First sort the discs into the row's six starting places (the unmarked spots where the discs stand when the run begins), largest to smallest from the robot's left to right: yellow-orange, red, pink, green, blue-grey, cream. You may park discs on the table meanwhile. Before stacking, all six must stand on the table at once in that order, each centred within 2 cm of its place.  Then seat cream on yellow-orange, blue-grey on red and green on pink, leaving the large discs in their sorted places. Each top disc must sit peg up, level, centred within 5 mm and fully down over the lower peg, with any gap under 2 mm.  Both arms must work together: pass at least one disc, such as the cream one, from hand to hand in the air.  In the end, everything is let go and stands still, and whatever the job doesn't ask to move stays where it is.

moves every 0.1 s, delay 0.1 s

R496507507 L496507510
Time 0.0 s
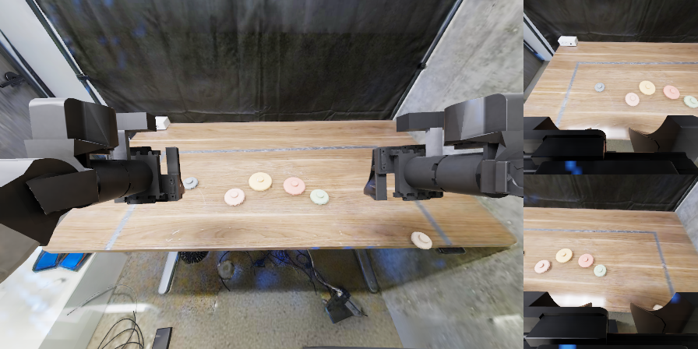C546 R567585316495570571600500507074 L444582314497566575600500505073

R491514515501499500500 L491514521
R489521522 L489521531500500501500
R486531525500498500500 L487529537499499501500
R487540525 L488529540500500501500
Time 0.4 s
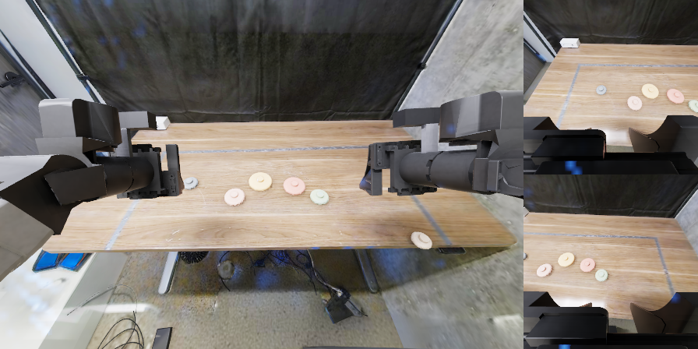C546 R565585321493566574600500509074 L442585319495565575600500506073

R488544524498500500500 L488527540502500500500
R488543524498500500491 L487522543504499500492
R488541525500499500491 L487517545505499500492
R488540525500499500489 L488517545505499500486
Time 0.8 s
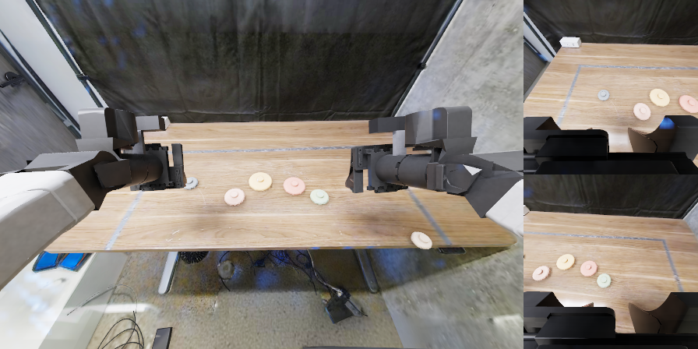C546 R561593328491566575599500511065 L438592330493565576600501509065

R488541524500499500494 L487517545505499500500
R488542524500499500489 L487520543505499500487
R488543523500499500500 L486524542504499500500
R488543522500499500495 L487527541503499500494
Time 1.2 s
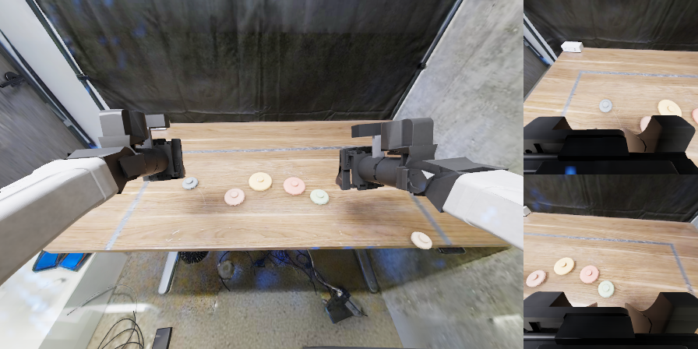C546 R557600337489563577599500514050 L434597343491561579599501511050

R487543521500499500500 L487528541
R488544519500499500500 L487527540502499500500
R488546518500499500500 L486528539502499500500
R491550514 L487531537502499500500
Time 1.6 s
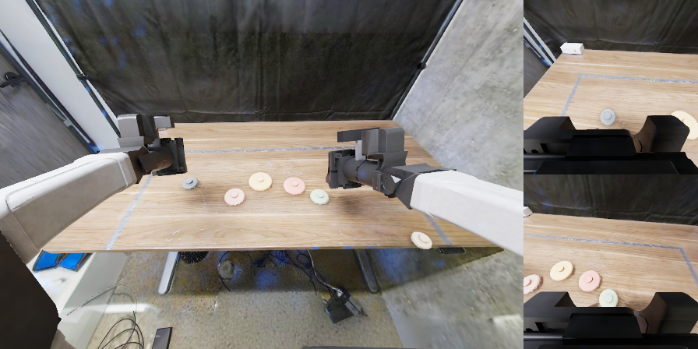C546 R553607345487559579599500516048 L430604355489559580599501513045

R492552511499499500500 L487535535501498500500
R494552506 L489541529
R495550502 L490545524500498500500
R496540499 L492536514
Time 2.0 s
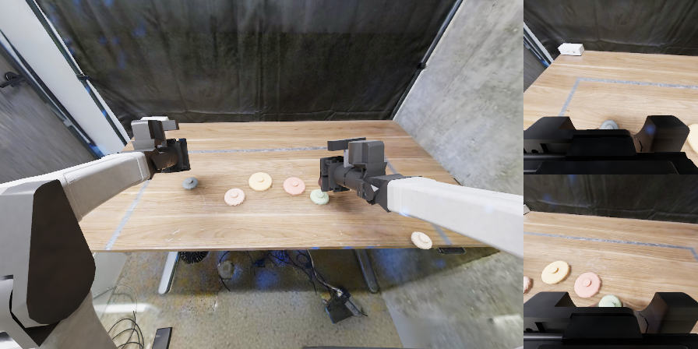C546 R551618350486558580598500517048 L427613365488557581599501514045

R497535496 L493535507
R498532494497499499500 L494533502499499499500
R498533492496499499500 L495536499
R499536490495499499500 L496544494494499499500
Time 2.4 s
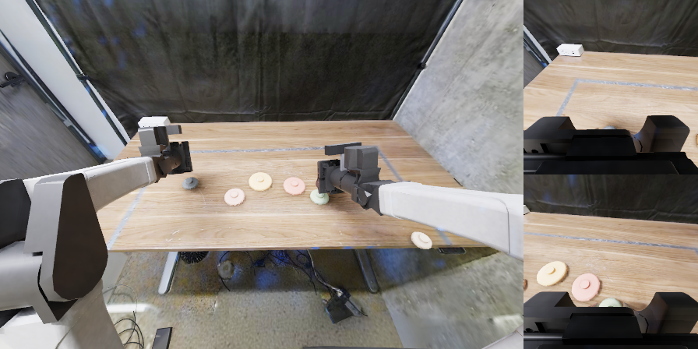C546 R551621352485555582598500518048 L426616370488554583599501514045

R499536489494500499500 L498549490492499499500
R500536488494500499500 L500548488491499499500
R500534488494500499500 L501545487492500499500
R500533488493500499500 L501542488492500499500
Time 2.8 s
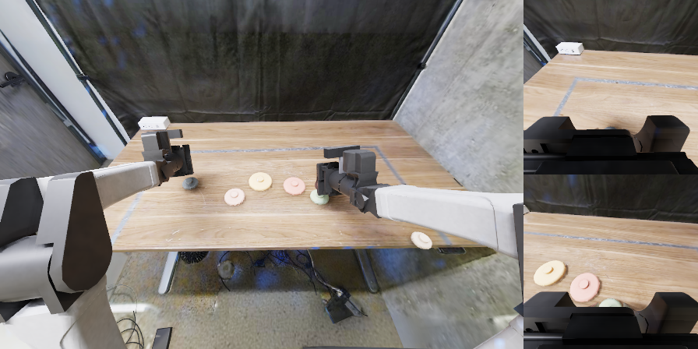C546 R551623353485554583598500518048 L426621370487554583599501515045

R501534488493500499500 L502541488493500499500
R501535488493500499500 L501542489493500499500
R501535488493500499500 L502542488493500499500
R501533487493500499500 L502540488492500499500
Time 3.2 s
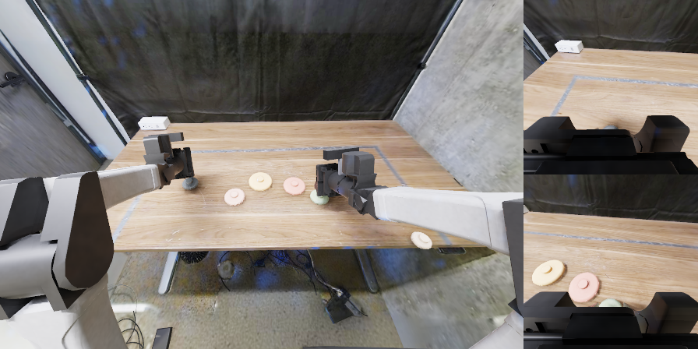C546 R550625353485554583598500518048 L426623370487554583599501515045

R501531486493500499500 L501537488492500499500
R501529486493500499500 L501534488493500499500
R501529486493500499500 L501533489493500499500
R501529486493500499500 L501533488493500499500
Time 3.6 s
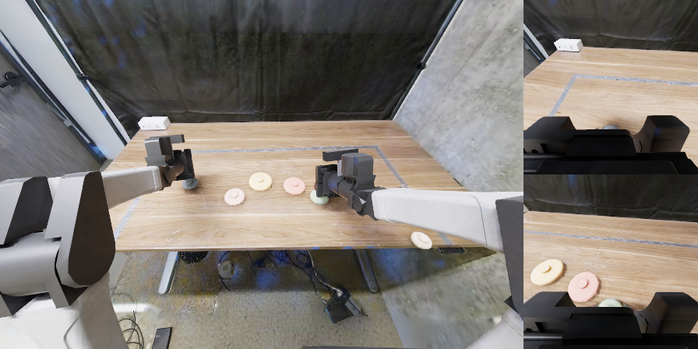C546 R550626353485554583598500518048 L426624370487554583599501515045

R501526487493500499500 L501533488492500499500
R500517492495500499500 L501531488493500499500
R499505497 L501521492495500499500
L500508496
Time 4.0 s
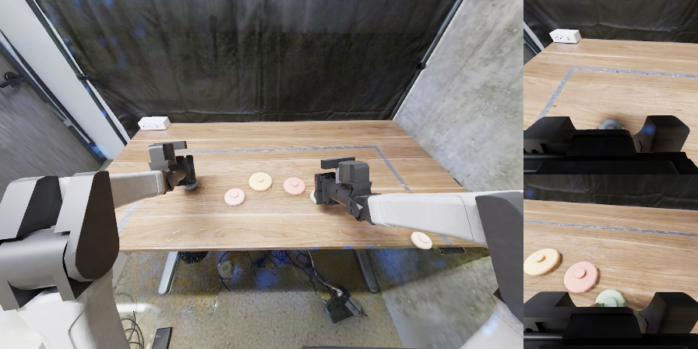C546 R551633350486559580598500518048 L426632367488559580599501515045

L500498500
L499497501
L499497501
L499497501
L499497501
L499497501
L499497501
L499497501
L499497501
L500497501
L499497501
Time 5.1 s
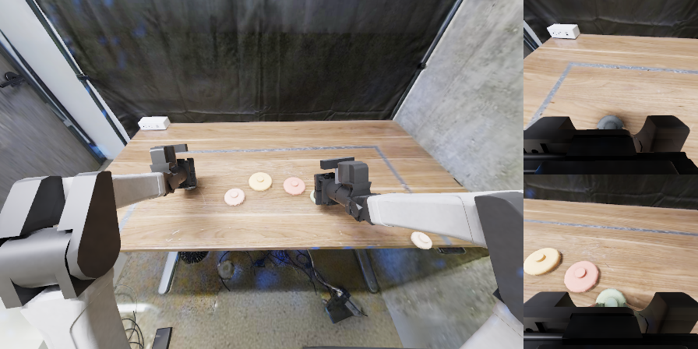C546 R551633349486559579598500518048 L426633367488560579599501515045

L499498500
R500498501 L500497501
R500498501 L500498501
R500497504502500500495 L499498503501500500496
R499497506503500501495 L499497505502500500500
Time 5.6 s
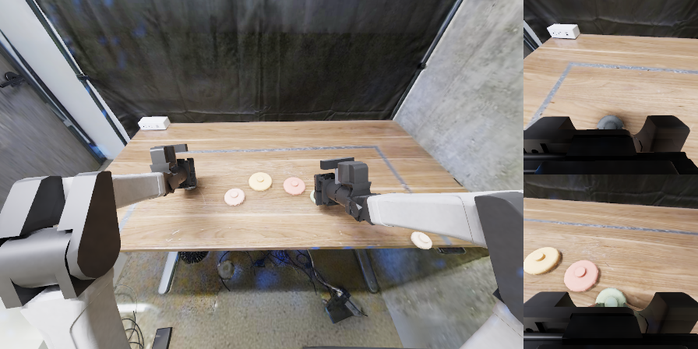C546 R551634349486560579598500518047 L426633367488560579599501515045

R500499504502500500460 L499499503501500500460
R500501502501500500460 L499501501500500500460
R500501502501500500470 L500501501500500500473
R499501502501499500478 L501502501500500500477
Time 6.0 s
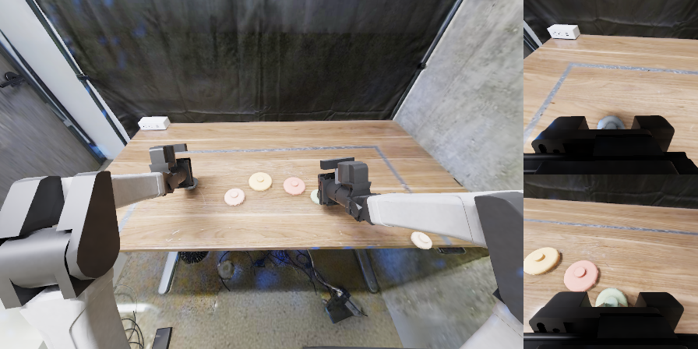C546 R551634349486560579598500517023 L426633367488559580599500515023

R500501502501500500478 L501502501500500500477
R500501502501500500478 L501502501500500500477
R499479507503501501490 L501479505502500501490
R498456511506502501490 L500457508504500501490
R501442511506504501490 L505440508505502501490
R503429510508506502490 L510426507507504501490
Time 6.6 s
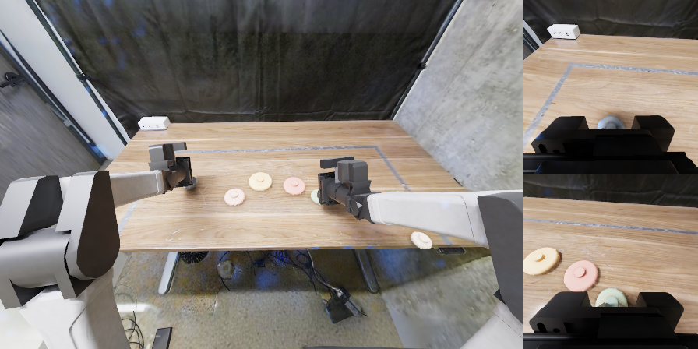C546 R551632349487561578599500516023 L426631367488560579599500515023

R515433505508509502490 L523429501507506501490
R526445498506511501490 L535439498505508501490
R537470488501512500490 L546459493503510500490
R544487484498513500490 L555475491500511500490
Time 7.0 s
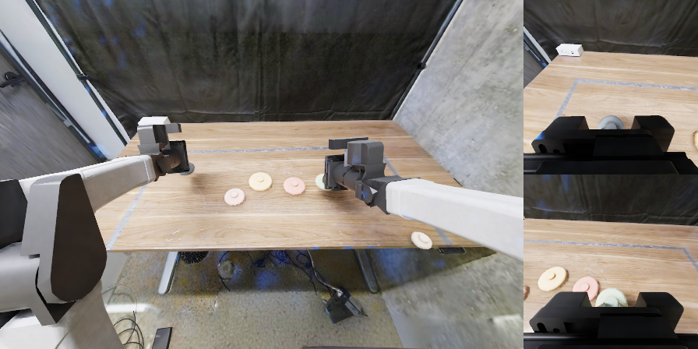C546 R553614351491554583599500510023 L429614369489555583599500513023

R550497481498513500490 L556484489499511500490
R549503477498513500490 L554488487500511500490
R546505476498511500490 L551490486500510500490
R544502479499510500490 L550492485500510500490
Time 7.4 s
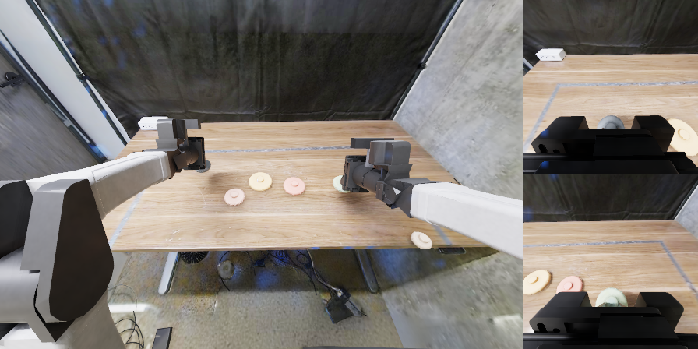C546 R567613346502557582600500497023 L445611368499555583600500501023

R542501482500509500490 L550493485500510500490
R539502483500507500490 L550493484500510500490
R534502485500503500490 L549493484500510500490
R530501487 L549492484501510500490
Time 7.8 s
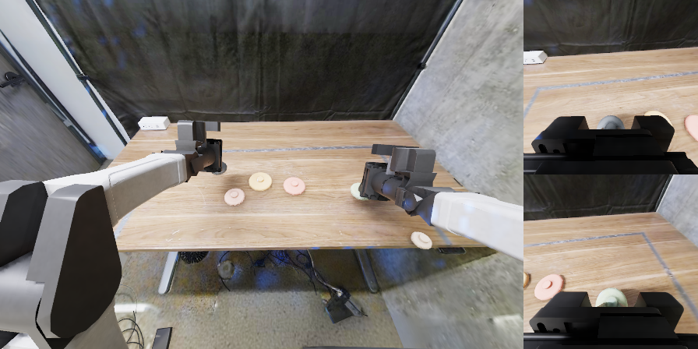C546 R580615341512559580599500485023 L460612366508556582600500490023

R518498491 L548493484501511500490
R507495495502496499490 L548493484501511500490
R499493498502495499490 L549492486501511500490
R498493499502495499490 L549492487501511500490
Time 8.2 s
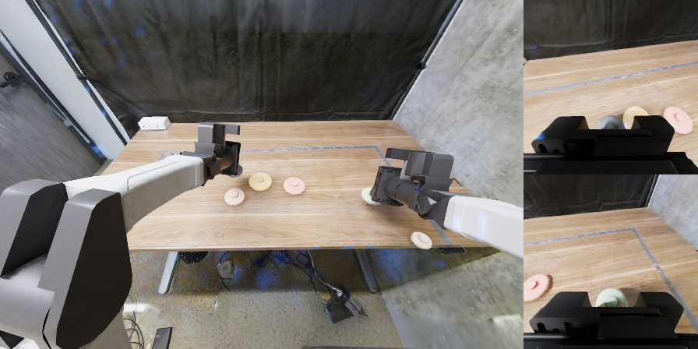C546 R587617338515560579598500482023 L475612363517557581598500480023

R499493499502495499490 L550493488501511500490
R499493499502495499490 L550493489501512500490
R498494499502496499490 L551494491501512500490
R499498499 L551494493501512500490
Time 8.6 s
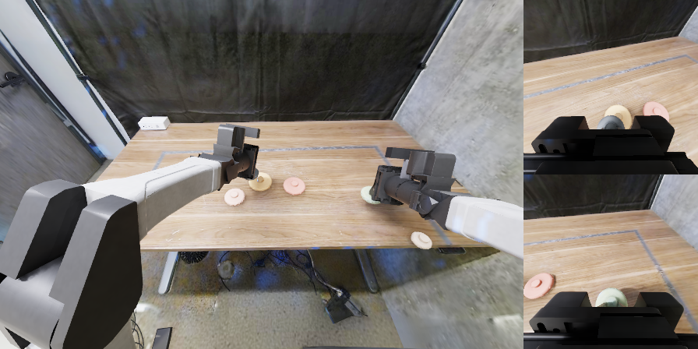C546 R586615338512559580599500485023 L489612360525556579595500469023

L552498493500512500490
R501502500 L552504491499512500490
R502501501 L552508489498513501490
R502500501 L552508489498513501490
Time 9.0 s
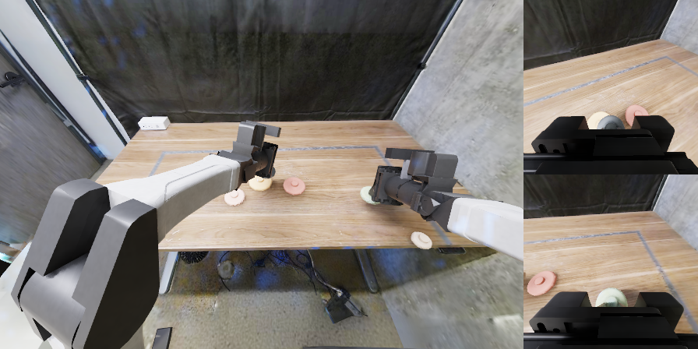C546 R586615338510559580599500487023 L504609359533554577592500460023

R502500501 L553506489498512501490
R502500501 L553504489499512501490
L553504488499512501490
L552505488498512501490
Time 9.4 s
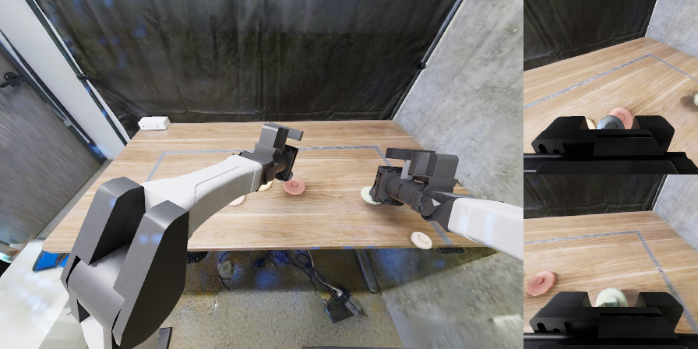C546 R586615337511559580599500487023 L519610357541555573587501450023

L551506488498511501490
L550507487498510501490
L550509486498510501490
L550510485498510501490
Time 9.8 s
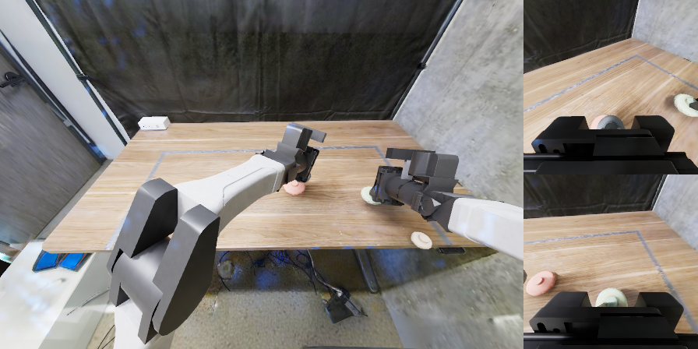C546 R586615337511559580599500487023 L534610355548554569582501442023

L548516486498508501490
L546521486498507501490
L537531488497505502490
L527537490497503502490
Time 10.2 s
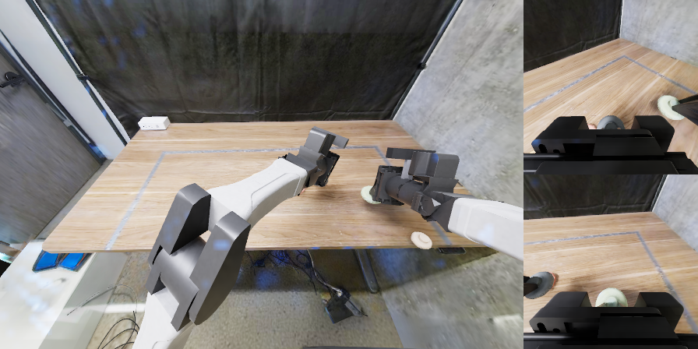C546 R586615338511558581599500487023 L548613352554554565577501436023

L518533492498501502490
L509528496498500501490
L506521498
L504518499
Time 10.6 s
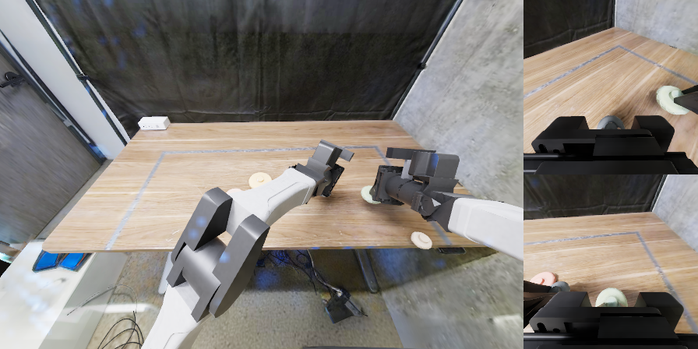C546 R586615338511558581599500487023 L552623350554558561575501434023

L503520499500499499490
L502522498
L502520498
L503520497
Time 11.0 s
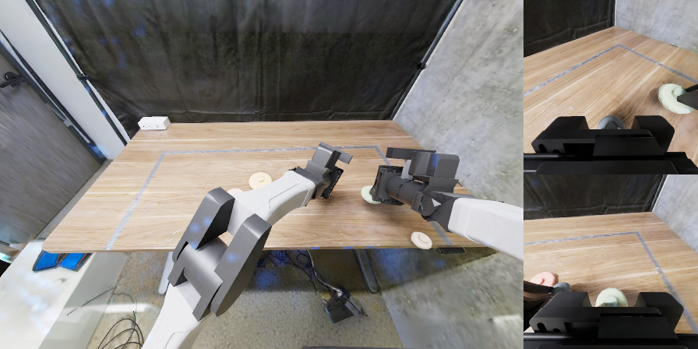C546 R586615338511558581599500487023 L552625350554558561575501434023

L502521497
L503522497499499500490
L502523497
L503520497
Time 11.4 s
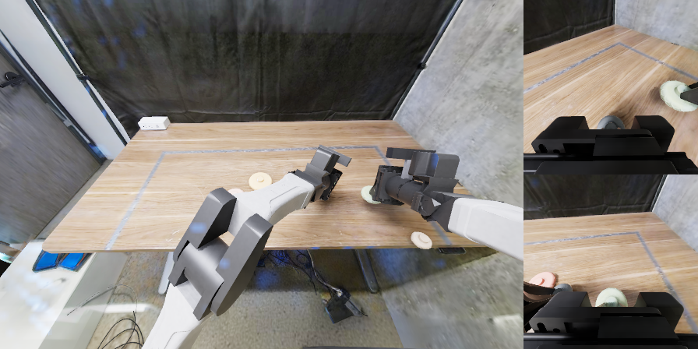C546 R586615338511558581599500487023 L552627350554558561575501434023

L503516497
L503513497
L503513497
L503513497
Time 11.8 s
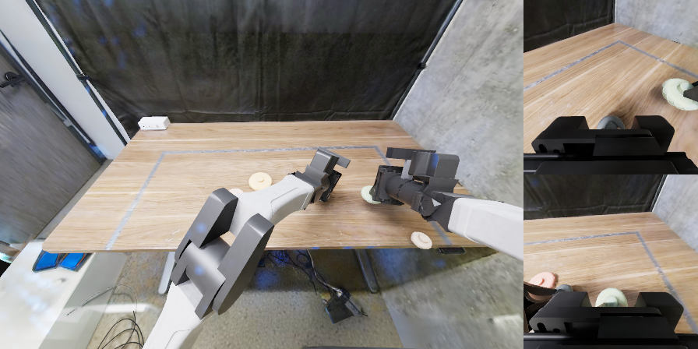C546 R586615338511558581599500487023 L552629350553559561575501434023

L503513497
L502511498
L501508499
L501504500
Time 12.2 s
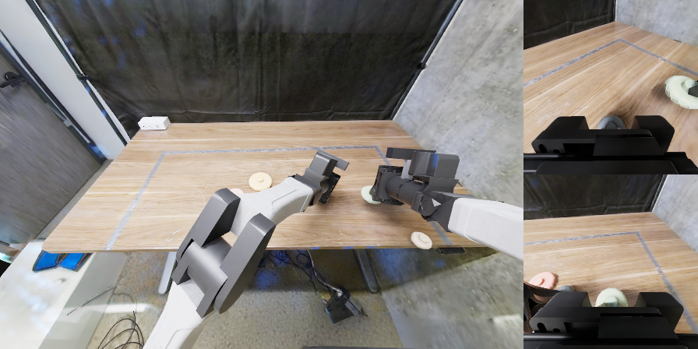C546 R586615338511558581599500487023 L552631350553559561575500434023

hold
L502498500
L502498499
L502498499
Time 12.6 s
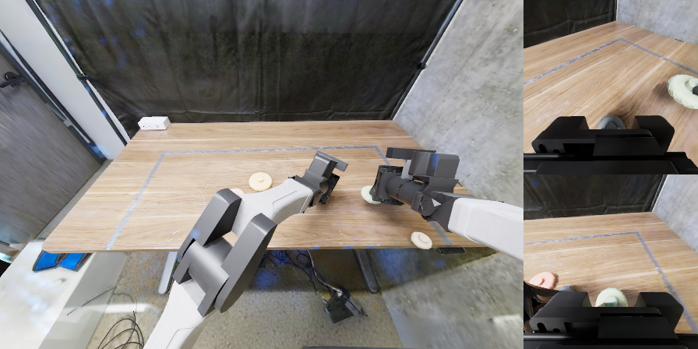C546 R586615338511558581599500487023 L552632350553559561576500435023

L501499499
hold
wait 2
L500501500500500500522
L500503500500500500522
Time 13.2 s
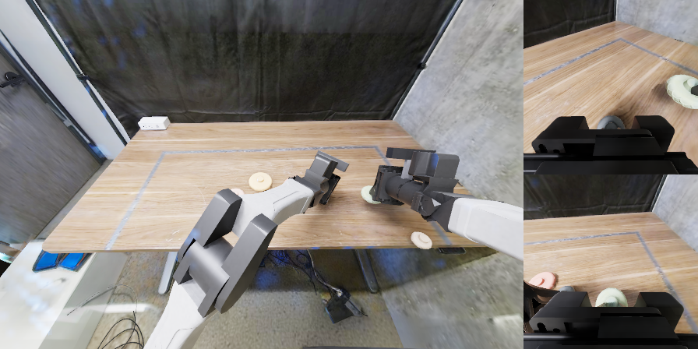C546 R586615338511558581599500487023 L552632350553559561576500435023

L500504500500500500521
L500505500
L501483501501499499500
L502461503502498498500
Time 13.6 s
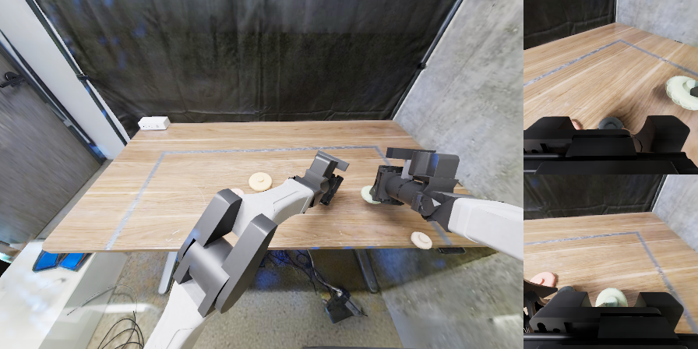C546 R586615338511558581599500487023 L552632350553558562576500435045

L493446507503496498500
L486432511504495497500
L470439511502493498500
L459448511500492499500
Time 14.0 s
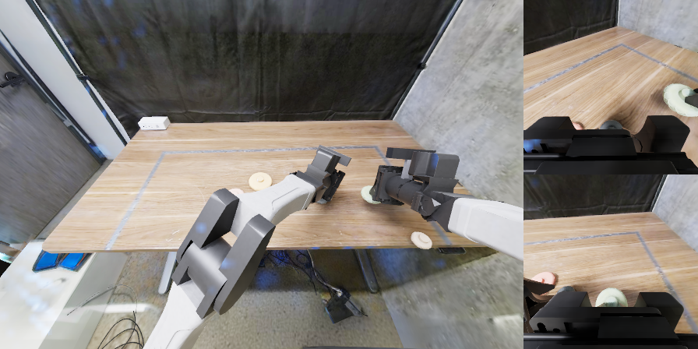C546 R586615338511558581599500487023 L552626351552557563577500436045

L449459515500491500500
L443472515499490501500
L443486511497490502500
L447491509497491502500
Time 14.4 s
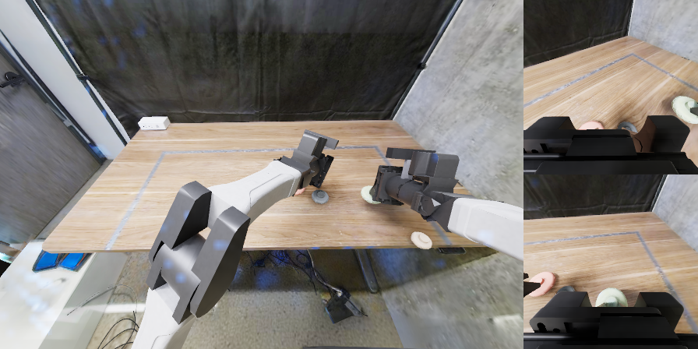C546 R586615338511558581599500487023 L540616357548555569582500443045

L451489508498491501500
L452483509500491501500
L452477511501491500500
L452473514502491499500
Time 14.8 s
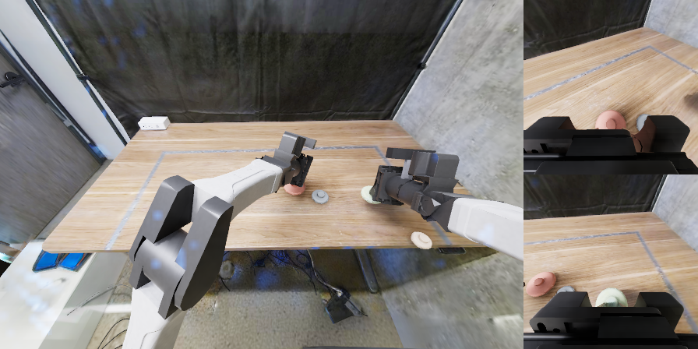C546 R586615338511558581599500487023 L526621360540559570587500451045

L451474514503491499500
L451477514502491499500
L452482513502492499500
L454483514503493499500
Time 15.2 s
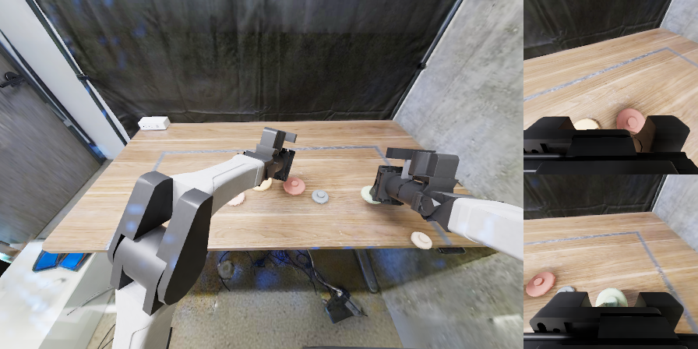C546 R586615338511558581599500487023 L512620365533560573591500459045

L458493512503494499500
L463498511503495499500
L476493508504497499500
L486497506504499499500
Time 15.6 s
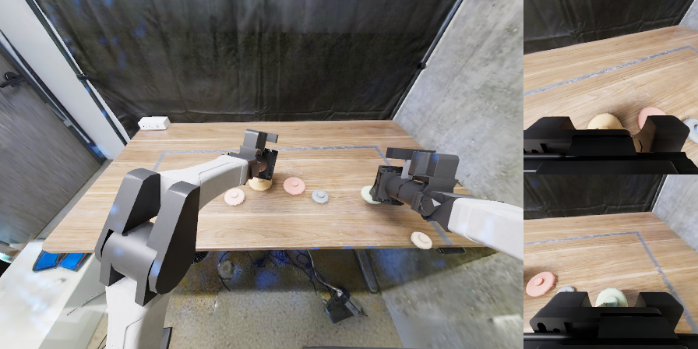C546 R586615338511558581599500487023 L500624368526561575594500467045

L493502504504501499500
L494508503
L494509502501501500500
L495510502
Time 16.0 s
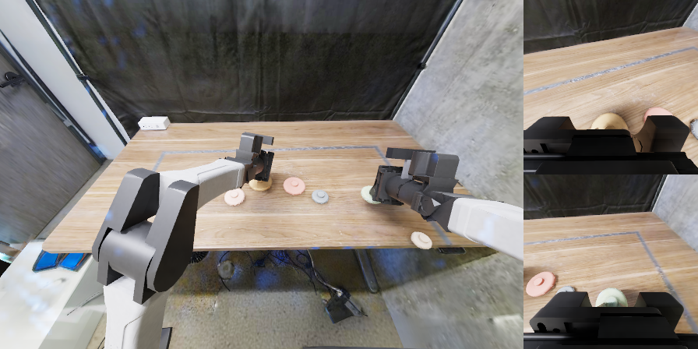C546 R586615338511558581599500487023 L498626369525559576595500469045

L496512502
L497515500
L497517498498502501500
L497517497498502501500
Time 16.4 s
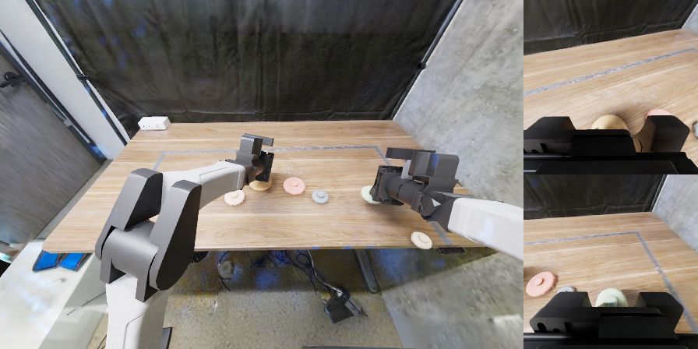C546 R586615338511558581599500487023 L498627370526558578595500469045

L497516498
L497515498
L497513498
L497510498
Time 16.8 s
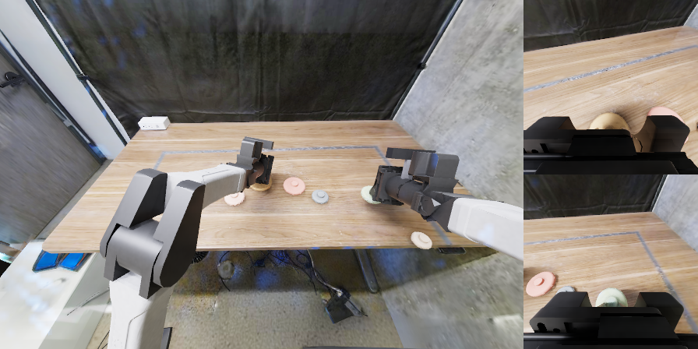C546 R586615338511558581599500487023 L498630370525558577595500469045

L497507498
L497506498
L497507498
L497507498
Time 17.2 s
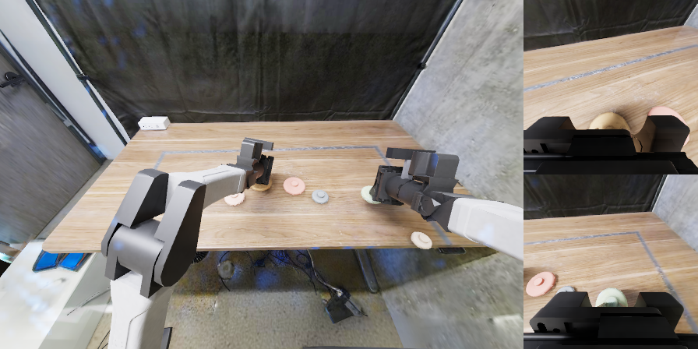C546 R586615338511558581599500487023 L498631370525558577595500469045

L497506498
L498505498
L498503499
L499501500
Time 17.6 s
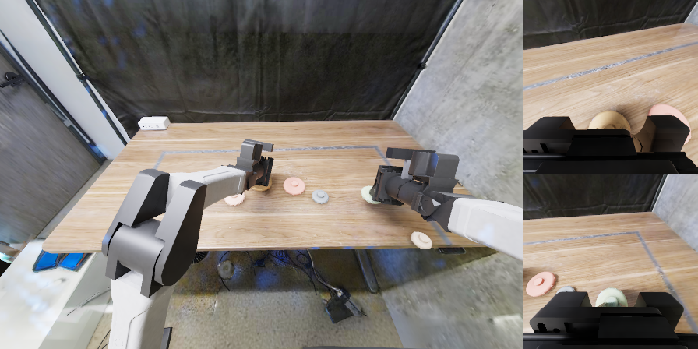C546 R586615338511558581599500487023 L497632369526559577595501468045

hold
hold
hold
hold
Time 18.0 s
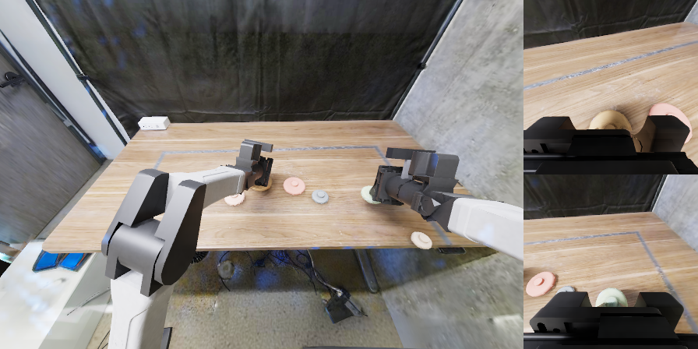C546 R586615338511558581599500487023 L497633369526559576595500467045

L500500501
L501500503501500499500
L500502500499500500460
L499505497498500501460
L498505497498500501469
L500505497497500501477
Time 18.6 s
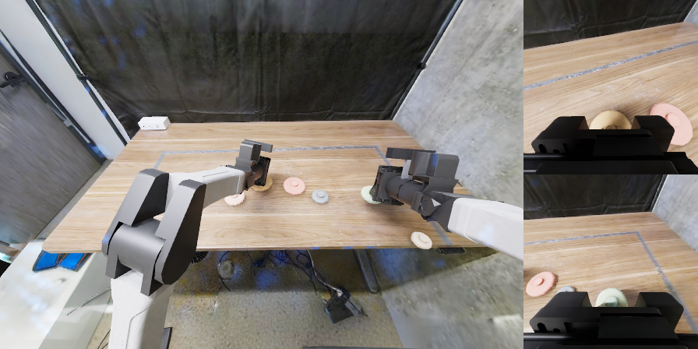C546 R586615338511558581599500487023 L497633370526559576594500467023

L500505497497500501478
L500505497497500501478
L501481500500499500490
L503456504503499499490
L502441503503497499490
L502426504504496498490
L502429505506496497490
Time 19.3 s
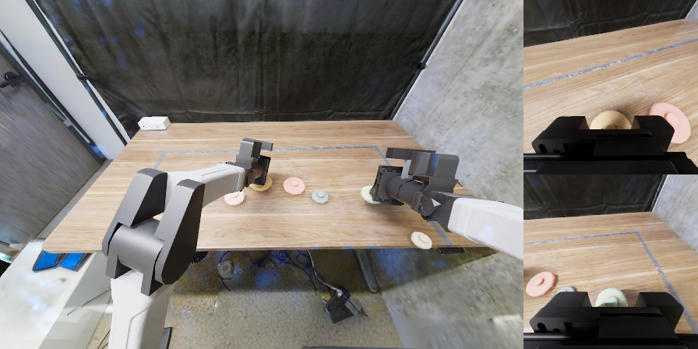C546 R586615338511558581599500487023 L497631369526562574594500467023

L493423505508494497490
L484420504509492497490
L486429504508493497490
L475438503508491497490
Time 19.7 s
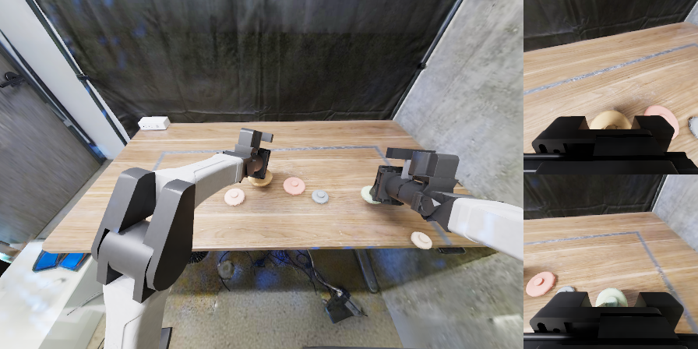C546 R586615338511558581599500487023 L496623369525563574595500468023

L464447501507490498490
L455454499506488498490
L450461497505488499490
L451466496505488499490
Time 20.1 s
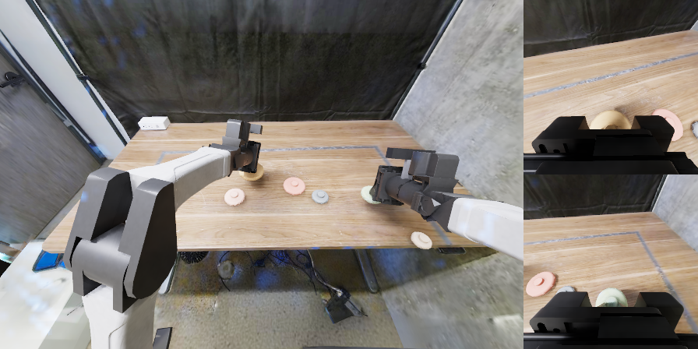C546 R586615338511558581599500487023 L486617369520562576597500474023

L454468496505488499490
L456467497506489499490
L457464500507489499490
L456461501509489499490
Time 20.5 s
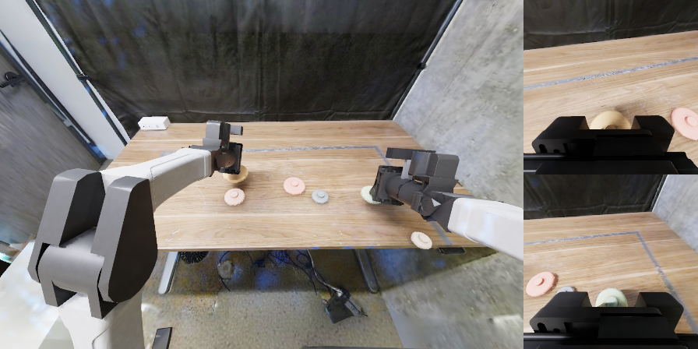C546 R586615338511558581599500487023 L472619368512564576599500484023

L455461501509489499490
L456461501510489499490
L457460504510489499490
L457459505511490500490
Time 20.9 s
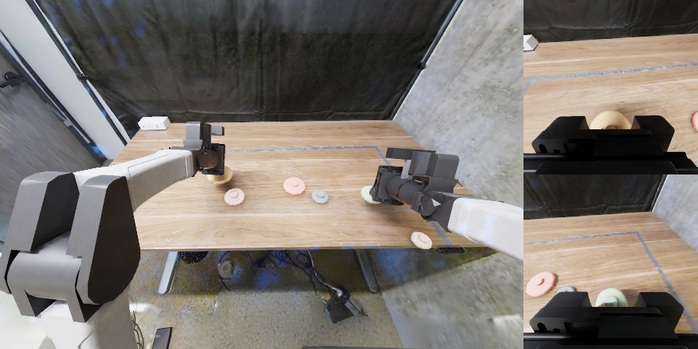C546 R586615338511558581599500487023 L457619367505566575600500494023

L458458505512490500490
L457460504511491500490
L457461505511492500490
L458467506511492501490
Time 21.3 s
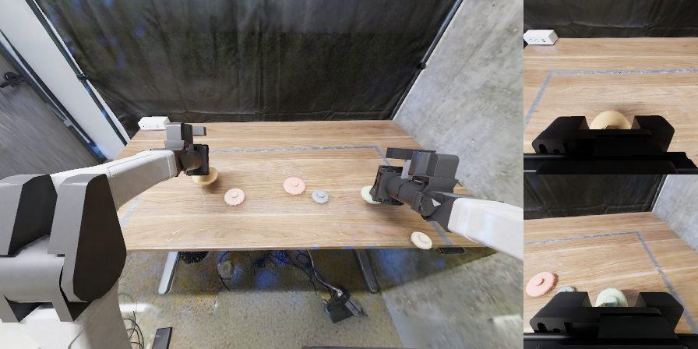C546 R586615338511558581599500487023 L443620366497566575600500504023

L459473506511493501490
L466484507511494501490
L471494507510496501490
L483492509509498501490
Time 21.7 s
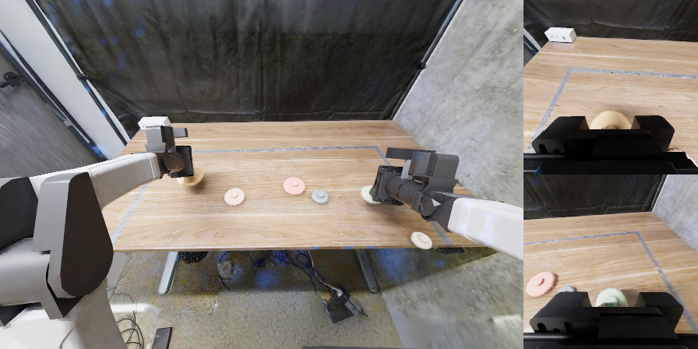C546 R586615338511558581599500487023 L429621365490565576599500513023

L492498510508499501490
L498503511508500501490
L499509510507500501490
L500507508506500501490
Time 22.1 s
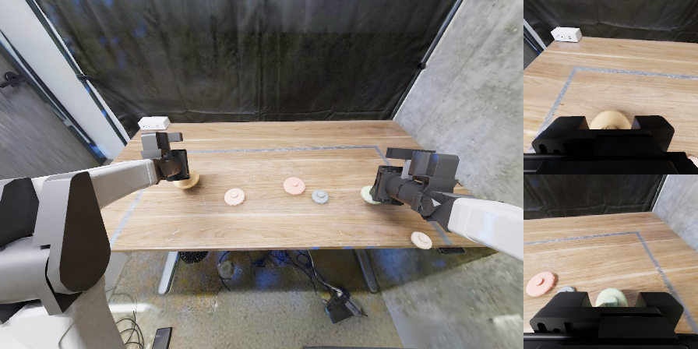C546 R586615338511558581599500487023 L426625365488563577599500515023

L500502509506500501490
L499496510507500501490
L499492512508500501490
L500493511507500501490
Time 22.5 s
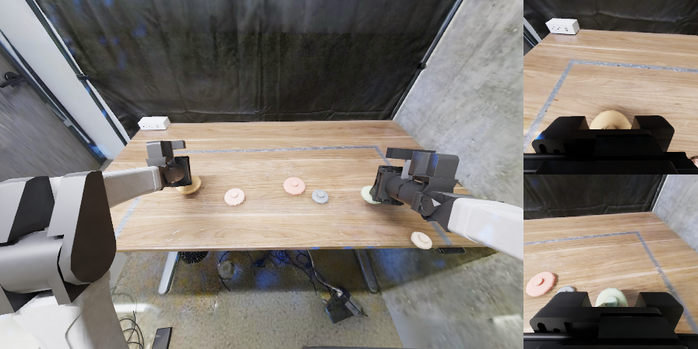C546 R586615338511558581599500487023 L426631365489564576599500515023

L500493509506500501490
L500495508506500501490
L500495507506500501490
L500496507506500501490
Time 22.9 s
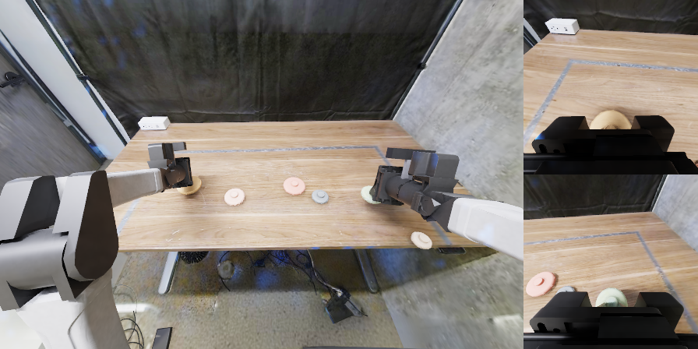C546 R586615338511558581599500487023 L426633365488563577599500515023

L500496507505500501490
L500495506505500501490
L500495506504500501490
L500495505504500501490
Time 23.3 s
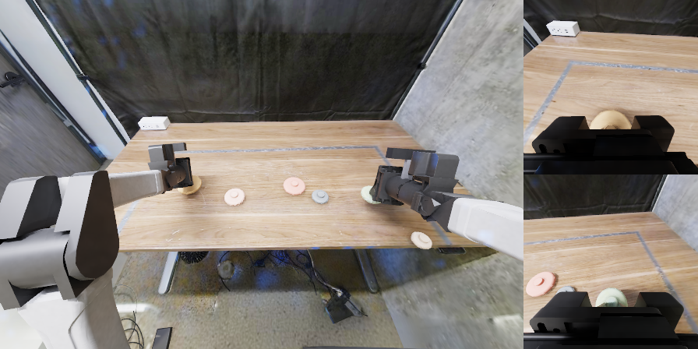C546 R586615338511558581599500487023 L426633366488562578599500515023

L500495505503500501490
L500495504503500501490
L500495504
L500495503
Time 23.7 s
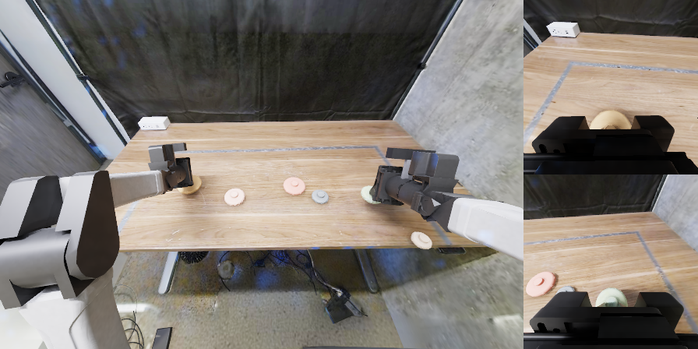C546 R586615338511558580599500487023 L426633366488561578599500515023

L500495503
L500495502
L500496501
L500497501
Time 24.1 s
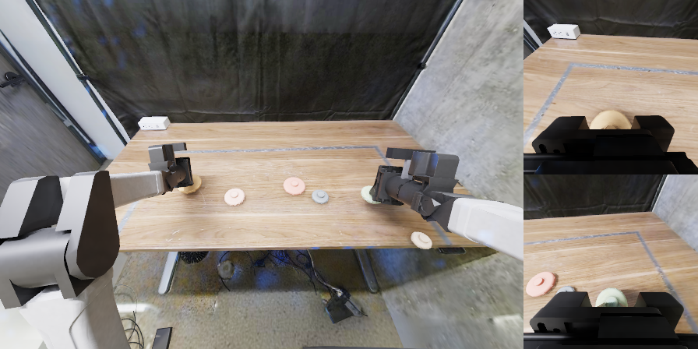C546 R586615338511558580599500487023 L426633367488560579599500515023

L499497500
L499497500
L499497500
L500497500
L500497500
L500497500
L500497500
L500498500
L500498500
L500499500501500500522
L500501500501500500522
L500501501501500500521
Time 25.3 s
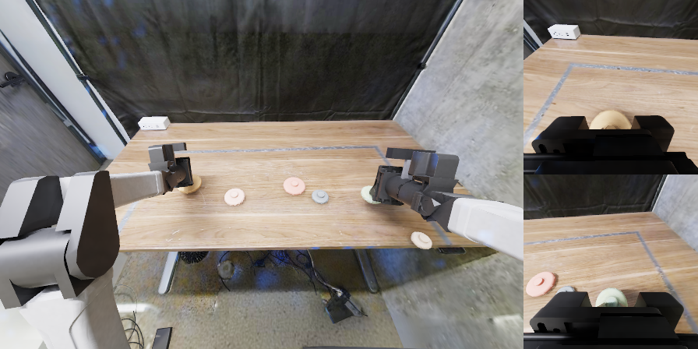C546 R586615338511558580599500487023 L426633367488559580599500515032

L500502500
L501480502501501500500
L501457504503501500500
L510445502504504500500
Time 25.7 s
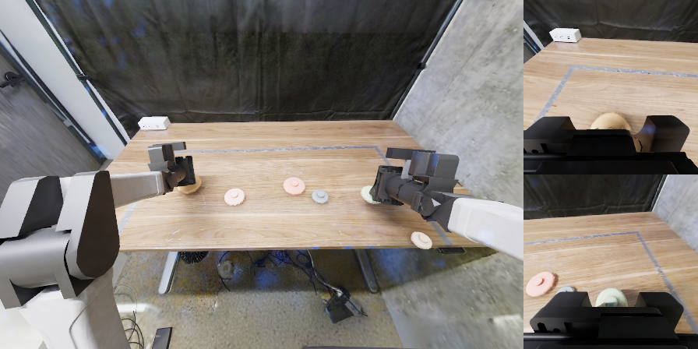C546 R586615338511558580599500487023 L425631368488558581599500515045

L519434500504506501500
L530448492502508500500
L541470483497510499500
L548493477493511499500
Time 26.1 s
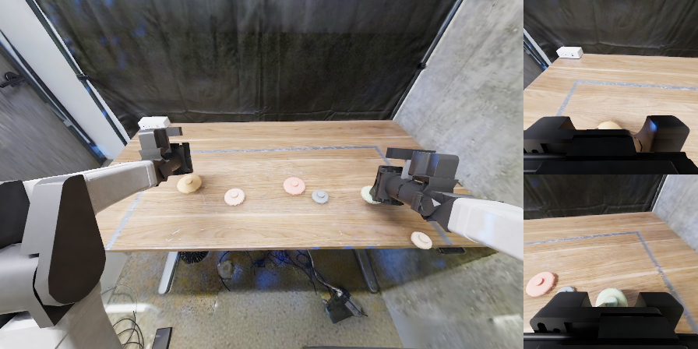C546 R586615338511558580599500487022 L429614369489551585599501512045

L548508471491511499500
L546516469490510499500
L544514470491510499500
L544507474493510499500
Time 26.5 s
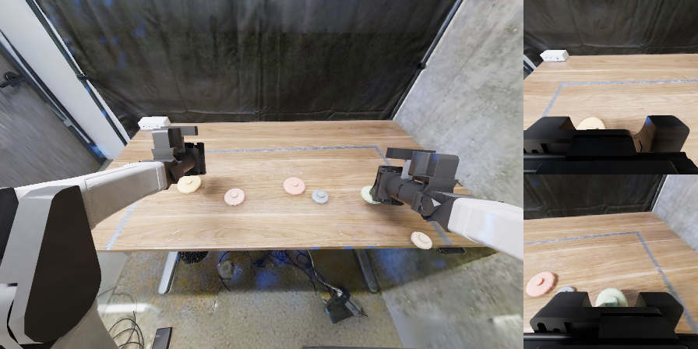C546 R586615338511558580599500487022 L443614364498553585600501501045

L544502475495510499500
L543501476496510499500
L543503476496510499500
L542507477496509499500
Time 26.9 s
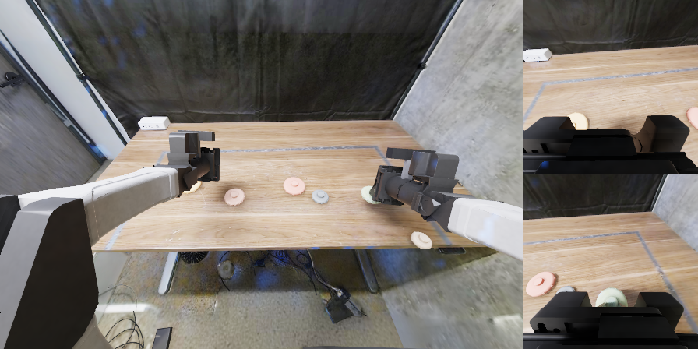C546 R586615338511558580599500487022 L457614359507555583600501491045

L541509478497508499500
L538516481497507499500
L532519485498506499500
L521514491499503499500
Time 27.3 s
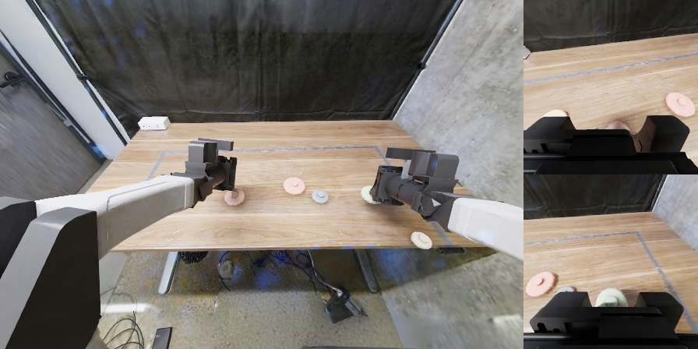C546 R586615338511558580599500487022 L470619353515558580598501481045

L513518495
L507522497499500499500
L505527496497500499500
L504530496495499500500
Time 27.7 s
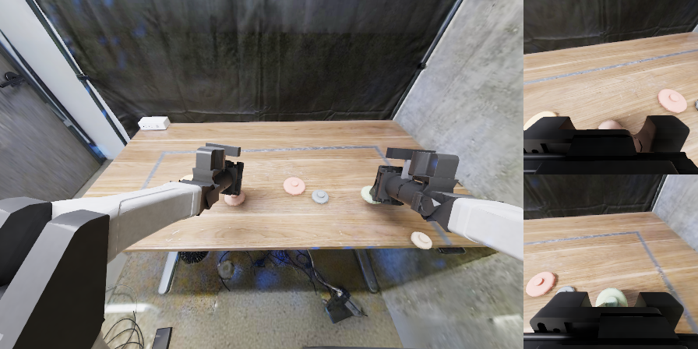C546 R586615338511558580599500487022 L474621351518556581597501478045

L504527495495499500500
L502525495495499500500
L501524495496499500500
L499525496496498500500
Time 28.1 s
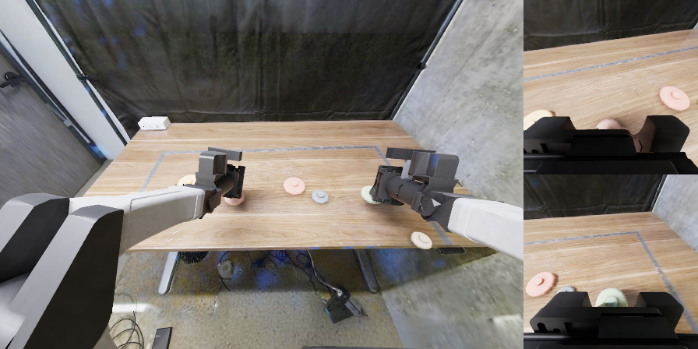C546 R586615338511558580599500487022 L474624351518556581597501477045

L498525496495498500500
L498526496495498500500
L498525496495498500500
L498524495495498500500
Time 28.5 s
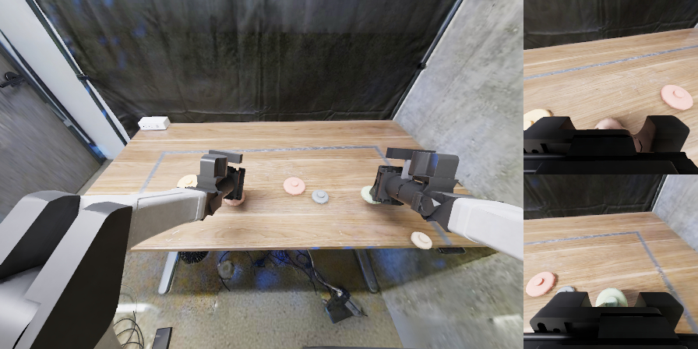C546 R586615338511558580599500487022 L474627352518556581597501477045

L498522495495498500500
L498520495495498500500
L498518495495498500500
L497518495495498500500
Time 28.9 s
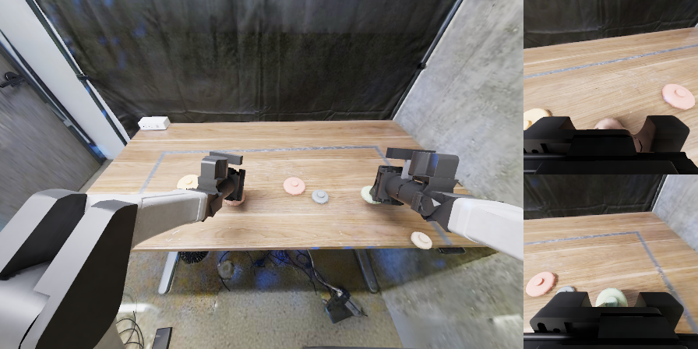C546 R586615338511558580599500487022 L474628352518556581597501477045

L497518494495498500500
L498518494495498500500
L498517494495498500500
L498511496497498500500
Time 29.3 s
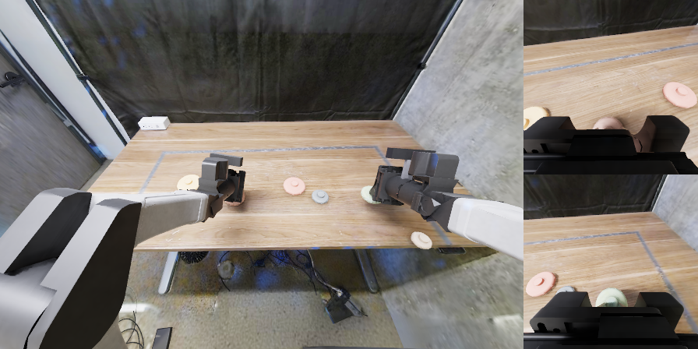C546 R586615338511558580599500487022 L474631351518558580597501478045

L498504498
hold
hold
hold
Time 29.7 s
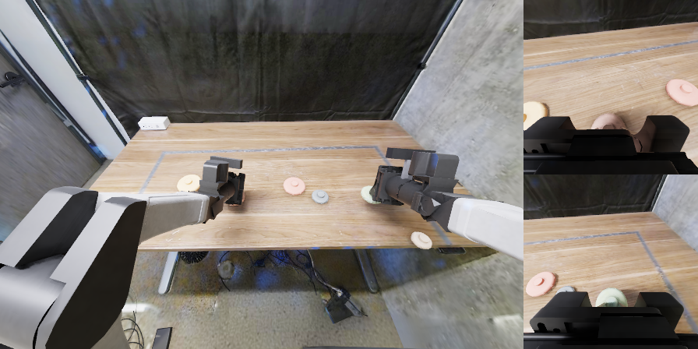C546 R586615338511558580599500487022 L474633350517559579598500479045

L501500501
L501499503501501500500
L500502500499501500460
L500504498498501500460
L501505497498501500469
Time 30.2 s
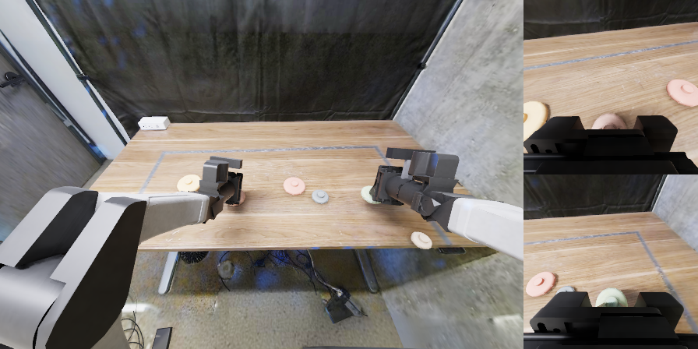C546 R586615338511558580599500487022 L474633350516559579598500479031

L502505497498501500477
L502505497498501500478
L502505497498502500478
L503481502500502499490
L504457506503503498490
L506441508504503499490
L509426509505505498490
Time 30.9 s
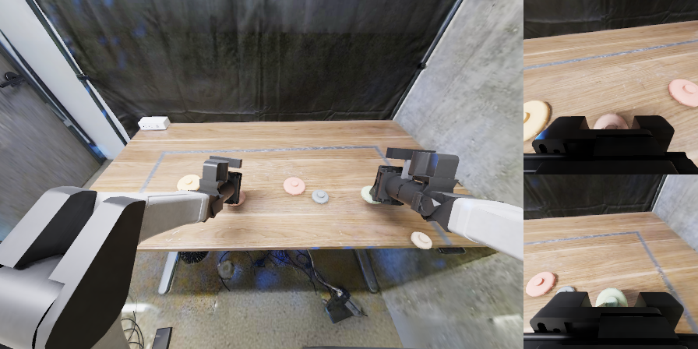C546 R586615338511558580599500487022 L473632350515561578598501480023

L518427517507506498490
L525436522506506498490
L533455524504507499490
L539472524501508500490
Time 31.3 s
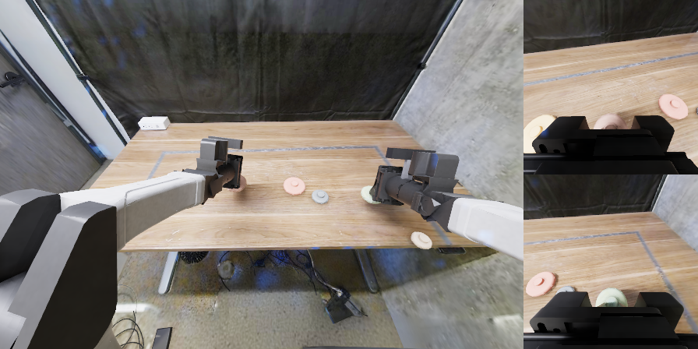C546 R586615338511558580599500487022 L476616356517557580598501479023

L540490525499508500490
L538501524497507501490
L535508522498506500490
L534507523500505500490
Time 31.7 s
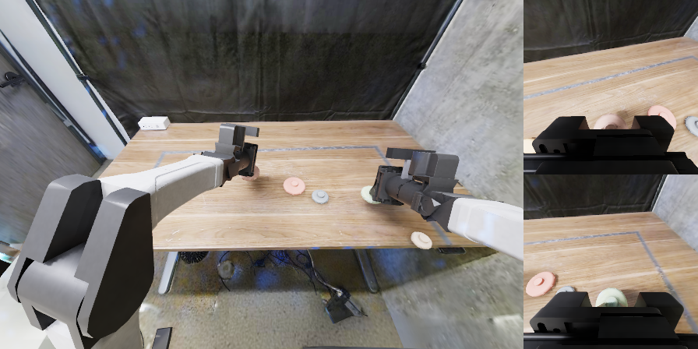C546 R586615338511558580599500487022 L487614364522557579596501473023

L528512519501505499490
L522514516502504499490
L515510512503503499490
L511504511504502498490
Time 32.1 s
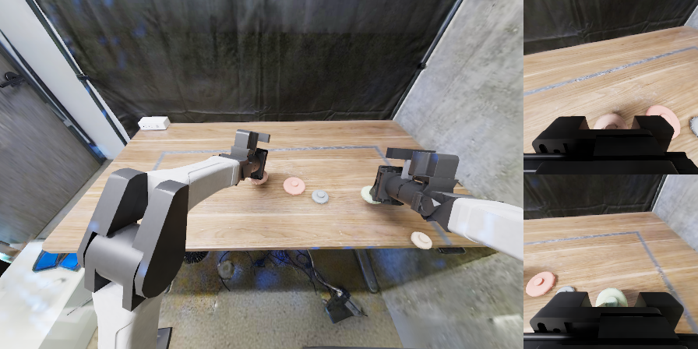C546 R586615338511558580599500487022 L494623368524561576595501469023

L510496511506502497490
L510493511507502497490
L509495509506502497490
L508500506505502498490
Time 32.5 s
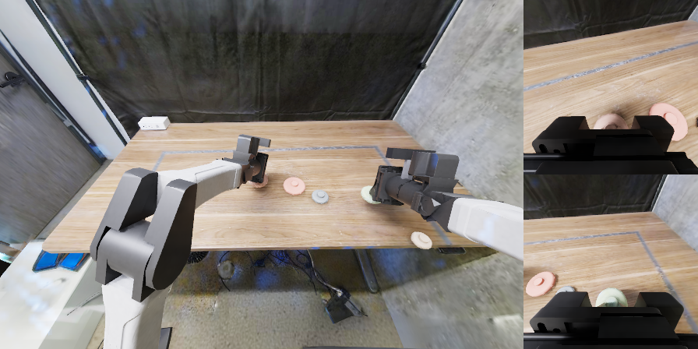C546 R586615338511558580599500487022 L495628369524562575595501469023

L507502503503502499490
L507503503503502499490
L507502504503502499490
L507502504504502498490
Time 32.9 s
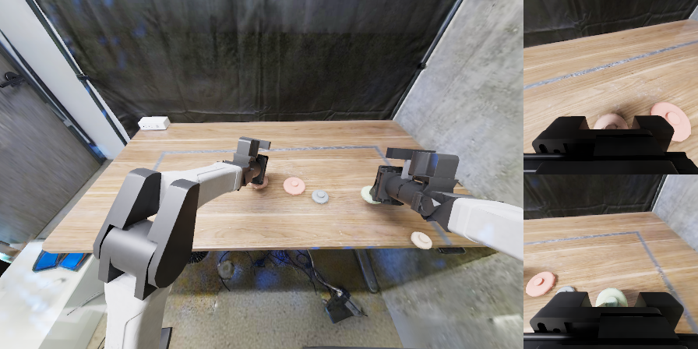C546 R586615338511558580599500487022 L495631368524562575595501469023

L508502504504502498490
L508500504504502498490
L508497505504502498490
L507497504503502499490
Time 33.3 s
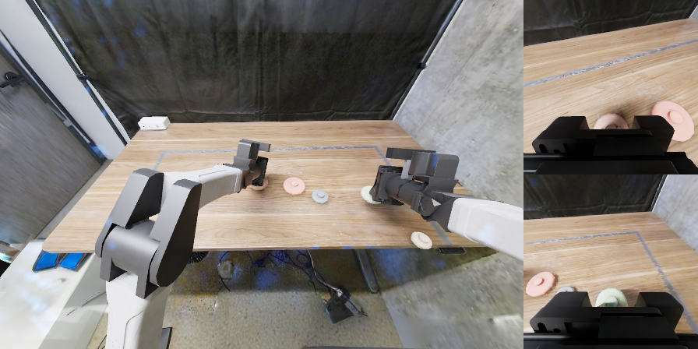C546 R586615338511558580599500487022 L495632368524561575595501469023

L507496504503502499490
L507496504503502499490
L507496503503502499490
L506496503
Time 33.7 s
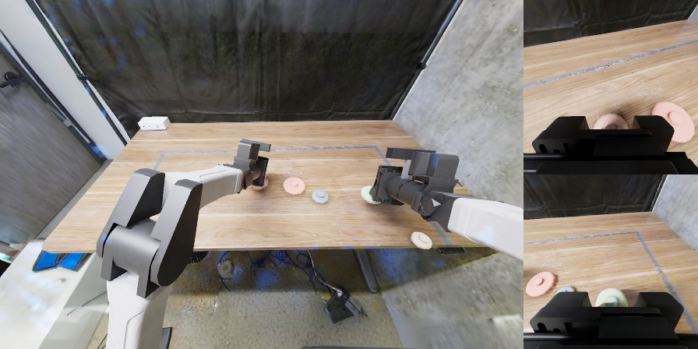C546 R586615338511558580599500487022 L495633369525561576595501469023

L504496502
L501497501
hold
hold
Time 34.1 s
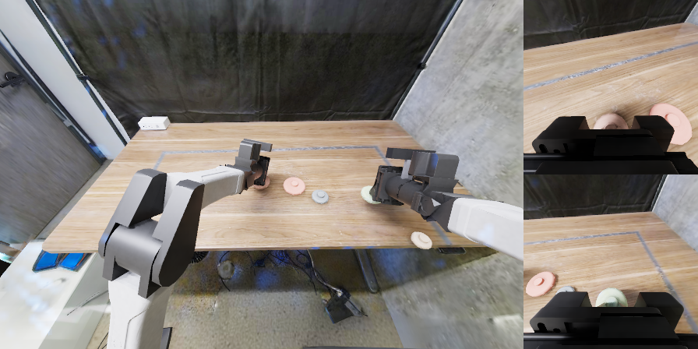C546 R586615338511558580599500487022 L496632369526559577595501468023

hold
hold
hold
hold
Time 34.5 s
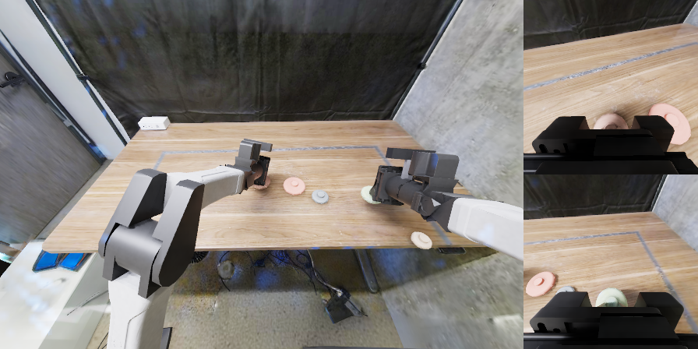C546 R586615338511558580599500487022 L497632369526559576595500467023

L499502500500500500522
L499504500500500500522
L499505500500500500521
L499506499
L500483502501501500500
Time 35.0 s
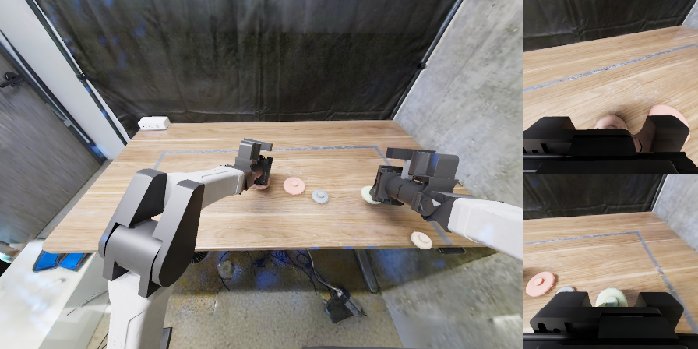C546 R586615338511558580599500487022 L497631370527558577594500467045

L501460505503501499500
L506446503503503499500
L513433502503504499500
L523436497503505499500
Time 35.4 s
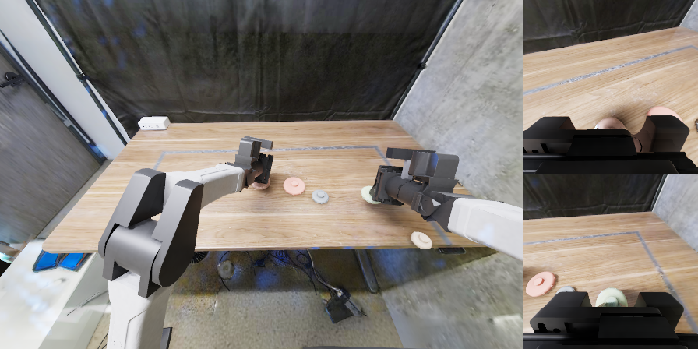C546 R586615338511558580599500487022 L498628371528557577594500466045

L530445492501506500500
L539465486499507501500
L543481482496507502500
L541492482495506502500
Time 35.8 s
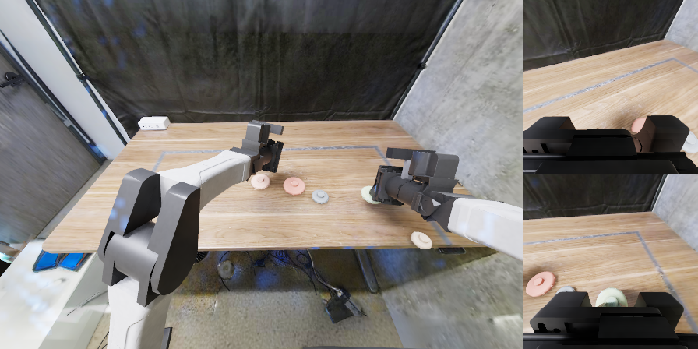C546 R586615338511558580599500487022 L508615372534553578592500460045

L538500485495505502500
L535511487495504503500
L534520487494504503500
L531529488493503504500
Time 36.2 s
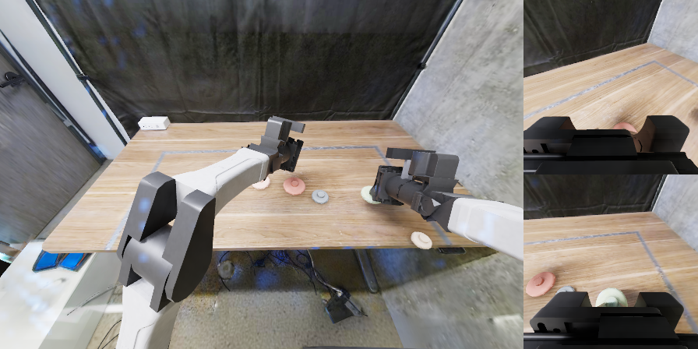C546 R586615338511558580599500487022 L523612368541552575587500451045

L527532490494503503500
L516523493495501502500
L506523495496499502500
L501519498497498502500
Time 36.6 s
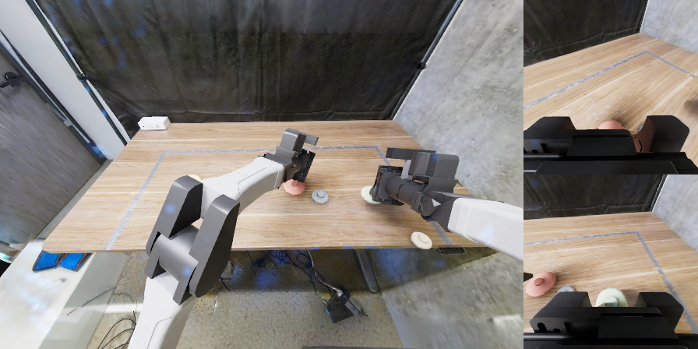C546 R586615338511558580599500487022 L531621365544556570584500447045

L499521498497498502500
L500524497497498502500
L499526496497498502500
L498525495497498502500
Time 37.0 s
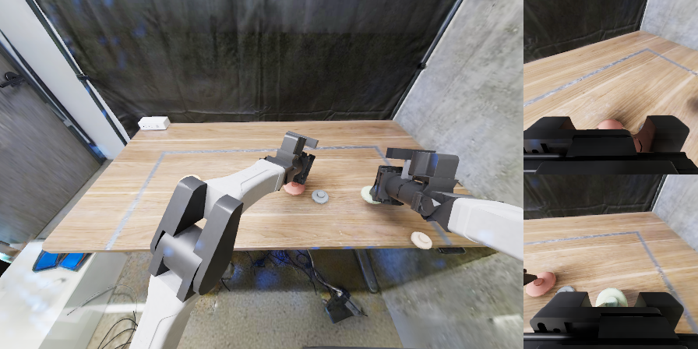C546 R586615338511558580599500487022 L532624365544556570584500446045

L498523495497498502500
L499520496497498502500
L499518497498498501500
L499519497498498501500
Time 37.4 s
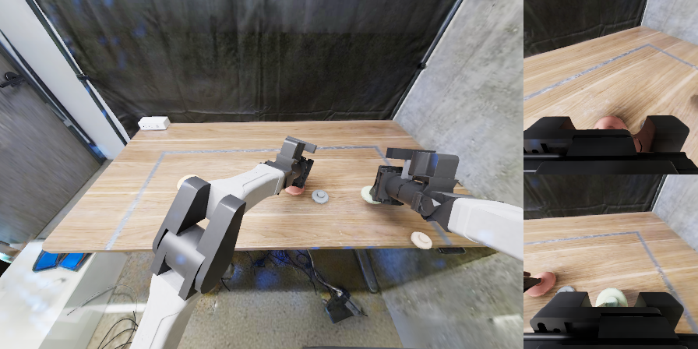C546 R586615338511558580599500487022 L531628364544557569584500446045

L499519496497498501500
L499516497497498502500
L499514497497498501500
L499512497498498501500
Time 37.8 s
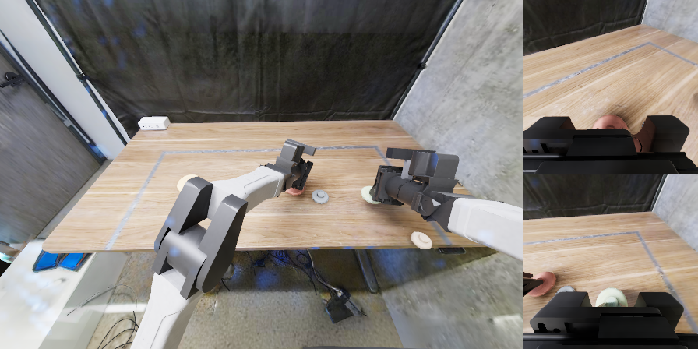C546 R586615338511558580599500487022 L531630364544558569584500446045

L499510497498498501500
L499511497498498501500
L499510497497498502500
L499510497497498501500
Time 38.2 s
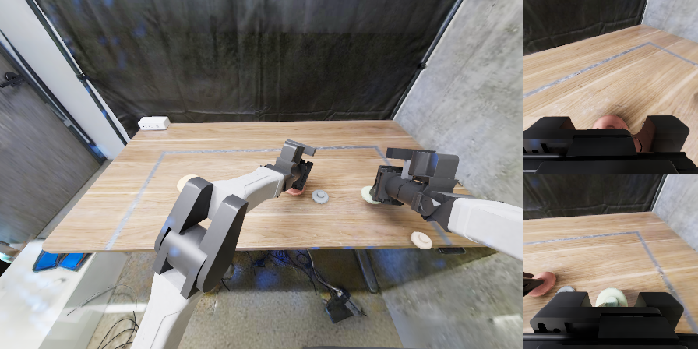C546 R586615338511558580599500487022 L531630364544558569584500446045

L499509497498498501500
L499504498
L498501499
L498500500
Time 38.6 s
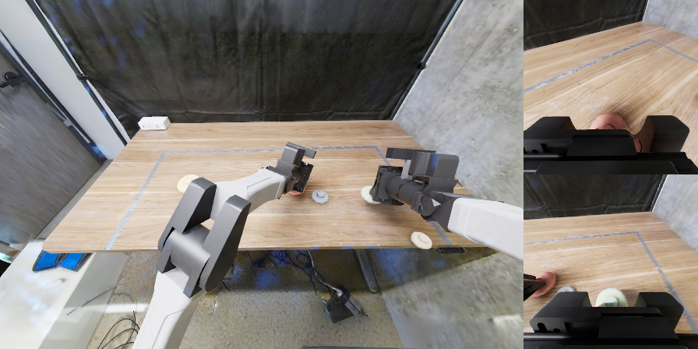C546 R586615338511558580599500487022 L531633363543559569585500447045

L498500500
hold
hold
hold
L497503497498500502460
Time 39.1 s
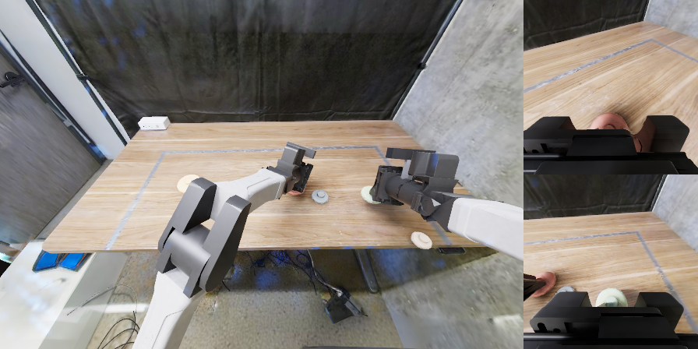C546 R586615338511558580599500487022 L531633363542559569585500448045

L496506494496501502460
L496505494496501502469
L497505494496501502478
L497506494496501502478
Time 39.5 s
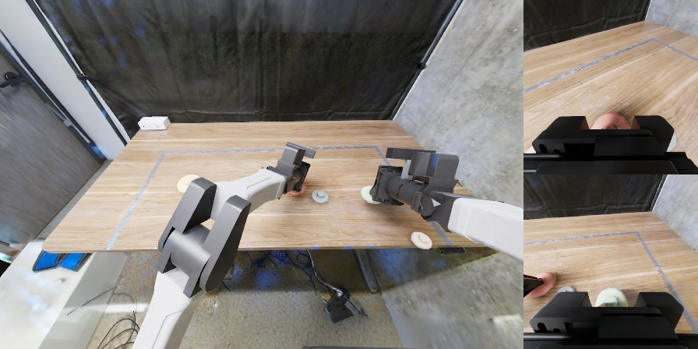C546 R586615338511558580599500487022 L531633364541559570586501449023

L498505494496501502478
L499491495497501501490
L500475497499501500490
L501461499500500499490
L501461500
L502447501503499497490
L503432504505498496490
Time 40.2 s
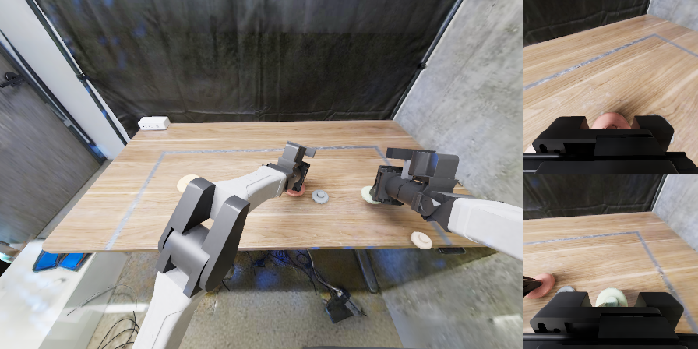C546 R586615338511558580599500487022 L530633362539563567586500449022

L503426505507498495490
L504428508509498494490
R487499508500499500490 L494429506509497494490
R474499516500498500490 L482431503508495495490
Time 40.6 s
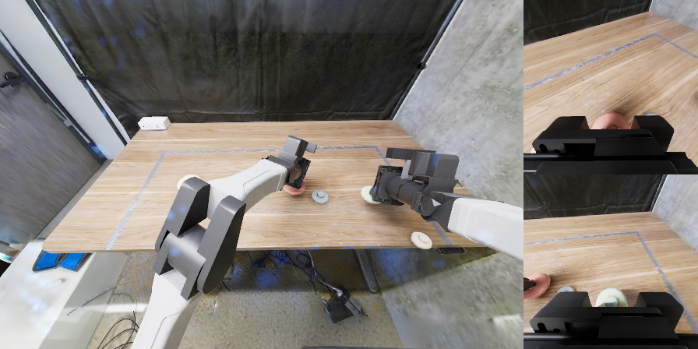C546 R586615338511558580599500487022 L529628361538566565587500450022

R464498522501496500490 L470434501508494496490
R457496527502494501490 L461439499508493496490
R459493526502494501490 L453449501508491496490
R462492526503494500490 L450459502508491496490
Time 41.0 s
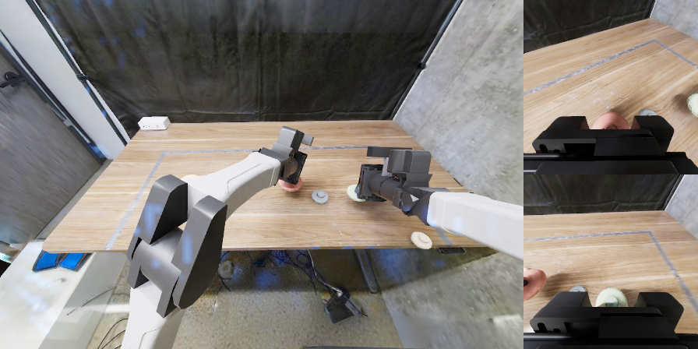C546 R575617342505560580600500494022 L522619358536566566588500453022

R462492525502494500490 L453464502509491496490
R460494523502493500490 L458463504511492495490
R460495522502492500490 L462458507513492495490
R460497521501492500490 L463453510515492494490
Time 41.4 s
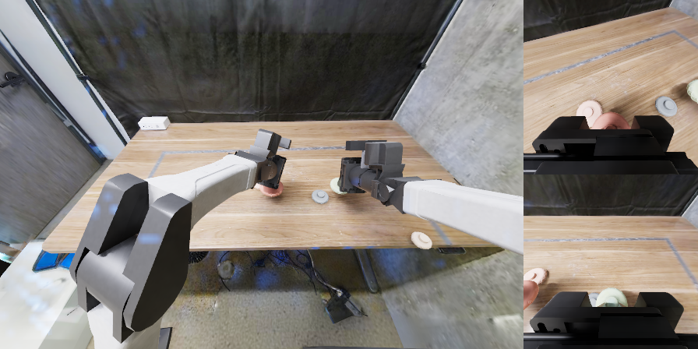C546 R563617349497559581600500503022 L506621353528570566592500461022

R460497521501491500490 L462452511516492494490
R459497521501491500490 L461453511516492494490
R458497519500490500490 L460457510516493495490
R457498518500489500490 L460459509515493495490
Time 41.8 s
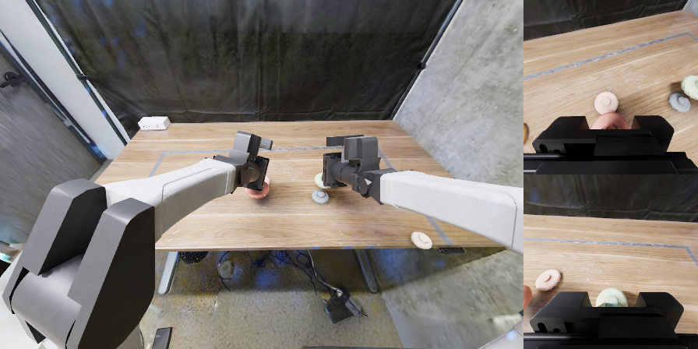C546 R551617355490558581599500512022 L492620350522569569595500469022

R457500518499489500490 L461464509515494496490
R456502516499489500490 L462467509515495496490
R456509515498489499490 L467476510515497496490
R457515513498488499490 L471484511515497497490
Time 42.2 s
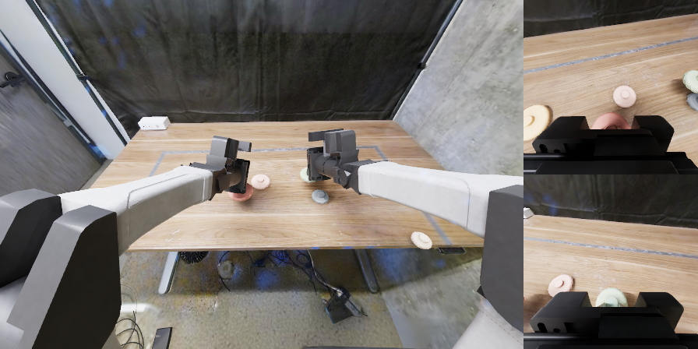C546 R539617362483557581598500520022 L478621348516569571598500478022

R467525508498490499490 L484492513515500497490
R476530504498491499490 L494493515515501497490
R483527503499493499490 L501489519516502497490
R489517504502495500490 L505488522515503497490
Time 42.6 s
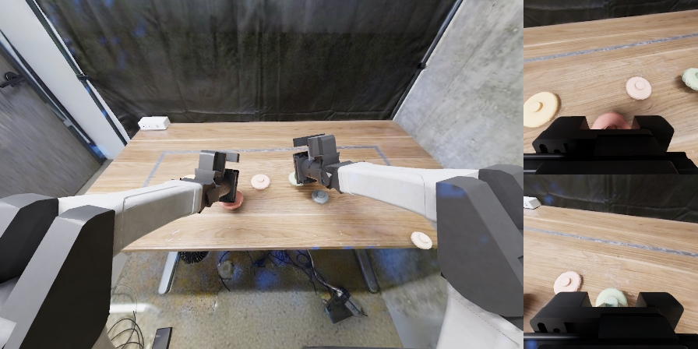C546 R531625363478561577596501527022 L471628345512568572599500483022

R491509503503495500490 L505491521513503497490
R492505502504496500490 L505495518510503498490
R493507500503496500490 L505497514509503498490
R494509498502496500490 L505496513508503499490
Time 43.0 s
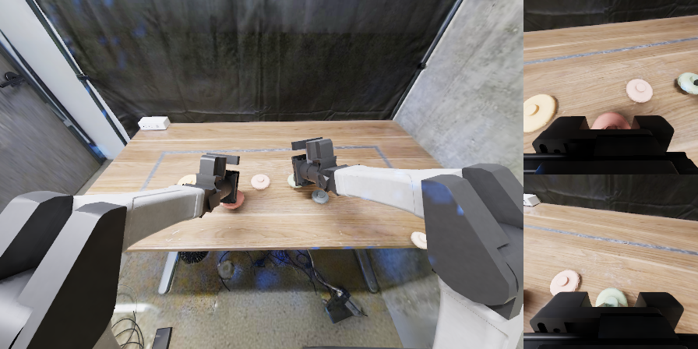C546 R530628364478560577596501527022 L471630347513565574599500483022

R495511497501496500490 L505494513508503498490
R495511498501496499490 L505493514509503498490
R495512499501496499490 L504494514509503498490
R495511499501497499490 L505495512508503499490
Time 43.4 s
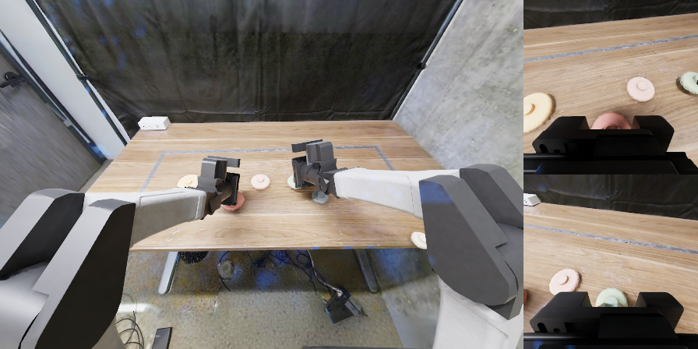C546 R530629364477559577596501528022 L471633347513565575599500483022

R495511498501497499490 L504495511507503499490
R495510498500497499490 L504494510506503499490
R495509498500497499490 L502494509506503499490
R495508499501497500490 L503494509506503499490
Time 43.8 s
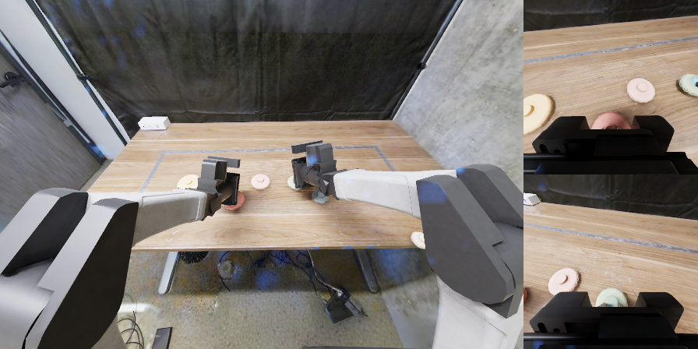C546 R530630364477559577596501528022 L471633348513564576599500483022

R495507499501497500490 L503494509506503499490
R495507498500497499490 L504494509505503499490
R496505498 L504494508505503499490
R496501499 L503494507504502499490
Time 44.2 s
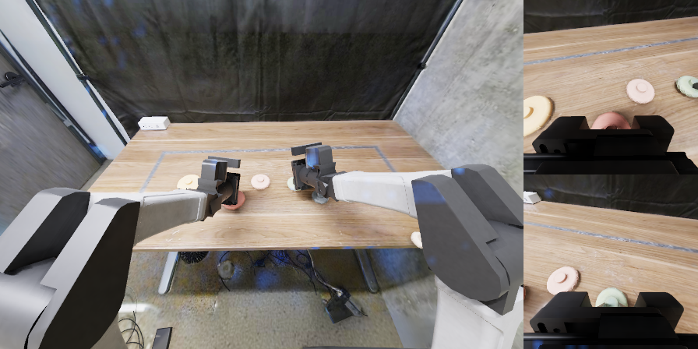C546 R530632364477559577596500529022 L472633349514563577598501482022

R497499500 L503494505503502499490
L501495503
L500495502
L499496502
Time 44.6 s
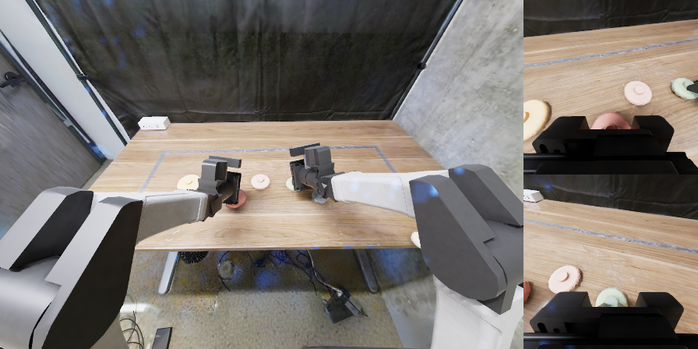C546 R529632363476559577595500531022 L473633350516561578598500479022

L499497501
L498497501
L498497501
L499497501
L499497501
L499497501
L499497501
L499497501
L499497501
L499497501
R500502500500500501522 L499499501501499500522
R500504500500500501522 L499500501501499500522
R500505500500500500521 L499501501501499500521
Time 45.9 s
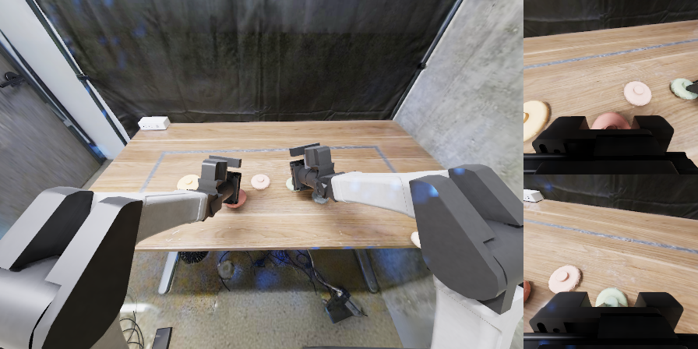C546 R529632363475559577595500531032 L473632350517560578598500479032

R501507499
R500483502502501501500 L501482503502500499500
R500459505504501502500 L502461507504501499500
R509451499503504501500 L509450506505502499500
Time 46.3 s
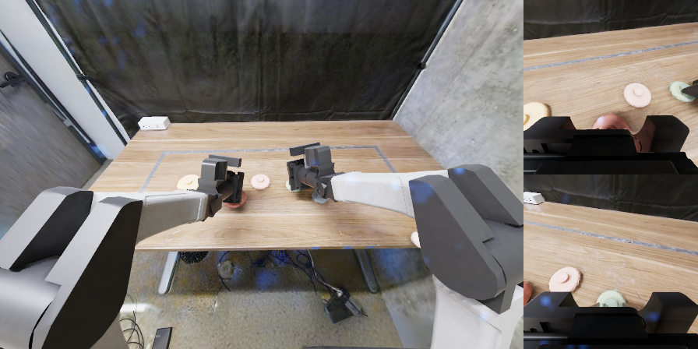C546 R529632364475558578595500531044 L473631351517559579598500479044

R518444492503506501500 L515442505505504499500
R530445484504509502500 L524452500503505500500
R538454478503511502500 L528469494498506501500
R548476472500514501500 L537491488494507502500
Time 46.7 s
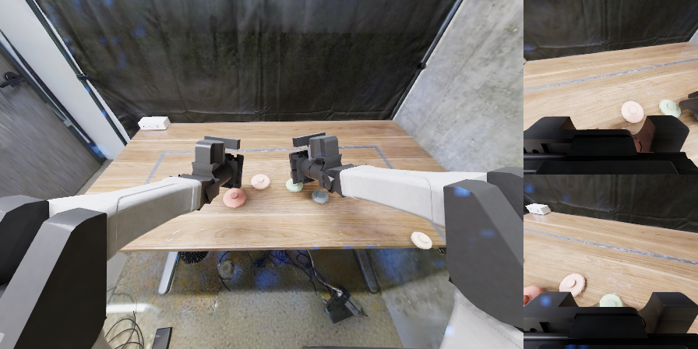C546 R530619362475553581595500530044 L476614356519551584597500478044

R553493470498516500500 L539504486491508502500
R553501469498516500500 L538509488492507502500
R550498471500516501500 L537512490492506502500
R548489476504517501500 L538517492492506502500
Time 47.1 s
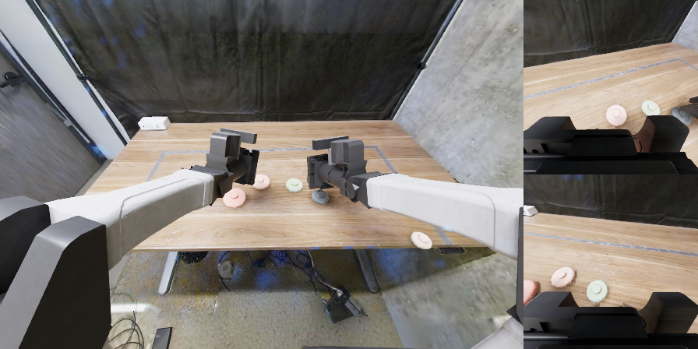C546 R544619353484556581598499520044 L488609354527551582595500469044

R548482479507517502500 L538521491492506503500
R547480480508518502500 L538522491492506503500
R548482480508518502500 L537519492493506503500
R547485479508518501500 L537517493493506503500
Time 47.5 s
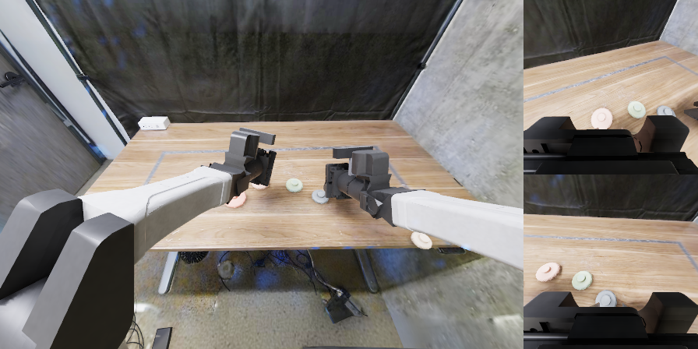C546 R557618345494555583600499508044 L500610354533552579592500461044

R547487478507518501500 L537516493494506503500
R547488477507518501500 L537517493494506503500
R548487477507518501500 L537518492494506503500
R548488477507518501500 L537519492493506503500
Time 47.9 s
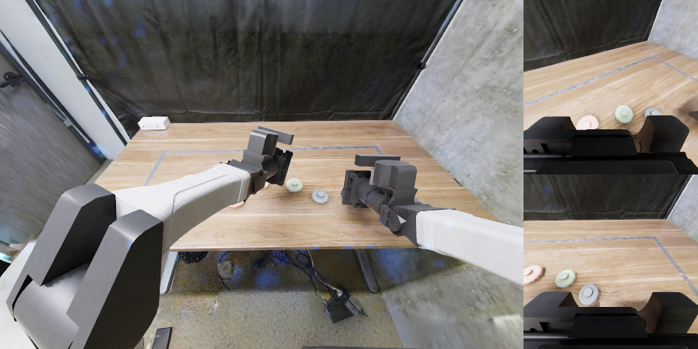C546 R569618338506552585600499494044 L512609354540552576589500454044

R547488476507518500500 L537518492493506504500
R546489475507518500500 L537518491493507504500
R545490474506517500500 L537519490494507504500
R545491474506517500500 L537521489494507504500
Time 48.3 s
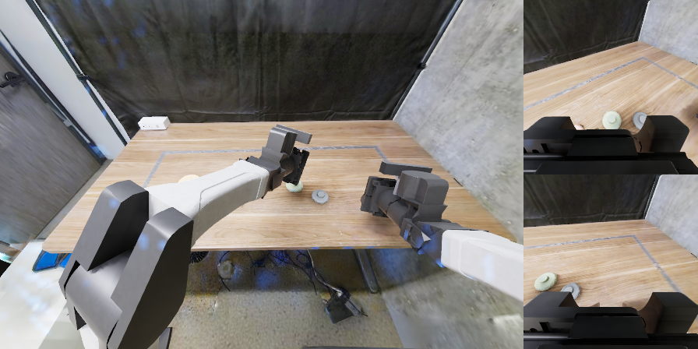C546 R581617332517549586598499481044 L523609354544551574586500448044

R545491474506517500500 L537522489493507504500
R544492474506516500500 L538522490493507504500
R544493473505515500500 L537522490493507505500
R544493473505514499500 L536524489493506505500
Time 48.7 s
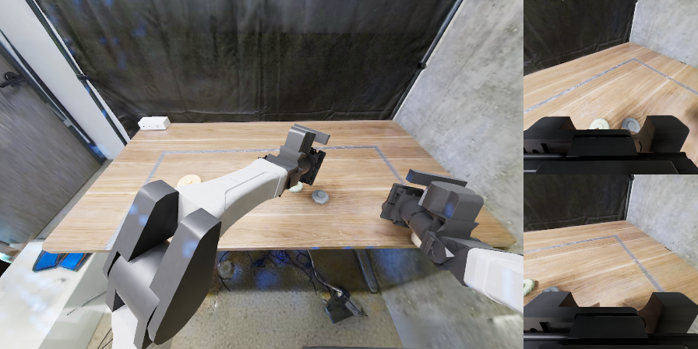C546 R596616324531546583594499466044 L536609354550551570582500442044

R542494473505513499500 L536527488493506505500
R539498473505511499500 L534534487493506505500
R537500474504508498500 L533539488493506505500
R534509476503506498500 L527544488493504506500
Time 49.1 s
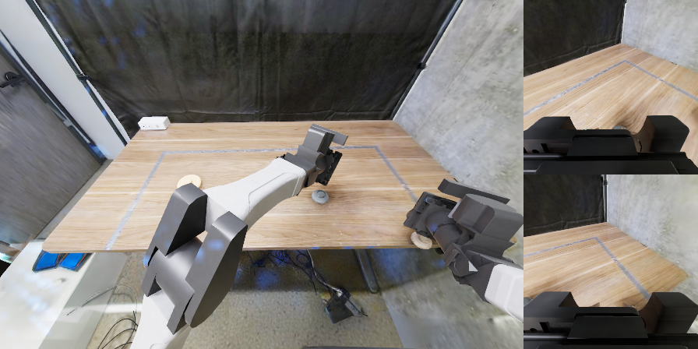C546 R610617316544544579587500451044 L548610354554551567578500438044

R529514480503504498500 L522544489494503505500
R518511488503501498500 L513538489494502505500
R509517494501499499500 L508536490494502505500
R504518497 L505533492495501504500
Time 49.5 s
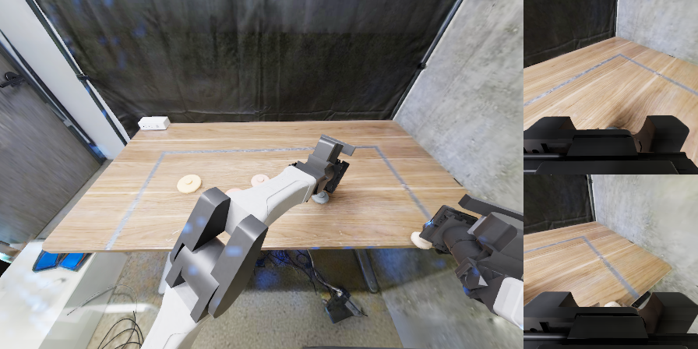C546 R619621310549542576584500446044 L554618352555554564576500435044

R504519497501499500500 L505532492495501504500
R504517495 L505532492495501504500
R503511497 L503533493496501503500
R502507499501500498500 L502532493496500503500
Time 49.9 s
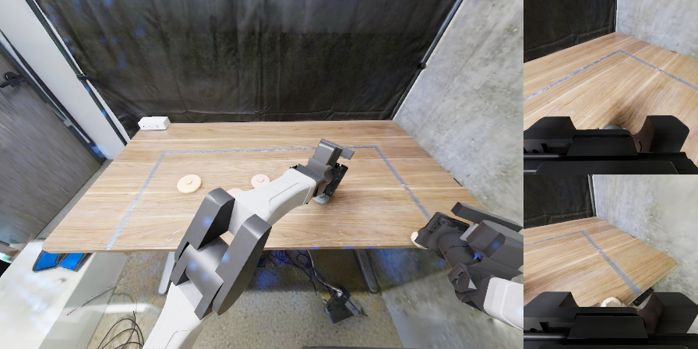C546 R619628309547544576585501447044 L554622352554556563576500435044

R501506499 L501531493496500503500
R501506498 L500533493496500503500
R501508496 L499537492495500504500
R501510495500500500500 L498539492495500504500
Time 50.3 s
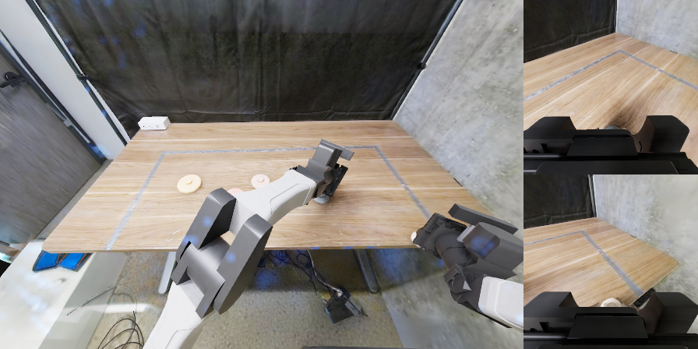C546 R620630310548543577585500447044 L554623352554555564576500435044

R500510495 L498539492495500504500
R500506496 L498536492495500504500
R500502497 L499533492495500504500
R500501497 L499530492496500504500
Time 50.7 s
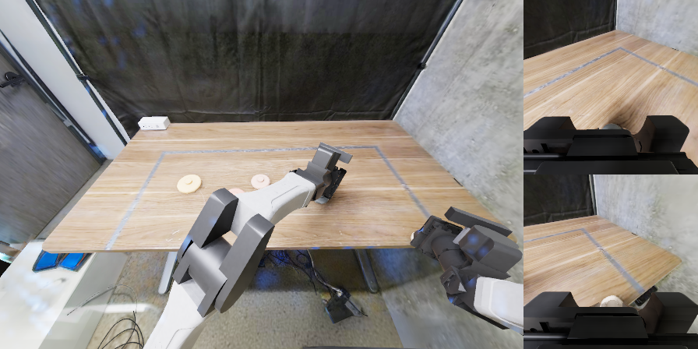C546 R620632310547543577585500448044 L554625352554556563576500435044

R500502496 L499529493496500504500
R500503496 L499529493496500503500
R500503495 L499529493495500504500
R500503495 L499527492496500504500
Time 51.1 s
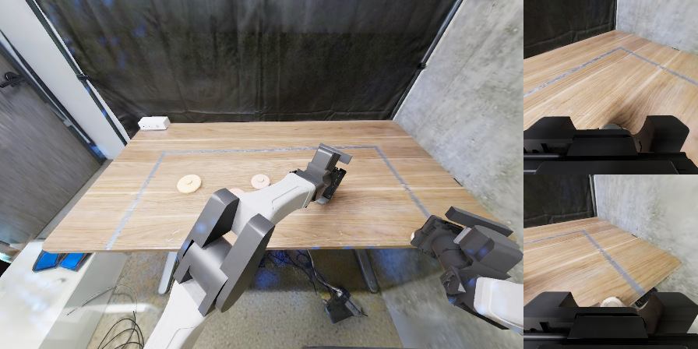C546 R620632310547542578585501448044 L554626352554555563576500435044

R500502496 L499519493496500503500
R501501498 L500508495
L501498498
L501498498
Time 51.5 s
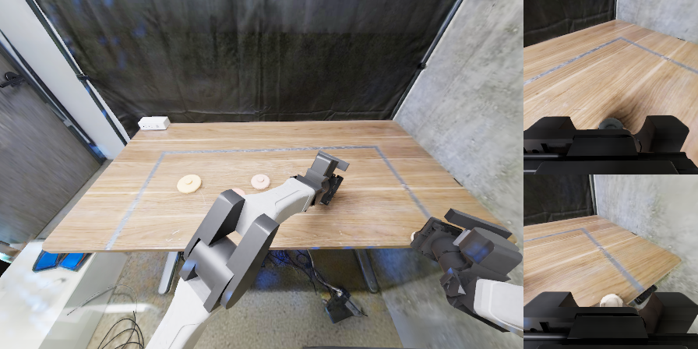C546 R619633309547543577585500448044 L553633351552559561576500435044

L501498498
L501498498
L501498498
L501498498
L501498498
L501498498
L501498498
L501498498
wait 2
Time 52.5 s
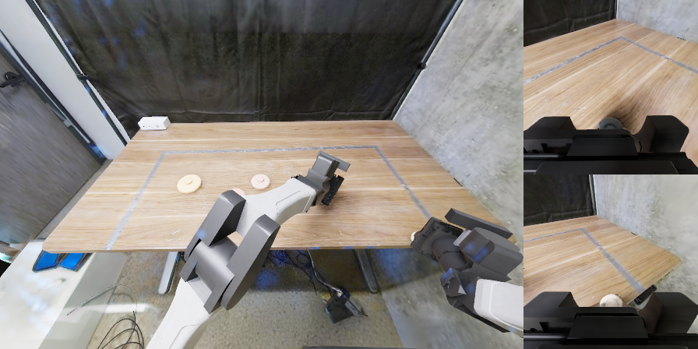C546 R620633309547543577585500448044 L553633350552560561576500435044

hold
L499498501
R501499502501500499492 L498500500500500500460
R502499503501500499492 L497502498499500501460
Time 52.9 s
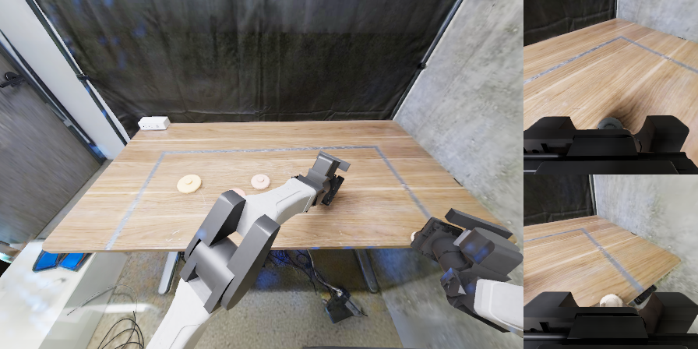C546 R620633309547543577585500448041 L553633350552560561576500435037

R500502501500500500463 L497503498499500501469
R499506498498500501465 L498503498499501501477
R498506498498500501476 L497504498498501501477
R499506498498500501478 L498504497499501501477
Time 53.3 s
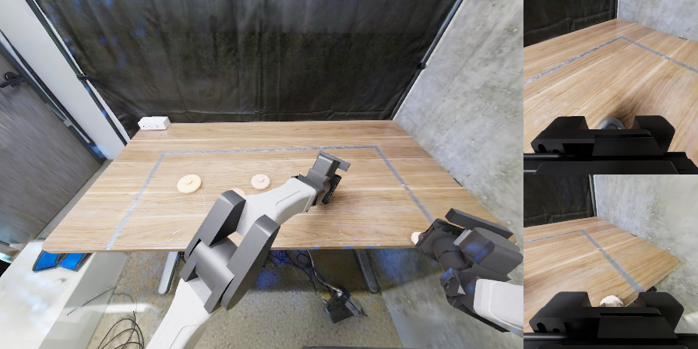C546 R620633309547542578585500448023 L553633350551560562577501436024

R499506498498500501478 L499488499500500500490
R499506498498500501478 L500474500501500499490
R498506498 L501459502502500498490
R498506498 L502460503503500497490
R501488502500499500490 L502443506505498495490
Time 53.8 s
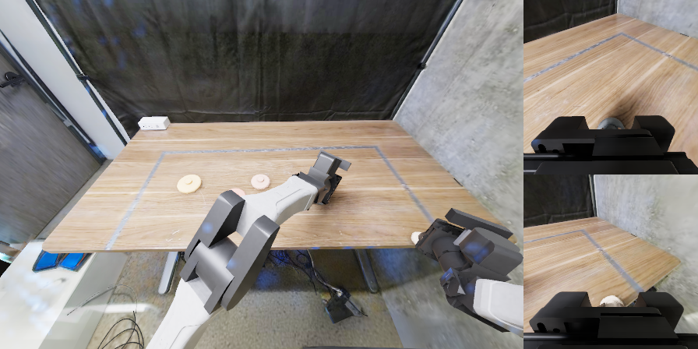C546 R620633309547542578585500448023 L552632349550563560576501435024

R504469506502499498490 L501428507507496493490
R503457507503497498490 L488426507507494494490
R503447509504495497490 L477427507507493494490
R498449510503493498490 L464437507508491495490
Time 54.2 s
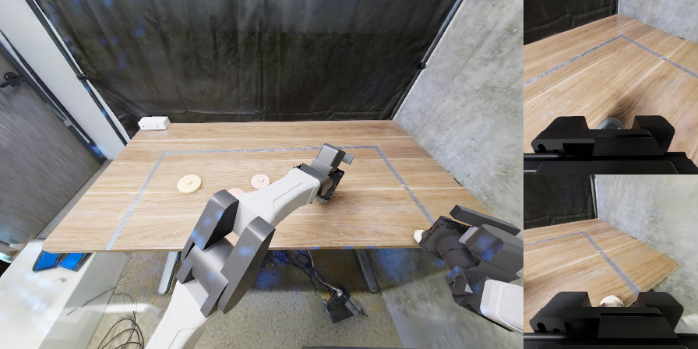C546 R620627310547540579586500449023 L552624348549564559577499437024

R490459507500491500490 L455455505506490496490
R481470508498490501490 L447474508505488498490
R475475509497489501490 L446483512505487497490
R471479513498489501490 L449482513507487496490
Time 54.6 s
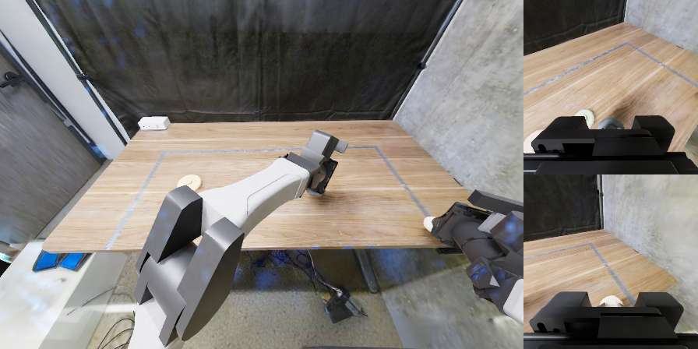C546 R619615312542537583589500455023 L540615345545565562581499442024

R466481517499488501490 L453475513510488495490
R466486519499488501490 L457467515513489493490
R467490520499488501490 L458463517514489492490
R468491521500489500490 L457464518514488492490
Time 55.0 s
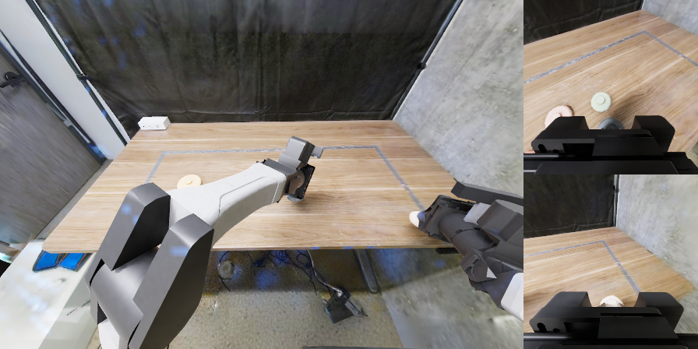C546 R609613317531540586594500466023 L525618343537568563586500450024

R469492522501489500490 L456467518514488493490
R469492522501489500490 L455471516513488494490
R470489523502489500490 L455473514513488495490
R470484525503489499490 L455473513513489495490
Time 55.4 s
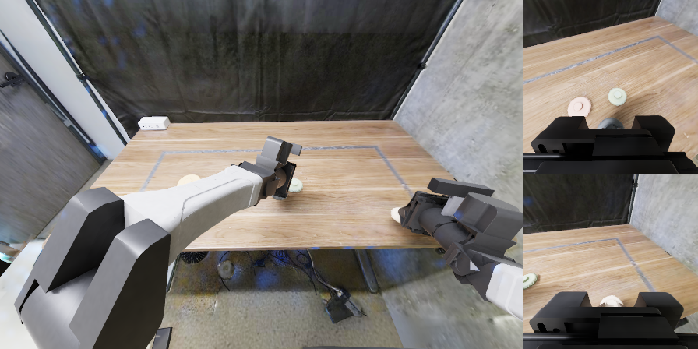C546 R599615321521543588597500477023 L512616343531566568591500458024

R469483526504489499490 L454473513513489495490
R469483526504489499490 L453472513513489495490
R469484525504489499490 L453473513513489496490
R470482526505490499490 L454474512512490496490
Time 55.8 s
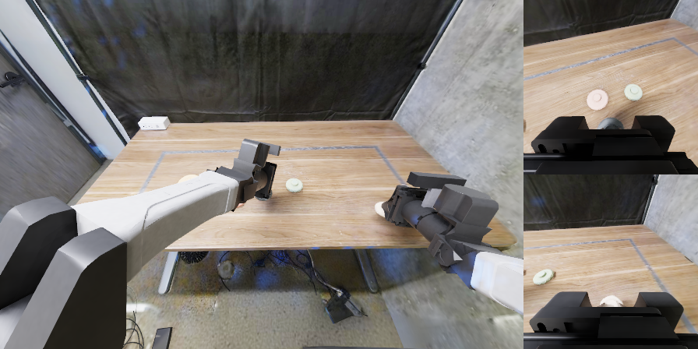C546 R590616327510544589599500488023 L498616342525565572595500467024

R469481527506490499490 L454476511512491497490
R469480528506490499490 L454479510512492497490
R469479528506491500490 L455482509512494497490
R469478529507492500490 L459488509512496498490
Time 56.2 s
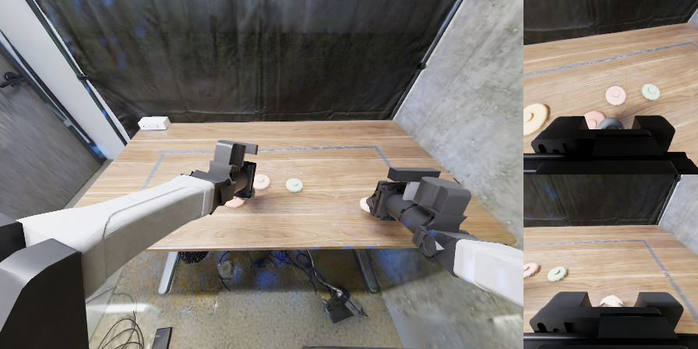C546 R580616332501545589600500499023 L483616342517564575597500478024

R470478527507494500490 L465491510512499498490
R477480522507496500490 L476490510512501498490
R483484518505499500490 L487491510511502498490
R488486516505501500490 L496491511511503499490
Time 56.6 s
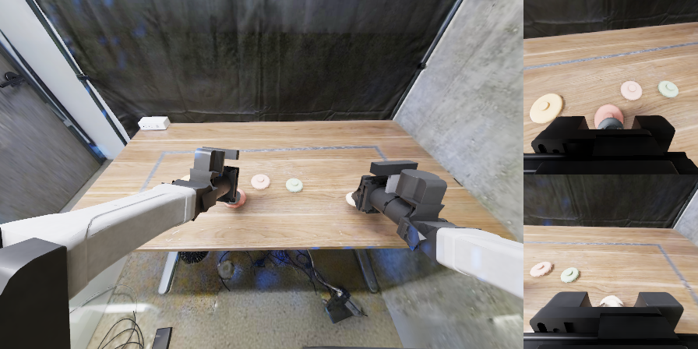C546 R572616336493545589600500507023 L473620341513565575598500483023

R489487516504501501490 L499493511511503499490
R490488514504502501490 L498496511510503499490
R494485514505503501490 L497497510509502499490
R494483514505503501490 L497498510508502500490
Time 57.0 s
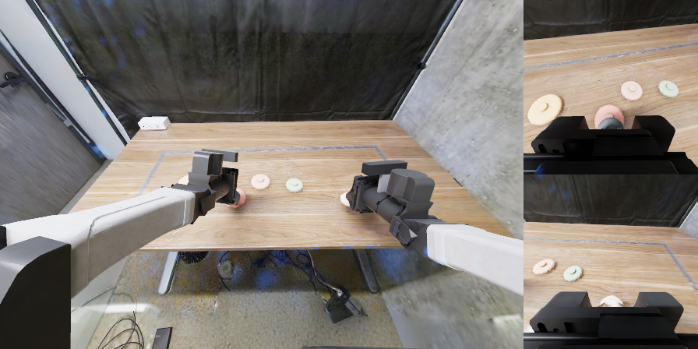C546 R568618337491546588599500510023 L472621342515563576598499481023

R493482515506503501490 L497499510507502500490
R491481516506503501490 L496502509507502500490
R490482516506504502490 L497505508506501500490
R491482516505504502490 L496506507506501500490
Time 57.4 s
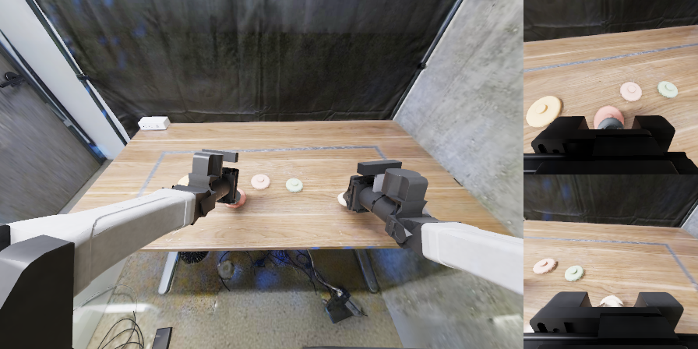C546 R566619338491547588599499511023 L473621342516562577598499480023

R494482515506504502490 L496503508506501500490
R497481514506504502490 L496500508506501500490
R498482512506504502490 L496498509507501500490
R498482512505504502490 L496497509507501500490
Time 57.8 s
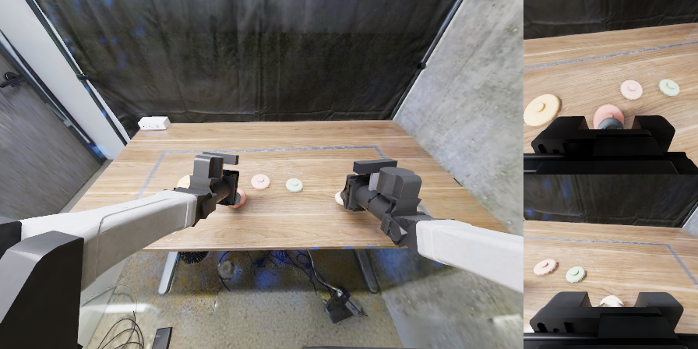C546 R564619339491547588599499510023 L473623342516562577598499480023

R498482512505503502490 L496497508507501500490
R498482512505503502490 L496498508506501500490
R498485509505502502490 L496497507506501500490
R499491505503502501490 L497495508505500499490
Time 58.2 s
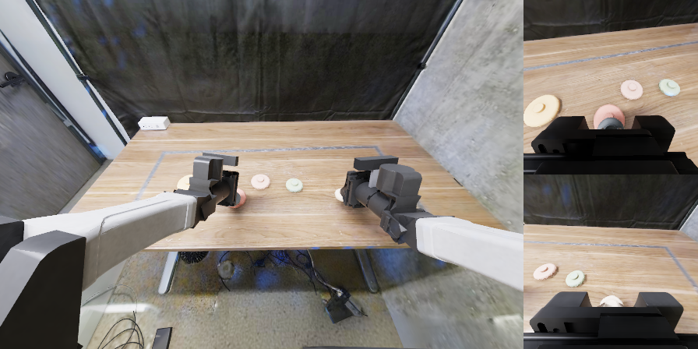C546 R564616341493544589600499509023 L472624342516561577598500480023

R500496502 L500494507505500499490
R500498501 L502495505503500499490
R500498501 L502497503
hold
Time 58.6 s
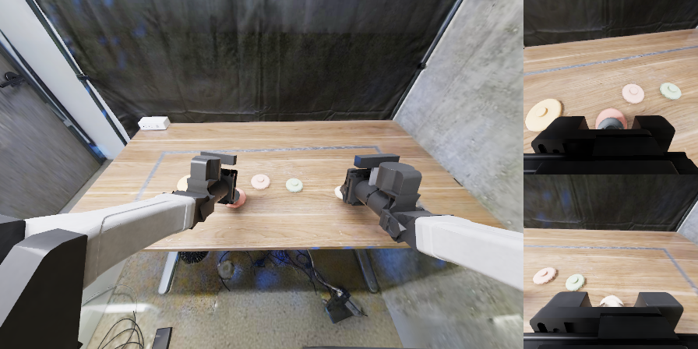C546 R564615342494543590600500507023 L471622344516558580598500480023

hold
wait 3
L501504501
L501508503
L501510506501500500490
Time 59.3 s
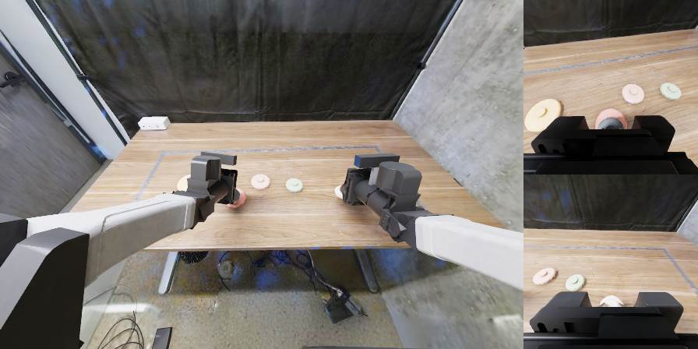C546 R564615342494543590600500507023 L472623344516558580598500480023

L502508509
L502503511504500499490
L503502511505500499490
L502503509504500499490
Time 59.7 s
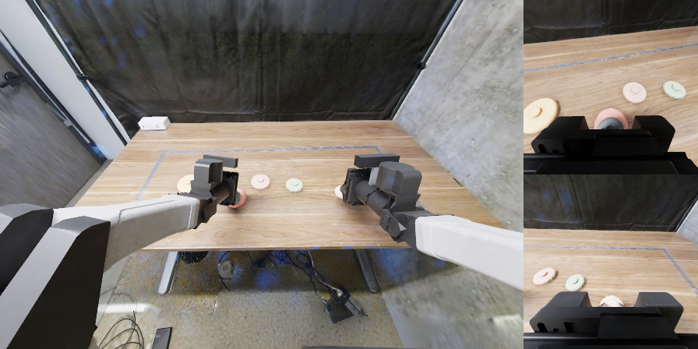C546 R564615342494543590600500507023 L472626346516558580598500480023

L502505508
L501506506
L501507505
L501508504
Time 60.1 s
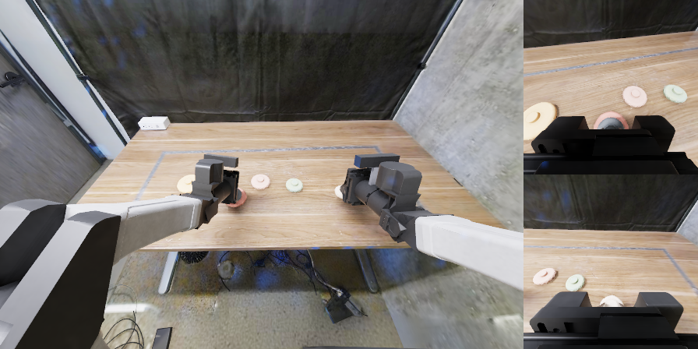C546 R564615342494543590600500507023 L472627348517555582598500480023

L501509503500500500490
L500509502
L500509500
L500509499
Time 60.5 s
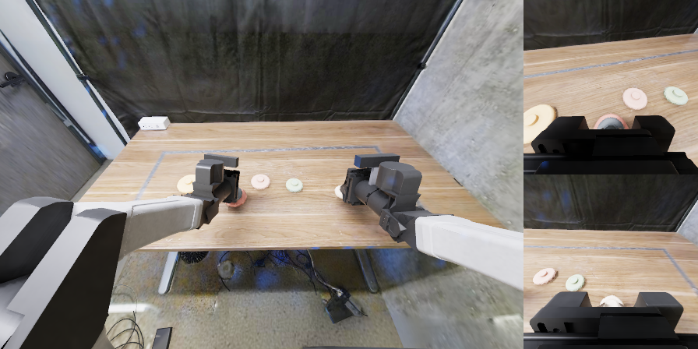C546 R564615342494543590600500507023 L473627350517553583598500480023

L499508497
L499507497
L499507496
L499506497
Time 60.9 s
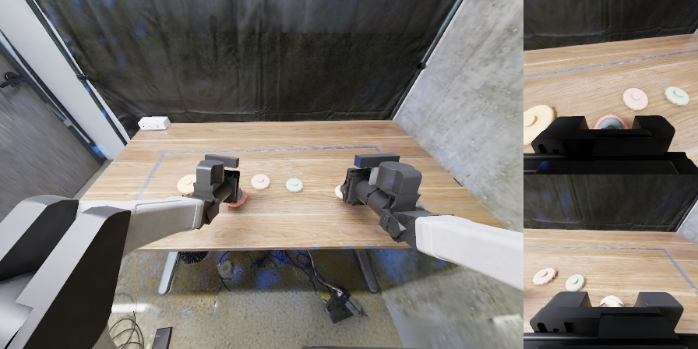C546 R564615342494543590600500507022 L473627350517552583598500479023

L499506496
L499506496
L499506496
L499504497
L499504497
L499504497
L499503497
L499504497
L499504497
L499503497
L499503497
L499503497
L499503497
R488498500500495500490 L499500498499500501521
R476497500500490500490 L500497499500500500521
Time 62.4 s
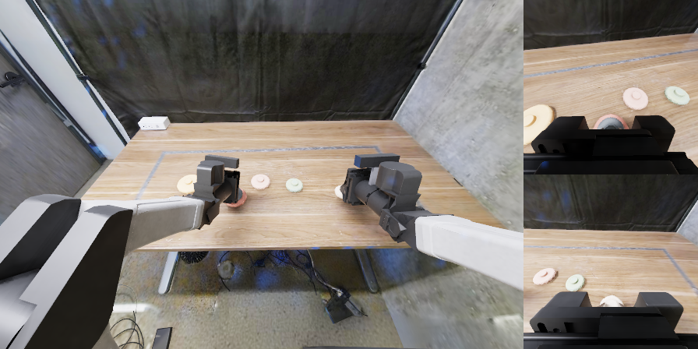C546 R564615342494543590600500507022 L473628350518553583598500479023

R467497500500484500490 L500496499500500500520
R463499499499479500490 L501494501
R468502497498478499490 L502478504504504499500
R471506496497478499490 L503464507506508499500
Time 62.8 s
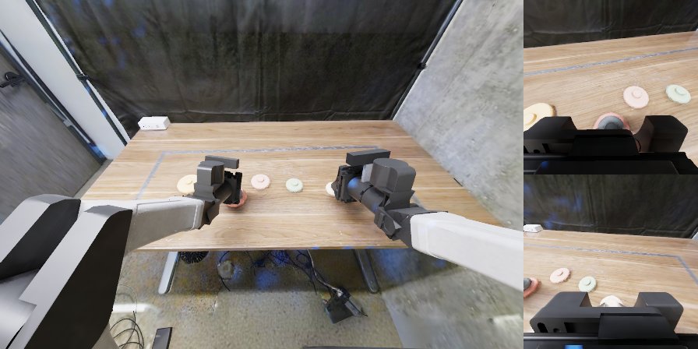C546 R555611343482540590598501520022 L473629349517554583598500480043

R475511494496480498490 L504455509507511499500
R474515493495478498490 L505446509509516499500
R471516492494476498490 L507435512513521498500
R470515491494473498490 L512429513516525497505
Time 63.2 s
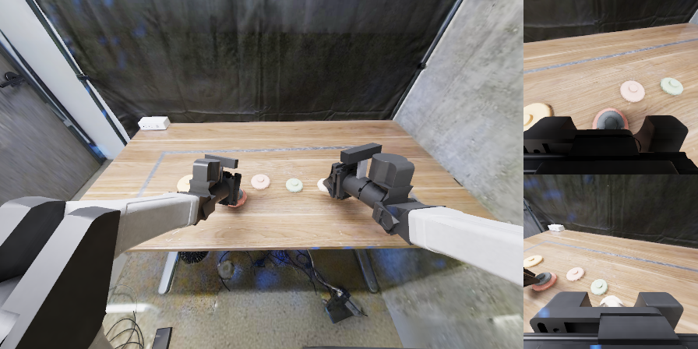C546 R548609344466537586593500537022 L472628346524559577596499471043

R469514490494472497490 L515426514518527497505
R469515488494471497490 L520430512518528497512
R470517487493471497490 L522436508518529497510
R470518486493471498490 L523445505516529496514
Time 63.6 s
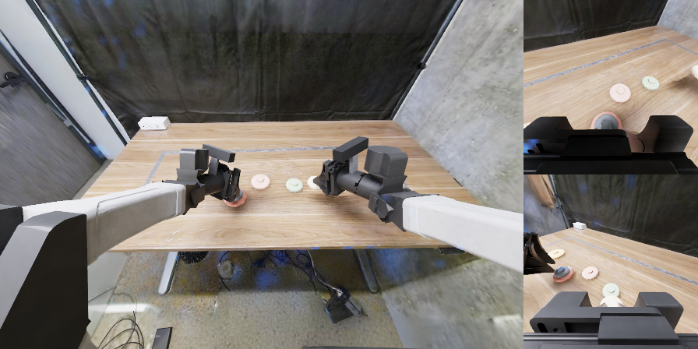C546 R540607346447537576581498558022 L474621346543558569586496450052

R470519484493471498490 L523450503516529496509
R469518483493471498490 L524454503516528496512
R469518483493471498490 L524460504515528496507
R469517483493471498490 L525464504515528496510
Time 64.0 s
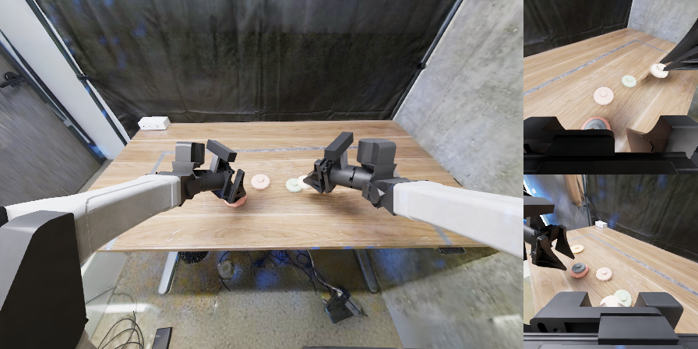C546 R531607346430537561564497576022 L480616342562555556570493429065

R470517483492472498490 L526469505514528496506
R469519482492472498490 L528474504513528496505
R468519481492472498490 L530476504513528496500
R469521481492474499490 L529480504512526496500
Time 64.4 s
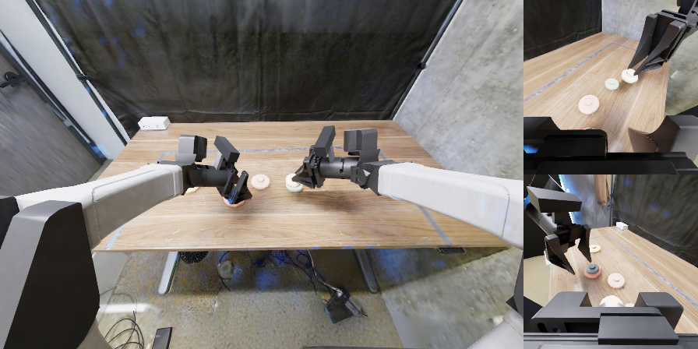C546 R521606347417538541543495590022 L486614340576552540550492414071

R474521481491477499490 L527483504511523495500
R479521481491481499490 L525485504510520496500
R487520482491486499490 L520484506510515496500
R490519483492490499490 L518482510511511496500
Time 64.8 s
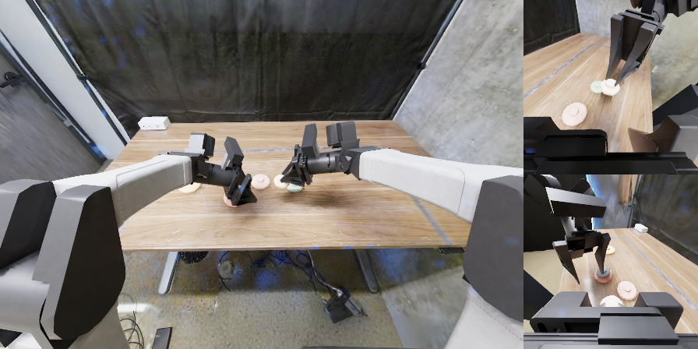C546 R513607346411539525525495597022 L491615338583550524534490406071

R491518485492493499490 L517480514513508496500
R491517488492495499490 L517480517513506497500
R491516489493496499490 L517480519513505497500
R492516490493496499490 L516479520513505497500
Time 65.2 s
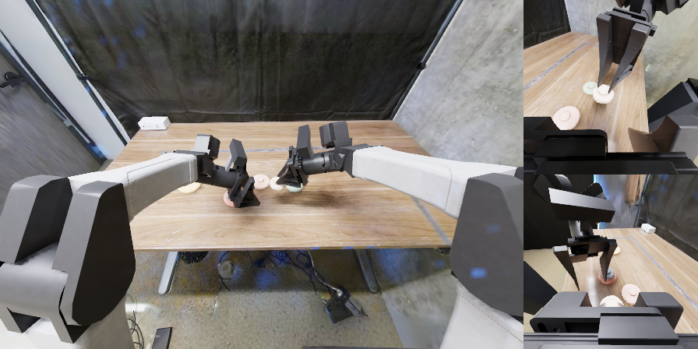C546 R509608345410540519519496598022 L495616335585549517526487404071

R492516491493496499490 L516479521514505497500
R494516492493497499490 L514479520514504497500
R497516491493498499490 L512479519513503497500
R500516490493498499490 L510479519513502496500
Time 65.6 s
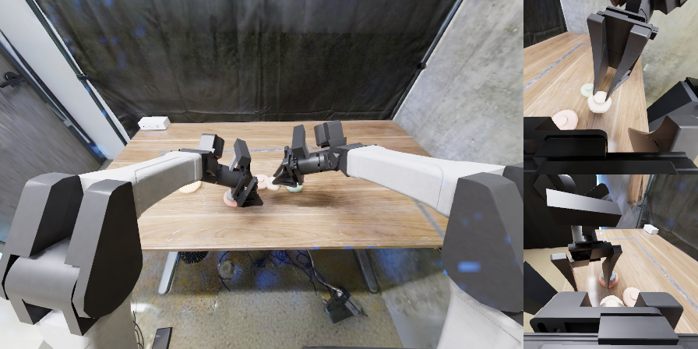C546 R506609345410540517517496599022 L497617336586549514523487404071

R502516491493498499490 L509479520513502496500
R502516491493499499490 L509479520513502497500
R502515491493499499490 L509479521514502497500
R502514492493499499490 L508481519513502497500
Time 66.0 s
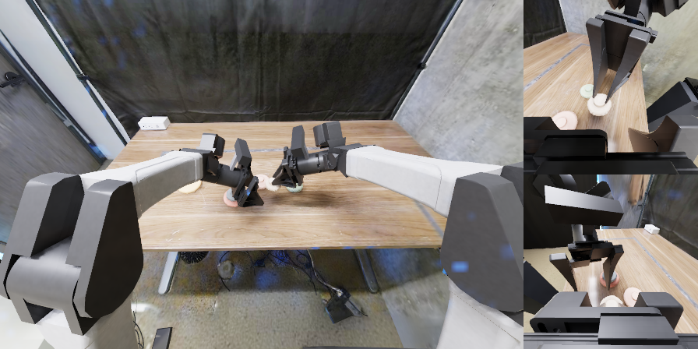C546 R506609344410540516516497599022 L497616336586549514523488403071

R502511493495499499490 L506485516511501497500
R501507495497499500490 L504489514509501498500
R501502498 L502491511508500499500
L501493508506500499500
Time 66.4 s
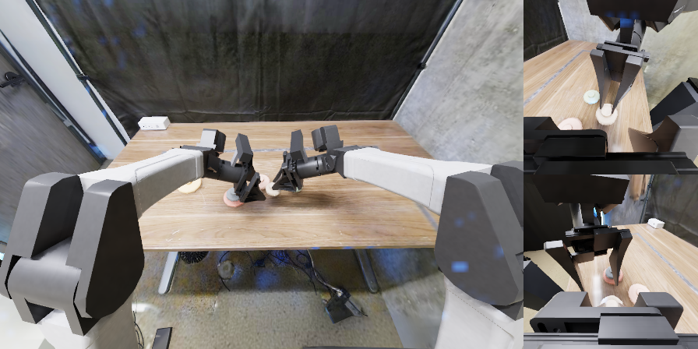C546 R506612343410542513515502599022 L499613339587546516521494402071

L501497504503500500500
hold
hold
hold
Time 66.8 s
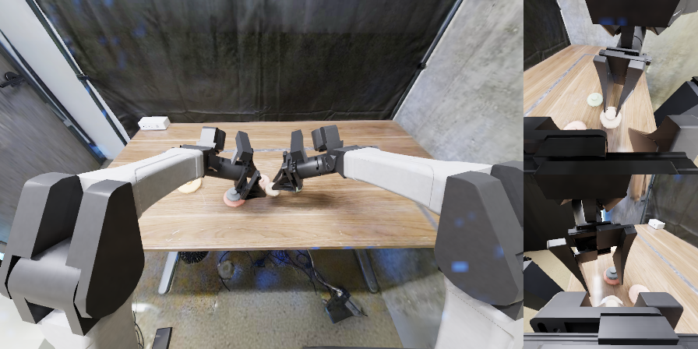C546 R506612342410541513515502599022 L499612341588545518521498402071

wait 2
L507503501
L514506501
L518508503
L516510504
L510513505498497501500
L506515506497496501500
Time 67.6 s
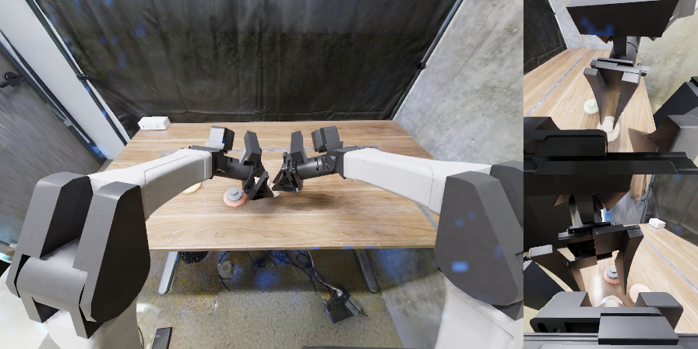C546 R506613342410541512515503599022 L506611340589543516517500402071

L505515506497496502500
L505516505496496502500
R500498501 L506517503496496502500
R500498501 L506516504496496502500
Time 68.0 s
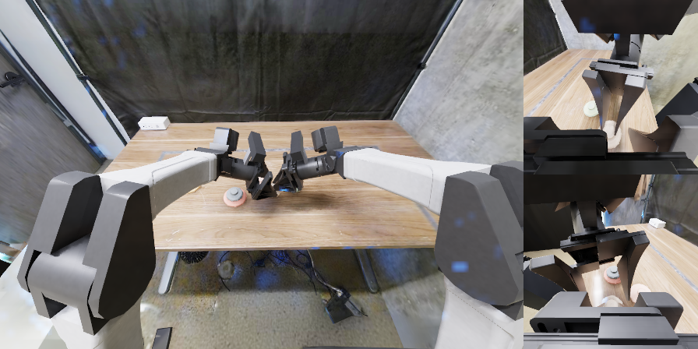C546 R506613342410541512515503599022 L508612341589543516518501402071

L504514504497496502500
L501514503497497502500
L498514503496497502500
L497513502496497502500
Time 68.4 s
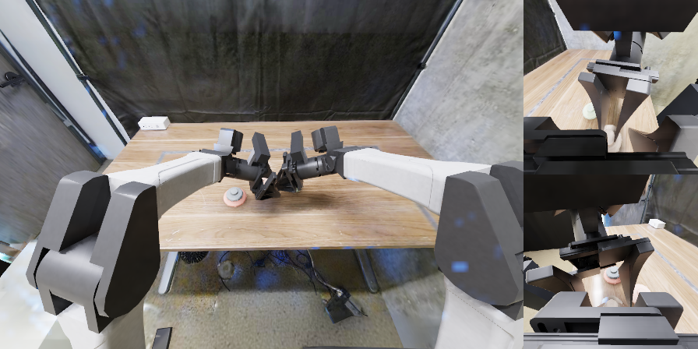C546 R506613342410541512515502599022 L511613342589543517518501402071

L496513502496497502500
L496511502497497502500
L497510502497497502500
L497507502498497501500
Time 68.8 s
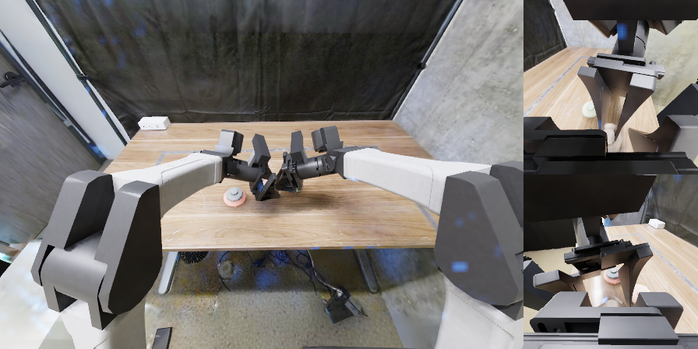C546 R506613342410541513515502599022 L510614342588544517519500402071

L498504501
L499502500
L499502499
L499502498
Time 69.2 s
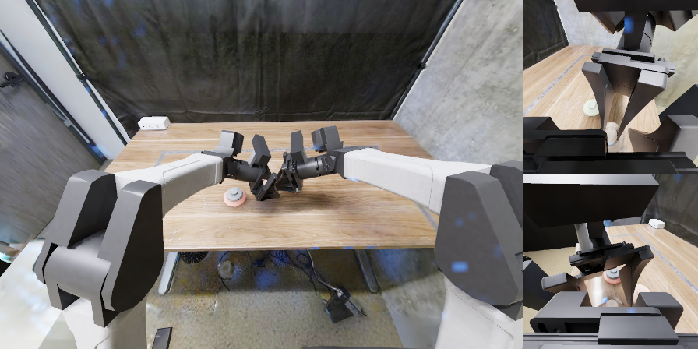C546 R506613342410541513515502599022 L510615343588545519521499402071

L499503497
L499503497
L499502497
L499501498
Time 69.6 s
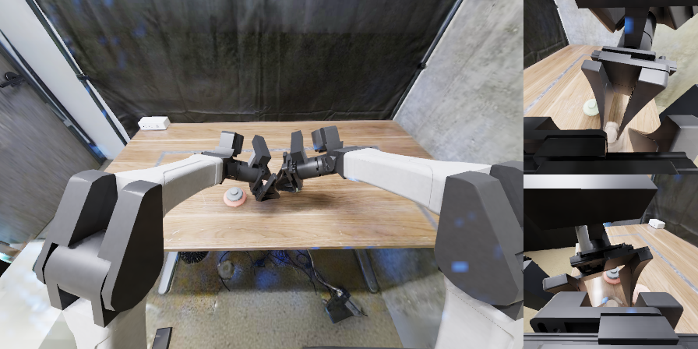C546 R506613342410541513515502599022 L510616343587545518521498402071

hold
hold
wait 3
L500498499500501500460
L501498499500501500460
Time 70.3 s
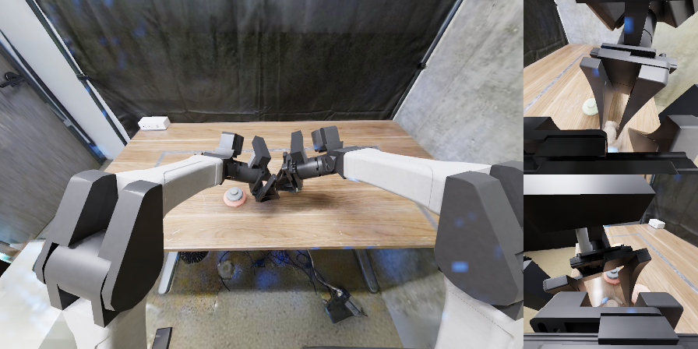C546 R506613342410541513515502599022 L510616342587545518521498402065

L501499499500501500460
L501498498500501500460
L500498499500501500460
L501498499499501500460
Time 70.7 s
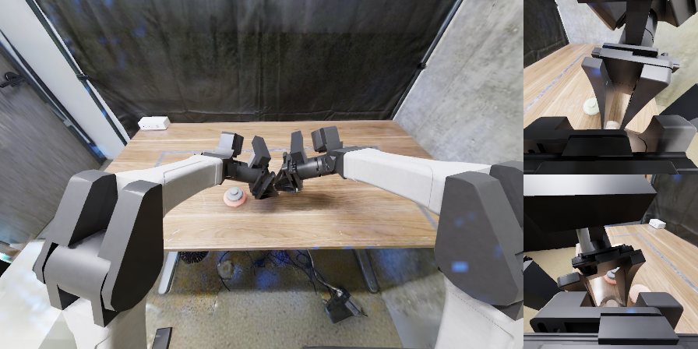C546 R506613342410541512514503599022 L510617343587545519522499402048

R500499501500500500524 L501498499
R500499501500500500524 L501498499
R500499501500500500523 L501498499
L502496502
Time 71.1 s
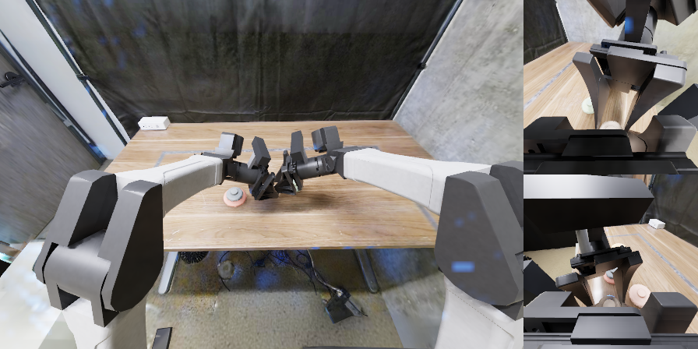C546 R506613342410541513515502599044 L509617341587546517521496402048

R510494498500501500500 L487493501
R521488497 L473492498
R527490496499505499500 L462493495501498499490
R533494496497509498500 L452492496501495499490
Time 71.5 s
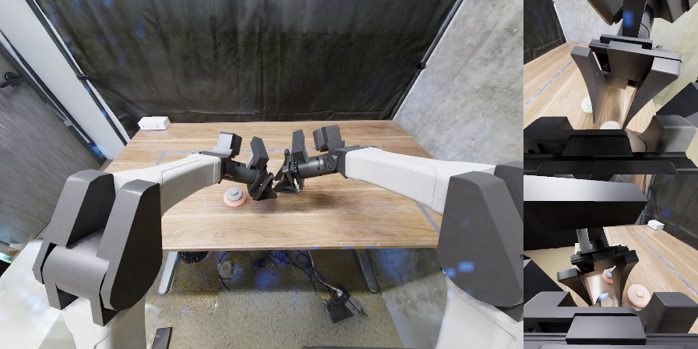C546 R508611343410541514515500599046 L507617341587546517520497402048

R531501497496513498500 L451490497501489499490
R526506502495515497500 L455489497502486499490
R522508509496518496500 L459489501502482499490
R520505516497520496500 L461489510504478500490
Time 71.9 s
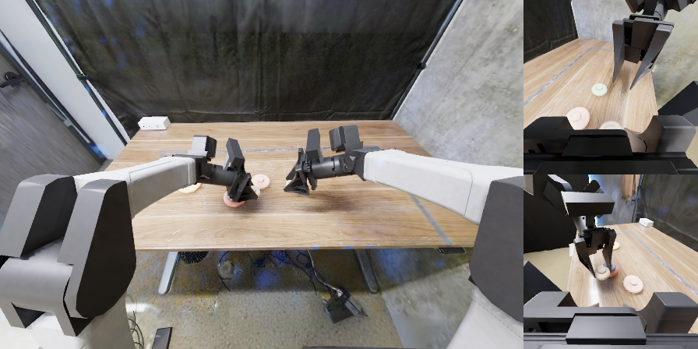C546 R516610342412543522525502597046 L491617341585546525531494405048

R518504519498522496500 L460489517505475501490
R517503521498523496500 L459489520506472501490
R516504522498523497500 L459489521506471501490
R514504521498523497500 L459488522506470501490
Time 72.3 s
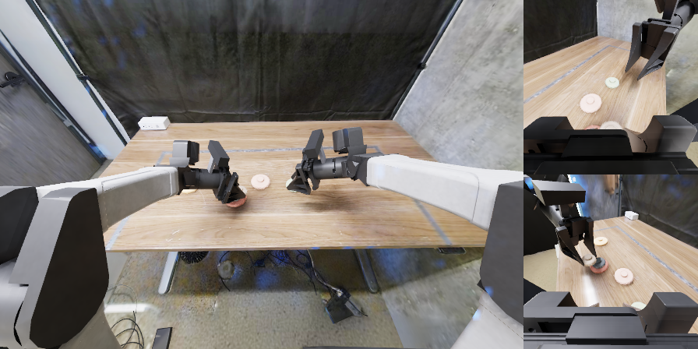C546 R520612346419547535541502591046 L480618342578547541550494413048

R512507520497523497500 L460487522506470501490
R511509519497523497500 L459487521506469501490
R511512519496523497500 L459487520505469501490
R509518517495522497500 L458487519505469501490
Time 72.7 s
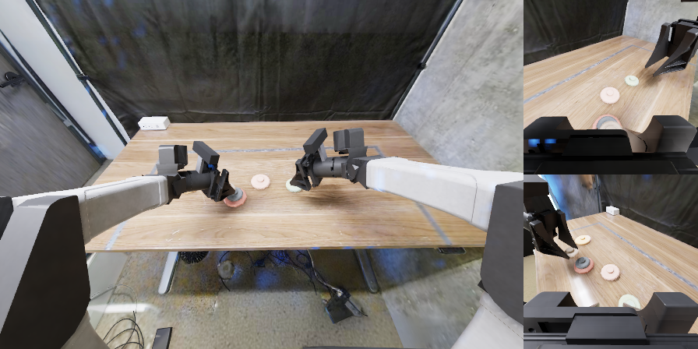C546 R524614351428550548556501583046 L471618346566548557567495426048

R508520517495522497500 L458487519505469501490
R509523517494523497500 L457487517505468501490
R509525517494523497500 L456488516505468501490
R509527518494523498500 L455488515505468501490
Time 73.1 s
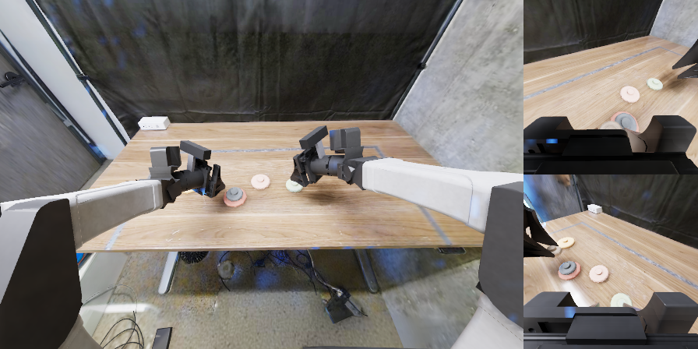C546 R526614356440552561572500570046 L460619351546550573586497448048

R508528519494523498500 L453488517505468500490
R508526520495523499500 L452488518506468500490
R507525520496523499500 L450488520506468500490
R506523521497523499500 L449488521506468500490
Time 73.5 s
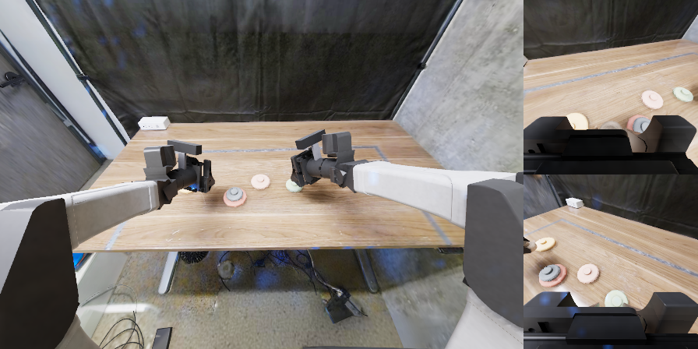C546 R528620359454556569583500556046 L449618355525551582596498472048

R506525518497522499500 L447492522506468500490
R505527514497521500500 L446495524506469500490
R504523510498516500500 L458497518506476500490
R503523507498513500500 L464502515505480500490
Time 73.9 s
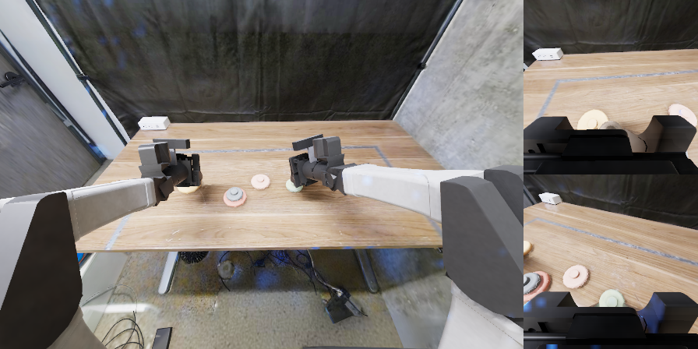C546 R529625362467559574591500541046 L437618359503550586600500497048

R503523505497510500500 L469504513505484500490
R503526503497508500500 L471506514506486500490
R502527501496506500500 L475502511506488500490
R500524501497505500500 L482501510506491500490
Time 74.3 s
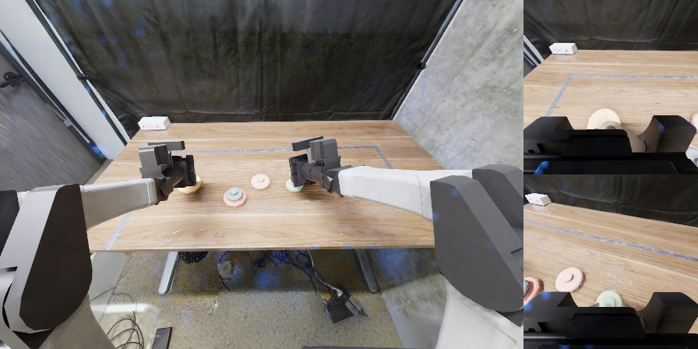C546 R530626363473558576594499534046 L430623361493551586600500508048

R499522502497504500500 L488500509506493500490
R499521502497504500500 L491501509506494500490
R499521502497504500500 L491504508506495500490
R499520502497503500500 L492502507505495500490
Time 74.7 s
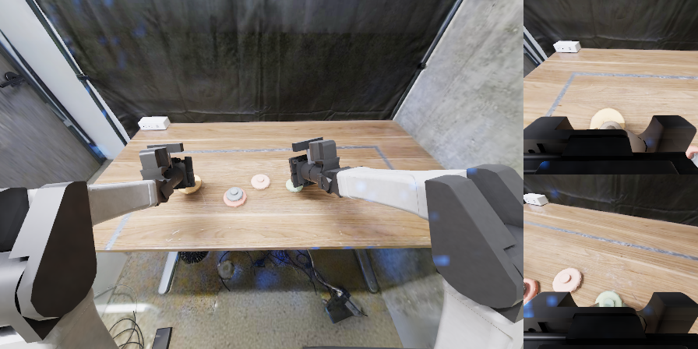C546 R530627364474558577594499533046 L428625362491551586599501511048

R498519502498503501500 L493503505505495500490
R498520502498503501500 L493505504504495500490
R498521502498503501500 L493506503504495500490
R498522501497503500500 L494507502504495500490
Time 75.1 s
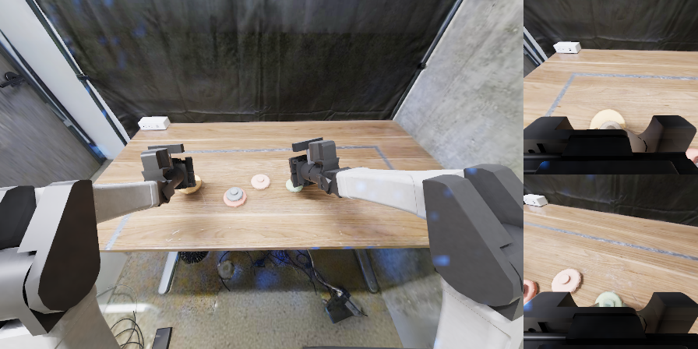C546 R530627365474557578595499533046 L428626363490550586599501511048

R499523500497503500500 L494505501503496499490
R499522499496503500500 L494504501503496499490
R499521499496503500500 L495504500503496499490
R499521499496503500500 L495504500503496499490
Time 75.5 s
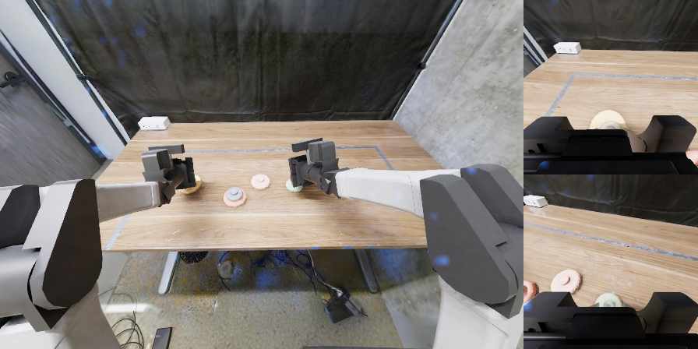C546 R530628365474557578595499532046 L428626363490549587599501511048

R499521499496503500500 L495504500503496499490
R499518498497502500500 L495505498502496500490
R500509499 L495506498501497500490
L496503498
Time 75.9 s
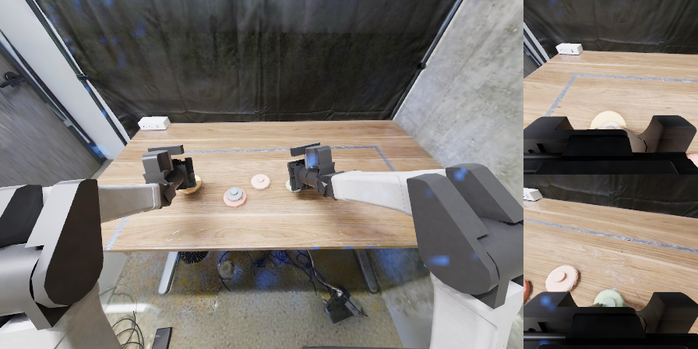C546 R530633364475560576595500531046 L427627364489547588599500512048

R501498501 L497500500
R501498501 L498498500
hold
hold
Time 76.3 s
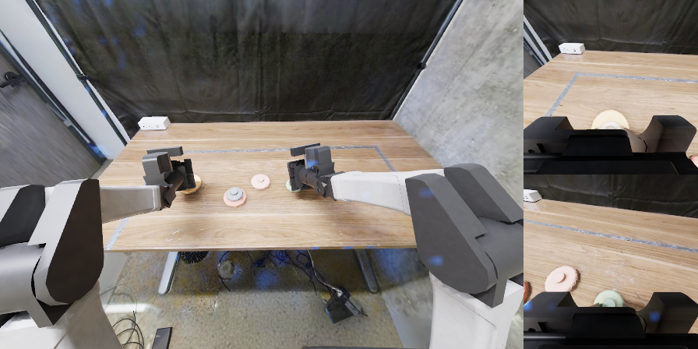C546 R530633365475559577595500530046 L426628363487546588599500515048

hold
R498500499500498500500
R497500498500496500500
R498502496498496499460
R499505494497497499460
R499505494497497499468
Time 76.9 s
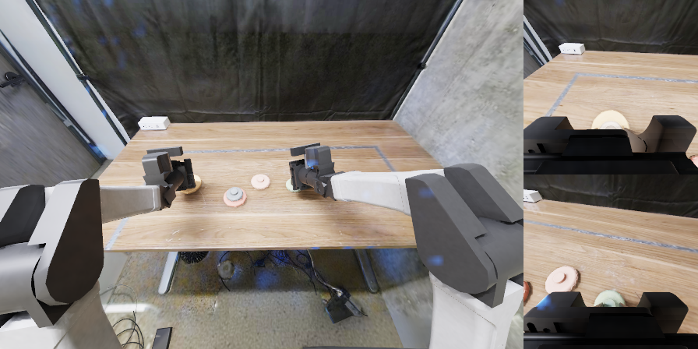C546 R530633365475559577595501530028 L426628363487546588599500515048

R500505494497497498477
R500505494497498498478
R500505494497498498478
R500490497499497499490
R499475499500497499490
R498461502502497500490
R498458502502496500490
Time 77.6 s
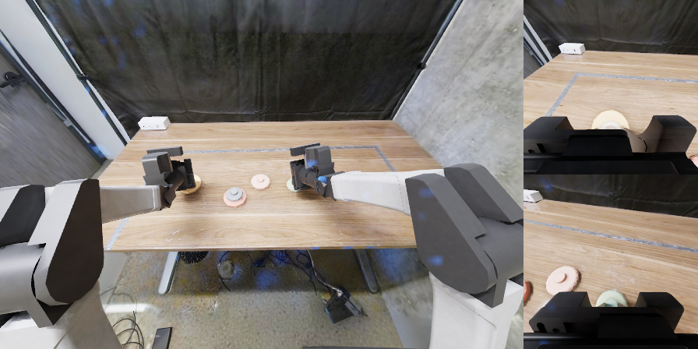C546 R530633365475560576595501531023 L426628363487546588599500515048

R498444503504495500490
R497432505506494501490
R496435505507494501490
R488434504507493502490
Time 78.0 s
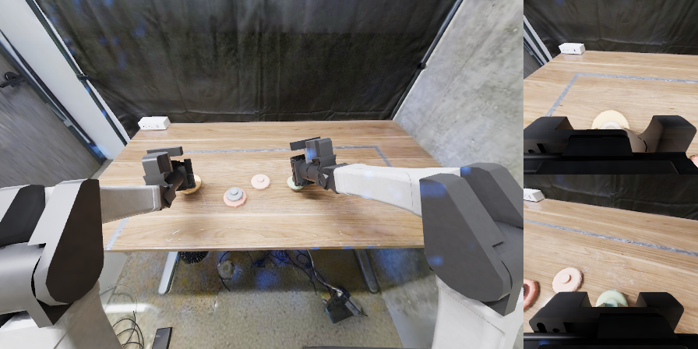C546 R529626364474561575595500532023 L426628363487546588599500515048

R480438500506492501490
R470452498503491500490 L500504502
R460463496501490500490 L499507504501499500490
R453472495501490500490 L499510506502499500490
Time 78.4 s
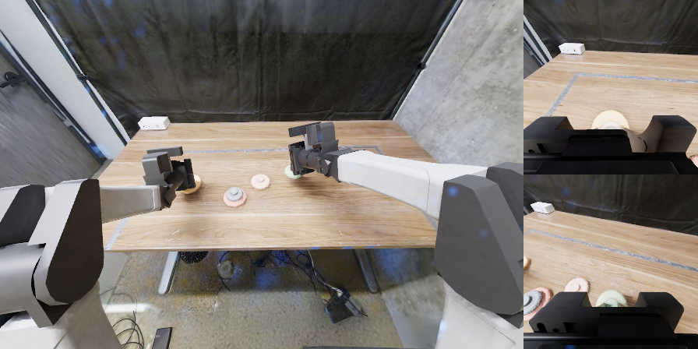C546 R525615366471558576593500536023 L426628363487546588599500515048

R452482496501491500490 L498512509503499500490
R455497497499493500490 L498514511504499501490
R458509498497494499490 L497512512505499501490
R463518498497496499490 L497508512506499501490
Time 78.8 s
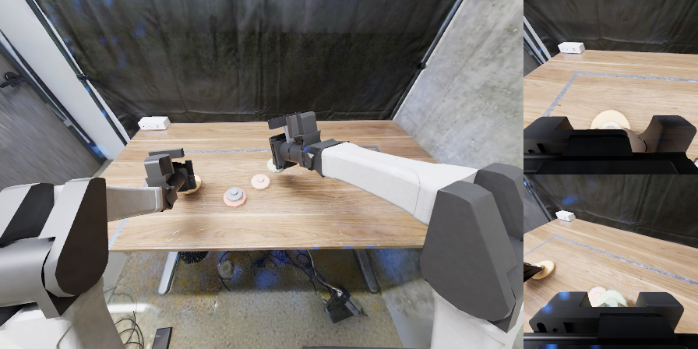C546 R508608366462554575589500545023 L426630365487545588599500515048

R470519499498497499490 L498509511505499501490
R479512501 L498510508504499501490
R488508504500501500490 L498510507
R495504506 L499511505
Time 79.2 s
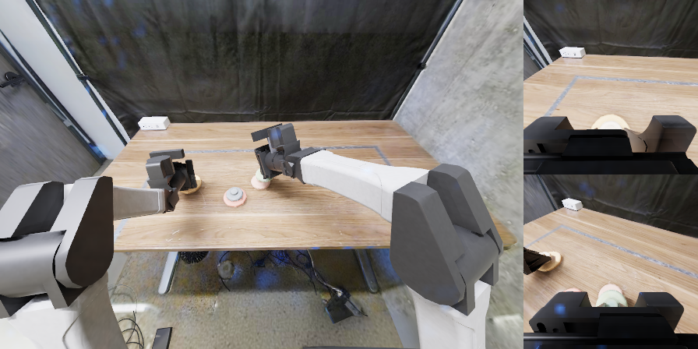C546 R499617363460559570587500550023 L426630367487541590599500515048

R497502506502502501490 L499511504
R497503506 L499510504501499500490
R496505505 L499510504
R497506503 L499510504
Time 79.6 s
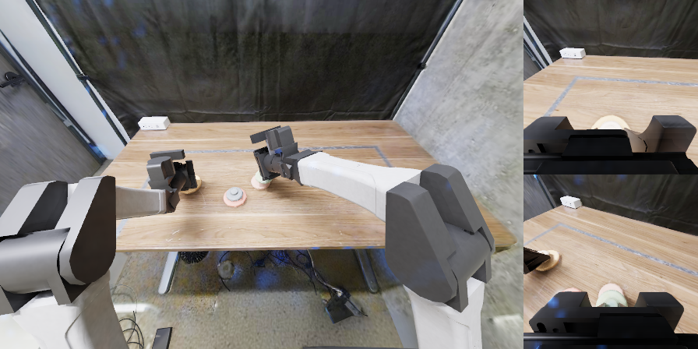C546 R499619363460559570587500549023 L425631368486540591599500515048

R497509502500501501490 L499510503
R498511501 L499509503
R498513500 L499509504
R498513500 L499509504501499500490
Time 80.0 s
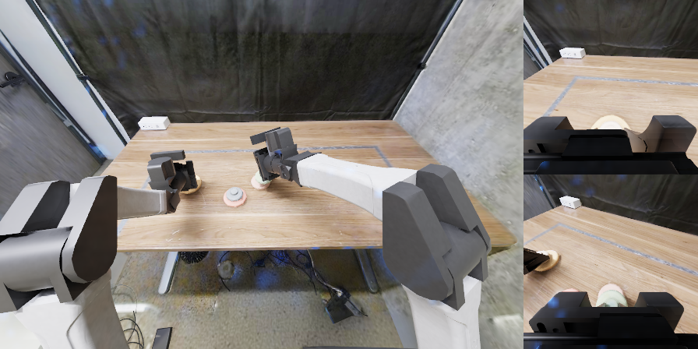C546 R499620364460559570587500549023 L425631368486539591599500515048

R498510500 L499508503
R498507501 L499508502
R498505502 L500509502
R497503502 L500509502
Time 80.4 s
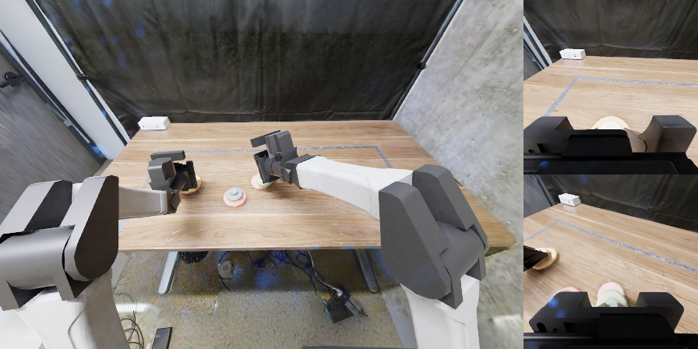C546 R499622363461560570587500549023 L425631368486538591599500515048

R498504501 L500508501
R498504501 L500508500
R498504501 L500508499
R499503500 L500508499
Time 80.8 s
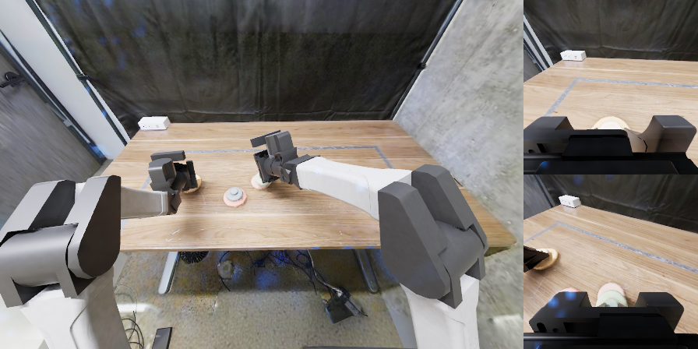C546 R498623364460559571587500549023 L425631369486536592599500515048

R499502500 L500508498
L500507498
L500507498
L500507498
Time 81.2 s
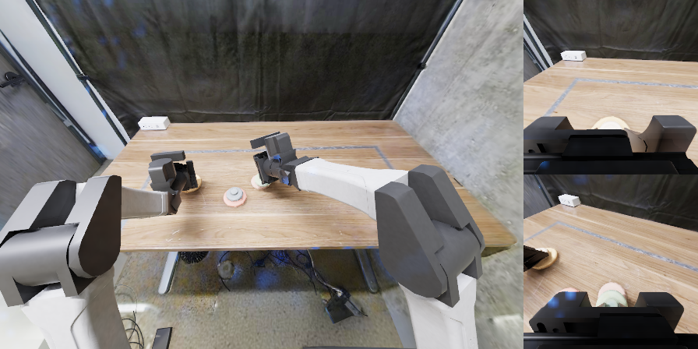C546 R498623363461559571587500549023 L425632369486536592599500515048

L500507498
L500507498
R499502502 L499498499499500500524
R499505503 L499489501501500500524
R498507505 L499489501501500500524
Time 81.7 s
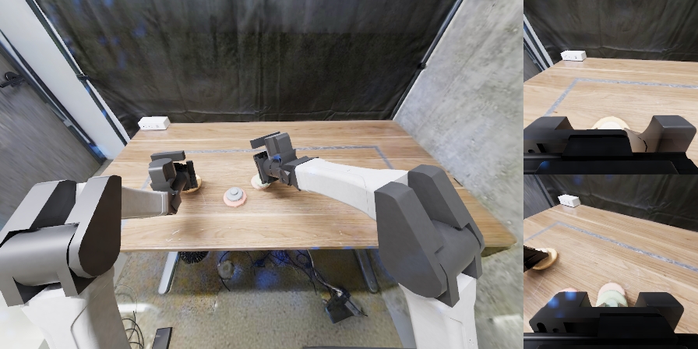C546 R498624364461559571587500549023 L425632369486536592599500515057

R497506507502500501490 L500485501502500500505
R496503508503500501490 L500469504
R496500509504500502490 L500454506
R497501507503500501490 L500446508
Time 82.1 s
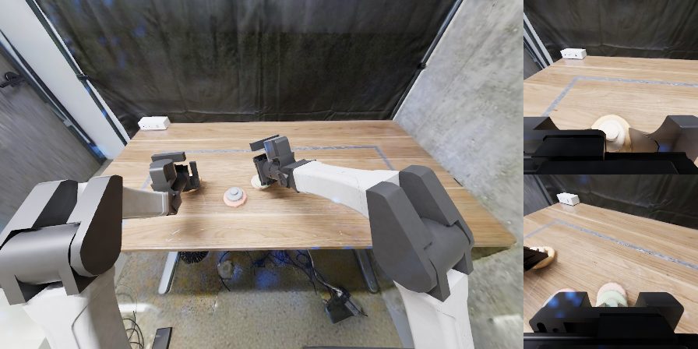C546 R498627365460558571587500548023 L425633369485538591599500516072

R497502507 L500431505502501500500
R497503507502500501490 L502420500501501500500
R497503505 L502427499
R498503505 L502442498503501500500
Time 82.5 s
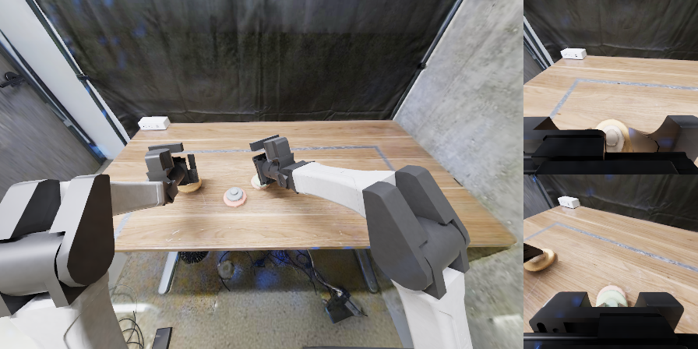C546 R497627366460556572588500548023 L425624370485542590599500516072

R498504504 L504452487499501500500
R498505505501500500490 L506457475494501499500
R497506505 L508455464492501499500
R497507506502500500490 L509451459494502499500
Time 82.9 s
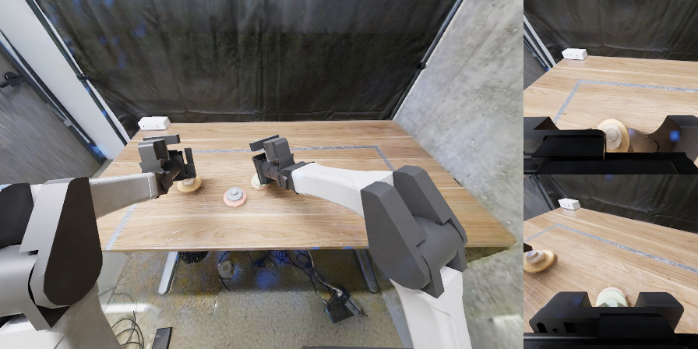C546 R496627367460555573588500548023 L425620368486546587599500516072

R498507505 L508457468497502499500
R498508504 L508473465495502499500
R499508502 L509489464493502499500
R500506501 L509495462492502498500
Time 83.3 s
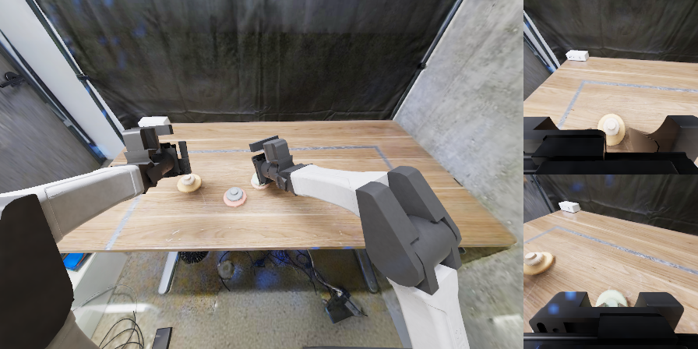C546 R496628368459553574588500548023 L426610359486551585599500516072

R500505501 L508489468495502499500
R500503500 L507483475498502499500
R500503501 L507480479
R500504501 L506481481501501500500
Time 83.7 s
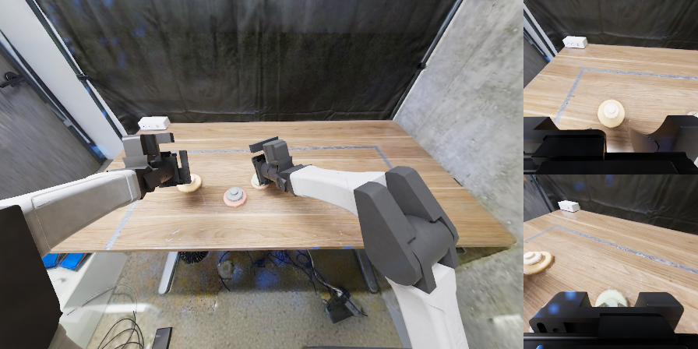C546 R496629368459553575588500548023 L427613352487559580599500516072

R500504501 L506482481
R499504501 L505482483501501500500
R499504501 L505481483
R500504500 L505481484
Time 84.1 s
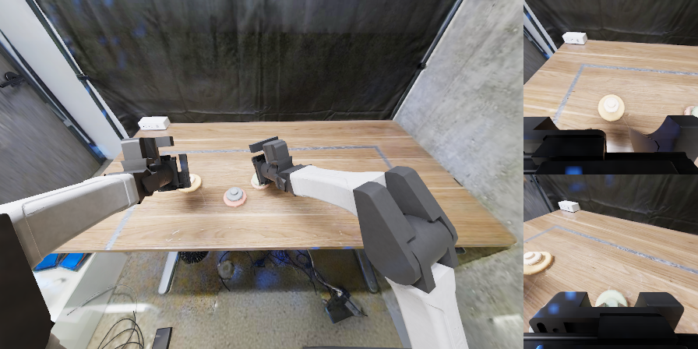C546 R495629369459553575588500548023 L428615348487561578599500516072

R500503499 L505480486
R501503499 L504479489503501500500
R501503499 L504478492504501500500
R501503498 L504477493504502500500
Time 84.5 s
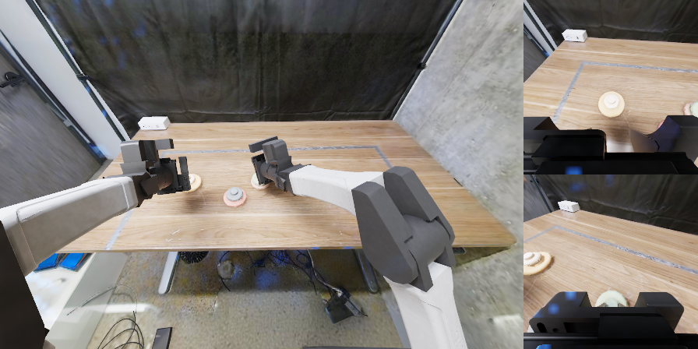C546 R495629369459553575588500548023 L428615346487562577599501516072

R501503498 L504477493504502500500
R501503498 L504477493504502500500
R501503498 L503479495504501500500
R501503498 L503485497503501500500
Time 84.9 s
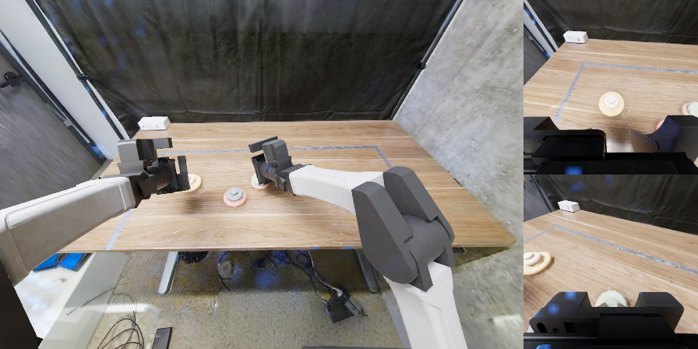C546 R495629369459553575588500548023 L428613345487561578599501516072

R501503498 L502493498
R501503498 L502501498
R501503498 L502503498
R501503499 L501502499
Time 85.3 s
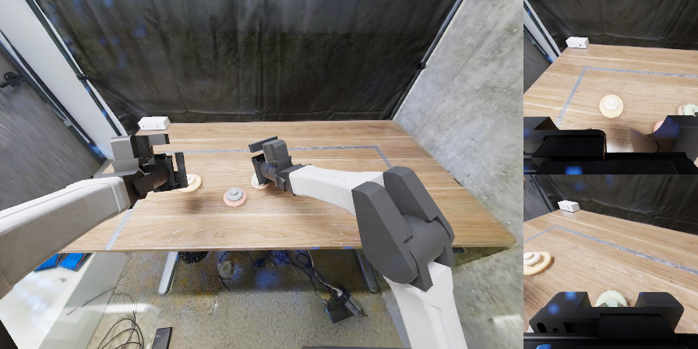C546 R495629369459553575588500548023 L428609344486559580599501516072

R501503498
R501503498 L501499502
R501502499 L501499502
R501503499 L501499502
R501502499 L501499502
R501503498 L501499502
R501502499
R501502499
R501502499
R501502499
R500500499500500501522
R500498500501500501522
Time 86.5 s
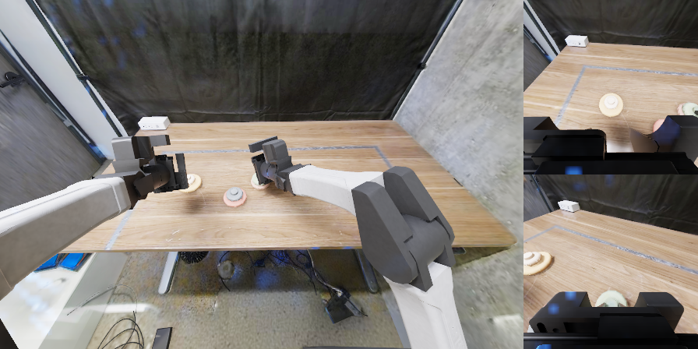C546 R495629369459553575588500548023 L429610344487560579599501516072

R500498500501500501521
R499495500
R498471502502500503500
R498446505504500503500
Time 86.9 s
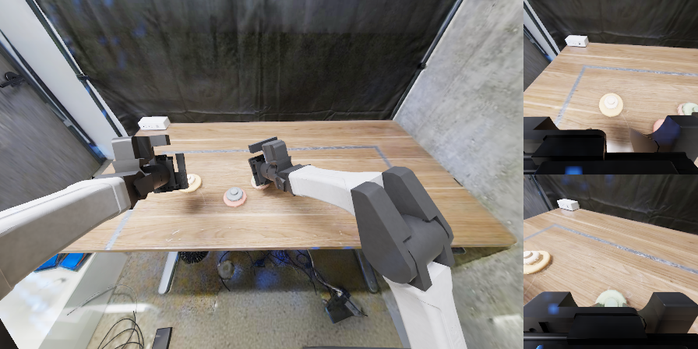C546 R495629369460553574588499548045 L429610344487560579599501516072

R501432499503500503500
R504419495504500503500
R502421497507500505516
R499423503510500507516
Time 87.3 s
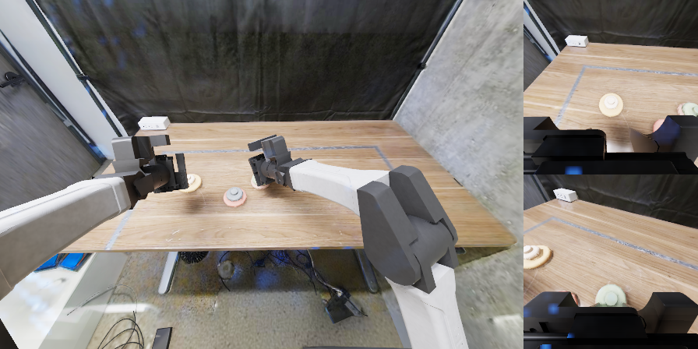C546 R497628366462561570588499548048 L429610344487560579599501516072

R503427497510501507508
R510433485508501506500
R509438487508501506500
R511445483507501506512
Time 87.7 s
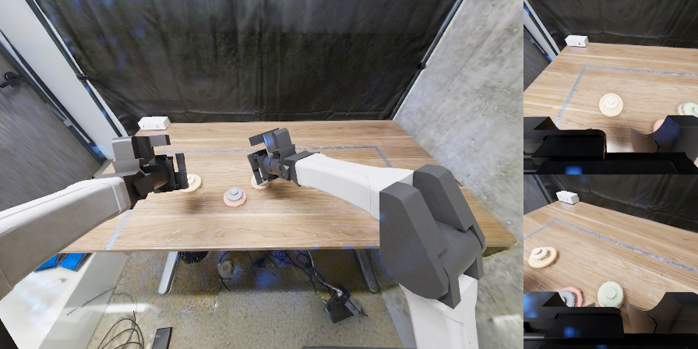C546 R500620362463562569588499548061 L429610344487560579599501516072

R511452485507501506512
R513461481506501505506
R508460489507501506500
R505460493508500506500
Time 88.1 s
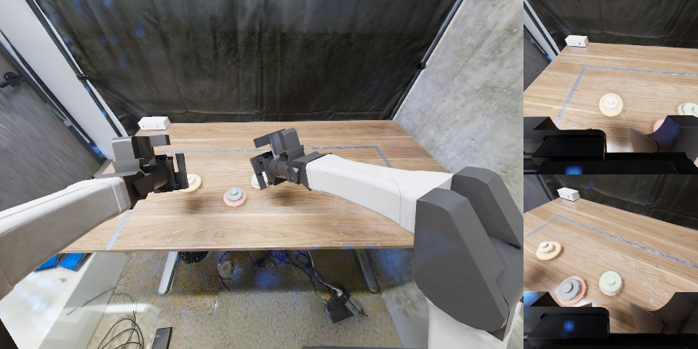C546 R504618354464564568588499548073 L429610344487560579599501516072

R503461497508500506500
R503462496508500506500
R502462497508500507500
R502462497509500507500
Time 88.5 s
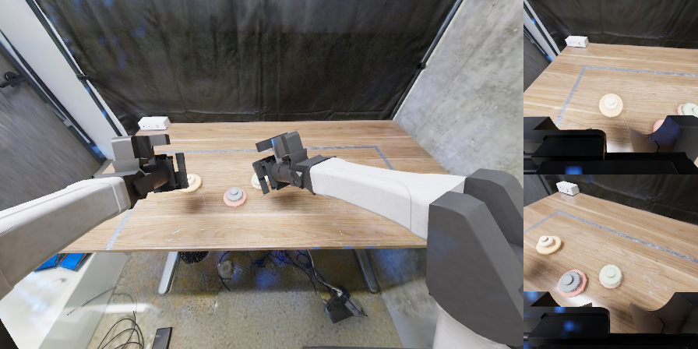C546 R506620351465566566587498549073 L429610344487559579599501516072

R501461499509500507500
R499460500509500507500
R498459502510500508500
R498459503510500508500
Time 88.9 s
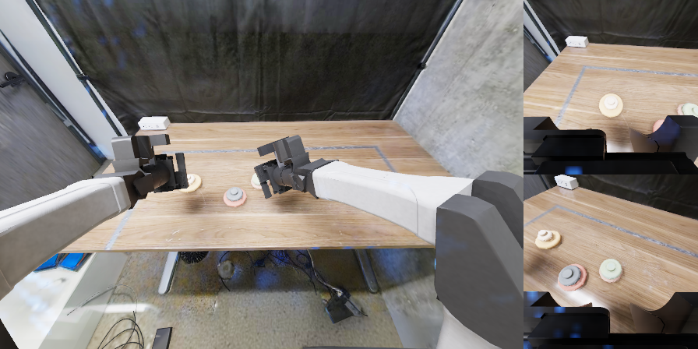C546 R507621348465568565587498549073 L429610344487559579599501516072

R497458505510500508500
R495457508511500508500
R495456508511500508500
R495456508511500508500
R495456508511500508500
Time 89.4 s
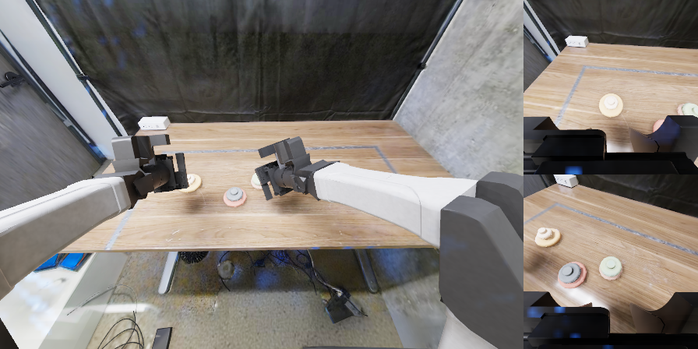C546 R508621347466568564587498549073 L429610344487560579599501516072

R495459508511500508500
R495467508509500507500
R496480507506500505500
R498494504502501503500
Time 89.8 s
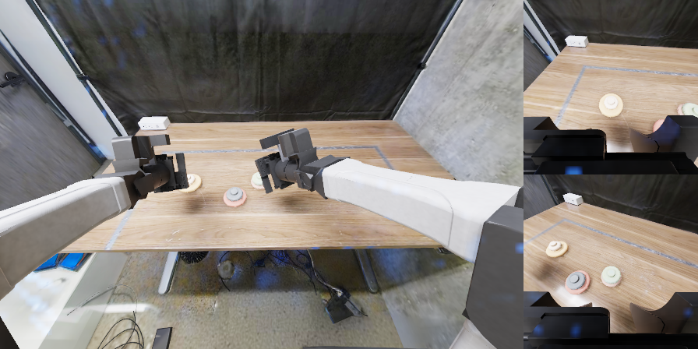C546 R507611348462561570587499549073 L429610344487560579599501516072

R500502501
R501504500
R501505500
R501504500
R501504500
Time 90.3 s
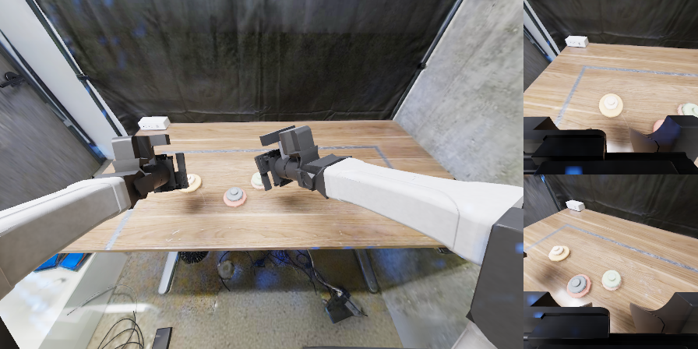C546 R506610349460559571587499549073 L429610344487559579599501516072

R501504500
R501504500
R501504500
R501504500
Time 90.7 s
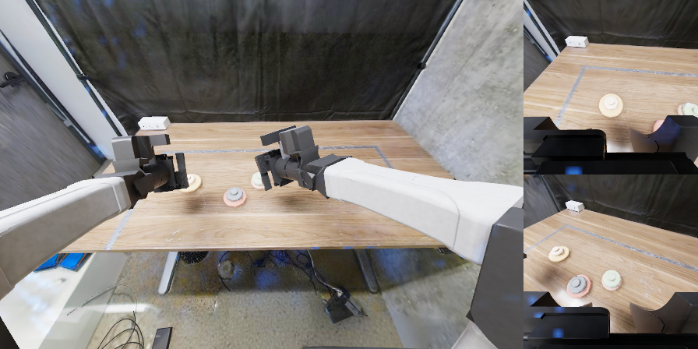C546 R506610349461559571587500548073 L429610344487559579599501516072

R501504499
R500504499
R500504499
R500504499
R500504499
R500503499
R500503499
R501504500
R500503500
R500503499
R500503500
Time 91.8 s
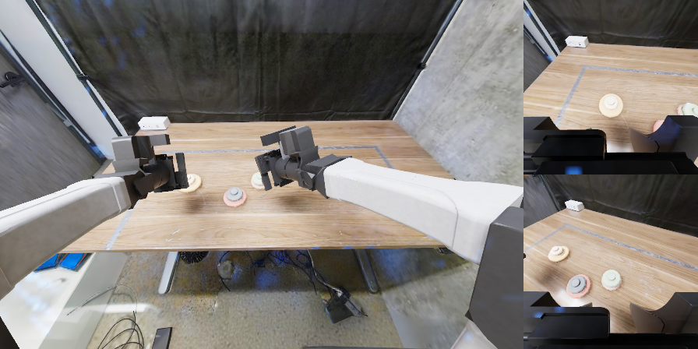C546 R506610349461559571587500548073 L429610344487559579599501516072

done
